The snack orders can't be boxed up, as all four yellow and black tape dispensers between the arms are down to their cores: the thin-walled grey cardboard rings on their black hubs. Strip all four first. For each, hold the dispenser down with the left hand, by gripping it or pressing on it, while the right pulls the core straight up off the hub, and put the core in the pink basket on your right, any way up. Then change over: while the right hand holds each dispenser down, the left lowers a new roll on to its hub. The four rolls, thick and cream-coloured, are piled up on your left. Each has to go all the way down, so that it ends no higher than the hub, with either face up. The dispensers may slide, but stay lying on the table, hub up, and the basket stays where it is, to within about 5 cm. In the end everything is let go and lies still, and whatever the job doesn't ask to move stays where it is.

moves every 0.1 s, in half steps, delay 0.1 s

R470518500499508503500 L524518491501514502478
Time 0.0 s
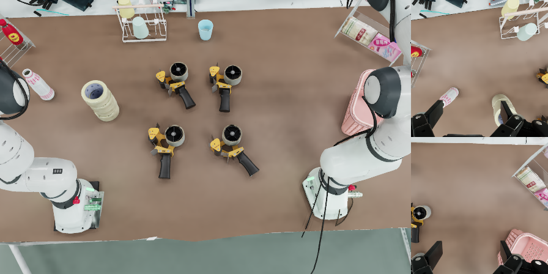C568 R621704468501600508600498506088e629660348 L360708466498600508599503490086e367662342

R442536500496514508500 L549534482501528504478
R404562501495522510500 L581558471503544508480
R392572501494528513500 L591568465503554509490
R380576499494528513500 L599576462503556509500
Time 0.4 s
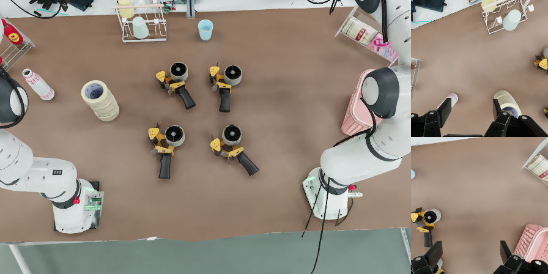C568 R604715467496600504599505491088e627661349 L375718461496599510592507461065e369660336

R381574500495530515500 L599576462503558509500
R384574502492530513500 L597572463503558509500
R385576499490528514500 L597572463503556509500
R382576502490528512500 L597572463502558512500
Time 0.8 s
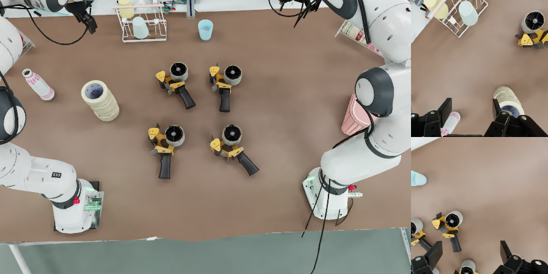C568 R575734467485599499593514466088e622663354 L400736452494599514561515422065e372658328

R383574500491530512500 L600574464502558512500
R383572500490530512500 L600572466502556512500
R383572500490528512500 L598572467500556511500
R384574504487528511500 L598574467500558513500
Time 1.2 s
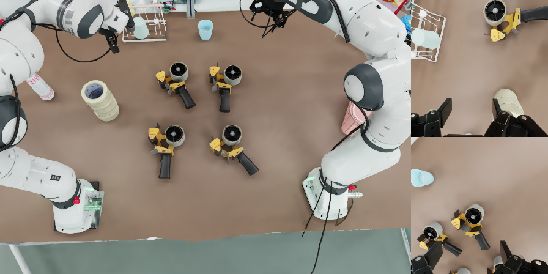C568 R553748467477597495583518448088e617667361 L419749445492598516525518405065e375659328

R380574503487528511500 L599574468500558513500
R380572503487528511500 L600574466500556513500
R382570502486528509500 L601572468498556513500
R382570502484528510500 L600570470499556515500
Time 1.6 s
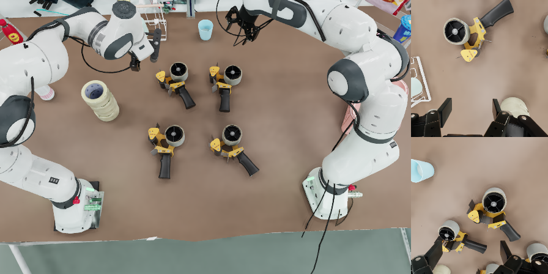C568 R528764466468594491569516429088e609675371 L441766437490598520479517404065e380661333

R380570503484528510500 L600570470499556515500
R382572504484526510500 L602570470499556515500
R380570503482526509500 L602572470499556515500
R381572505482526509500 L602572470497556516500
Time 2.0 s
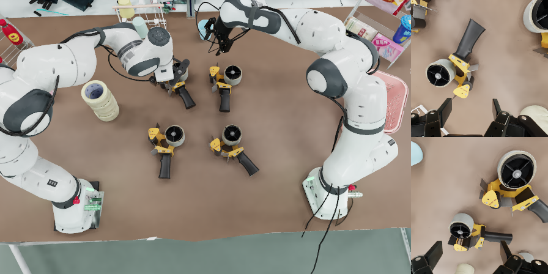C568 R499783466458590486549509413088e597691382 L466783428488596523434510426065e391667344

R381572505482526509500 L602570470497556516500
R391576503484524508500 L590578478497548516500
R401582504485520505500 L575588484498540513500
R443576506491512503500 L540578498498522507500
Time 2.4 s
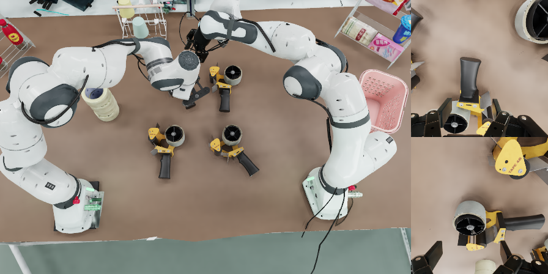C568 R479798465452586483535501406088e588706387 L483799423486596525413500451065e400675353

R475564507497504503500 L512562509501506502500
R498524505 L496522512
L503504503
R496492501 L504494499
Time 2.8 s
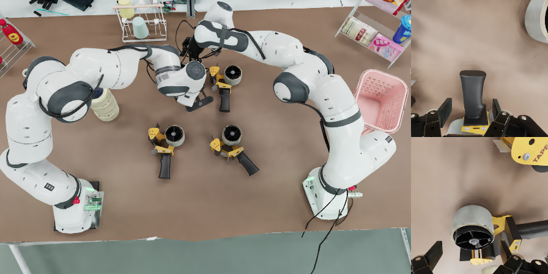C568 R476806466451585483533500406088e584716390 L484807424486596526412500453065e404680358

hold
hold
hold
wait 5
R498524501 L499520504
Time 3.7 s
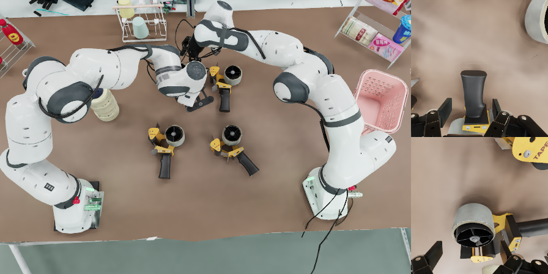C568 R476806466451585482533500406088e584717390 L484807424486596526412500453065e405681358

R498548501 L498540507
R496558501 L499556509
R497548503 L500554513
R492528501 L502544512
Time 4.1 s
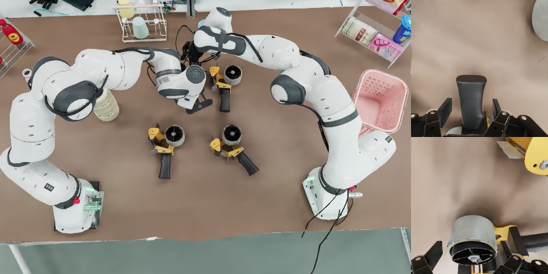C568 R476817466451585482533499406088e583722391 L483816425486596526412500453065e406684361

R489524500 L502540510
R481514494 L502524506
R476506494 L503506503
R475498494 L503496501
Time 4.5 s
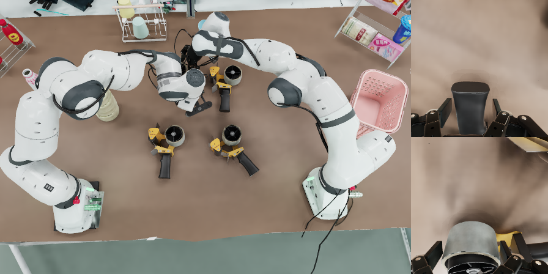C568 R473820465451585482533500406088e581727390 L483822426486596526412500453065e408688363

R476500494
R488502496
hold
R503500503
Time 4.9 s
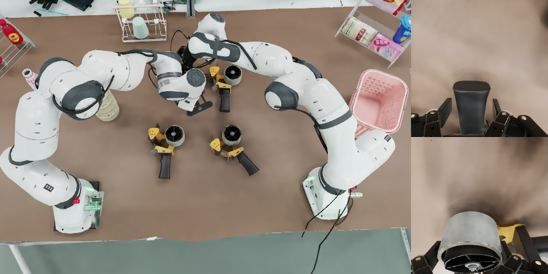C568 R470820464451585482533500406088e580729389 L483821426486595526412500453065e408688363

hold
hold
hold
R500498500500500500460 L502500499500500500460
R500498500500500500460 L500500500500500500460
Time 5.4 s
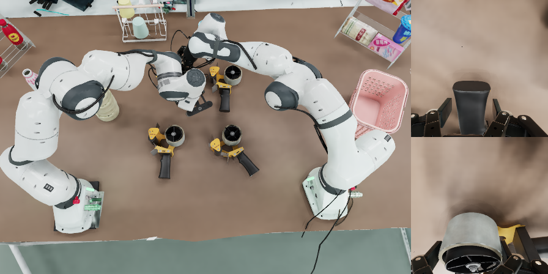C568 R470820464451585482533500406085e580729390 L483821426486595526412500453063e408688363

R501498502500500500460 L500500500500500500460
R501500502500502500460 L500500500500500500460
R500494500506502498460 L500500500500500500460
R501490497512500498490 L500500500500500500460
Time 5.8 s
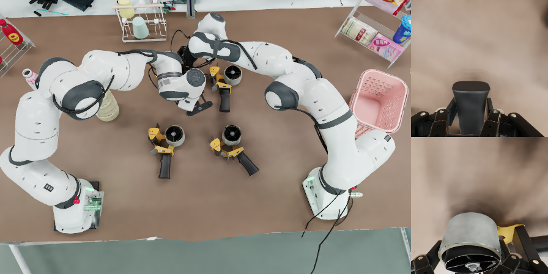C568 R470820464451586485533502406085e580726389 L483821426486595526412500453047e408688363

R500476494514500497490 L500500500500500500460
R501468491510500498490
R503448490
R504430492
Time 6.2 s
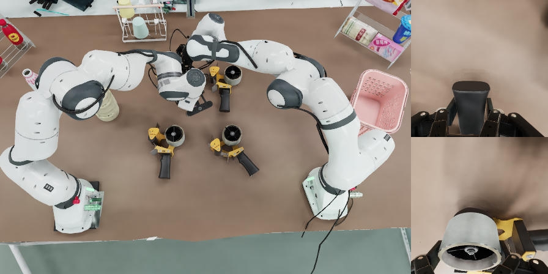C568 R469810463452587490533508406085e580716386 L483821426486595526412500453047e408688363

R501410491497500499490
R502406487
R510394486495500498490
R517382483493500498490
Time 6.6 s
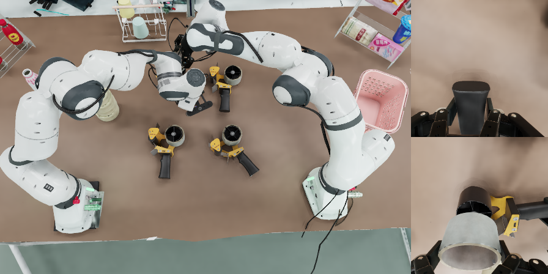C568 R470788461452587488533506406085e585703383 L483821426486595526412500453047e408688363

R564402477495500498490
R605434473496500495490
R635476466500500494490
R633488469502500495490
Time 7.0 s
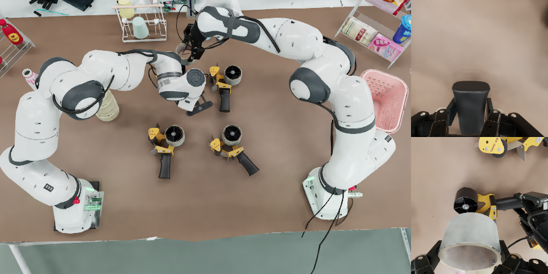C568 R492775457456589487533503406085e595685375 L483821426486595526412500453047e408688363

R635500468502500495490
R636496470501500496490
R636490470501500496490
R635492468501500496490
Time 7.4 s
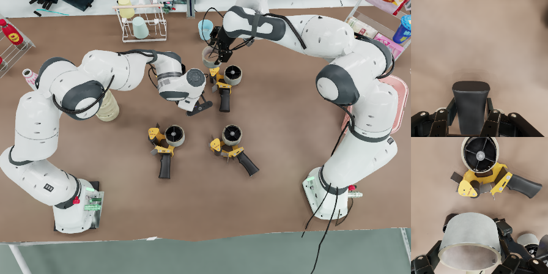C568 R517774452459590488533503406085e607672366 L483821426486595526412500453047e408688363

R635496466502500493490
R636494470502498493490
R636492470500498494490
R636492470501500496490
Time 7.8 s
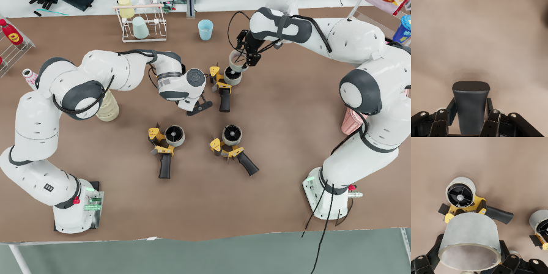C568 R550773446464593489534502406085e618663352 L483821426486595526412500453047e408688363

R636494470502500495490
R635494468502500493490
R635492468500500494490
R636492470501498496490
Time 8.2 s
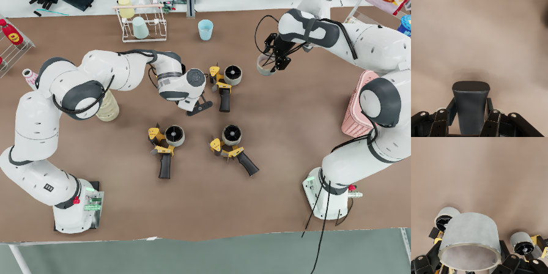C568 R576772441469594490534501406085e626659342 L483821426486595526412500453047e408688363

R634494471502498495490
R634494471502500493490
R631492469500500494490
R634492471501500496490
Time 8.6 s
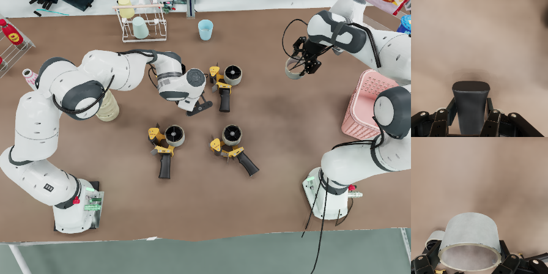C568 R605770436473596491534501406085e632658332 L483821426486595526412500453047e408688363

R634494471502500495490
R633496469502498493490
R630498470
R631500474499500496490
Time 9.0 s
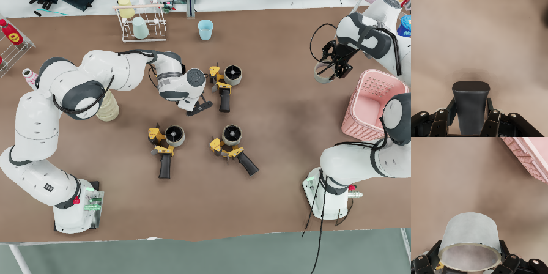C568 R638770429478597493534501406085e636658325 L483821426486595526412500453047e408688363

R633506473501500496490
R631508474
R631514474501498497490
R633516475
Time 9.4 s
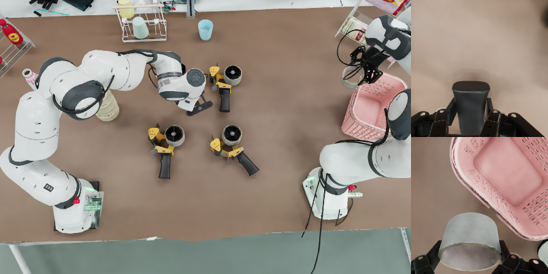C568 R664771424481598494535500406085e638658326 L483821426486595526412500453047e408688363

R628516477499500498490
R626514478499500498490
R598512484
R568508488
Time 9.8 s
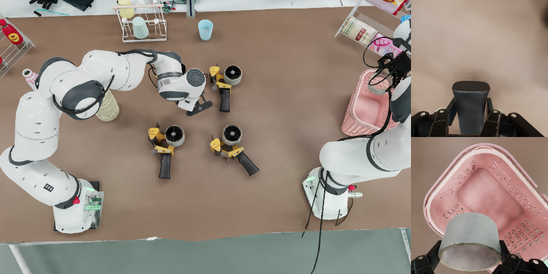C568 R690774419483598493535499406085e641658332 L483821426486595526412500453047e408688363

R525504497
R504500501
R494498500
R496498499
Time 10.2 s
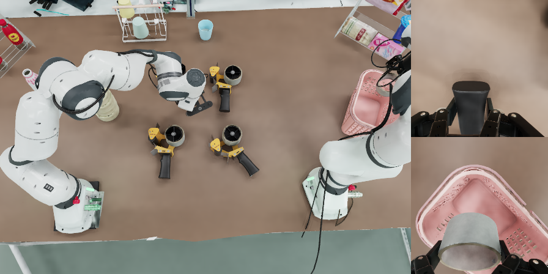C568 R694775419483598493535499406085e642659335 L483821426486595526412500453047e408688363

hold
hold
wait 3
R498532501
R498564501
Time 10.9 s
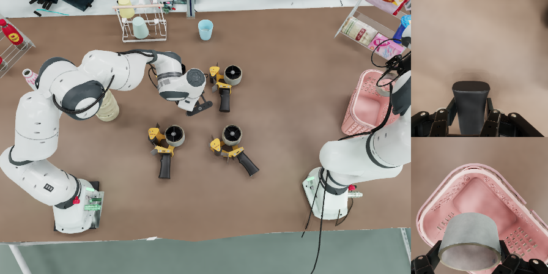C568 R693778419482598493535500406085e642659338 L483821426486595526412500453047e408688363

R503598501
R503602503
R501600502
R499600503
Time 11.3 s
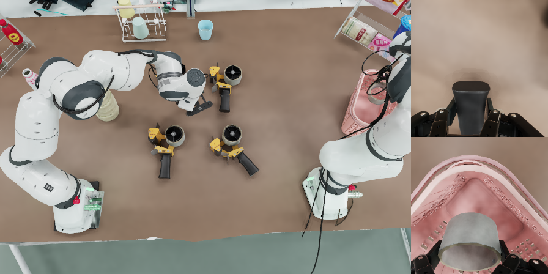C568 R693797418482598493535499406084e643661348 L483821426486595526412500453047e408688363

R499584504
R501566504
R501544504
R503540501
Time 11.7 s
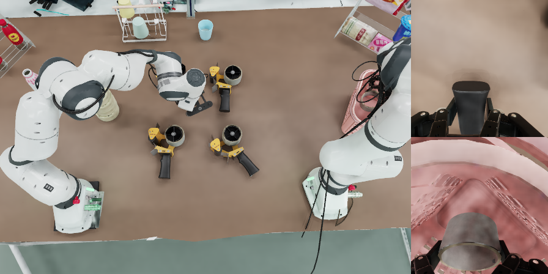C568 R693811418482598493535499406084e645665359 L483821426486595526412500453047e408688363

R503524501
R503508501
R501496504
hold
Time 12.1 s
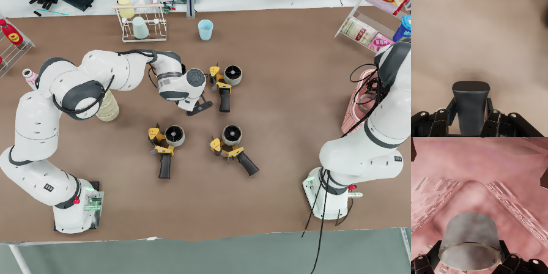C568 R693814419483598493535500406084e645667362 L483821426486595526412500453047e408688363

hold
hold
R502502499501500497514 L500500500500500500519
L500500500500500500519
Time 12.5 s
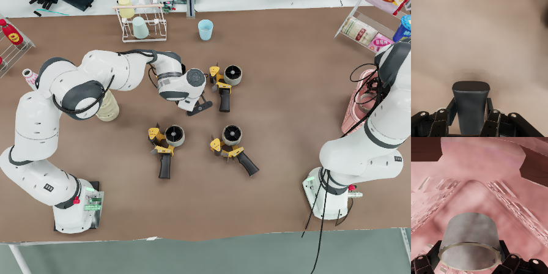C568 R693814419483598494535500406086e645667362 L483821426486595526412500453050e408687362

L502466495500500500519
L504434492500500500513
R500476500 L509396478
R499456498 L515390465497500499500
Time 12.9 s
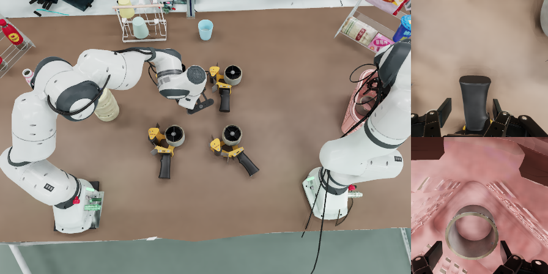C568 R693812419484598494535500406088e645665357 L486806423487595527412501453066e405681357

R499420498 L539420433497498492500
R499404496 L559450411496496489500
R497382497 L573486391495496487500
R497370497 L579496390497496486500
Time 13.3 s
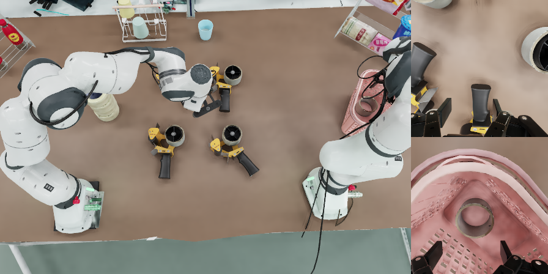C568 R693793419484598494535501406088e643661345 L498796406494597524413507451066e404676350

R481372494496498501500 L578502391496496484500
R462384490496494501500 L578502391496494484500
R414440484494488502500 L580502392496494484500
R378486474492482503500 L583502394497496486500
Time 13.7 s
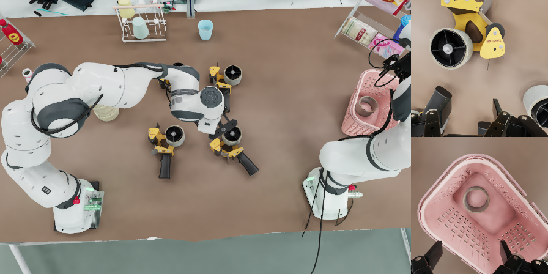C568 R684769417482598491539499408088e640658328 L515796382505597522416516448066e409676345

R362516471492480503500 L583502395497496486500
R370510475494482502500 L582500398497494486500
R371506472495484504500 L582500396496496484500
R366512472493482505500 L583502395496496484500
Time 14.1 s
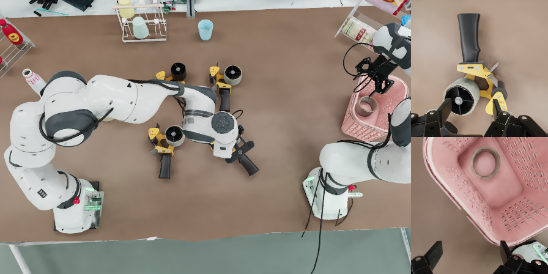C568 R656772410482597483553494415088e637658317 L533796358515597519420524445066e417680341

R367518474494482506500 L583518406497496486500
R368520475494484506500 L581534418498496488500
R368522475494484506500 L559552462499496492500
R368526475496482506500 L533558499
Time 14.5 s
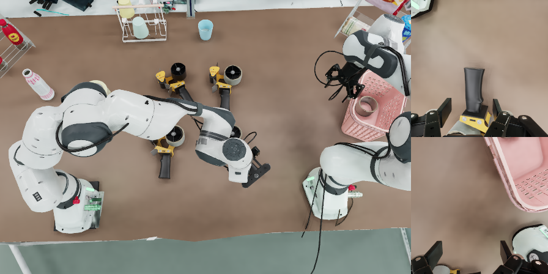C568 R624776403482595474566492425088e636659314 L549805340523596518424529442066e426687338

R368530475496484508500 L513532519
R370534475495484508500 L505508507
R370534477493484509500 L500492500
R369532479495484508500 L499496503
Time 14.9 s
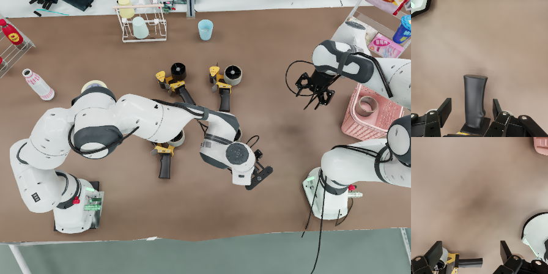C568 R600782398481593468575492434088e634658319 L550807341524595518425530442066e429691338

R369530479495484508500 L499502503
R368530475495484508500
R368532477493484509500
R369532479493484511500
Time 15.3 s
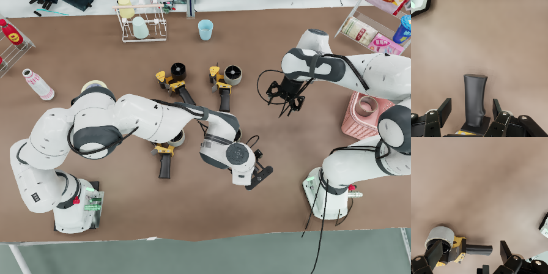C568 R572788392481590461583494445088e628658330 L550807342523596518425530441066e429691338

R369530479493484511500
R368530477493486511500
R377542478495486510500
R387554481495486510500
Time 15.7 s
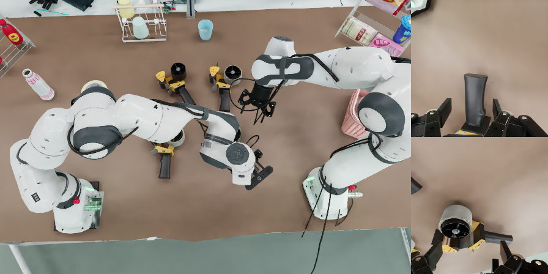C568 R545795386479587455589498455088e617661344 L550807342523596518424530442066e429691338

R433562492496492506500
R470562500
R499532504
R496508499
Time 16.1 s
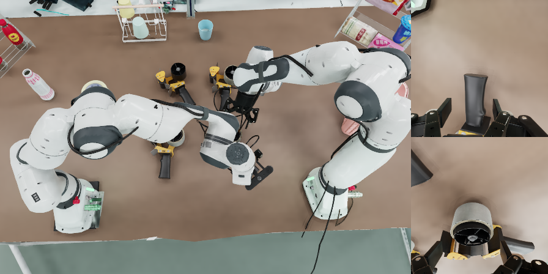C568 R537807385479585452591499459088e609665354 L550807342523596518424530442066e429691338

R496494499
hold
hold
hold
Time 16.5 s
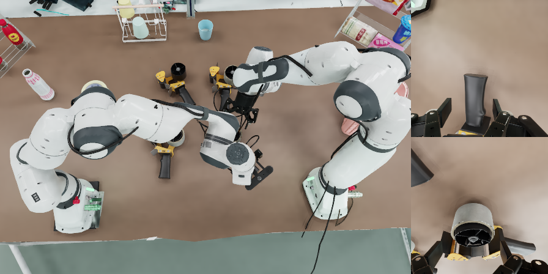C568 R536806385479585452591499459088e608666355 L550807342523596518424530442066e430692338

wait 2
R497526499 L504520505
R497550499 L509538507
R497562499 L514552510
R494550502 L516550509
R491532499 L514540510
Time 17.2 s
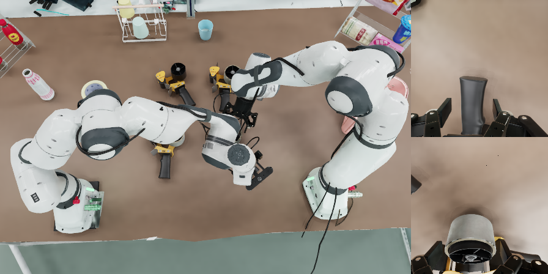C568 R536817385479585452591499459088e604670360 L552818344523596518424529442066e433698339

R494526494 L513538508
R491516486 L508520505
R489506481 L503504501
R487500477 L500492500
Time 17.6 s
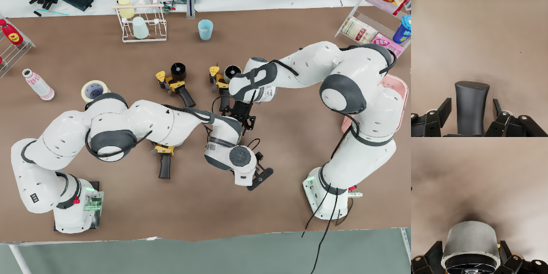C568 R535820382479585452591499459088e602671361 L553822344523596518424529442066e436701339

R489500476 L498496501
R493498488
R499498496
hold
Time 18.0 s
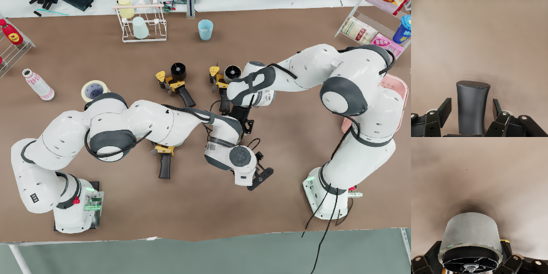C568 R533820379479585452591499459088e602671360 L553821344523596518424529442066e435701339

hold
hold
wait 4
R498500501500500500460 L500500500500498500460
R500500500500500500460 L500500500500498500460
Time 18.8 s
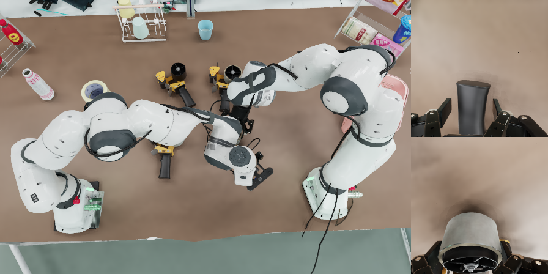C568 R533820379479585452591499459086e602671360 L553821344523596518425530441059e435701339

R500500500500500500460 L500500500500500500460
R500500500500500500460 L500500500500500500460
R499496498506500500460 L500500500500500500460
R499492496511500500490 L500500500500500500460
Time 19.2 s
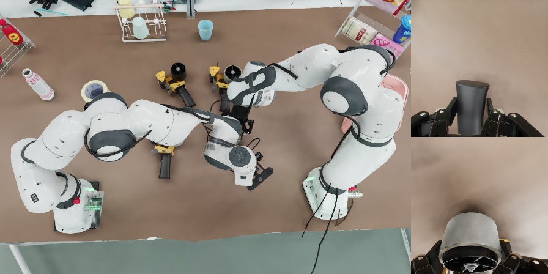C568 R533820379479586453591500459085e602670359 L553821344523596518425530441047e435701339

R500478494513500500490 L500500500500500500460
R499470492511500500490
R500448494506500500490
R502432493
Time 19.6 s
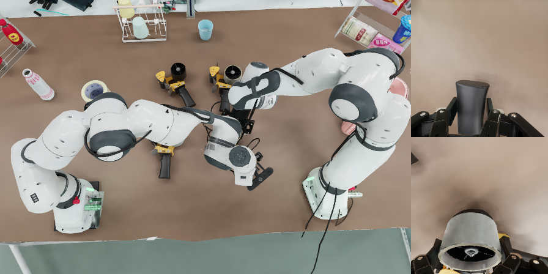C568 R533811378478589460591503459085e608665350 L553821344523596518425530441047e435701339

R502410493
R504406492497500499490
R511392490495502498490
R516380492493502498490
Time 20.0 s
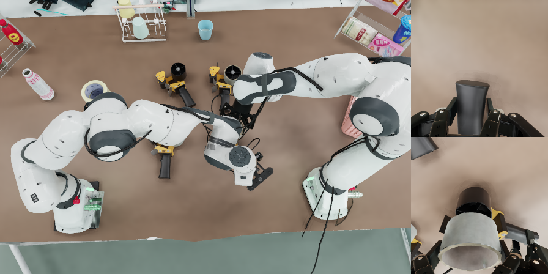C568 R533793376479588459591502458085e617660338 L553821344523596518425530441047e435701339

R558394502498508494490
R599420509501514491490
R633464514505518490490
R635480515507520491490
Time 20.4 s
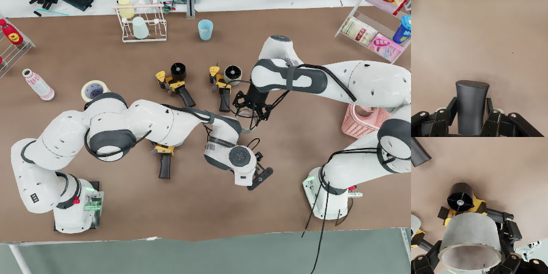C568 R551775378479590461586498449085e629658321 L553821344523596518425530441047e435701339

R636492519507520489490
R636488517507520489490
R636486519507522491490
R636488517508522493490
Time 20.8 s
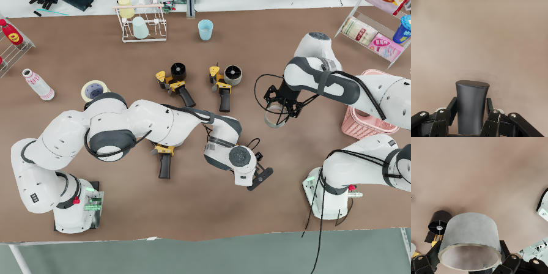C568 R580773383480593470576495435085e638662304 L553821344523596518425530441047e435701339

R638490516506520494490
R636488519505520492490
R637488521506520494490
R636490519506520494490
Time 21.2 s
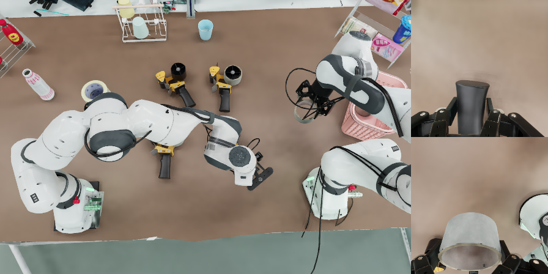C568 R610771387481596478563495423085e638667291 L553821344523596518425530441047e435701339

R636496517507520495490
R636500519507518495490
R635502519505516496490
R635506521505514496490
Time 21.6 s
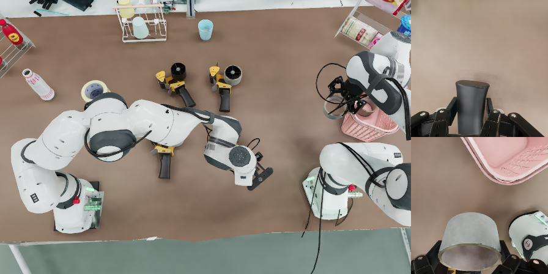C568 R639770390482597486550496414085e633667289 L553821344523596518425530441047e435701339

R637512525505514496490
R638516522506514498490
R633516520504512499490
R629516521504510499490
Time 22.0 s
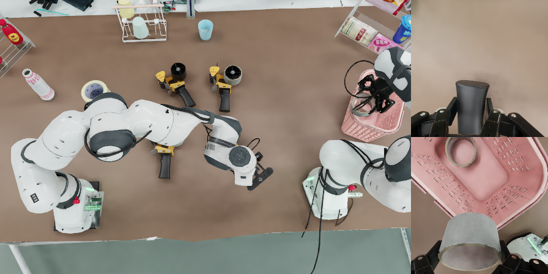C568 R668773395483598491540499408085e633663299 L553821344523596518425530441047e435701339

R600512519502508499490
R573508514502506499490
R532502507
R510500503
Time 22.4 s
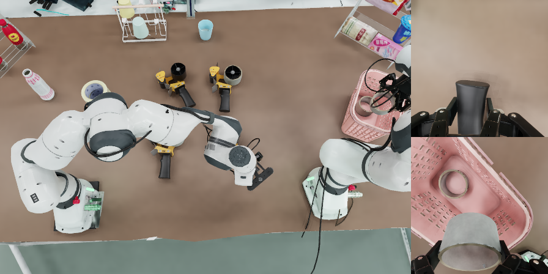C568 R684775398484598493536500407085e636660309 L553821344523596518425530441047e435701339

R496500501
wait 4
R500532500
R500564500
R501598502
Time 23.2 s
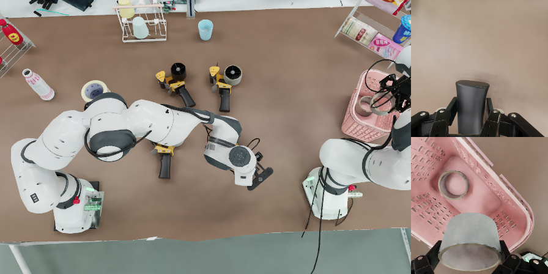C568 R683784397483598493536500407085e638659315 L553821344523596518425530441047e435701339

R502602506
R502602506
R504602505
R501584504
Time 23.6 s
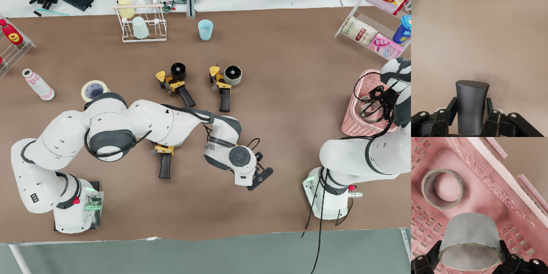C568 R683805397483598493536500407085e642659331 L553821344523596518425530441047e435701339

R501564504
R501544504
R503542503
R503526501
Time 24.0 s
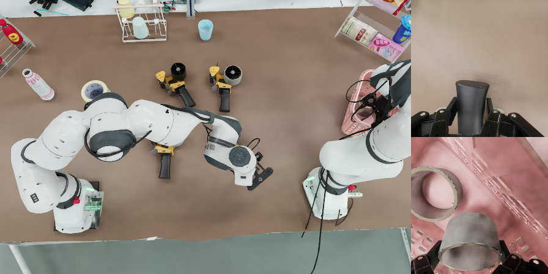C568 R683815397483598493536500407085e643660342 L553821344523596518425530441047e435701339

R503508503
R501496504
hold
hold
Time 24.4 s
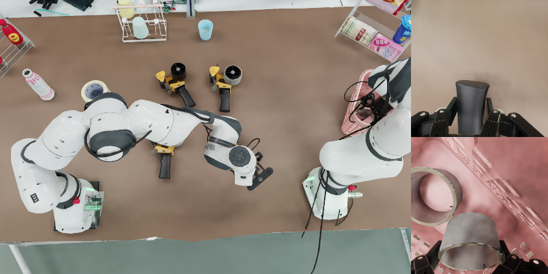C568 R683815398483598494536500407085e644660344 L553821344523596518425530441047e435701339

hold
R502500499500500500514 L500500500500500500519
L500500500500500500519
L494470494500500500519
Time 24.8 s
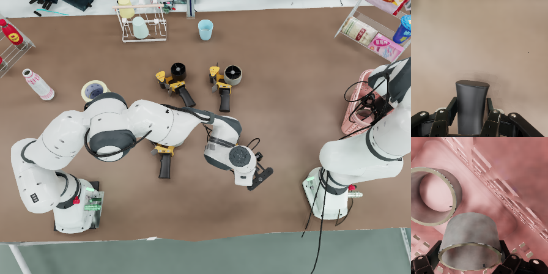C568 R683815398483598494536500407088e644660344 L553821344523596518425530441053e434699339

L485442488500500500513
R500478500 L473408489
R500456500 L466398493499502504500
R499420498 L460418538503514509500
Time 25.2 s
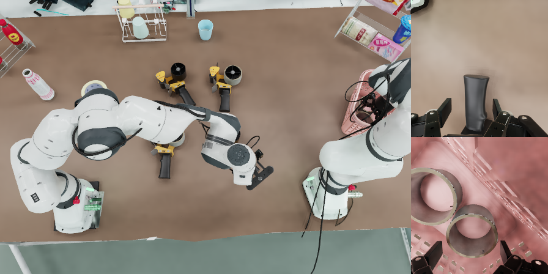C568 R683811398483598494536500407088e643660338 L550804343523595519424530442066e429691339

R501404496 L455440576507522512500
R499382496 L459478610507526514500
R497370499 L464498617508530516500
R482370504 L469504615508530516500
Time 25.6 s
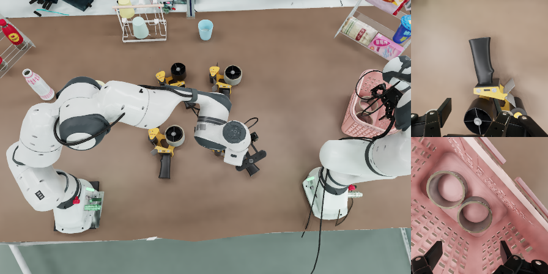C568 R684787398483598494536501407088e639659318 L540797365516596523411524461066e421685344

R470378511498498501500 L473502618508530516500
R425434534497492499500 L471500621508528516500
R391480552499488498500 L473500620506528517500
R367514561500488500500 L473502618507530519500
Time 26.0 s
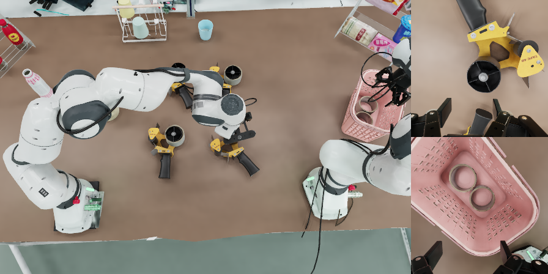C568 R666771406485598492543499410088e635660308 L533797395508596527402512486066e419689353

R377508559502490499500 L471502621507530519500
R383506557501490502500 L476518611504526516500
R379510561501490502500 L480536603503524514500
R379518561500490500500 L492552565503514508500
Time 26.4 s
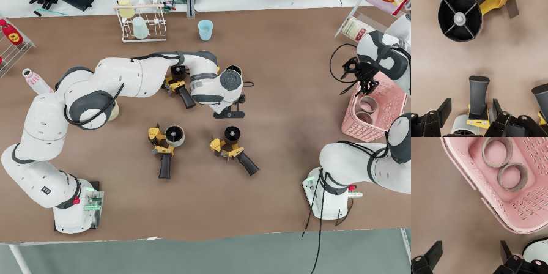C568 R640773418485599491550500414088e635659316 L527802417502596529400501505066e419695360

R381518560500488500500 L501554527
R379524559500488500500 L506528500
R383526559501490502500 L503506503
R383528559501490502500 L501494504
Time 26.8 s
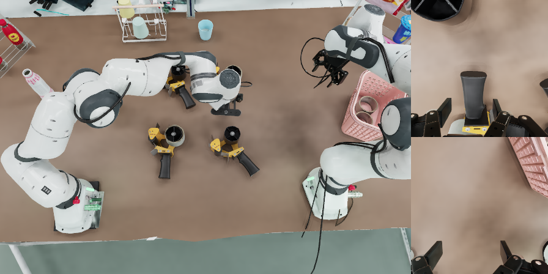C568 R618777429487599490558499418088e632658328 L527807419502595530400500506066e420700362

R383528559501490502500
R381530560500490500500
R381530558500488500500
R381530558500488500500
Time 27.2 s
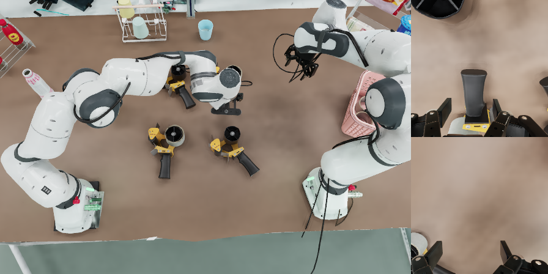C568 R592784440488599489565499424088e626660346 L527807419502595530400500506066e420700362

R383528559501490502500
R383530559499490503500
R383530559498490501500
R383528559498490501500
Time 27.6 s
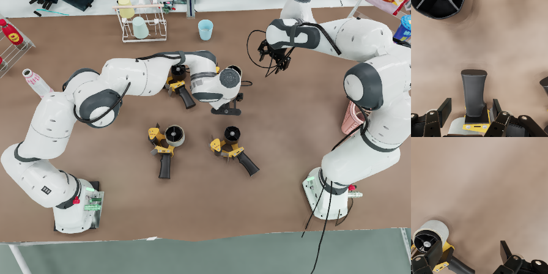C568 R567791452488598487572500430088e617668363 L527807419502595530400500506066e420700362

R383526559500488500500
R392538554500490500500
R401552551499492498500
R441560532
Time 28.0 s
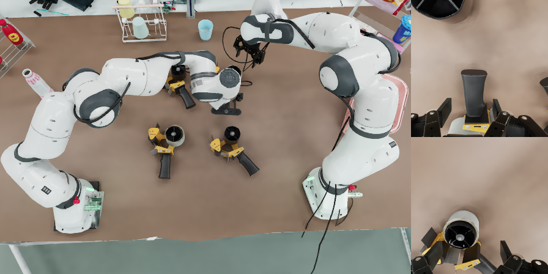C568 R543801464489598486577500436088e607681378 L527807419502595530400500506066e420700362

R476556515
R501526504
hold
R498494501
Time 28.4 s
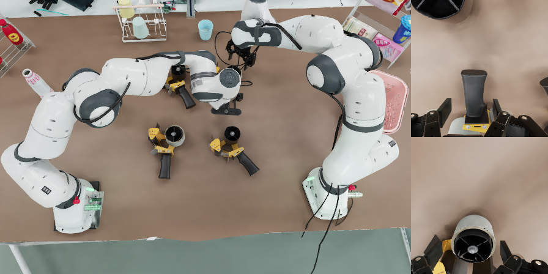C568 R541807465489598486577500436088e604686383 L527807419502596530400500506066e420699362

hold
hold
hold
R499524498 L501520504
R499550498 L502540506
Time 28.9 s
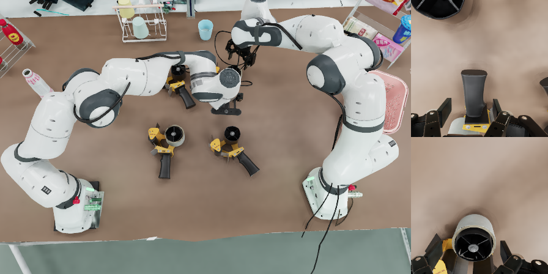C568 R541807465489598486577499436088e603687383 L527807419502596529400500506066e421701363

R498562501 L504556511
R499552503 L507554512
R496530499 L507542512
R492524496 L506538511
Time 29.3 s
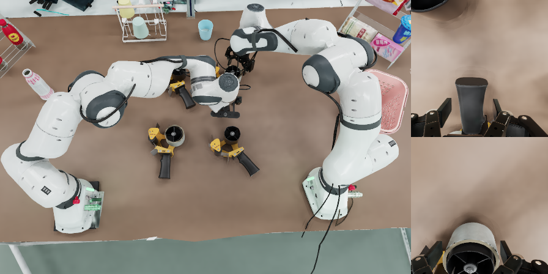C568 R541819464489598486577499436088e601691386 L527820421502596529400500506066e423706364

R488516490 L505522507
R486508484 L504508505
R482500481 L503496503
R482498481
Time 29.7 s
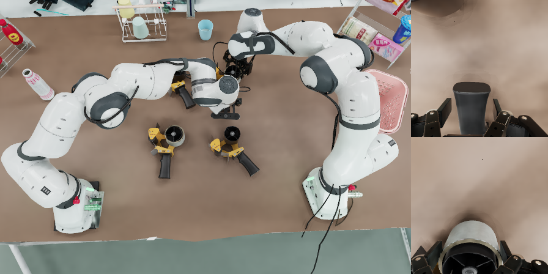C568 R538821461490598486577499437088e600691386 L528821421503596529400501506066e424708365

R492500490
hold
hold
hold
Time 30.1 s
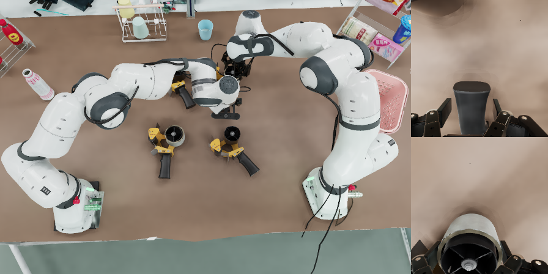C568 R538821460490598486577499436088e600691385 L528821421502596529400501506066e424708365

hold
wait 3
R500500500500498500460 L500500500501500502460
R500498500500498500460 L500500500501500502460
R500498500500500500460 L502500499500500500460
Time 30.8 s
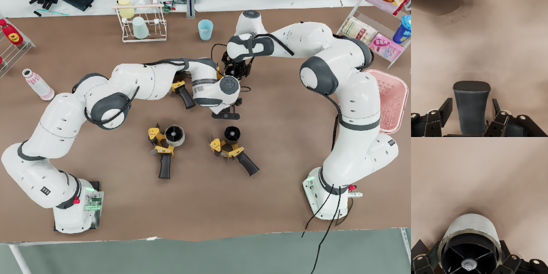C568 R537821460489598486578500437085e600691385 L528821421501595530400500506054e424709364

R500500500500500500460 L500500500500500500460
R497496499503500497460 L498500501500500500460
R497490497508500493490 L498500501500500500460
R496480495509500490490 L498500501500500500460
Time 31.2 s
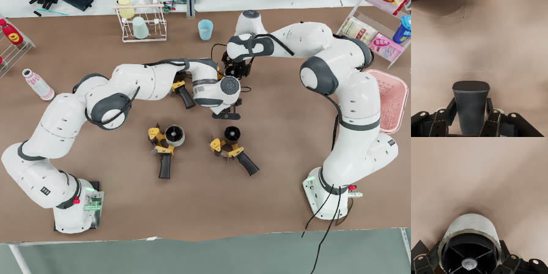C568 R537820460491599488578499437085e600690384 L528821421501595530400500506047e424709364

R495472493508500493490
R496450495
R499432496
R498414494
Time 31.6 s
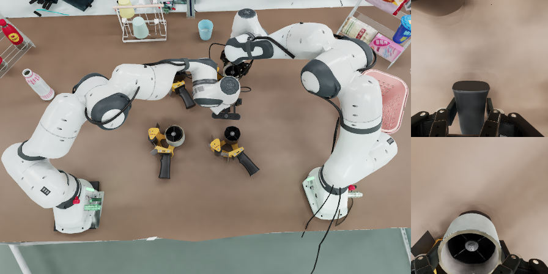C568 R536810459494599492577500437080e600685379 L528821421501595530400500506047e424709364

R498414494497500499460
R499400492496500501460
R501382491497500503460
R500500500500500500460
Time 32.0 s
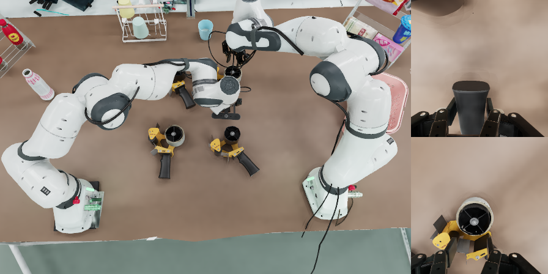C568 R535788458493599491577500437043e602679374 L528821421502595530400500506047e424709364

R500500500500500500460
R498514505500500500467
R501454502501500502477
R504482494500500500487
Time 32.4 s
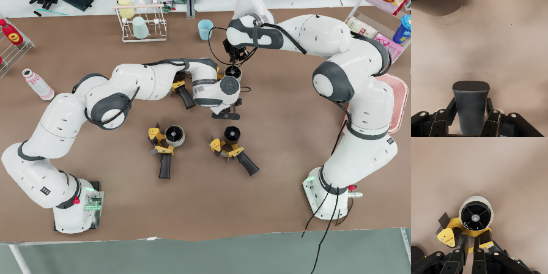C568 R535786457492599491577500436002e603677372 L528821421502595530400500506047e424709364

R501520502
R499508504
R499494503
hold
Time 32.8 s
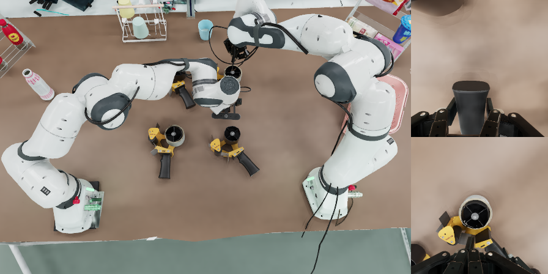C568 R535787457492599491577500436000e604676371 L528821421502595530400500506047e424709364

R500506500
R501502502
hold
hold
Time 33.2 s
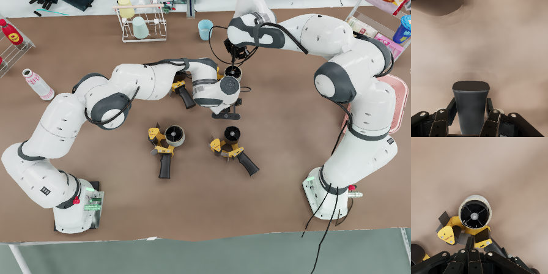C568 R535788458492599491577500437000e604677372 L528821421502595530400500506047e424709364

R505518507498500501540
R511534513496500501540
R513546519495500504540
R509542520495500504540
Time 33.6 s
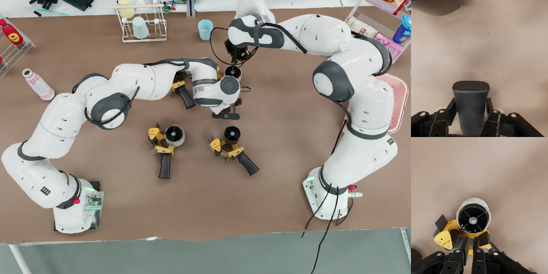C568 R538794460492599489577500436021e603679374 L528821421502595530400500506047e424709364

R508538516497498503540
R508540516497498503540
R509542518497500503540
R509542518497500503538
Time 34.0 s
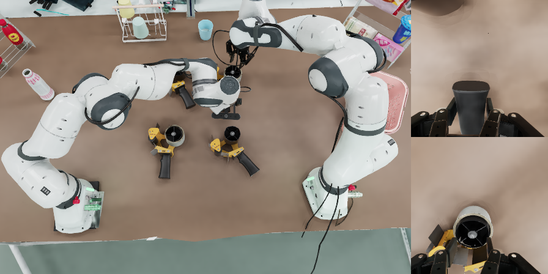C568 R540804463490599487577499437063e603684380 L528821421502595530400500506047e424709364

R505548513497500503529
R503556508497500503520
R499556504499498503511
R496550501
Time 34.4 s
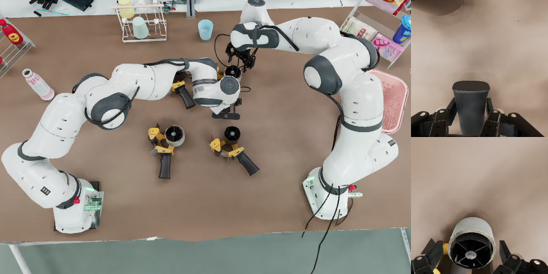C568 R541815465489598486578499437088e602689384 L528821421502595530400500506047e424709364

R493536498
R492530496
R488516490
R483508483
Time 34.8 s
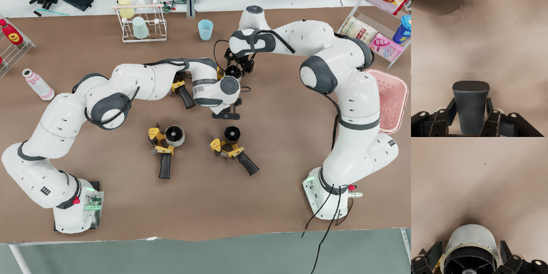C568 R540821464489598486578499437088e600692386 L528821421502595530400500506047e424709364

R482500479
R484498478
R491498488
R499500496
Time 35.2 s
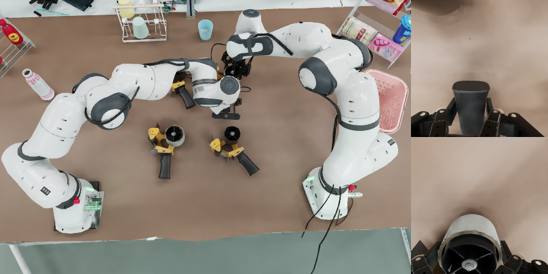C568 R537821460489598486578499437088e599691385 L528821421501595530400500506047e424709364

hold
hold
hold
hold
R498500501500500500460
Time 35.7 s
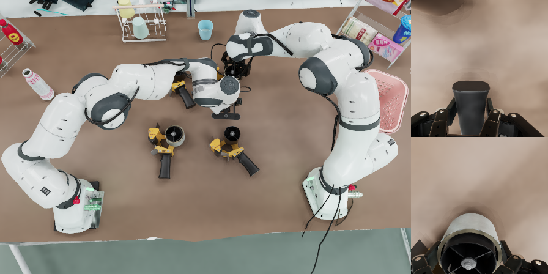C568 R537821460489598486578499437087e599691385 L528821421501595530400500506047e424709364

R500500500500500500460
R500500500500500500460
R500500500500500500460
R499496498503500497460
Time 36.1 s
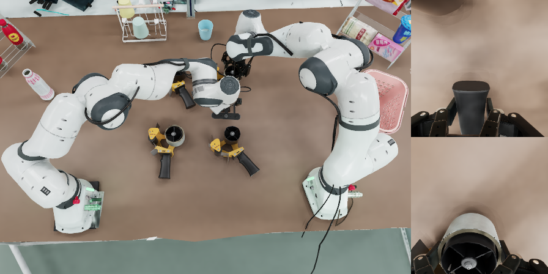C568 R537821460489598486578500437085e599690384 L528821421501595530400500506047e424709364

R497490497508500493490
R496480495509502490490
R498472494509502490490
R498448494504500494490
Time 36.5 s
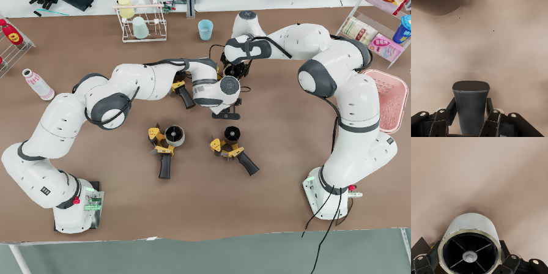C568 R536816459494599492578499437085e598687380 L527821421501595530400499505047e424709364

R501430496
R501412496
R500410494498500501490
R498396490497500503490
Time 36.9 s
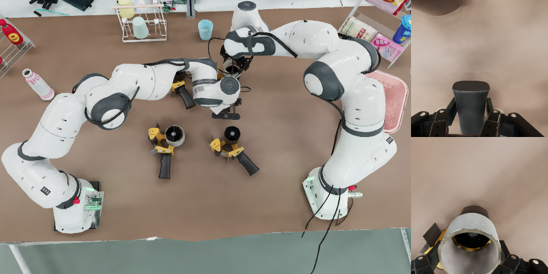C568 R535801458495600492578499437085e601681375 L527821421501595530400499505047e424709364

R500380487495502504490
R540388475494506502490
R576412462494510502490
R613456453499512503490
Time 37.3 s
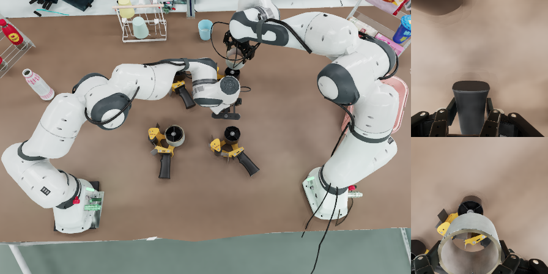C568 R546777453491599489574499433085e610670363 L528821422501595530400500506047e424709364

R623478447501512502490
R625492446501514502490
R623490447501514502490
R624488449501512502490
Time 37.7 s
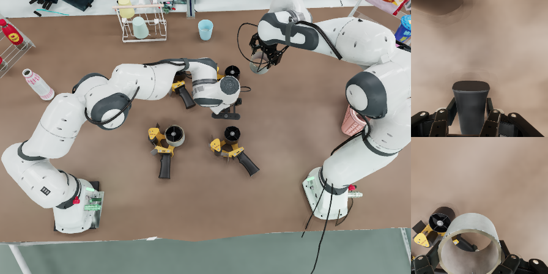C568 R572774442489599490567499425085e622661347 L528821422501595530400500506047e424709364

R625488446500512500490
R624490449500514500490
R625490451500514500490
R626490448500512500490
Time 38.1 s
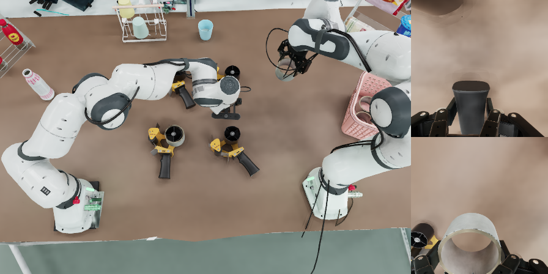C568 R596772433487599490559500419085e631658332 L528821422501595530400500506047e424709364

R626488448500512500490
R626490448500512500490
R626492448500512500490
R628496447500512500490
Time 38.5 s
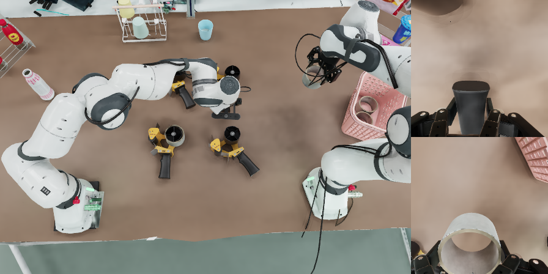C568 R623770422486599492551500414085e637659317 L528821422501595530400500506047e424709364

R626498448500512500490
R626502448499510498490
R626506448497508499490
R626510448498508501490
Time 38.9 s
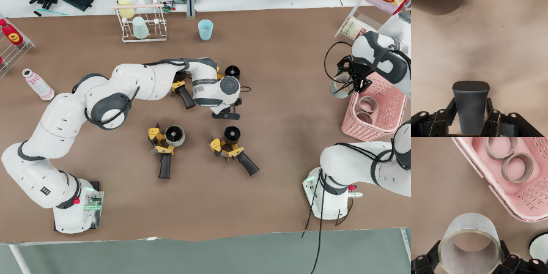C568 R649771412485599493543500410085e638660308 L528821422501595530400500506047e424709364

R627512450500508500490
R623514451499508498490
R617514453497506499490
R594512466497504499490
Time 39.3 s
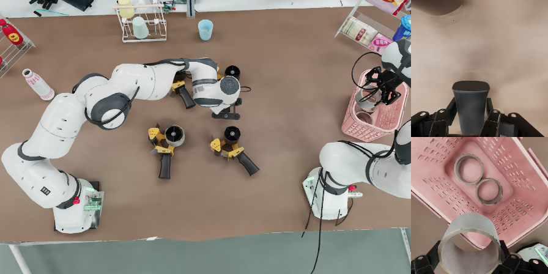C568 R678774400483598493537500407085e638661306 L528821422501595530400500506047e424709364

R570508475500504500490
R530502489
R511500494
hold
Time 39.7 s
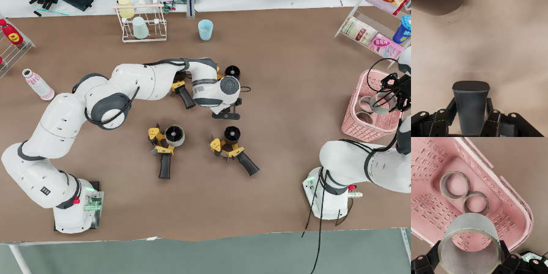C568 R684775398483598494536501407085e639660308 L528821422501595530400500506047e424709364

hold
R504498499
R504498499
hold
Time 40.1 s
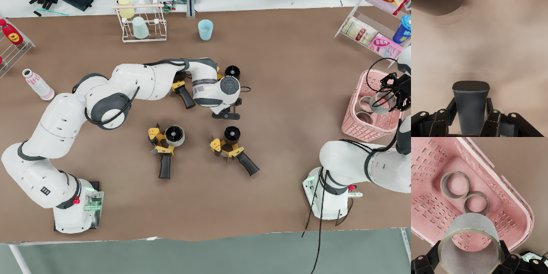C568 R684775398483598494536500407085e639660308 L528821422501595530400500506047e424709364

hold
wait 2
R499526498
R501554497
R502584499
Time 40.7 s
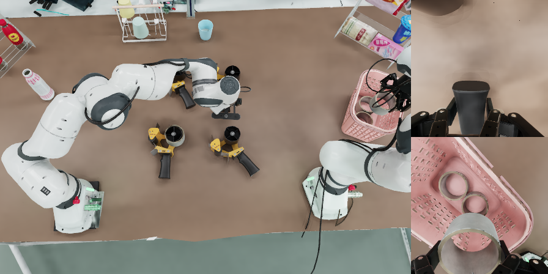C568 R684779397484598493536499407085e640660311 L528821421502595530400500506047e424709364

R501590502
R499588504
R501586504500500500490
R501568504
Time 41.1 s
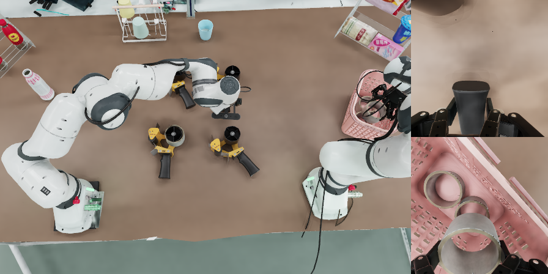C568 R684798397484598492536499407085e642659324 L528821421502595530400500506047e424709364

R499550504
R499534503
R500534500
R499522503
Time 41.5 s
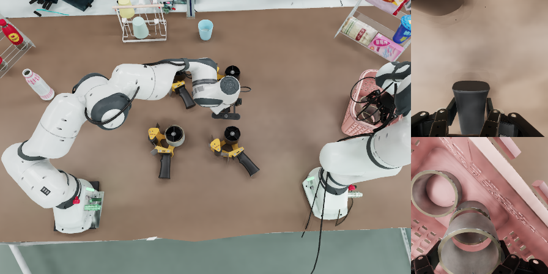C568 R684807397484598492536499407085e643659334 L528821421502595530400500506047e424709364

R499508504
hold
hold
hold
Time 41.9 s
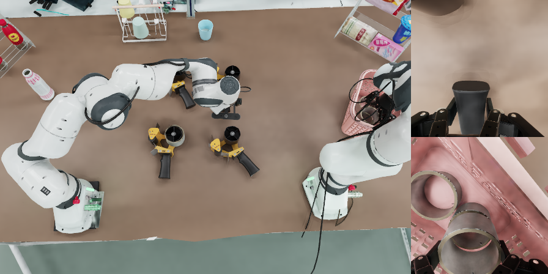C568 R684808397484598492536499407085e644659336 L528821421502595530400500506047e424709364

hold
R498500501500500500514 L500500500500500500519
L500500500500500500519
L500466494500500500519
R500500500 L499434492500500500513
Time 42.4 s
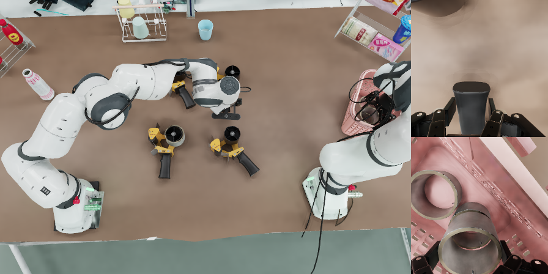C568 R684808397484598492536499407088e643659334 L529818421502595530400500506064e422704363

R500478500 L486398478
R500456500 L477390466
R501418497 L448422434
R502402495 L426452412
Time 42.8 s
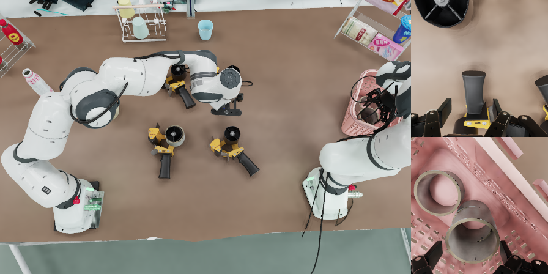C568 R684799398483598493536500407088e642659326 L525798413501595530400500506066e416692358

R501380497 L408488393
R499370498 L406494394501498497500
R456396495497494499500 L406500394
R411430490497490499500 L406500394
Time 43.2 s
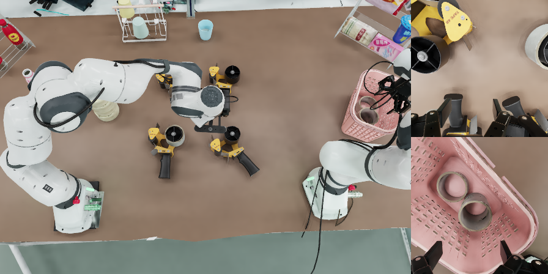C568 R678772397483598492539499408088e638661305 L504797387501595530400500505066e403673345

R375480490497488499500 L407498395500498500500
R371498489497488499500 L407498395
R365510491496488501500 L409498395
R366508493498486501500 L407498395499496498500
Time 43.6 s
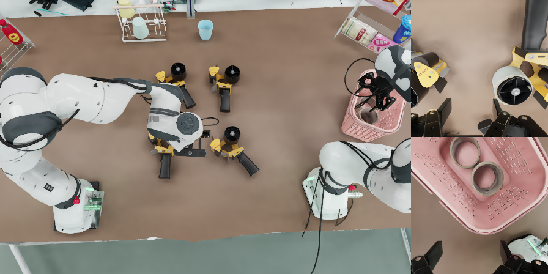C568 R653772395484598489547498412088e636665294 L487797367501595530400499505066e393663329

R366508493498486501500 L407498395
R367510491498488501500 L409498395
R365514491498488501500 L413510400
R366516495498488501500 L415524407
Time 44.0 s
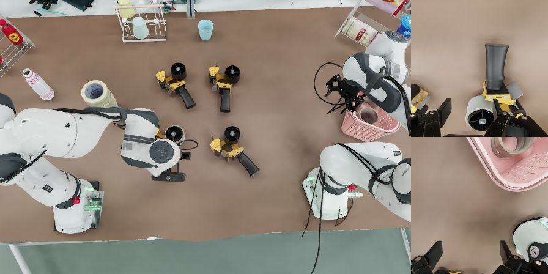C568 R624774393484598486556497417088e638666291 L468797344500595530400499504066e382658311

R366520495498488501500 L450546450
R366522495498486501500 L481558488
R366522495497486503500 L504540511
R365520496497488503500 L505514507
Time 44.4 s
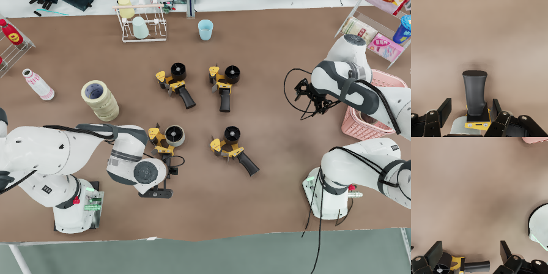C568 R592778391485597482566497425088e638663301 L462808338500596528400499503066e380658306

R367522497496488501500 L501490502
R365522496498488501500 L497494499
R365522496499488503500 L496502501
R367522497497488503500 L499502504
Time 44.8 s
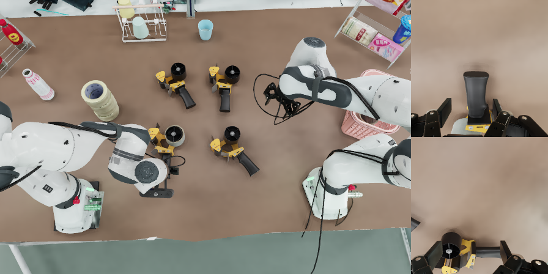C568 R564783389485597479573497432088e631659317 L461807338501596529400500503066e382658308

R366522495496486501500
R363522497497486503500
R362522495497488503500
R366522495497488503500
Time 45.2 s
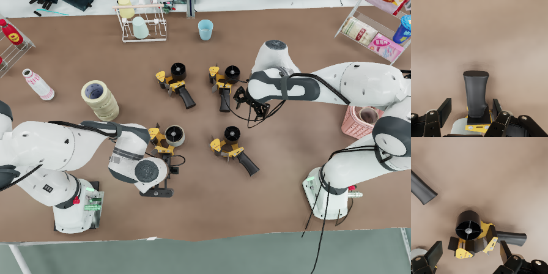C568 R539787387485596476579497439088e620659332 L462807338501596530400500503066e382658308

R365522496497486503500
R365522496499486503500
R365524498498488501500
R365522496496488501500
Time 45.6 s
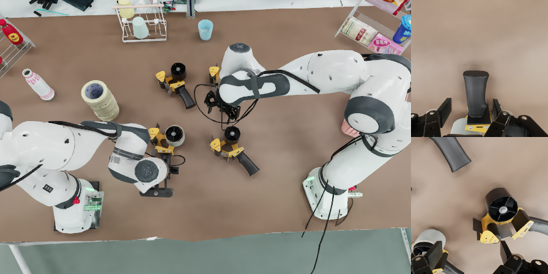C568 R506792385486595473586498449088e603667350 L462807338501596530400500503066e382658308

R365522496497486503500
R366522495497486503500
R373532495498488501500
R380544497496490501500
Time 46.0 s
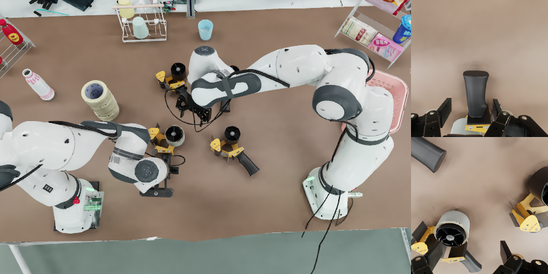C568 R482796384486594470590499457088e590677360 L462807338501596530400500503066e382658308

R429556502498494501500
R472560504
R499532504
R496506501
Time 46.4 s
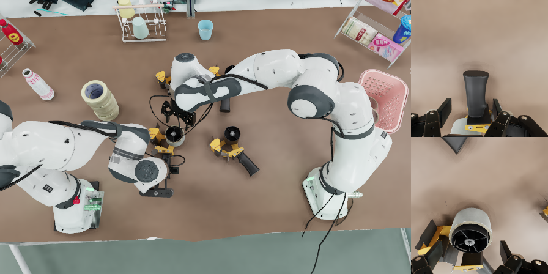C568 R472807384486594468591499459088e581688366 L462807338501596530400500503066e382658308

R498496501
hold
hold
hold
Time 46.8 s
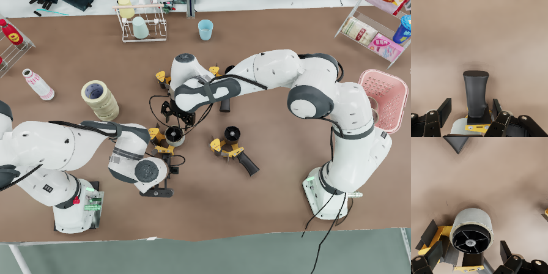C568 R472806384486594468591499459088e581688366 L462807338501596530400500503066e382658309

hold
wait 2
R498526501 L498520505500498500500
R496550501 L496540512
R495560504 L500554513
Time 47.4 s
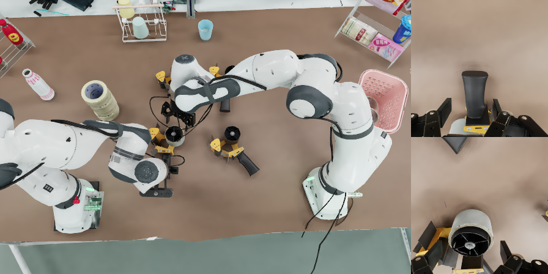C568 R472814384487594468591499459088e579691367 L460812339500596529400500502066e386660316

R495546504 L507552512
R496528499 L505544509
R495524493 L503540509
R492518484 L505520507
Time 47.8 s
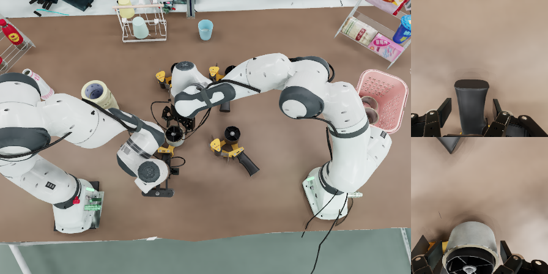C568 R471820383487594468591499459088e576695368 L461822340500596529400500502066e393663330

R489508481 L505504502
R488498479 L503494501
R490498478 L500496500
R496500489
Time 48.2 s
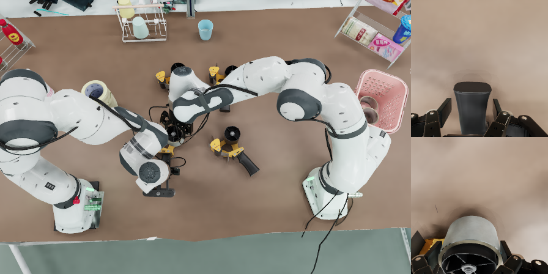C568 R469821379487594468591499459088e575696367 L461822341501596529400500502066e395664332

hold
hold
hold
hold
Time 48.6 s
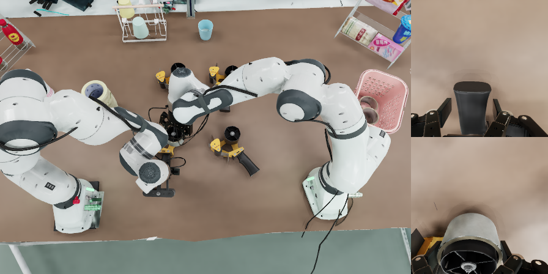C568 R469821379487594469591499459088e575696367 L461822341501596530400500502066e395664332

hold
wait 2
R500498500500500500460 L500500500502498499460
R500498500500500500460 L500500500502498499460
R500498500500500500460 L500500500500500500460
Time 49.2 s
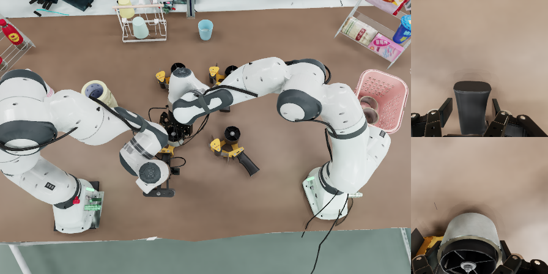C568 R469821379487594469591499459086e575695367 L461821341500595530400500502054e395664332

R500500500500500500460 L501500502500500500460
R499494498503500497460 L501500502500500500460
R497490497508500493490 L501500502500500500460
R496478495509500490490 L501500502500500500460
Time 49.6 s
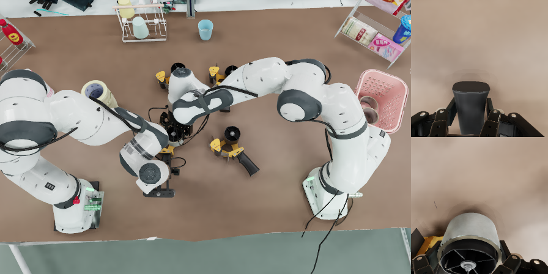C568 R469820378488595471591499459086e575694365 L461821340500595530400500502047e395664332

R494470496510500492490
R497446497505500496490
R497428497
R498408494
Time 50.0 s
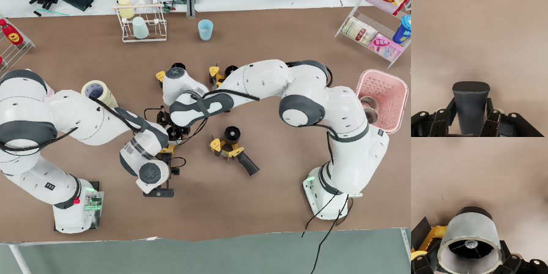C568 R468809377491596475591498459086e576690361 L461821341500595530400500502047e395664332

R495404493496500501490
R502390493
R511378496494500502490
R562400505
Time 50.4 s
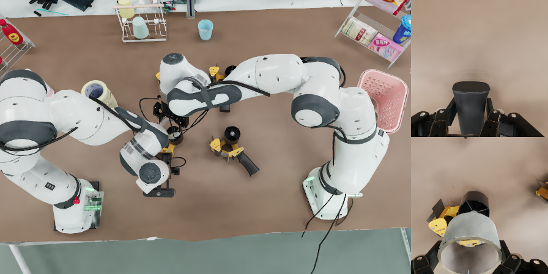C568 R470782376490596473591498459086e586678356 L461821341500595530400500502047e395664332

R605432515496500501490
R636476523
R635488521
R635496519499500503490
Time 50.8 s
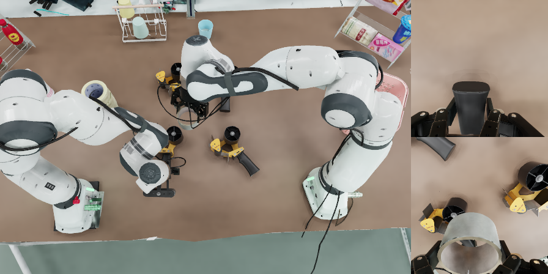C568 R497776381490595471591498459086e602667348 L461821341500595530400500502047e395664332

R636496523
R637494525
R635492521
R635492521
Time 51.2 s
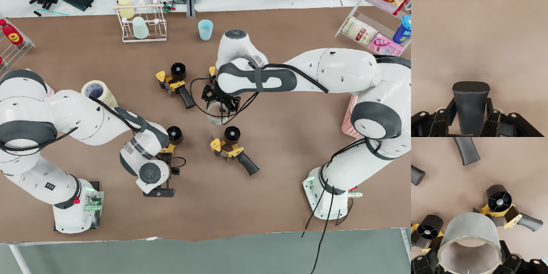C568 R523775387489595471591498459086e615660338 L461821341500595530400500502047e395664332

R636492523497500503490
R636492523
R636492523
R635490521
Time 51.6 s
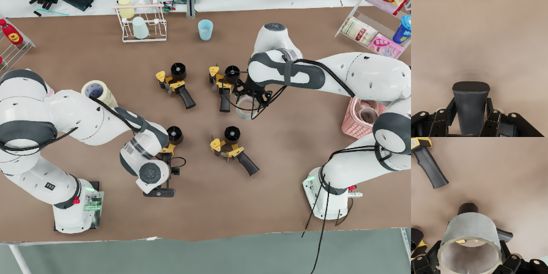C568 R553774392488595470591499459086e627658327 L461821341500595530400500502047e395664332

R636490523
R637492525
R637492525
R637492525
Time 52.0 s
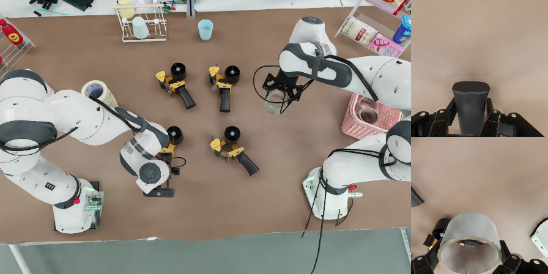C568 R582772397488595470591499459086e634658318 L461821341500595530400500502047e395664332

R637490525
R637492525498498501490
R637492525
R635492528
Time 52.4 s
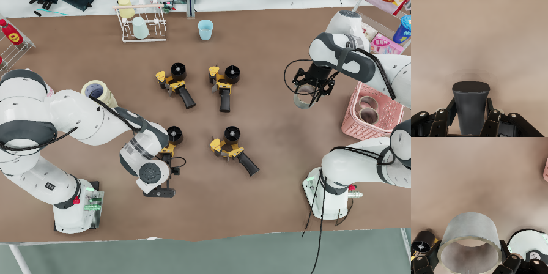C568 R615771403487595470591499459086e637659316 L461821341500595530400500502047e395664332

R635492528
R635496528
R638498529496500501490
R638504529
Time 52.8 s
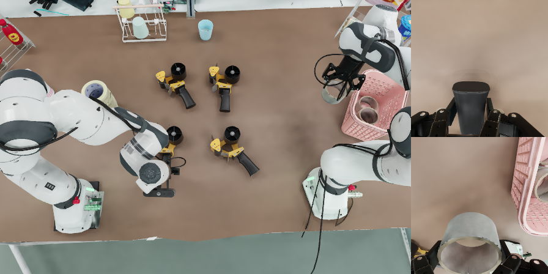C568 R645770409487594469591500459086e638658322 L461821341500595530400500502047e395664332

R638508529
R635510528
R636510529
R634514530
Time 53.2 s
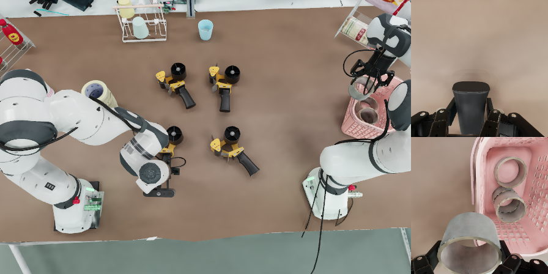C568 R674773414487594469591499459086e640659336 L461821341500595530400500502047e395664332

R632516531
R601510525
R573506518
R529500509
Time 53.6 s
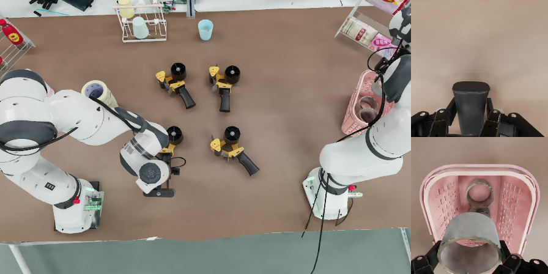C568 R693775418487594469591499459086e642661348 L461821341500595530400500502047e395664332

R508498504
R499496503
hold
hold
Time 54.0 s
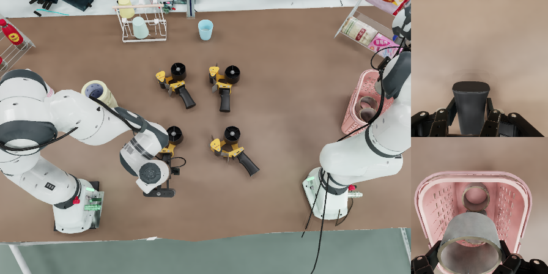C568 R694775418487594469591499460086e642662350 L461821341500595530400500502047e395664332

hold
hold
R501534502
R501568502
R501602504
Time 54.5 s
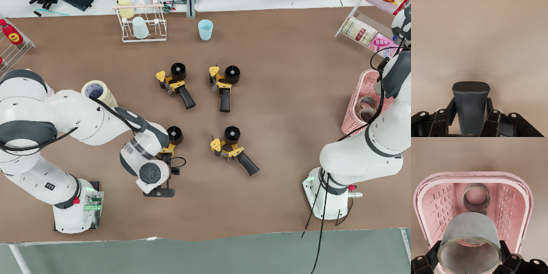C568 R694784418487594468591499459086e642664355 L461821341500595530400500502047e395664332

R504604505
R502584506
R501568504
R501550504
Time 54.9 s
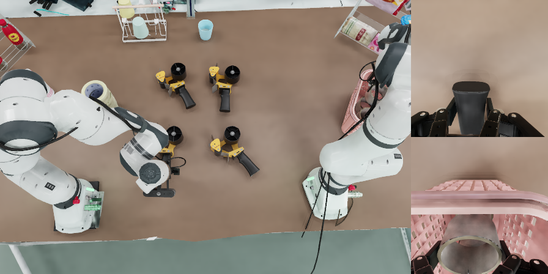C568 R694800419487594468591499459086e643667363 L461821341500595530400500502047e395664332

R503542501
R503524501
R501508502
R499498503
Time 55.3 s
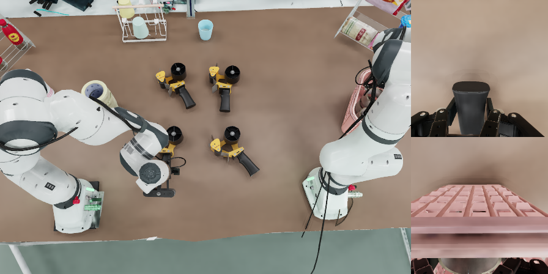C568 R694806419487594468591499459086e643669367 L461821341500595530400500502047e395664332

hold
hold
hold
hold
hold
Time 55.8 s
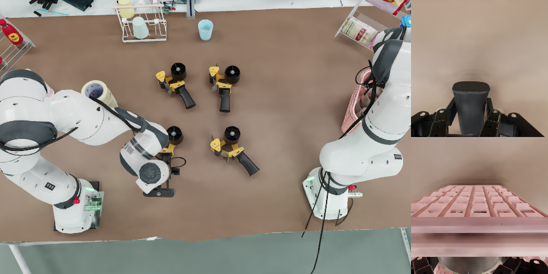C568 R694805419487594468591499459086e643669367 L461821341500595530400500502047e395664332

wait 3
R500500500501500502514 L500500500500500500519
L500498500500500500519
L499466496500500500519
R500498500 L498434490500500500513
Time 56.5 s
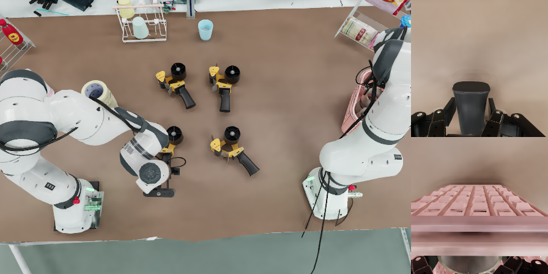C568 R694805419486594469591500459088e643669366 L462820340500596529400500502062e392663326

R500476500 L487396494501496497500
R502454499 L477386496499492496500
R502418499 L453392530492476490500e358500356
R501400497 L433390562488460483500e343512389
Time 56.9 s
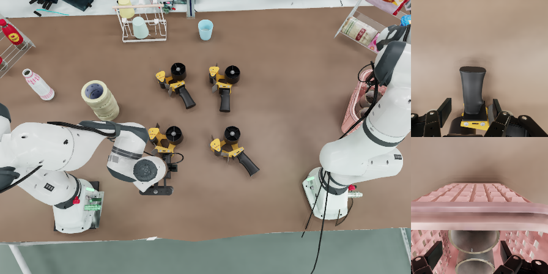C568 R694793419486594469591501459088e643665359 L457798344501596530401504489066e371660300

R495378498 L409414590485450476500e357520422
R490368497 L403452597486452478500
R437410497505496496500 L410478598488452483500
R388460496512492491500 L418468602487452481500
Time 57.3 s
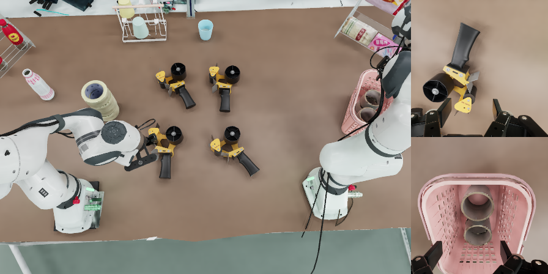C568 R690771420486595471592501460088e641661345 L440788362507597522412516455066e353662288

R355504493515490488500 L413460600486452484500
R366508493516490490500 L411466596484452485500
R373510495514490493500 L415464601484452486500
R367514497514492491500 L415464601484452486500
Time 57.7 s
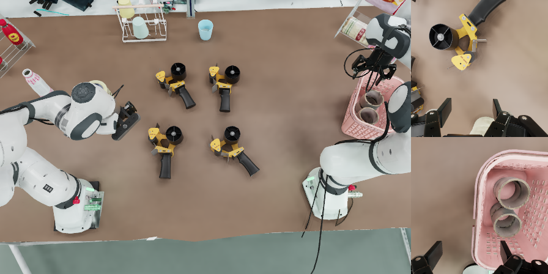C568 R659771419495598480595499468088e638658326 L421779384512598516438520424066e352663286

R365518496514492491500 L415466599483450487500
R367518497514490491500 L415466601481450488500
R368522499514490493500 L416466603481452488500
R365526498514492493500 L418464602480452490500
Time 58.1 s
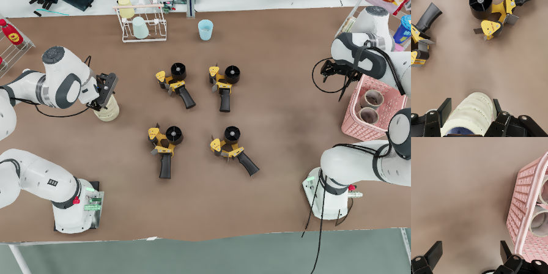C568 R626775418503600492597495476088e636658317 L400771408518598508479512403066e358660297

R367528497514492491500 L418470598480452490500
R368528499514492491500 L420474597480452490500
R366530500514492491500 L447510566485468495500
R367532501512492491500 L476542532491486499500
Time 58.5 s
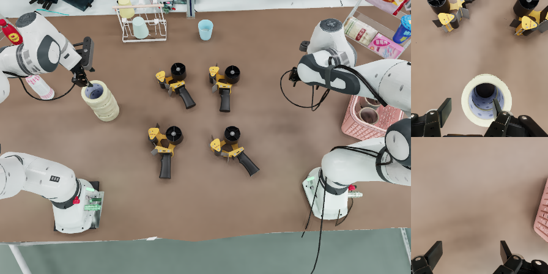C568 R601780418510600501598491481088e632658319 L385767425521598503507501400066e362657309

R367530501513492489500 L502536506
R367528503513490489500 L497510503
R369528503513490489500 L497492499
R370528505511492490500
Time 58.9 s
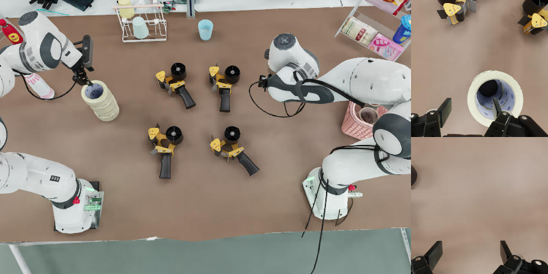C568 R572786417517598512598485488088e623659330 L386772426521598502509500400066e363657315

R368528505510492488500
R365528504510492488500
R365528504512492487500
R367528503512492487500
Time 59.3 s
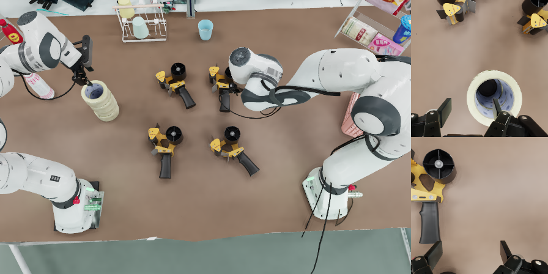C568 R540793417524594522597476494088e609665349 L386772425521598502509500400066e363657315

R381544507510494488500
R395558510509494488500
R450568516506496494500
R493564515
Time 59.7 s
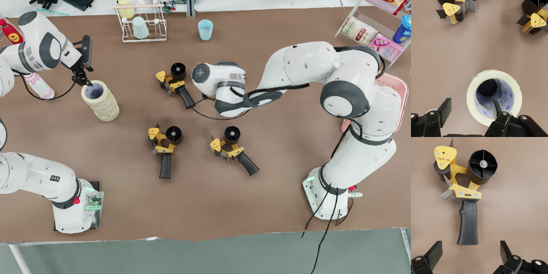C568 R523805418529591528595470496088e597673361 L386772425521598502509500400066e363657315

R514532510
R501508504
R495498498
hold
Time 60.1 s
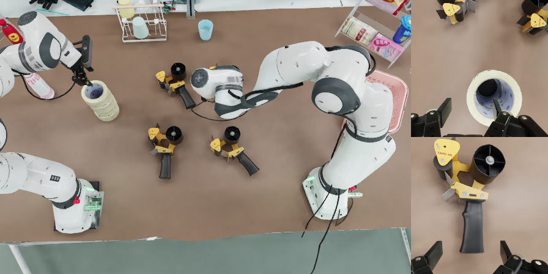C568 R524807419529591529596471496088e595676363 L386772425521598502509500400066e363657315

hold
hold
R508522504500500500478 L502526506502500499474
R513542506500500500478 L504550511502502499474
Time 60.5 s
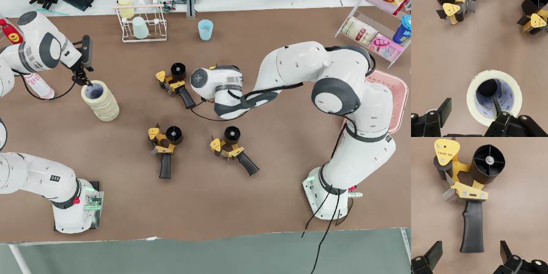C568 R525810419529591528595470496080e594677365 L386775426522598502509500400059e364657318

R514556510500500500481 L503562509500502500476
R512554509500500500491 L504552505500500500486
R510544509 L501520502
R507542508 L500504500
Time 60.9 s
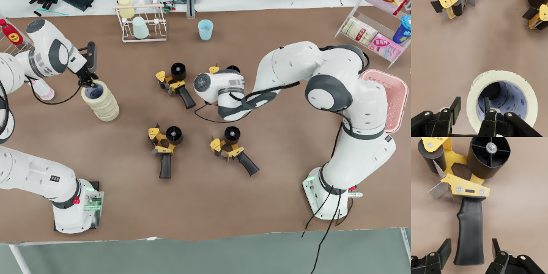C568 R528820420530591528595470496066e593680368 L386784427522598502508500400039e365658323

R504524505 L500496500
R499506503
R496494501
hold
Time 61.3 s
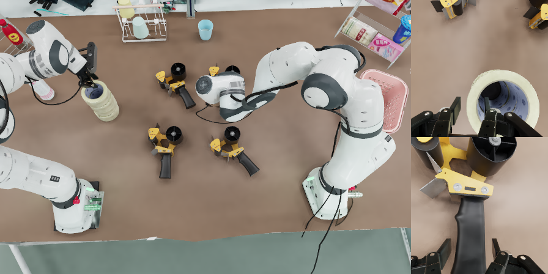C568 R528823421529591528596471496066e592682369 L386783427522598502508500400039e365658323

hold
hold
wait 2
R500500500500500500460 L500500500500500500460
R500500500500500500460 L500500500500500500460
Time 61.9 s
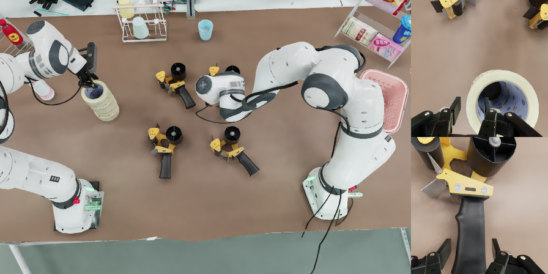C568 R528823421529591528595470496063e592682369 L386783427522598502508500400037e365658323

R500500500500500500460 L500500500500500500463
R500500500500500500460 L500498500500500500473
R500500500500500500460 L500498500500500500482
R500500500500500500460 L500498500500500500482
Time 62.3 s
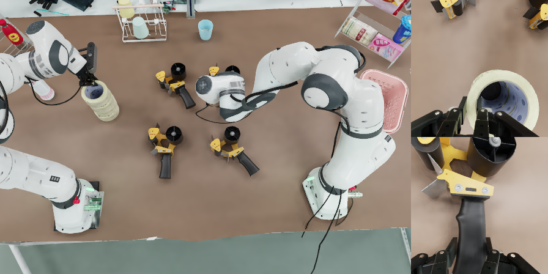C568 R528823421529591528595470496047e591682369 L386783427522598502508500400018e365657321

R476500485500500500460 L502466499500500500482
R451500471 L502432499
R427500456 L539424514500494500490
R425502457 L573446527498490501490
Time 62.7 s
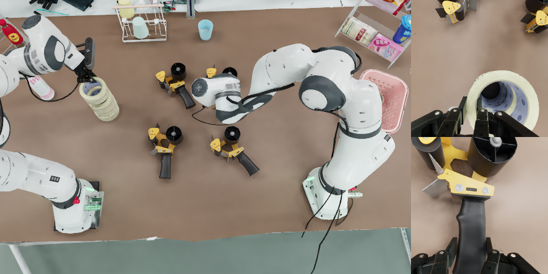C568 R519823414530591528595470496048e587684368 L391771428522598503511501401018e366657321

R435502466 L617496543499486503490
R440500471 L629520551498482501490
R464500483 L632528554500482500490
R487500494 L632524552500482500490
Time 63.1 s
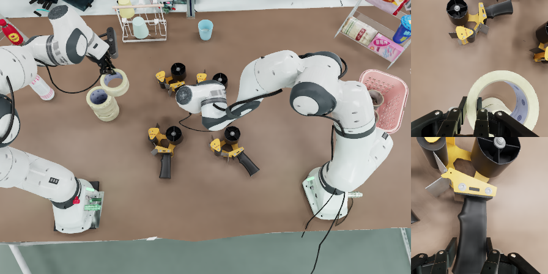C568 R509823409530591528595470496048e582687367 L418774438520598505524500403018e373659330

L632520552500482500490
L629524551500484500490
L628524554500482500490
L630522553500482500490
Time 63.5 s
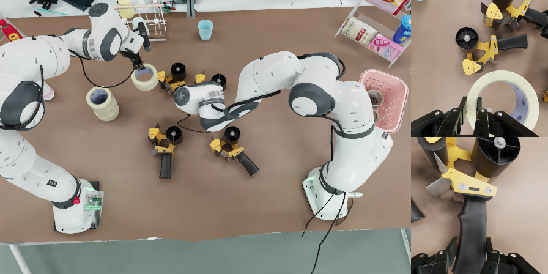C568 R510823409530591528595470496048e582688367 L443779447520598508535500406018e383665343

L632522552500482500490
L632524554498482501490
L632524552498484501490
L634522552500484500490
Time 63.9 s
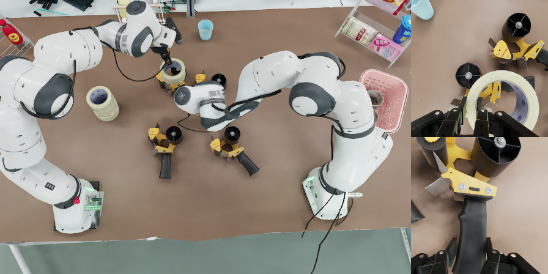C568 R510823409530591528595470496048e582688367 L471784457519598510547500412018e397676357

L633520543500484500490
L634520535500484500490
L632516506498490501490
L627516480498494501490
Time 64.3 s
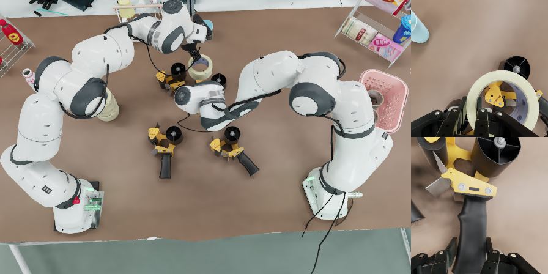C568 R510823410529591528595470496048e582688367 L503789461518598512556500417018e412694365

L579534478
L534552494
L498538507
L499508504
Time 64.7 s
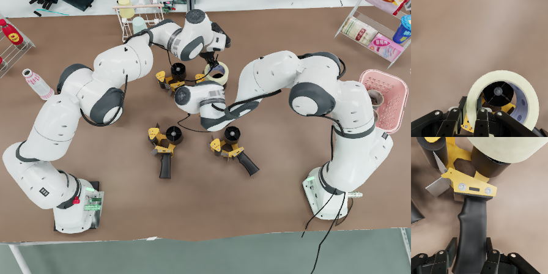C568 R510823410529591528595470496048e582688367 L510797459517598513557501418018e419702366

L503490497
hold
L500506500
hold
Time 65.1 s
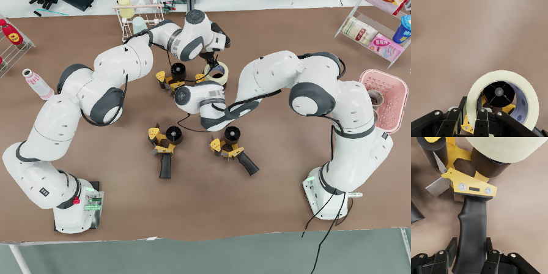C568 R510823410529591528595470496048e582688367 L511796458517598512557500418018e419702366

hold
hold
hold
hold
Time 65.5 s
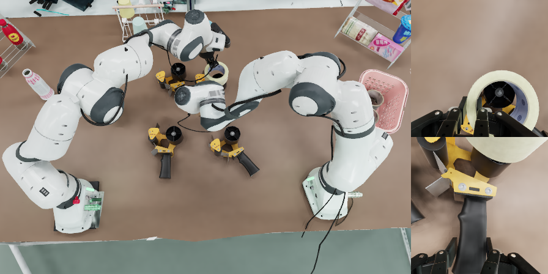C568 R510823410529591528595470496048e582688367 L511796459518598512557500418018e419704366

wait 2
L515504499
L528508496
L523522498
L506532500
L494536506
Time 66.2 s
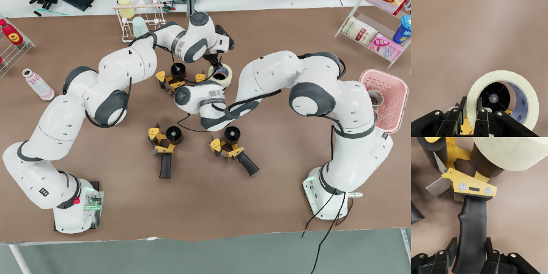C568 R510823410529591528595470496048e582688367 L515800458518598511557499418018e421707367

L497534503
L502536499
L502536499
L501524502
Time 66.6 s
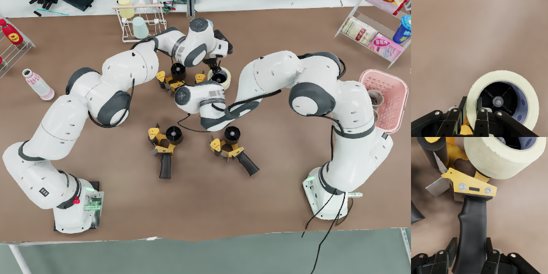C568 R510823410529591528595470496048e582688367 L514808458518598512557499418018e421710368

L501512502
hold
hold
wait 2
L500500500502500499522
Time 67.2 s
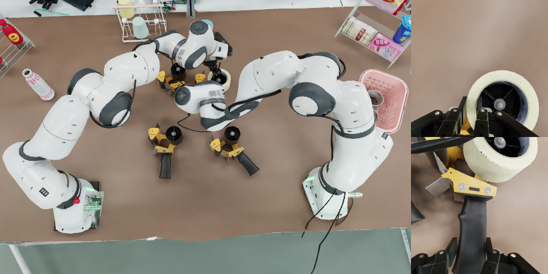C568 R510823410529591528595470496048e582688367 L514809458518598512557499418018e422711368

L500498500502500499522
L497498499500500500522
L497500499501500502514
L498478501500500500505
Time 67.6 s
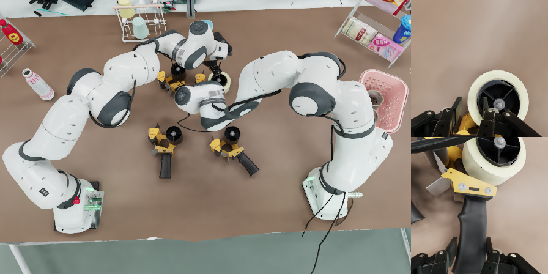C568 R510823410529591528595470496048e582688367 L514809458518598512557500418040e421709368

L500454500
L497440499
L497448497
L499480498
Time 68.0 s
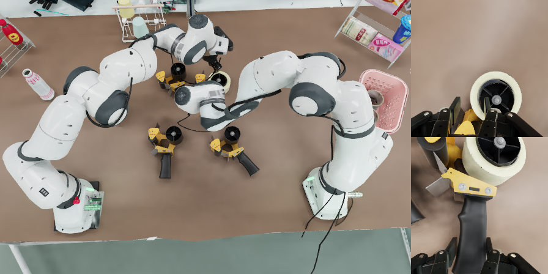C568 R510823410529591528595470496048e582688367 L514798458518598512557500418040e421706367

hold
hold
hold
hold
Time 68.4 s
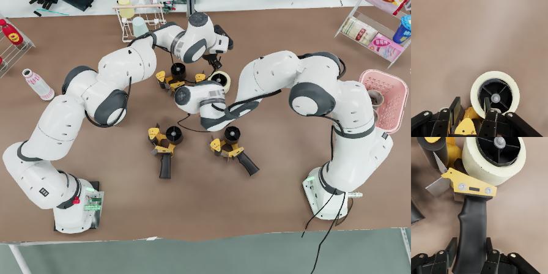C568 R510823410529591528595470496048e582688367 L514798458518598512557500418040e420705366

hold
R500500500500500500518 L469494492499498503500
R500500500500500500518 L437490485499496503500
R500500500500500500518 L392480471497494503500
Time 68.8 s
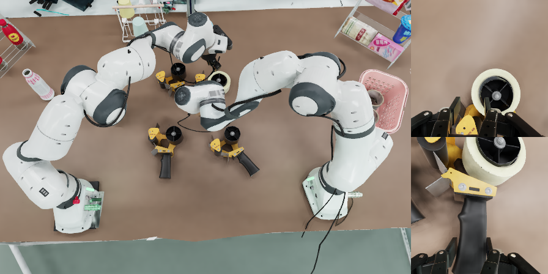C568 R509823410529591528595470496053e582688367 L509797457516598512559500419040e417700365

R500500500500500500512 L372480463494492502500
R493474498 L364480460495492504500
R485448493 L369482460497494503500
R474414488 L370482458497494503500
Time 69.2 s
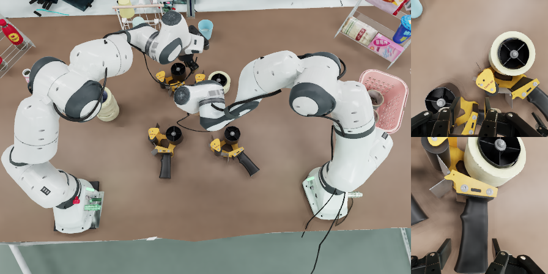C568 R507818410529591529596471496066e583686366 L481793450513599509563499423040e404681357

R469404486499498498500 L369480460495492504500
R449414506497482499500 L367480463495492504500
R430428525496470501500 L371480461495494504500
R415462554498458501500 L368480458497492503500
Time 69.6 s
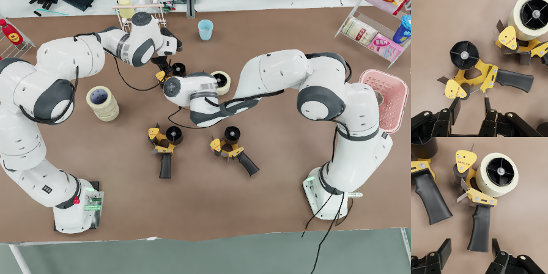C568 R496799410524592531595472509066e583684363 L453788442509599506568498427040e391669347

R410488569500446500500 L369480460497492503500
R417524570502450499500 L369480460497494503500
R430540572502456499500 L369480462496494506500
R465548551502476499500 L367478463496492506500
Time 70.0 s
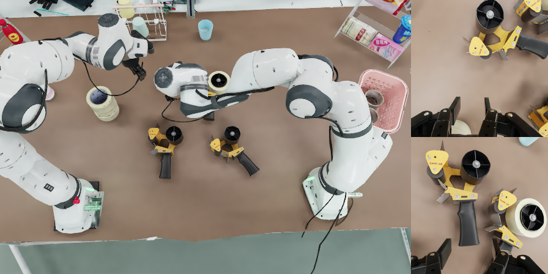C568 R479801425512591539585470544066e578692368 L424784435507600504573498432040e378661336

R491550529500492500500 L369478462496492506500
R504524505 L369480462498494505500
L369482462498494505500
R500494500 L372486463498494505500
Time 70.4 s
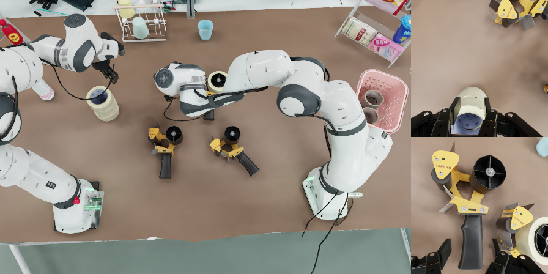C568 R478808429510591539583471547066e576698371 L393779426503600502578499437040e367658323

L374492465496494506500
L419520476498496505500
L459544487
L495538498
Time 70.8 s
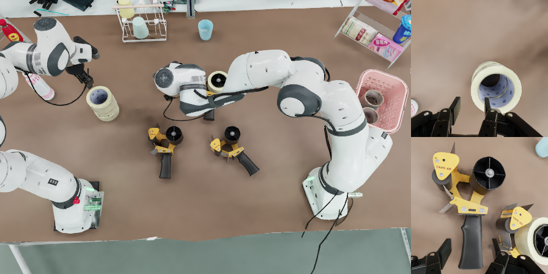C568 R478808429510591539583470547066e576698370 L378784422500600500580500439040e363657318

L499514503
L499492503
L499496496
hold
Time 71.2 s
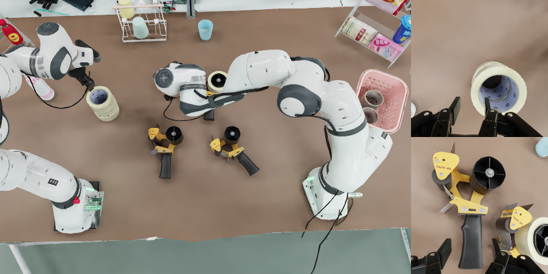C568 R478807429510591539583470547066e576698370 L378784422500600500580500439040e363657320

hold
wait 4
R504520505 L501522502
R507540508 L503544501
R505554513 L506558504
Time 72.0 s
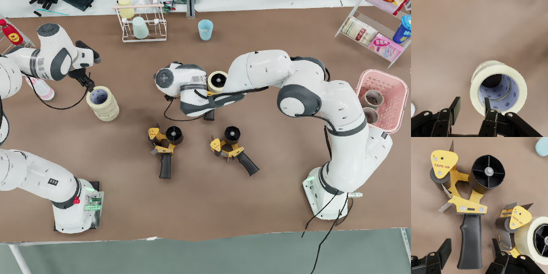C568 R480811429511592539583470547066e576699371 L378788422500600500579500439040e364658322

R504552516 L508554505
R503544514 L506526504
R502540512503502501500 L503508503
R498524507 L503496501
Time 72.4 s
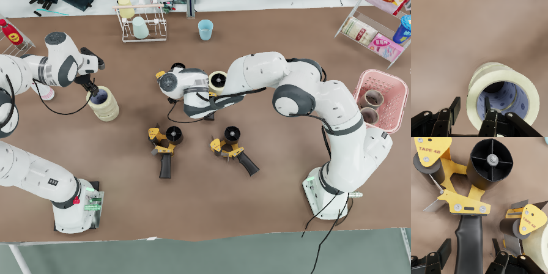C568 R481821432511592539584471546066e574703373 L378795422500600500579501439040e366658327

R495506504
R496496501
hold
hold
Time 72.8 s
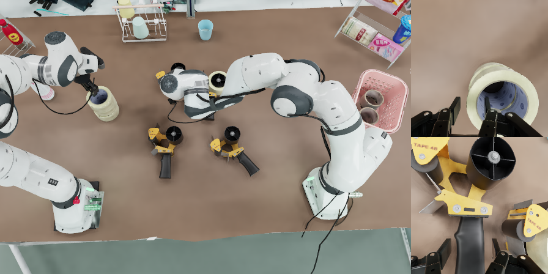C568 R481822432511591539584471546066e574704373 L378795422500600500579500439040e366658327

hold
hold
R498500501500500500460 L501500502500498500460
R498500501500500500460 L501500502500498500460
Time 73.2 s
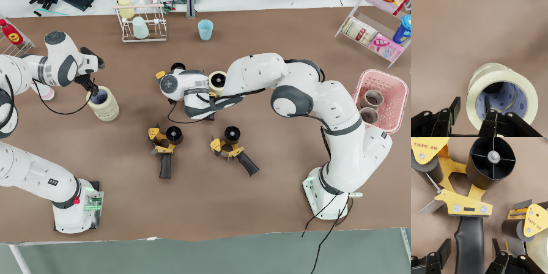C568 R481822432511591540584470546058e574704373 L379794422500600500580500440033e366658327

R498500501500500500460 L501500502500500500462
R500500500500500500460 L500500500500500500472
R501500502500500500460 L498500501500500500481
R501500502500500500460 L498500501500500500483
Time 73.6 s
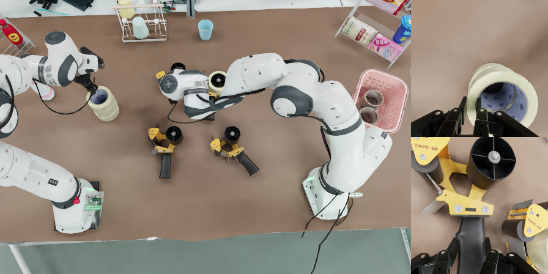C568 R481822432511591540584470546045e574704373 L379795422500600500580500439017e366658326

R501500502500500500460 L500468500500500500483
L500438500500500500483
L530420517
L558432530
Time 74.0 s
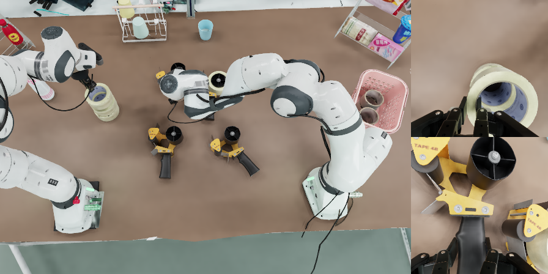C568 R481822432511591540584470546045e574704373 L382782425501600501580500439017e367658326

L596476555
L613504565
L616518573
L615510571
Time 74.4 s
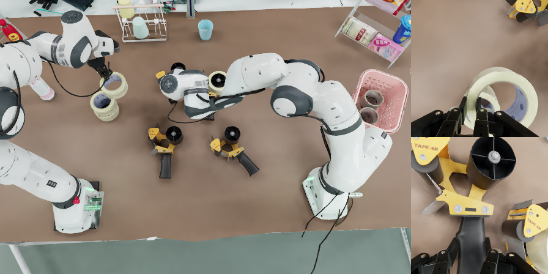C568 R481822432511591540584470546045e574704373 L406783438500600500579500439017e375661336

L612504570
L614506567
L616510569
L616510569
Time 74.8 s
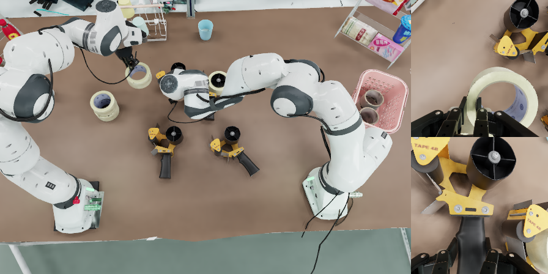C568 R481822432511591540584470546045e574704373 L431786452500600501579500439017e387670351

L615506571
L615506571
L610512569
L607518566
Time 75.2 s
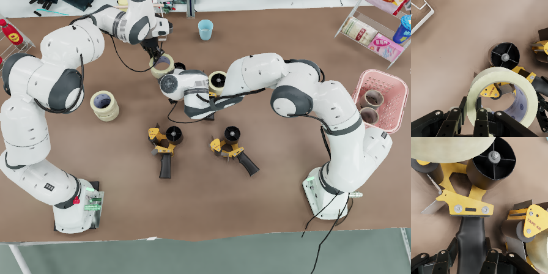C568 R481822432511591540584470546045e574704373 L455789466500600500579500439017e399683364

L564534543
L529546521
L499528504
hold
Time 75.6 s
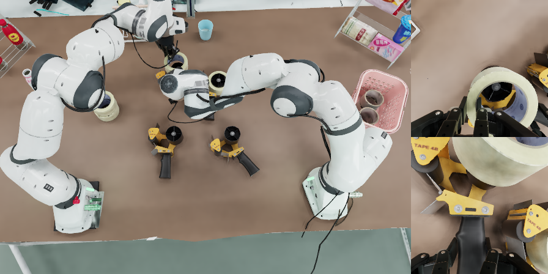C568 R481822432511591540584470546045e574704373 L461797470500600500580500440017e404693370

L502488499
L499492498
hold
hold
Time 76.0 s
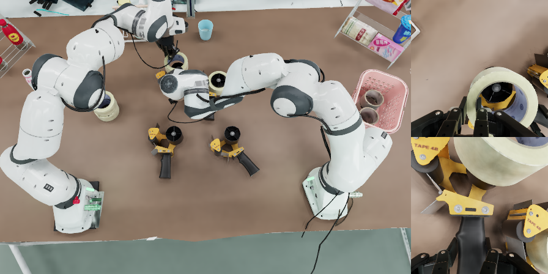C568 R481822432511591540584470546045e574704373 L461796470500600500580500440017e404694371

L506506504
L512514509
L512528509
L506532504
L501532502
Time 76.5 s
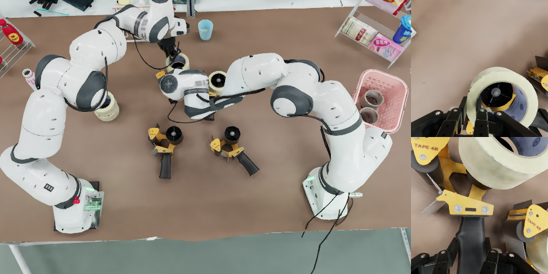C568 R481822432511591540584470546045e574704373 L463801471500600500580500439017e405696372

L501530502
L501532502
L501534502
L501522502
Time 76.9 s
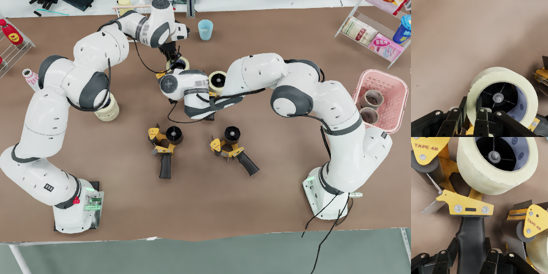C568 R481822432511591540584470546045e574704373 L462808471500600500580500439017e406698373

L501512502
hold
hold
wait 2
L503500501500500500523
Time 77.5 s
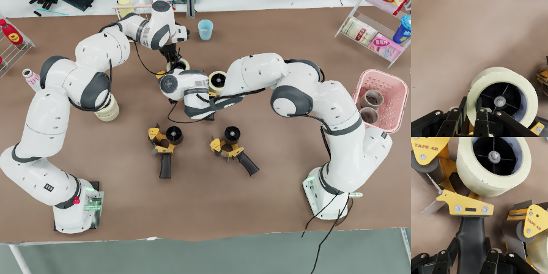C568 R481822432511591540584470546045e574704373 L462809471500600500580500440017e406699374

L503500501500500500523
L501500502500500500523
L497502499498500501515
L500478500500500500506
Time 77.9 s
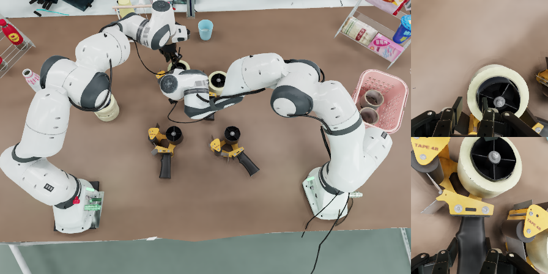C568 R481822432511591540584470546045e574704373 L462809471500600500580500440040e406699373

L502450499
L499438496
L496448495
L496480499
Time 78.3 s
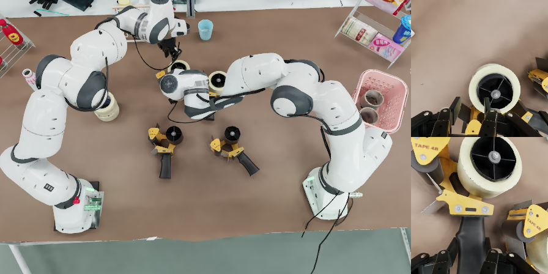C568 R481822432511591540584470546045e574704373 L463798471501600500580499439040e405696372

hold
L498504501
hold
hold
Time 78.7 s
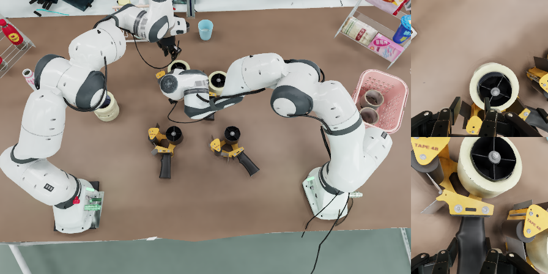C568 R481822432511591540584470546045e574704373 L463798471500600500580500439040e404694371

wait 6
R499500498500500500521 L470496483
R500500500500500500521 L443494467
R492468490500500500521 L405486443
R486436479500500500514 L388484432499504498500
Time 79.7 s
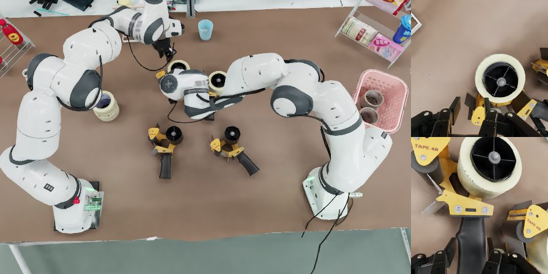C568 R480821432510591540584471546060e574702372 L452797466500600500580500440040e400686366

R482402457497502499505 L379486425
R485394446 L382486426
R482420415497508503500 L386486426500502500500
R481446388497514510500 L384486427
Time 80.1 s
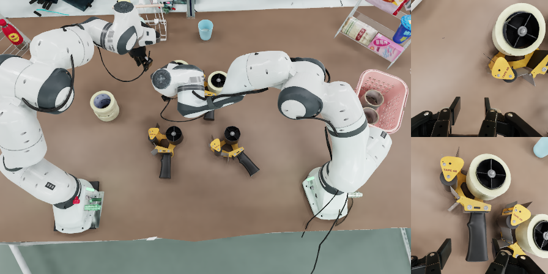C568 R474799418509592539587474542066e576693365 L423793449500600499579500438040e386669351

R482482362498520511500 L384486427502504499500
R484494361498522511500 L382488428
R484504361496522512500 L384488425
R483502359496522512500 L384486427500504500500
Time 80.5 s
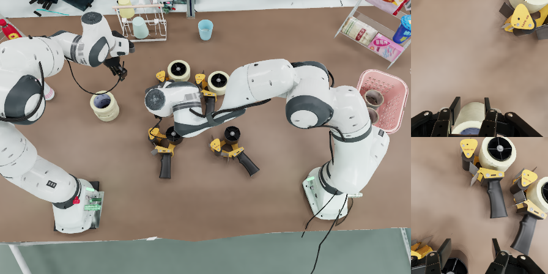C568 R470797392507593536594482529066e575688357 L401791436500600500578500437040e375662339

R484498361496522512500 L388492430
R483500359496524512500 L390498431
R484502361496524512500 L431526455
R484500361496522512500 L468546477
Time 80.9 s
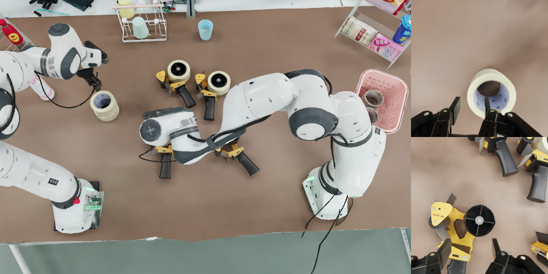C568 R464797358502595532599494510066e573686347 L379792423500600500577500436040e367658328

R485514369495522510500 L499538496
R486528378495522510500 L502512499
R489552434498512505500 L502490499
R494564483499504503500 L501496496
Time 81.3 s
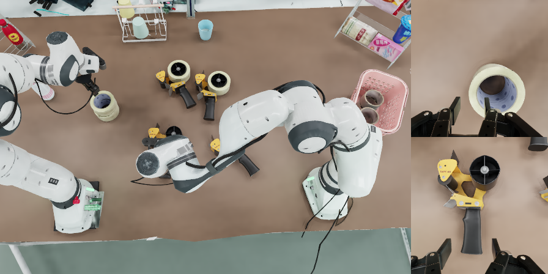C568 R462803337501595530600500499066e570688341 L379795423500600500577500436040e367658329

R498540511 L501504496
R501510502 L501502497
R504488492
R505496496
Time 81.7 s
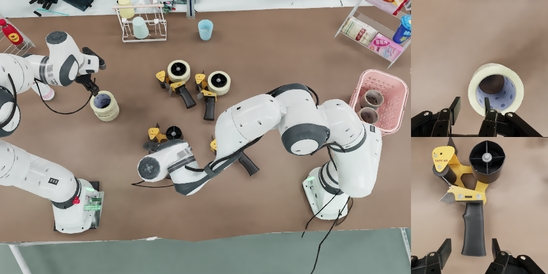C568 R461807338500595530600501498066e567690341 L379795423500600500577500436040e367658328

R504504499
R504502499
R503500497
hold
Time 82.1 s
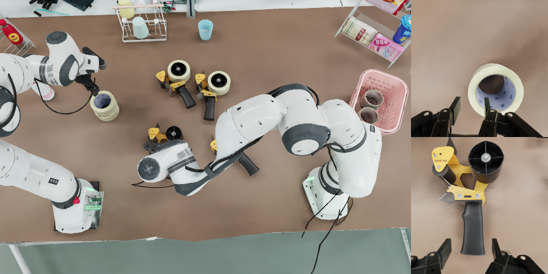C568 R461808338500596530600501498066e567690341 L379795423500600500577500436040e367658329

hold
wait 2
R499520503 L499526503
R498540505 L496550508
R496556508 L497564510
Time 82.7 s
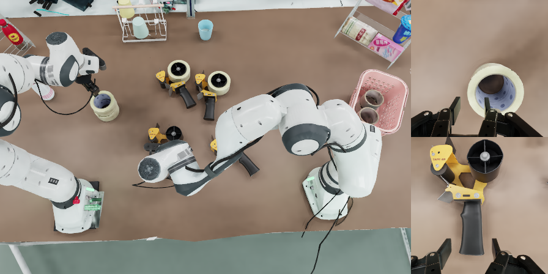C568 R462813339501596529600500498066e566692341 L379802423500600499577500436040e369659332

R493554509502498499500 L501554508
R494544506 L503524503
R493540505 L501506502
R495524504
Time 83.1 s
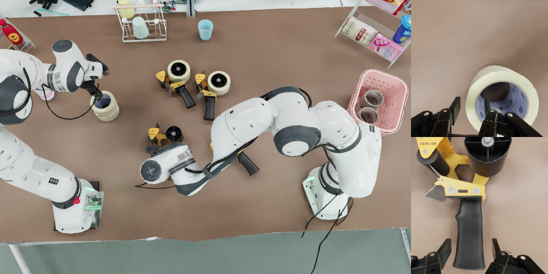C568 R462821340501596529600499499066e564696342 L379807424500600500577500436040e371661338

R495506504
R496496501
hold
hold
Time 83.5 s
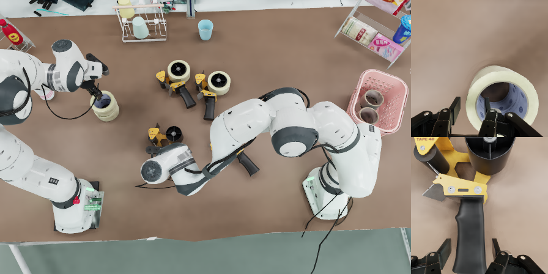C568 R461822340501596529600500499066e563697342 L379807424500600500577500436040e371661338

hold
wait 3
R498500501500500500460 L501500502500502500460
R498500501500500500460 L501500502500502500460
R500500500500500500460 L501500502500500500462
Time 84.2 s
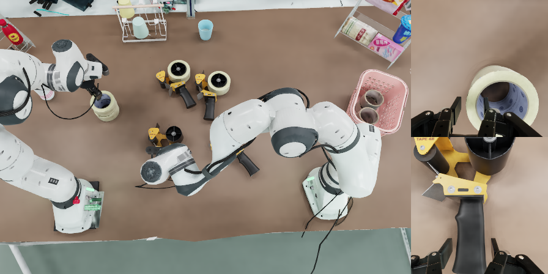C568 R461822340501595530600500499052e563698342 L379807424500600500576500435028e371661338

R500500500500500500460 L500500500500500500472
R500500500500500500460 L500500500500500500482
R500500500500500500460 L500500500500500500482
R500500500500500500460 L500470500500500500482
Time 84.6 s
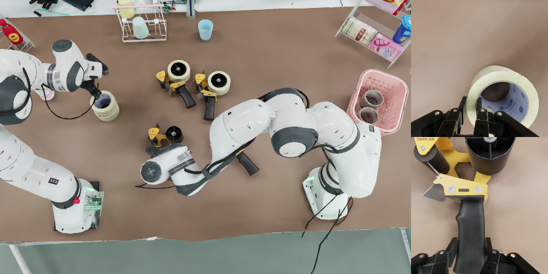C568 R461822340501595530600500499047e563698342 L379807424500600500576500436018e370660336

L500440500
L518410491500502500490
L536408481
L580446463500508500490
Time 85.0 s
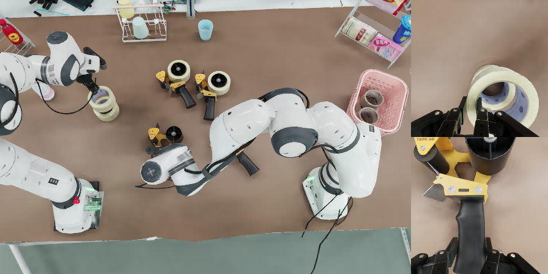C568 R461822340501595530600500499047e563698342 L383792422500600500576500435018e368658328

L608482452500512500490
L623504445500510500490
L620498450500508500490
L616490452502510499490
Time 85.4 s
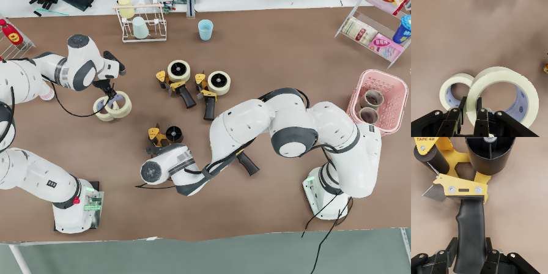C568 R461822340501595530600500499047e563698342 L411789410500600499569499428018e369657321

L618492449500510500490
L618494449500508500490
L618496451500510500490
L621496452500510500490
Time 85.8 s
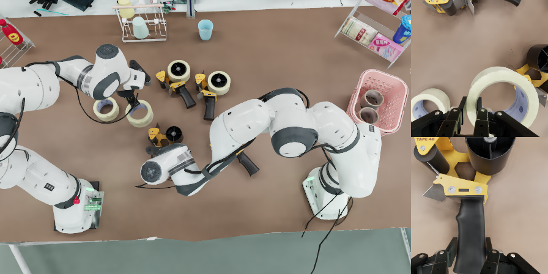C568 R461822340501595530600500499047e563698342 L433789400500600500564500423018e373658321

L620496450500510500490
L613502455500510500490
L610508456500508500490
L566530476
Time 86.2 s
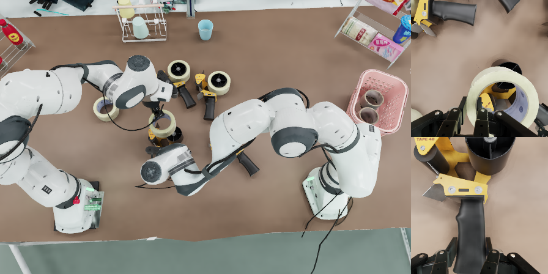C568 R461822340501595530600500499047e563698342 L460790389500600499557499418018e381659326

L530546494
L498532507
L501506504
L501488502
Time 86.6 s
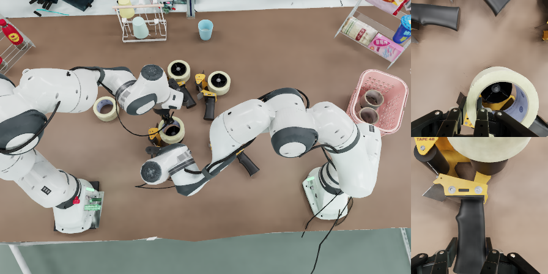C568 R461822340501595530600500499047e563698342 L462796389500600499558499418018e386661330

L497494499
hold
hold
hold
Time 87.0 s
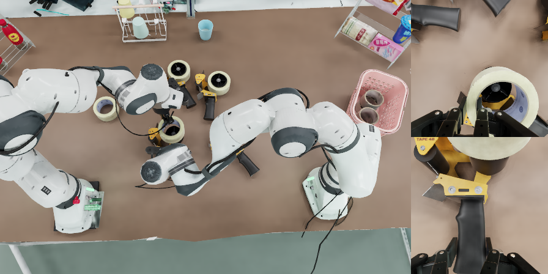C568 R461822340501595530600500499047e563698342 L461796388500600500558500418018e386661330

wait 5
L505508502
L510518503
L510532503
L505538502
L503536503
L501536504
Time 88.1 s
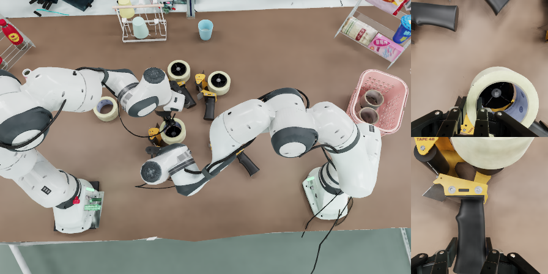C568 R461822340501595530600500499047e563698342 L463803389500600499557499418018e389663334

L501536502
L501538502
L501526502
L501514504
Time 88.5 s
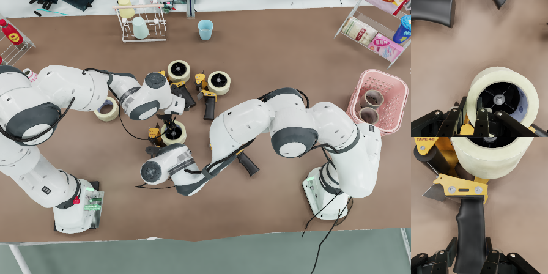C568 R461822340501595530600500499047e563698342 L462810389500600499557499418018e392664337

L501504502
hold
hold
hold
L503502501500502500522
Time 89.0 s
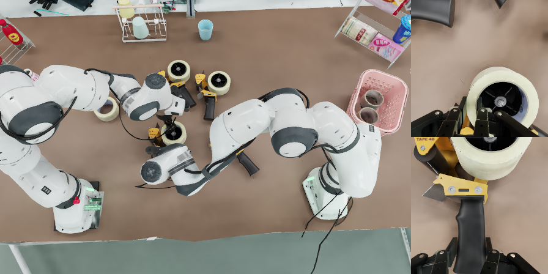C568 R461822340501595530600500499047e563698342 L462810389500600500557499418018e392665337

L503502501500502500522
L500500500500500500522
L497502499500500500514
L499478498500500500505
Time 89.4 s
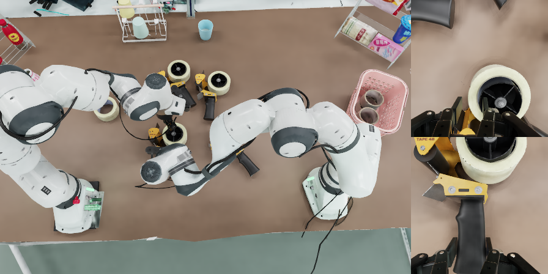C568 R461822340501595530600500499047e563698342 L463810389500600500557500418040e392664336

L502452499
L499438498
L498446494
L499476496
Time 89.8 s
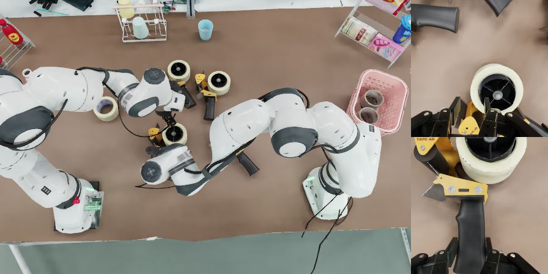C568 R461822340501595530600500499047e563698342 L463799389500600500557500418040e388662332

L499494498
hold
hold
hold
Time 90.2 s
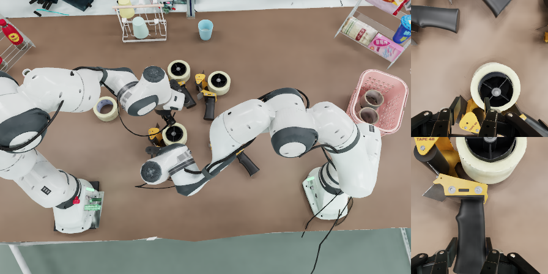C568 R461822340501595530600500499047e563698342 L463799389500600500557500418040e387661331

hold
R500500500500500500519 L474492511
R500500500500500500519 L449484523
R501468496500500500519 L409486542500502500500
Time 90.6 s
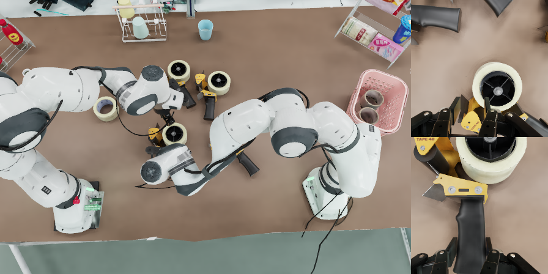C568 R461822340500595530600500499058e564695341 L455797393500600500557500418040e384660330

R500436489500500500512 L387494547
R514400484499498498500 L379502552500502500500
R526392484501496497500 L381500554
R570418494502486493500 L385498552500504500500
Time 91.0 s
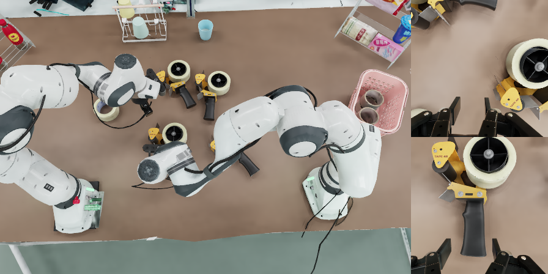C568 R464802337500595531600499503066e572685340 L430797404500600500556500417040e377659327

R606444500503476490500 L382498551
R634480507503474490500 L381500554
R638494510503472490500 L381498554500504500500
R639504509504470488500 L381500554
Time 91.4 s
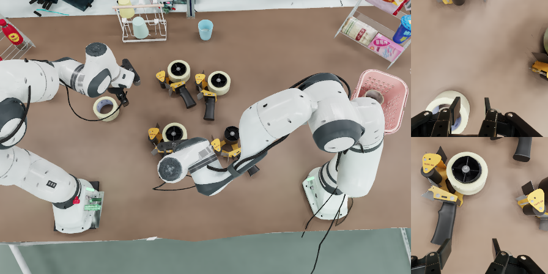C568 R487797339502594534597491520066e587672337 L408797415500600500554499416040e372658328

R638500510504470488500 L381500554
R638498510504472488500 L392518550501502502500
R639500509502472489500 L402534546
R638500510503470486500 L446554528
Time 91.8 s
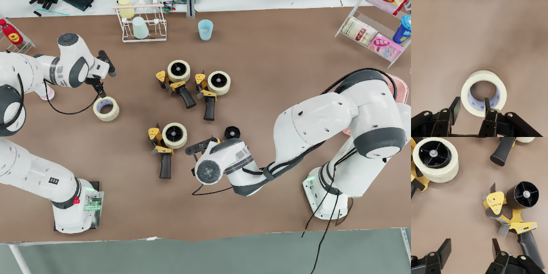C568 R516797341503593537589481541066e608662328 L384800425500600500553500415040e371660333

R638498510503470486500 L481558513
R626514512502474489500 L507532502
R617532517503478490500 L503506501
R573552520502488493500 L498492501
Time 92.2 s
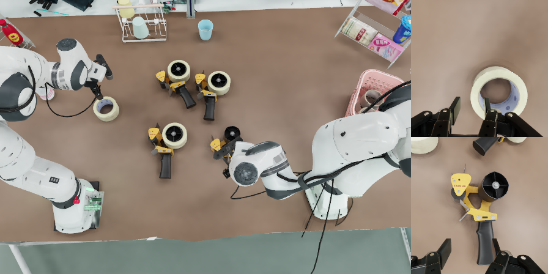C568 R543800344504591541577471558066e624658318 L382808427500600500553500415040e372662341

R531556521 L499496498
R501534515
R498512505
R497492499
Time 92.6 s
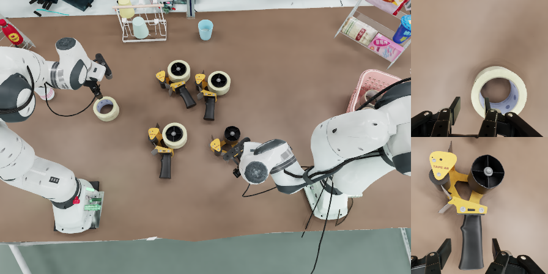C568 R546807346504591541575471559066e622658319 L381807427500600500553500415040e372662340

R504498499
R504502501
hold
hold
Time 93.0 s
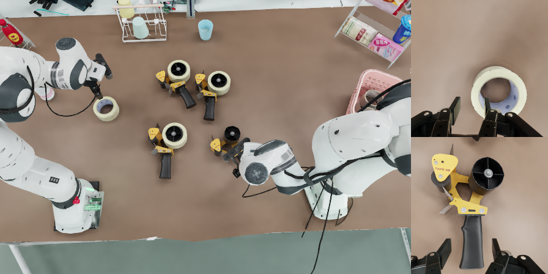C568 R547807346504591541575470559066e621659320 L382807427500600500553500415040e372662342

hold
R503522503500498500500 L499524498
R506544506 L499548496
R507558512 L499562496
R502552518 L501556497
R498542518 L502526499
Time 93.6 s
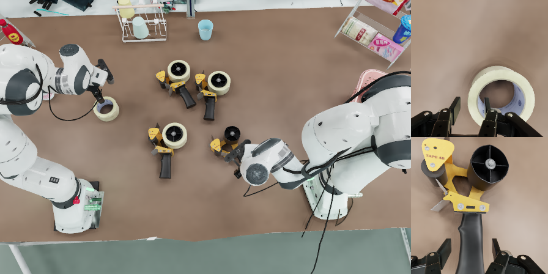C568 R549817349504591541575470559066e613660327 L381818425500600500553500415040e374664347

R500542513 L501508502
R500524506
R498506505
R496494501
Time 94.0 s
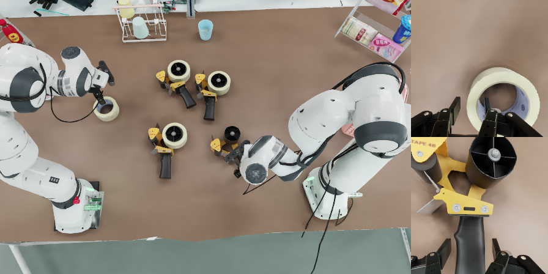C568 R549822350504591541575471559066e606662334 L381819426500600500553500415040e375665349

hold
hold
hold
hold
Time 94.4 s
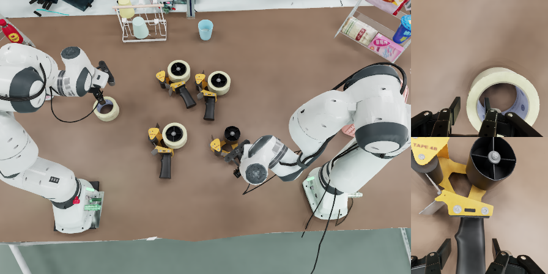C568 R549822350504591541575470559066e606662334 L381819426500600500553500415040e375665349

R501498502500498500460 L500500500500502500460
R501500502500498500460 L500500500500502500460
R500500500500500500460 L500498500500500500462
R499500498500500500460 L500498500500500500472
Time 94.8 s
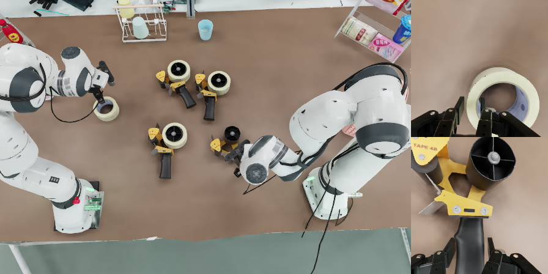C568 R549822350504591541575470560045e606662334 L381819426500600500553500415019e375665349

R500500500500500500460 L500498500500500500481
R500500500500500500460 L500498500500500500483
R500500500500500500460 L500468500500500500483
L500438500500500500483
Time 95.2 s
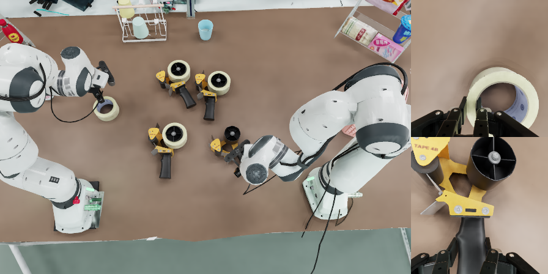C568 R549822350504591541575470560045e606662334 L381815426500600500553500415017e373663344

L505406496
L510400492
L540408488498502501490
L564416483498504501490
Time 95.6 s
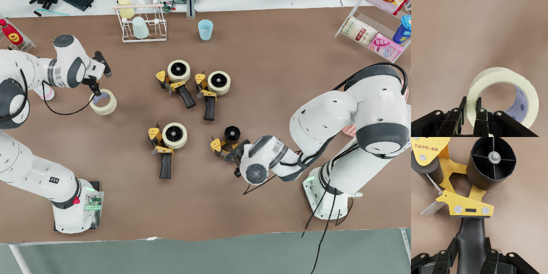C568 R549822350504591541575470560045e606662334 L385797425501600500552500415017e370659333

L600450477501506502490
L616476473501506502490
L627498469500506500490
L626498472500504500490
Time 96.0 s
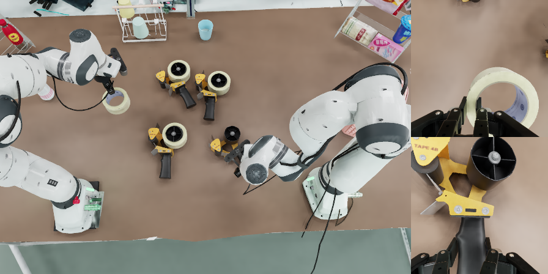C568 R549822350504591541575470560045e606662334 L412789418500600500547500412017e372658326

L628498473500504500490
L630500472498506501490
L629500475498506501490
L627498475500506500490
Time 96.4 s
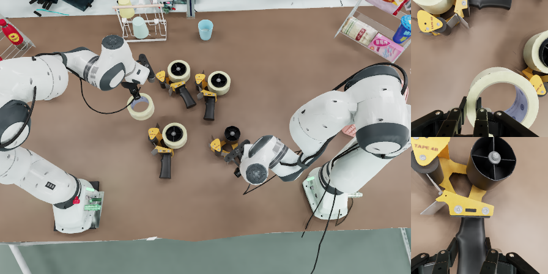C568 R549822350504591541575470560045e606662334 L440789411500600500543500410017e380660330

L628498473500506500490
L628500471501506502490
L629500475501506502490
L628500477501504502490
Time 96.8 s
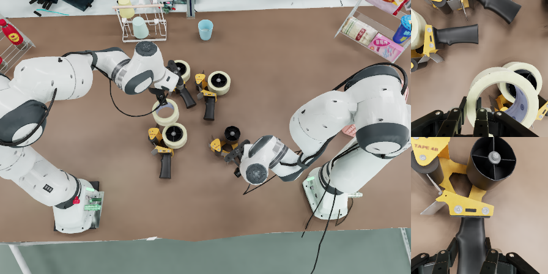C568 R549822350504591541575470560045e606662334 L464789405500600500539500408017e388663335

L627498475498504501490
L629498475498506501490
L629500475501506502490
L629500475501506502490
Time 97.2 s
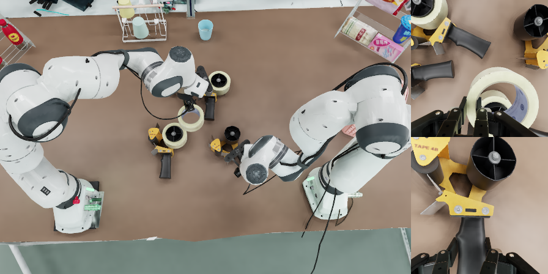C568 R549822350504591541575470560045e606662334 L492789398500600500535499406017e400670341

L631500474501506502490
L630498476501506502490
L626506478501506502490
L623512477501506502490
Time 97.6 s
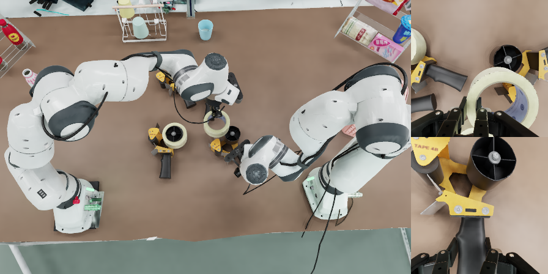C568 R549822350504591541575470560045e606662334 L519789392500600499530499405017e415681346

L577534489
L533550499
L503534508
L502506506
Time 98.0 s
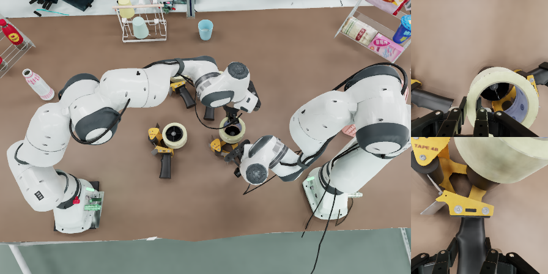C568 R549822350504591541575470560045e606662334 L530797390500600499529500404017e424690348

L502492499
hold
L500504500
hold
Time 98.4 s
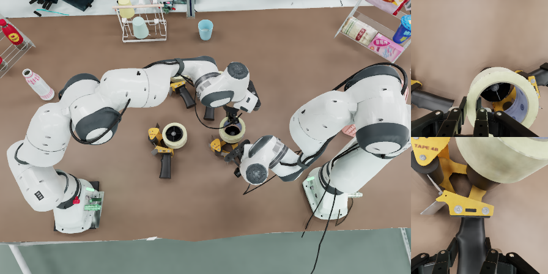C568 R549822350504591541575470560045e606662334 L529796390499600500529500404017e424690348

hold
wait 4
L505510502
L510518505
L510528505
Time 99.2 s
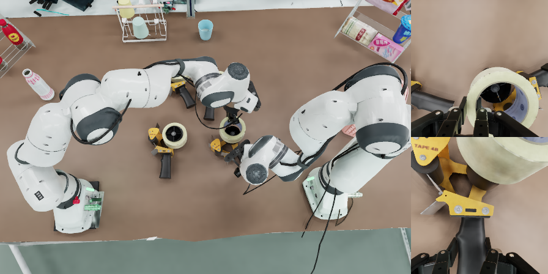C568 R549822350504591541575470560045e606662334 L531798390499600500529500404017e425692348

L505532502
L500532500
L498532501
L498532501
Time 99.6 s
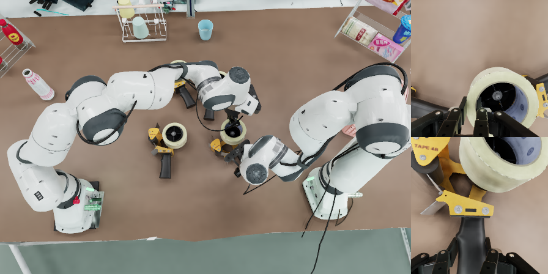C568 R549822350504591541575470560045e606662334 L531805391499600500529500404017e427695349

L500532500
L499522498
L499512498
hold
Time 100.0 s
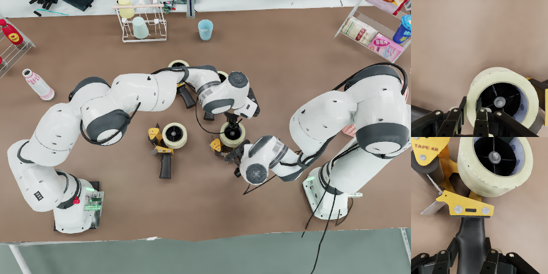C568 R549822350504591541575470560045e606662334 L531810391499600500529500404017e428697350

hold
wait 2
L500498500500500500523
L500498500500500500523
L500500500500500500523
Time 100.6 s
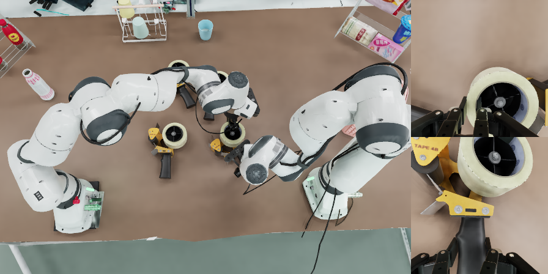C568 R549822350504591541575470560045e606662334 L531809391500600500529500404029e428697350

L498502501500500500515
L497478499500500500506
L500452500
L499440498
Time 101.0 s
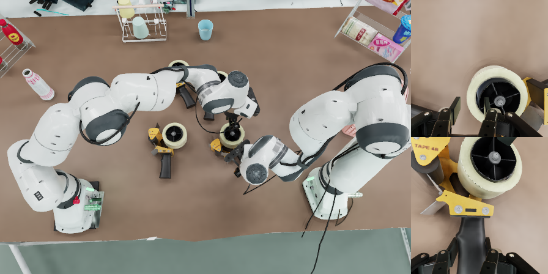C568 R549822350504591541575470560045e606662334 L531805391500600501529501404040e427696349

L499450496
L501480497
L499496498
hold
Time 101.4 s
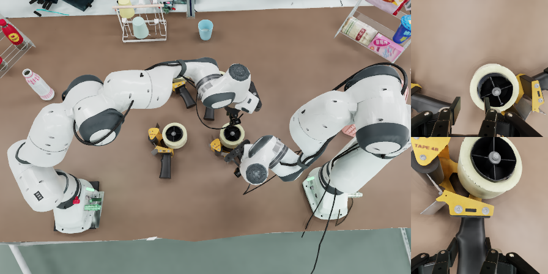C568 R549822350504591541575470560045e606662334 L531798391499600501529501404040e425692348

hold
hold
hold
hold
hold
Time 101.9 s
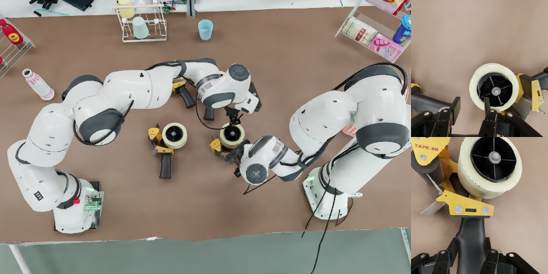C568 R549822350504591541575470560045e606662334 L531798391500600500529500404040e425691348

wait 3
R500500500500500500540 L490468495500500500540
R500500500500500500540 L477436489500500500540
R495474491500500500540 L433428469500500500540
R492446484500500500536 L400448453500500500537
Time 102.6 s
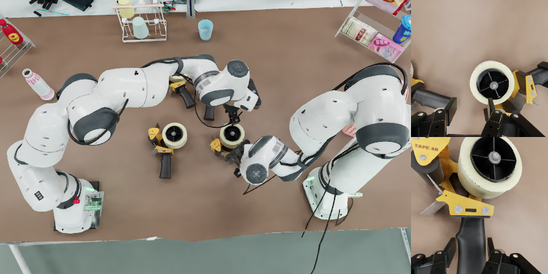C568 R549821350504591541575470559061e610661330 L526788388500600500529500404060e419685345

R490422474500498500526 L403476454500500500528
R495418470500500500517 L426478467500500500519
R495414474499500498508 L469488484500500500510
R495410481 L490500495
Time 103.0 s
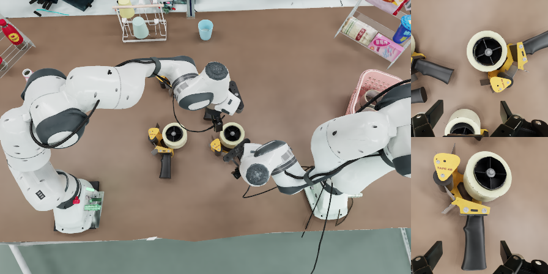C568 R546801344503591541575470560088e628659316 L511783381500600500529500404088e408673339

R500424489 L501504502
R502440495
R502472499
R499492498
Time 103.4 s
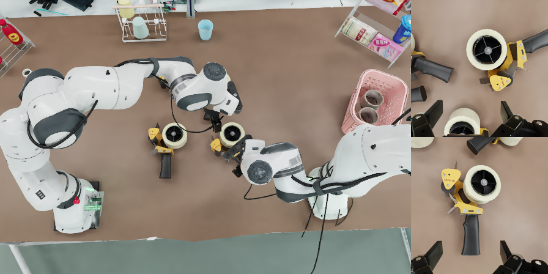C568 R546790344503591541575470560088e639660311 L511783381500600500529500404088e408672339

R502504499
R500502500
hold
hold
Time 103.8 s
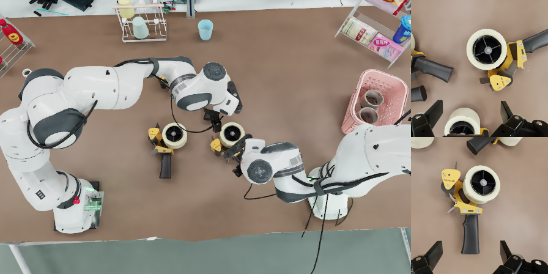C568 R546790343504591541574470560088e640660310 L511783381500600500529500404088e408672339

hold
hold
hold
hold
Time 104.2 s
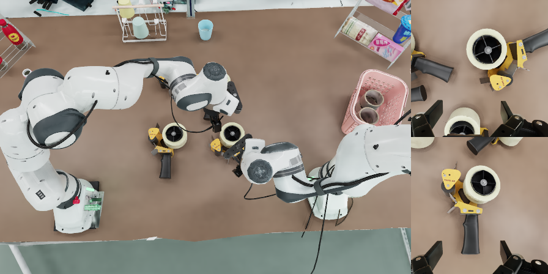C568 R546790343504591541574470560088e640660310 L511783381500600500529500404088e407672339

hold
hold
hold
hold
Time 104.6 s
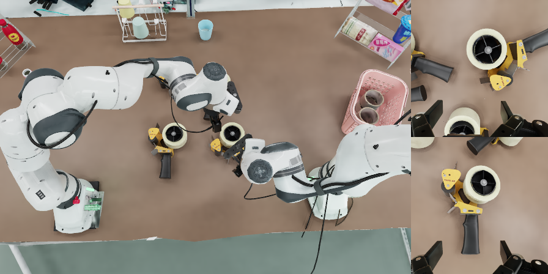C568 R546790343504591541574470560088e640660311 L511783381500600500529500404088e407672339

hold
hold
hold
hold
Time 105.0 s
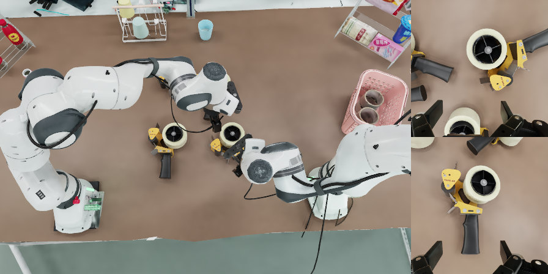C568 R546790343504591541574470560088e640660311 L511783381500600500529500404088e407672339

done
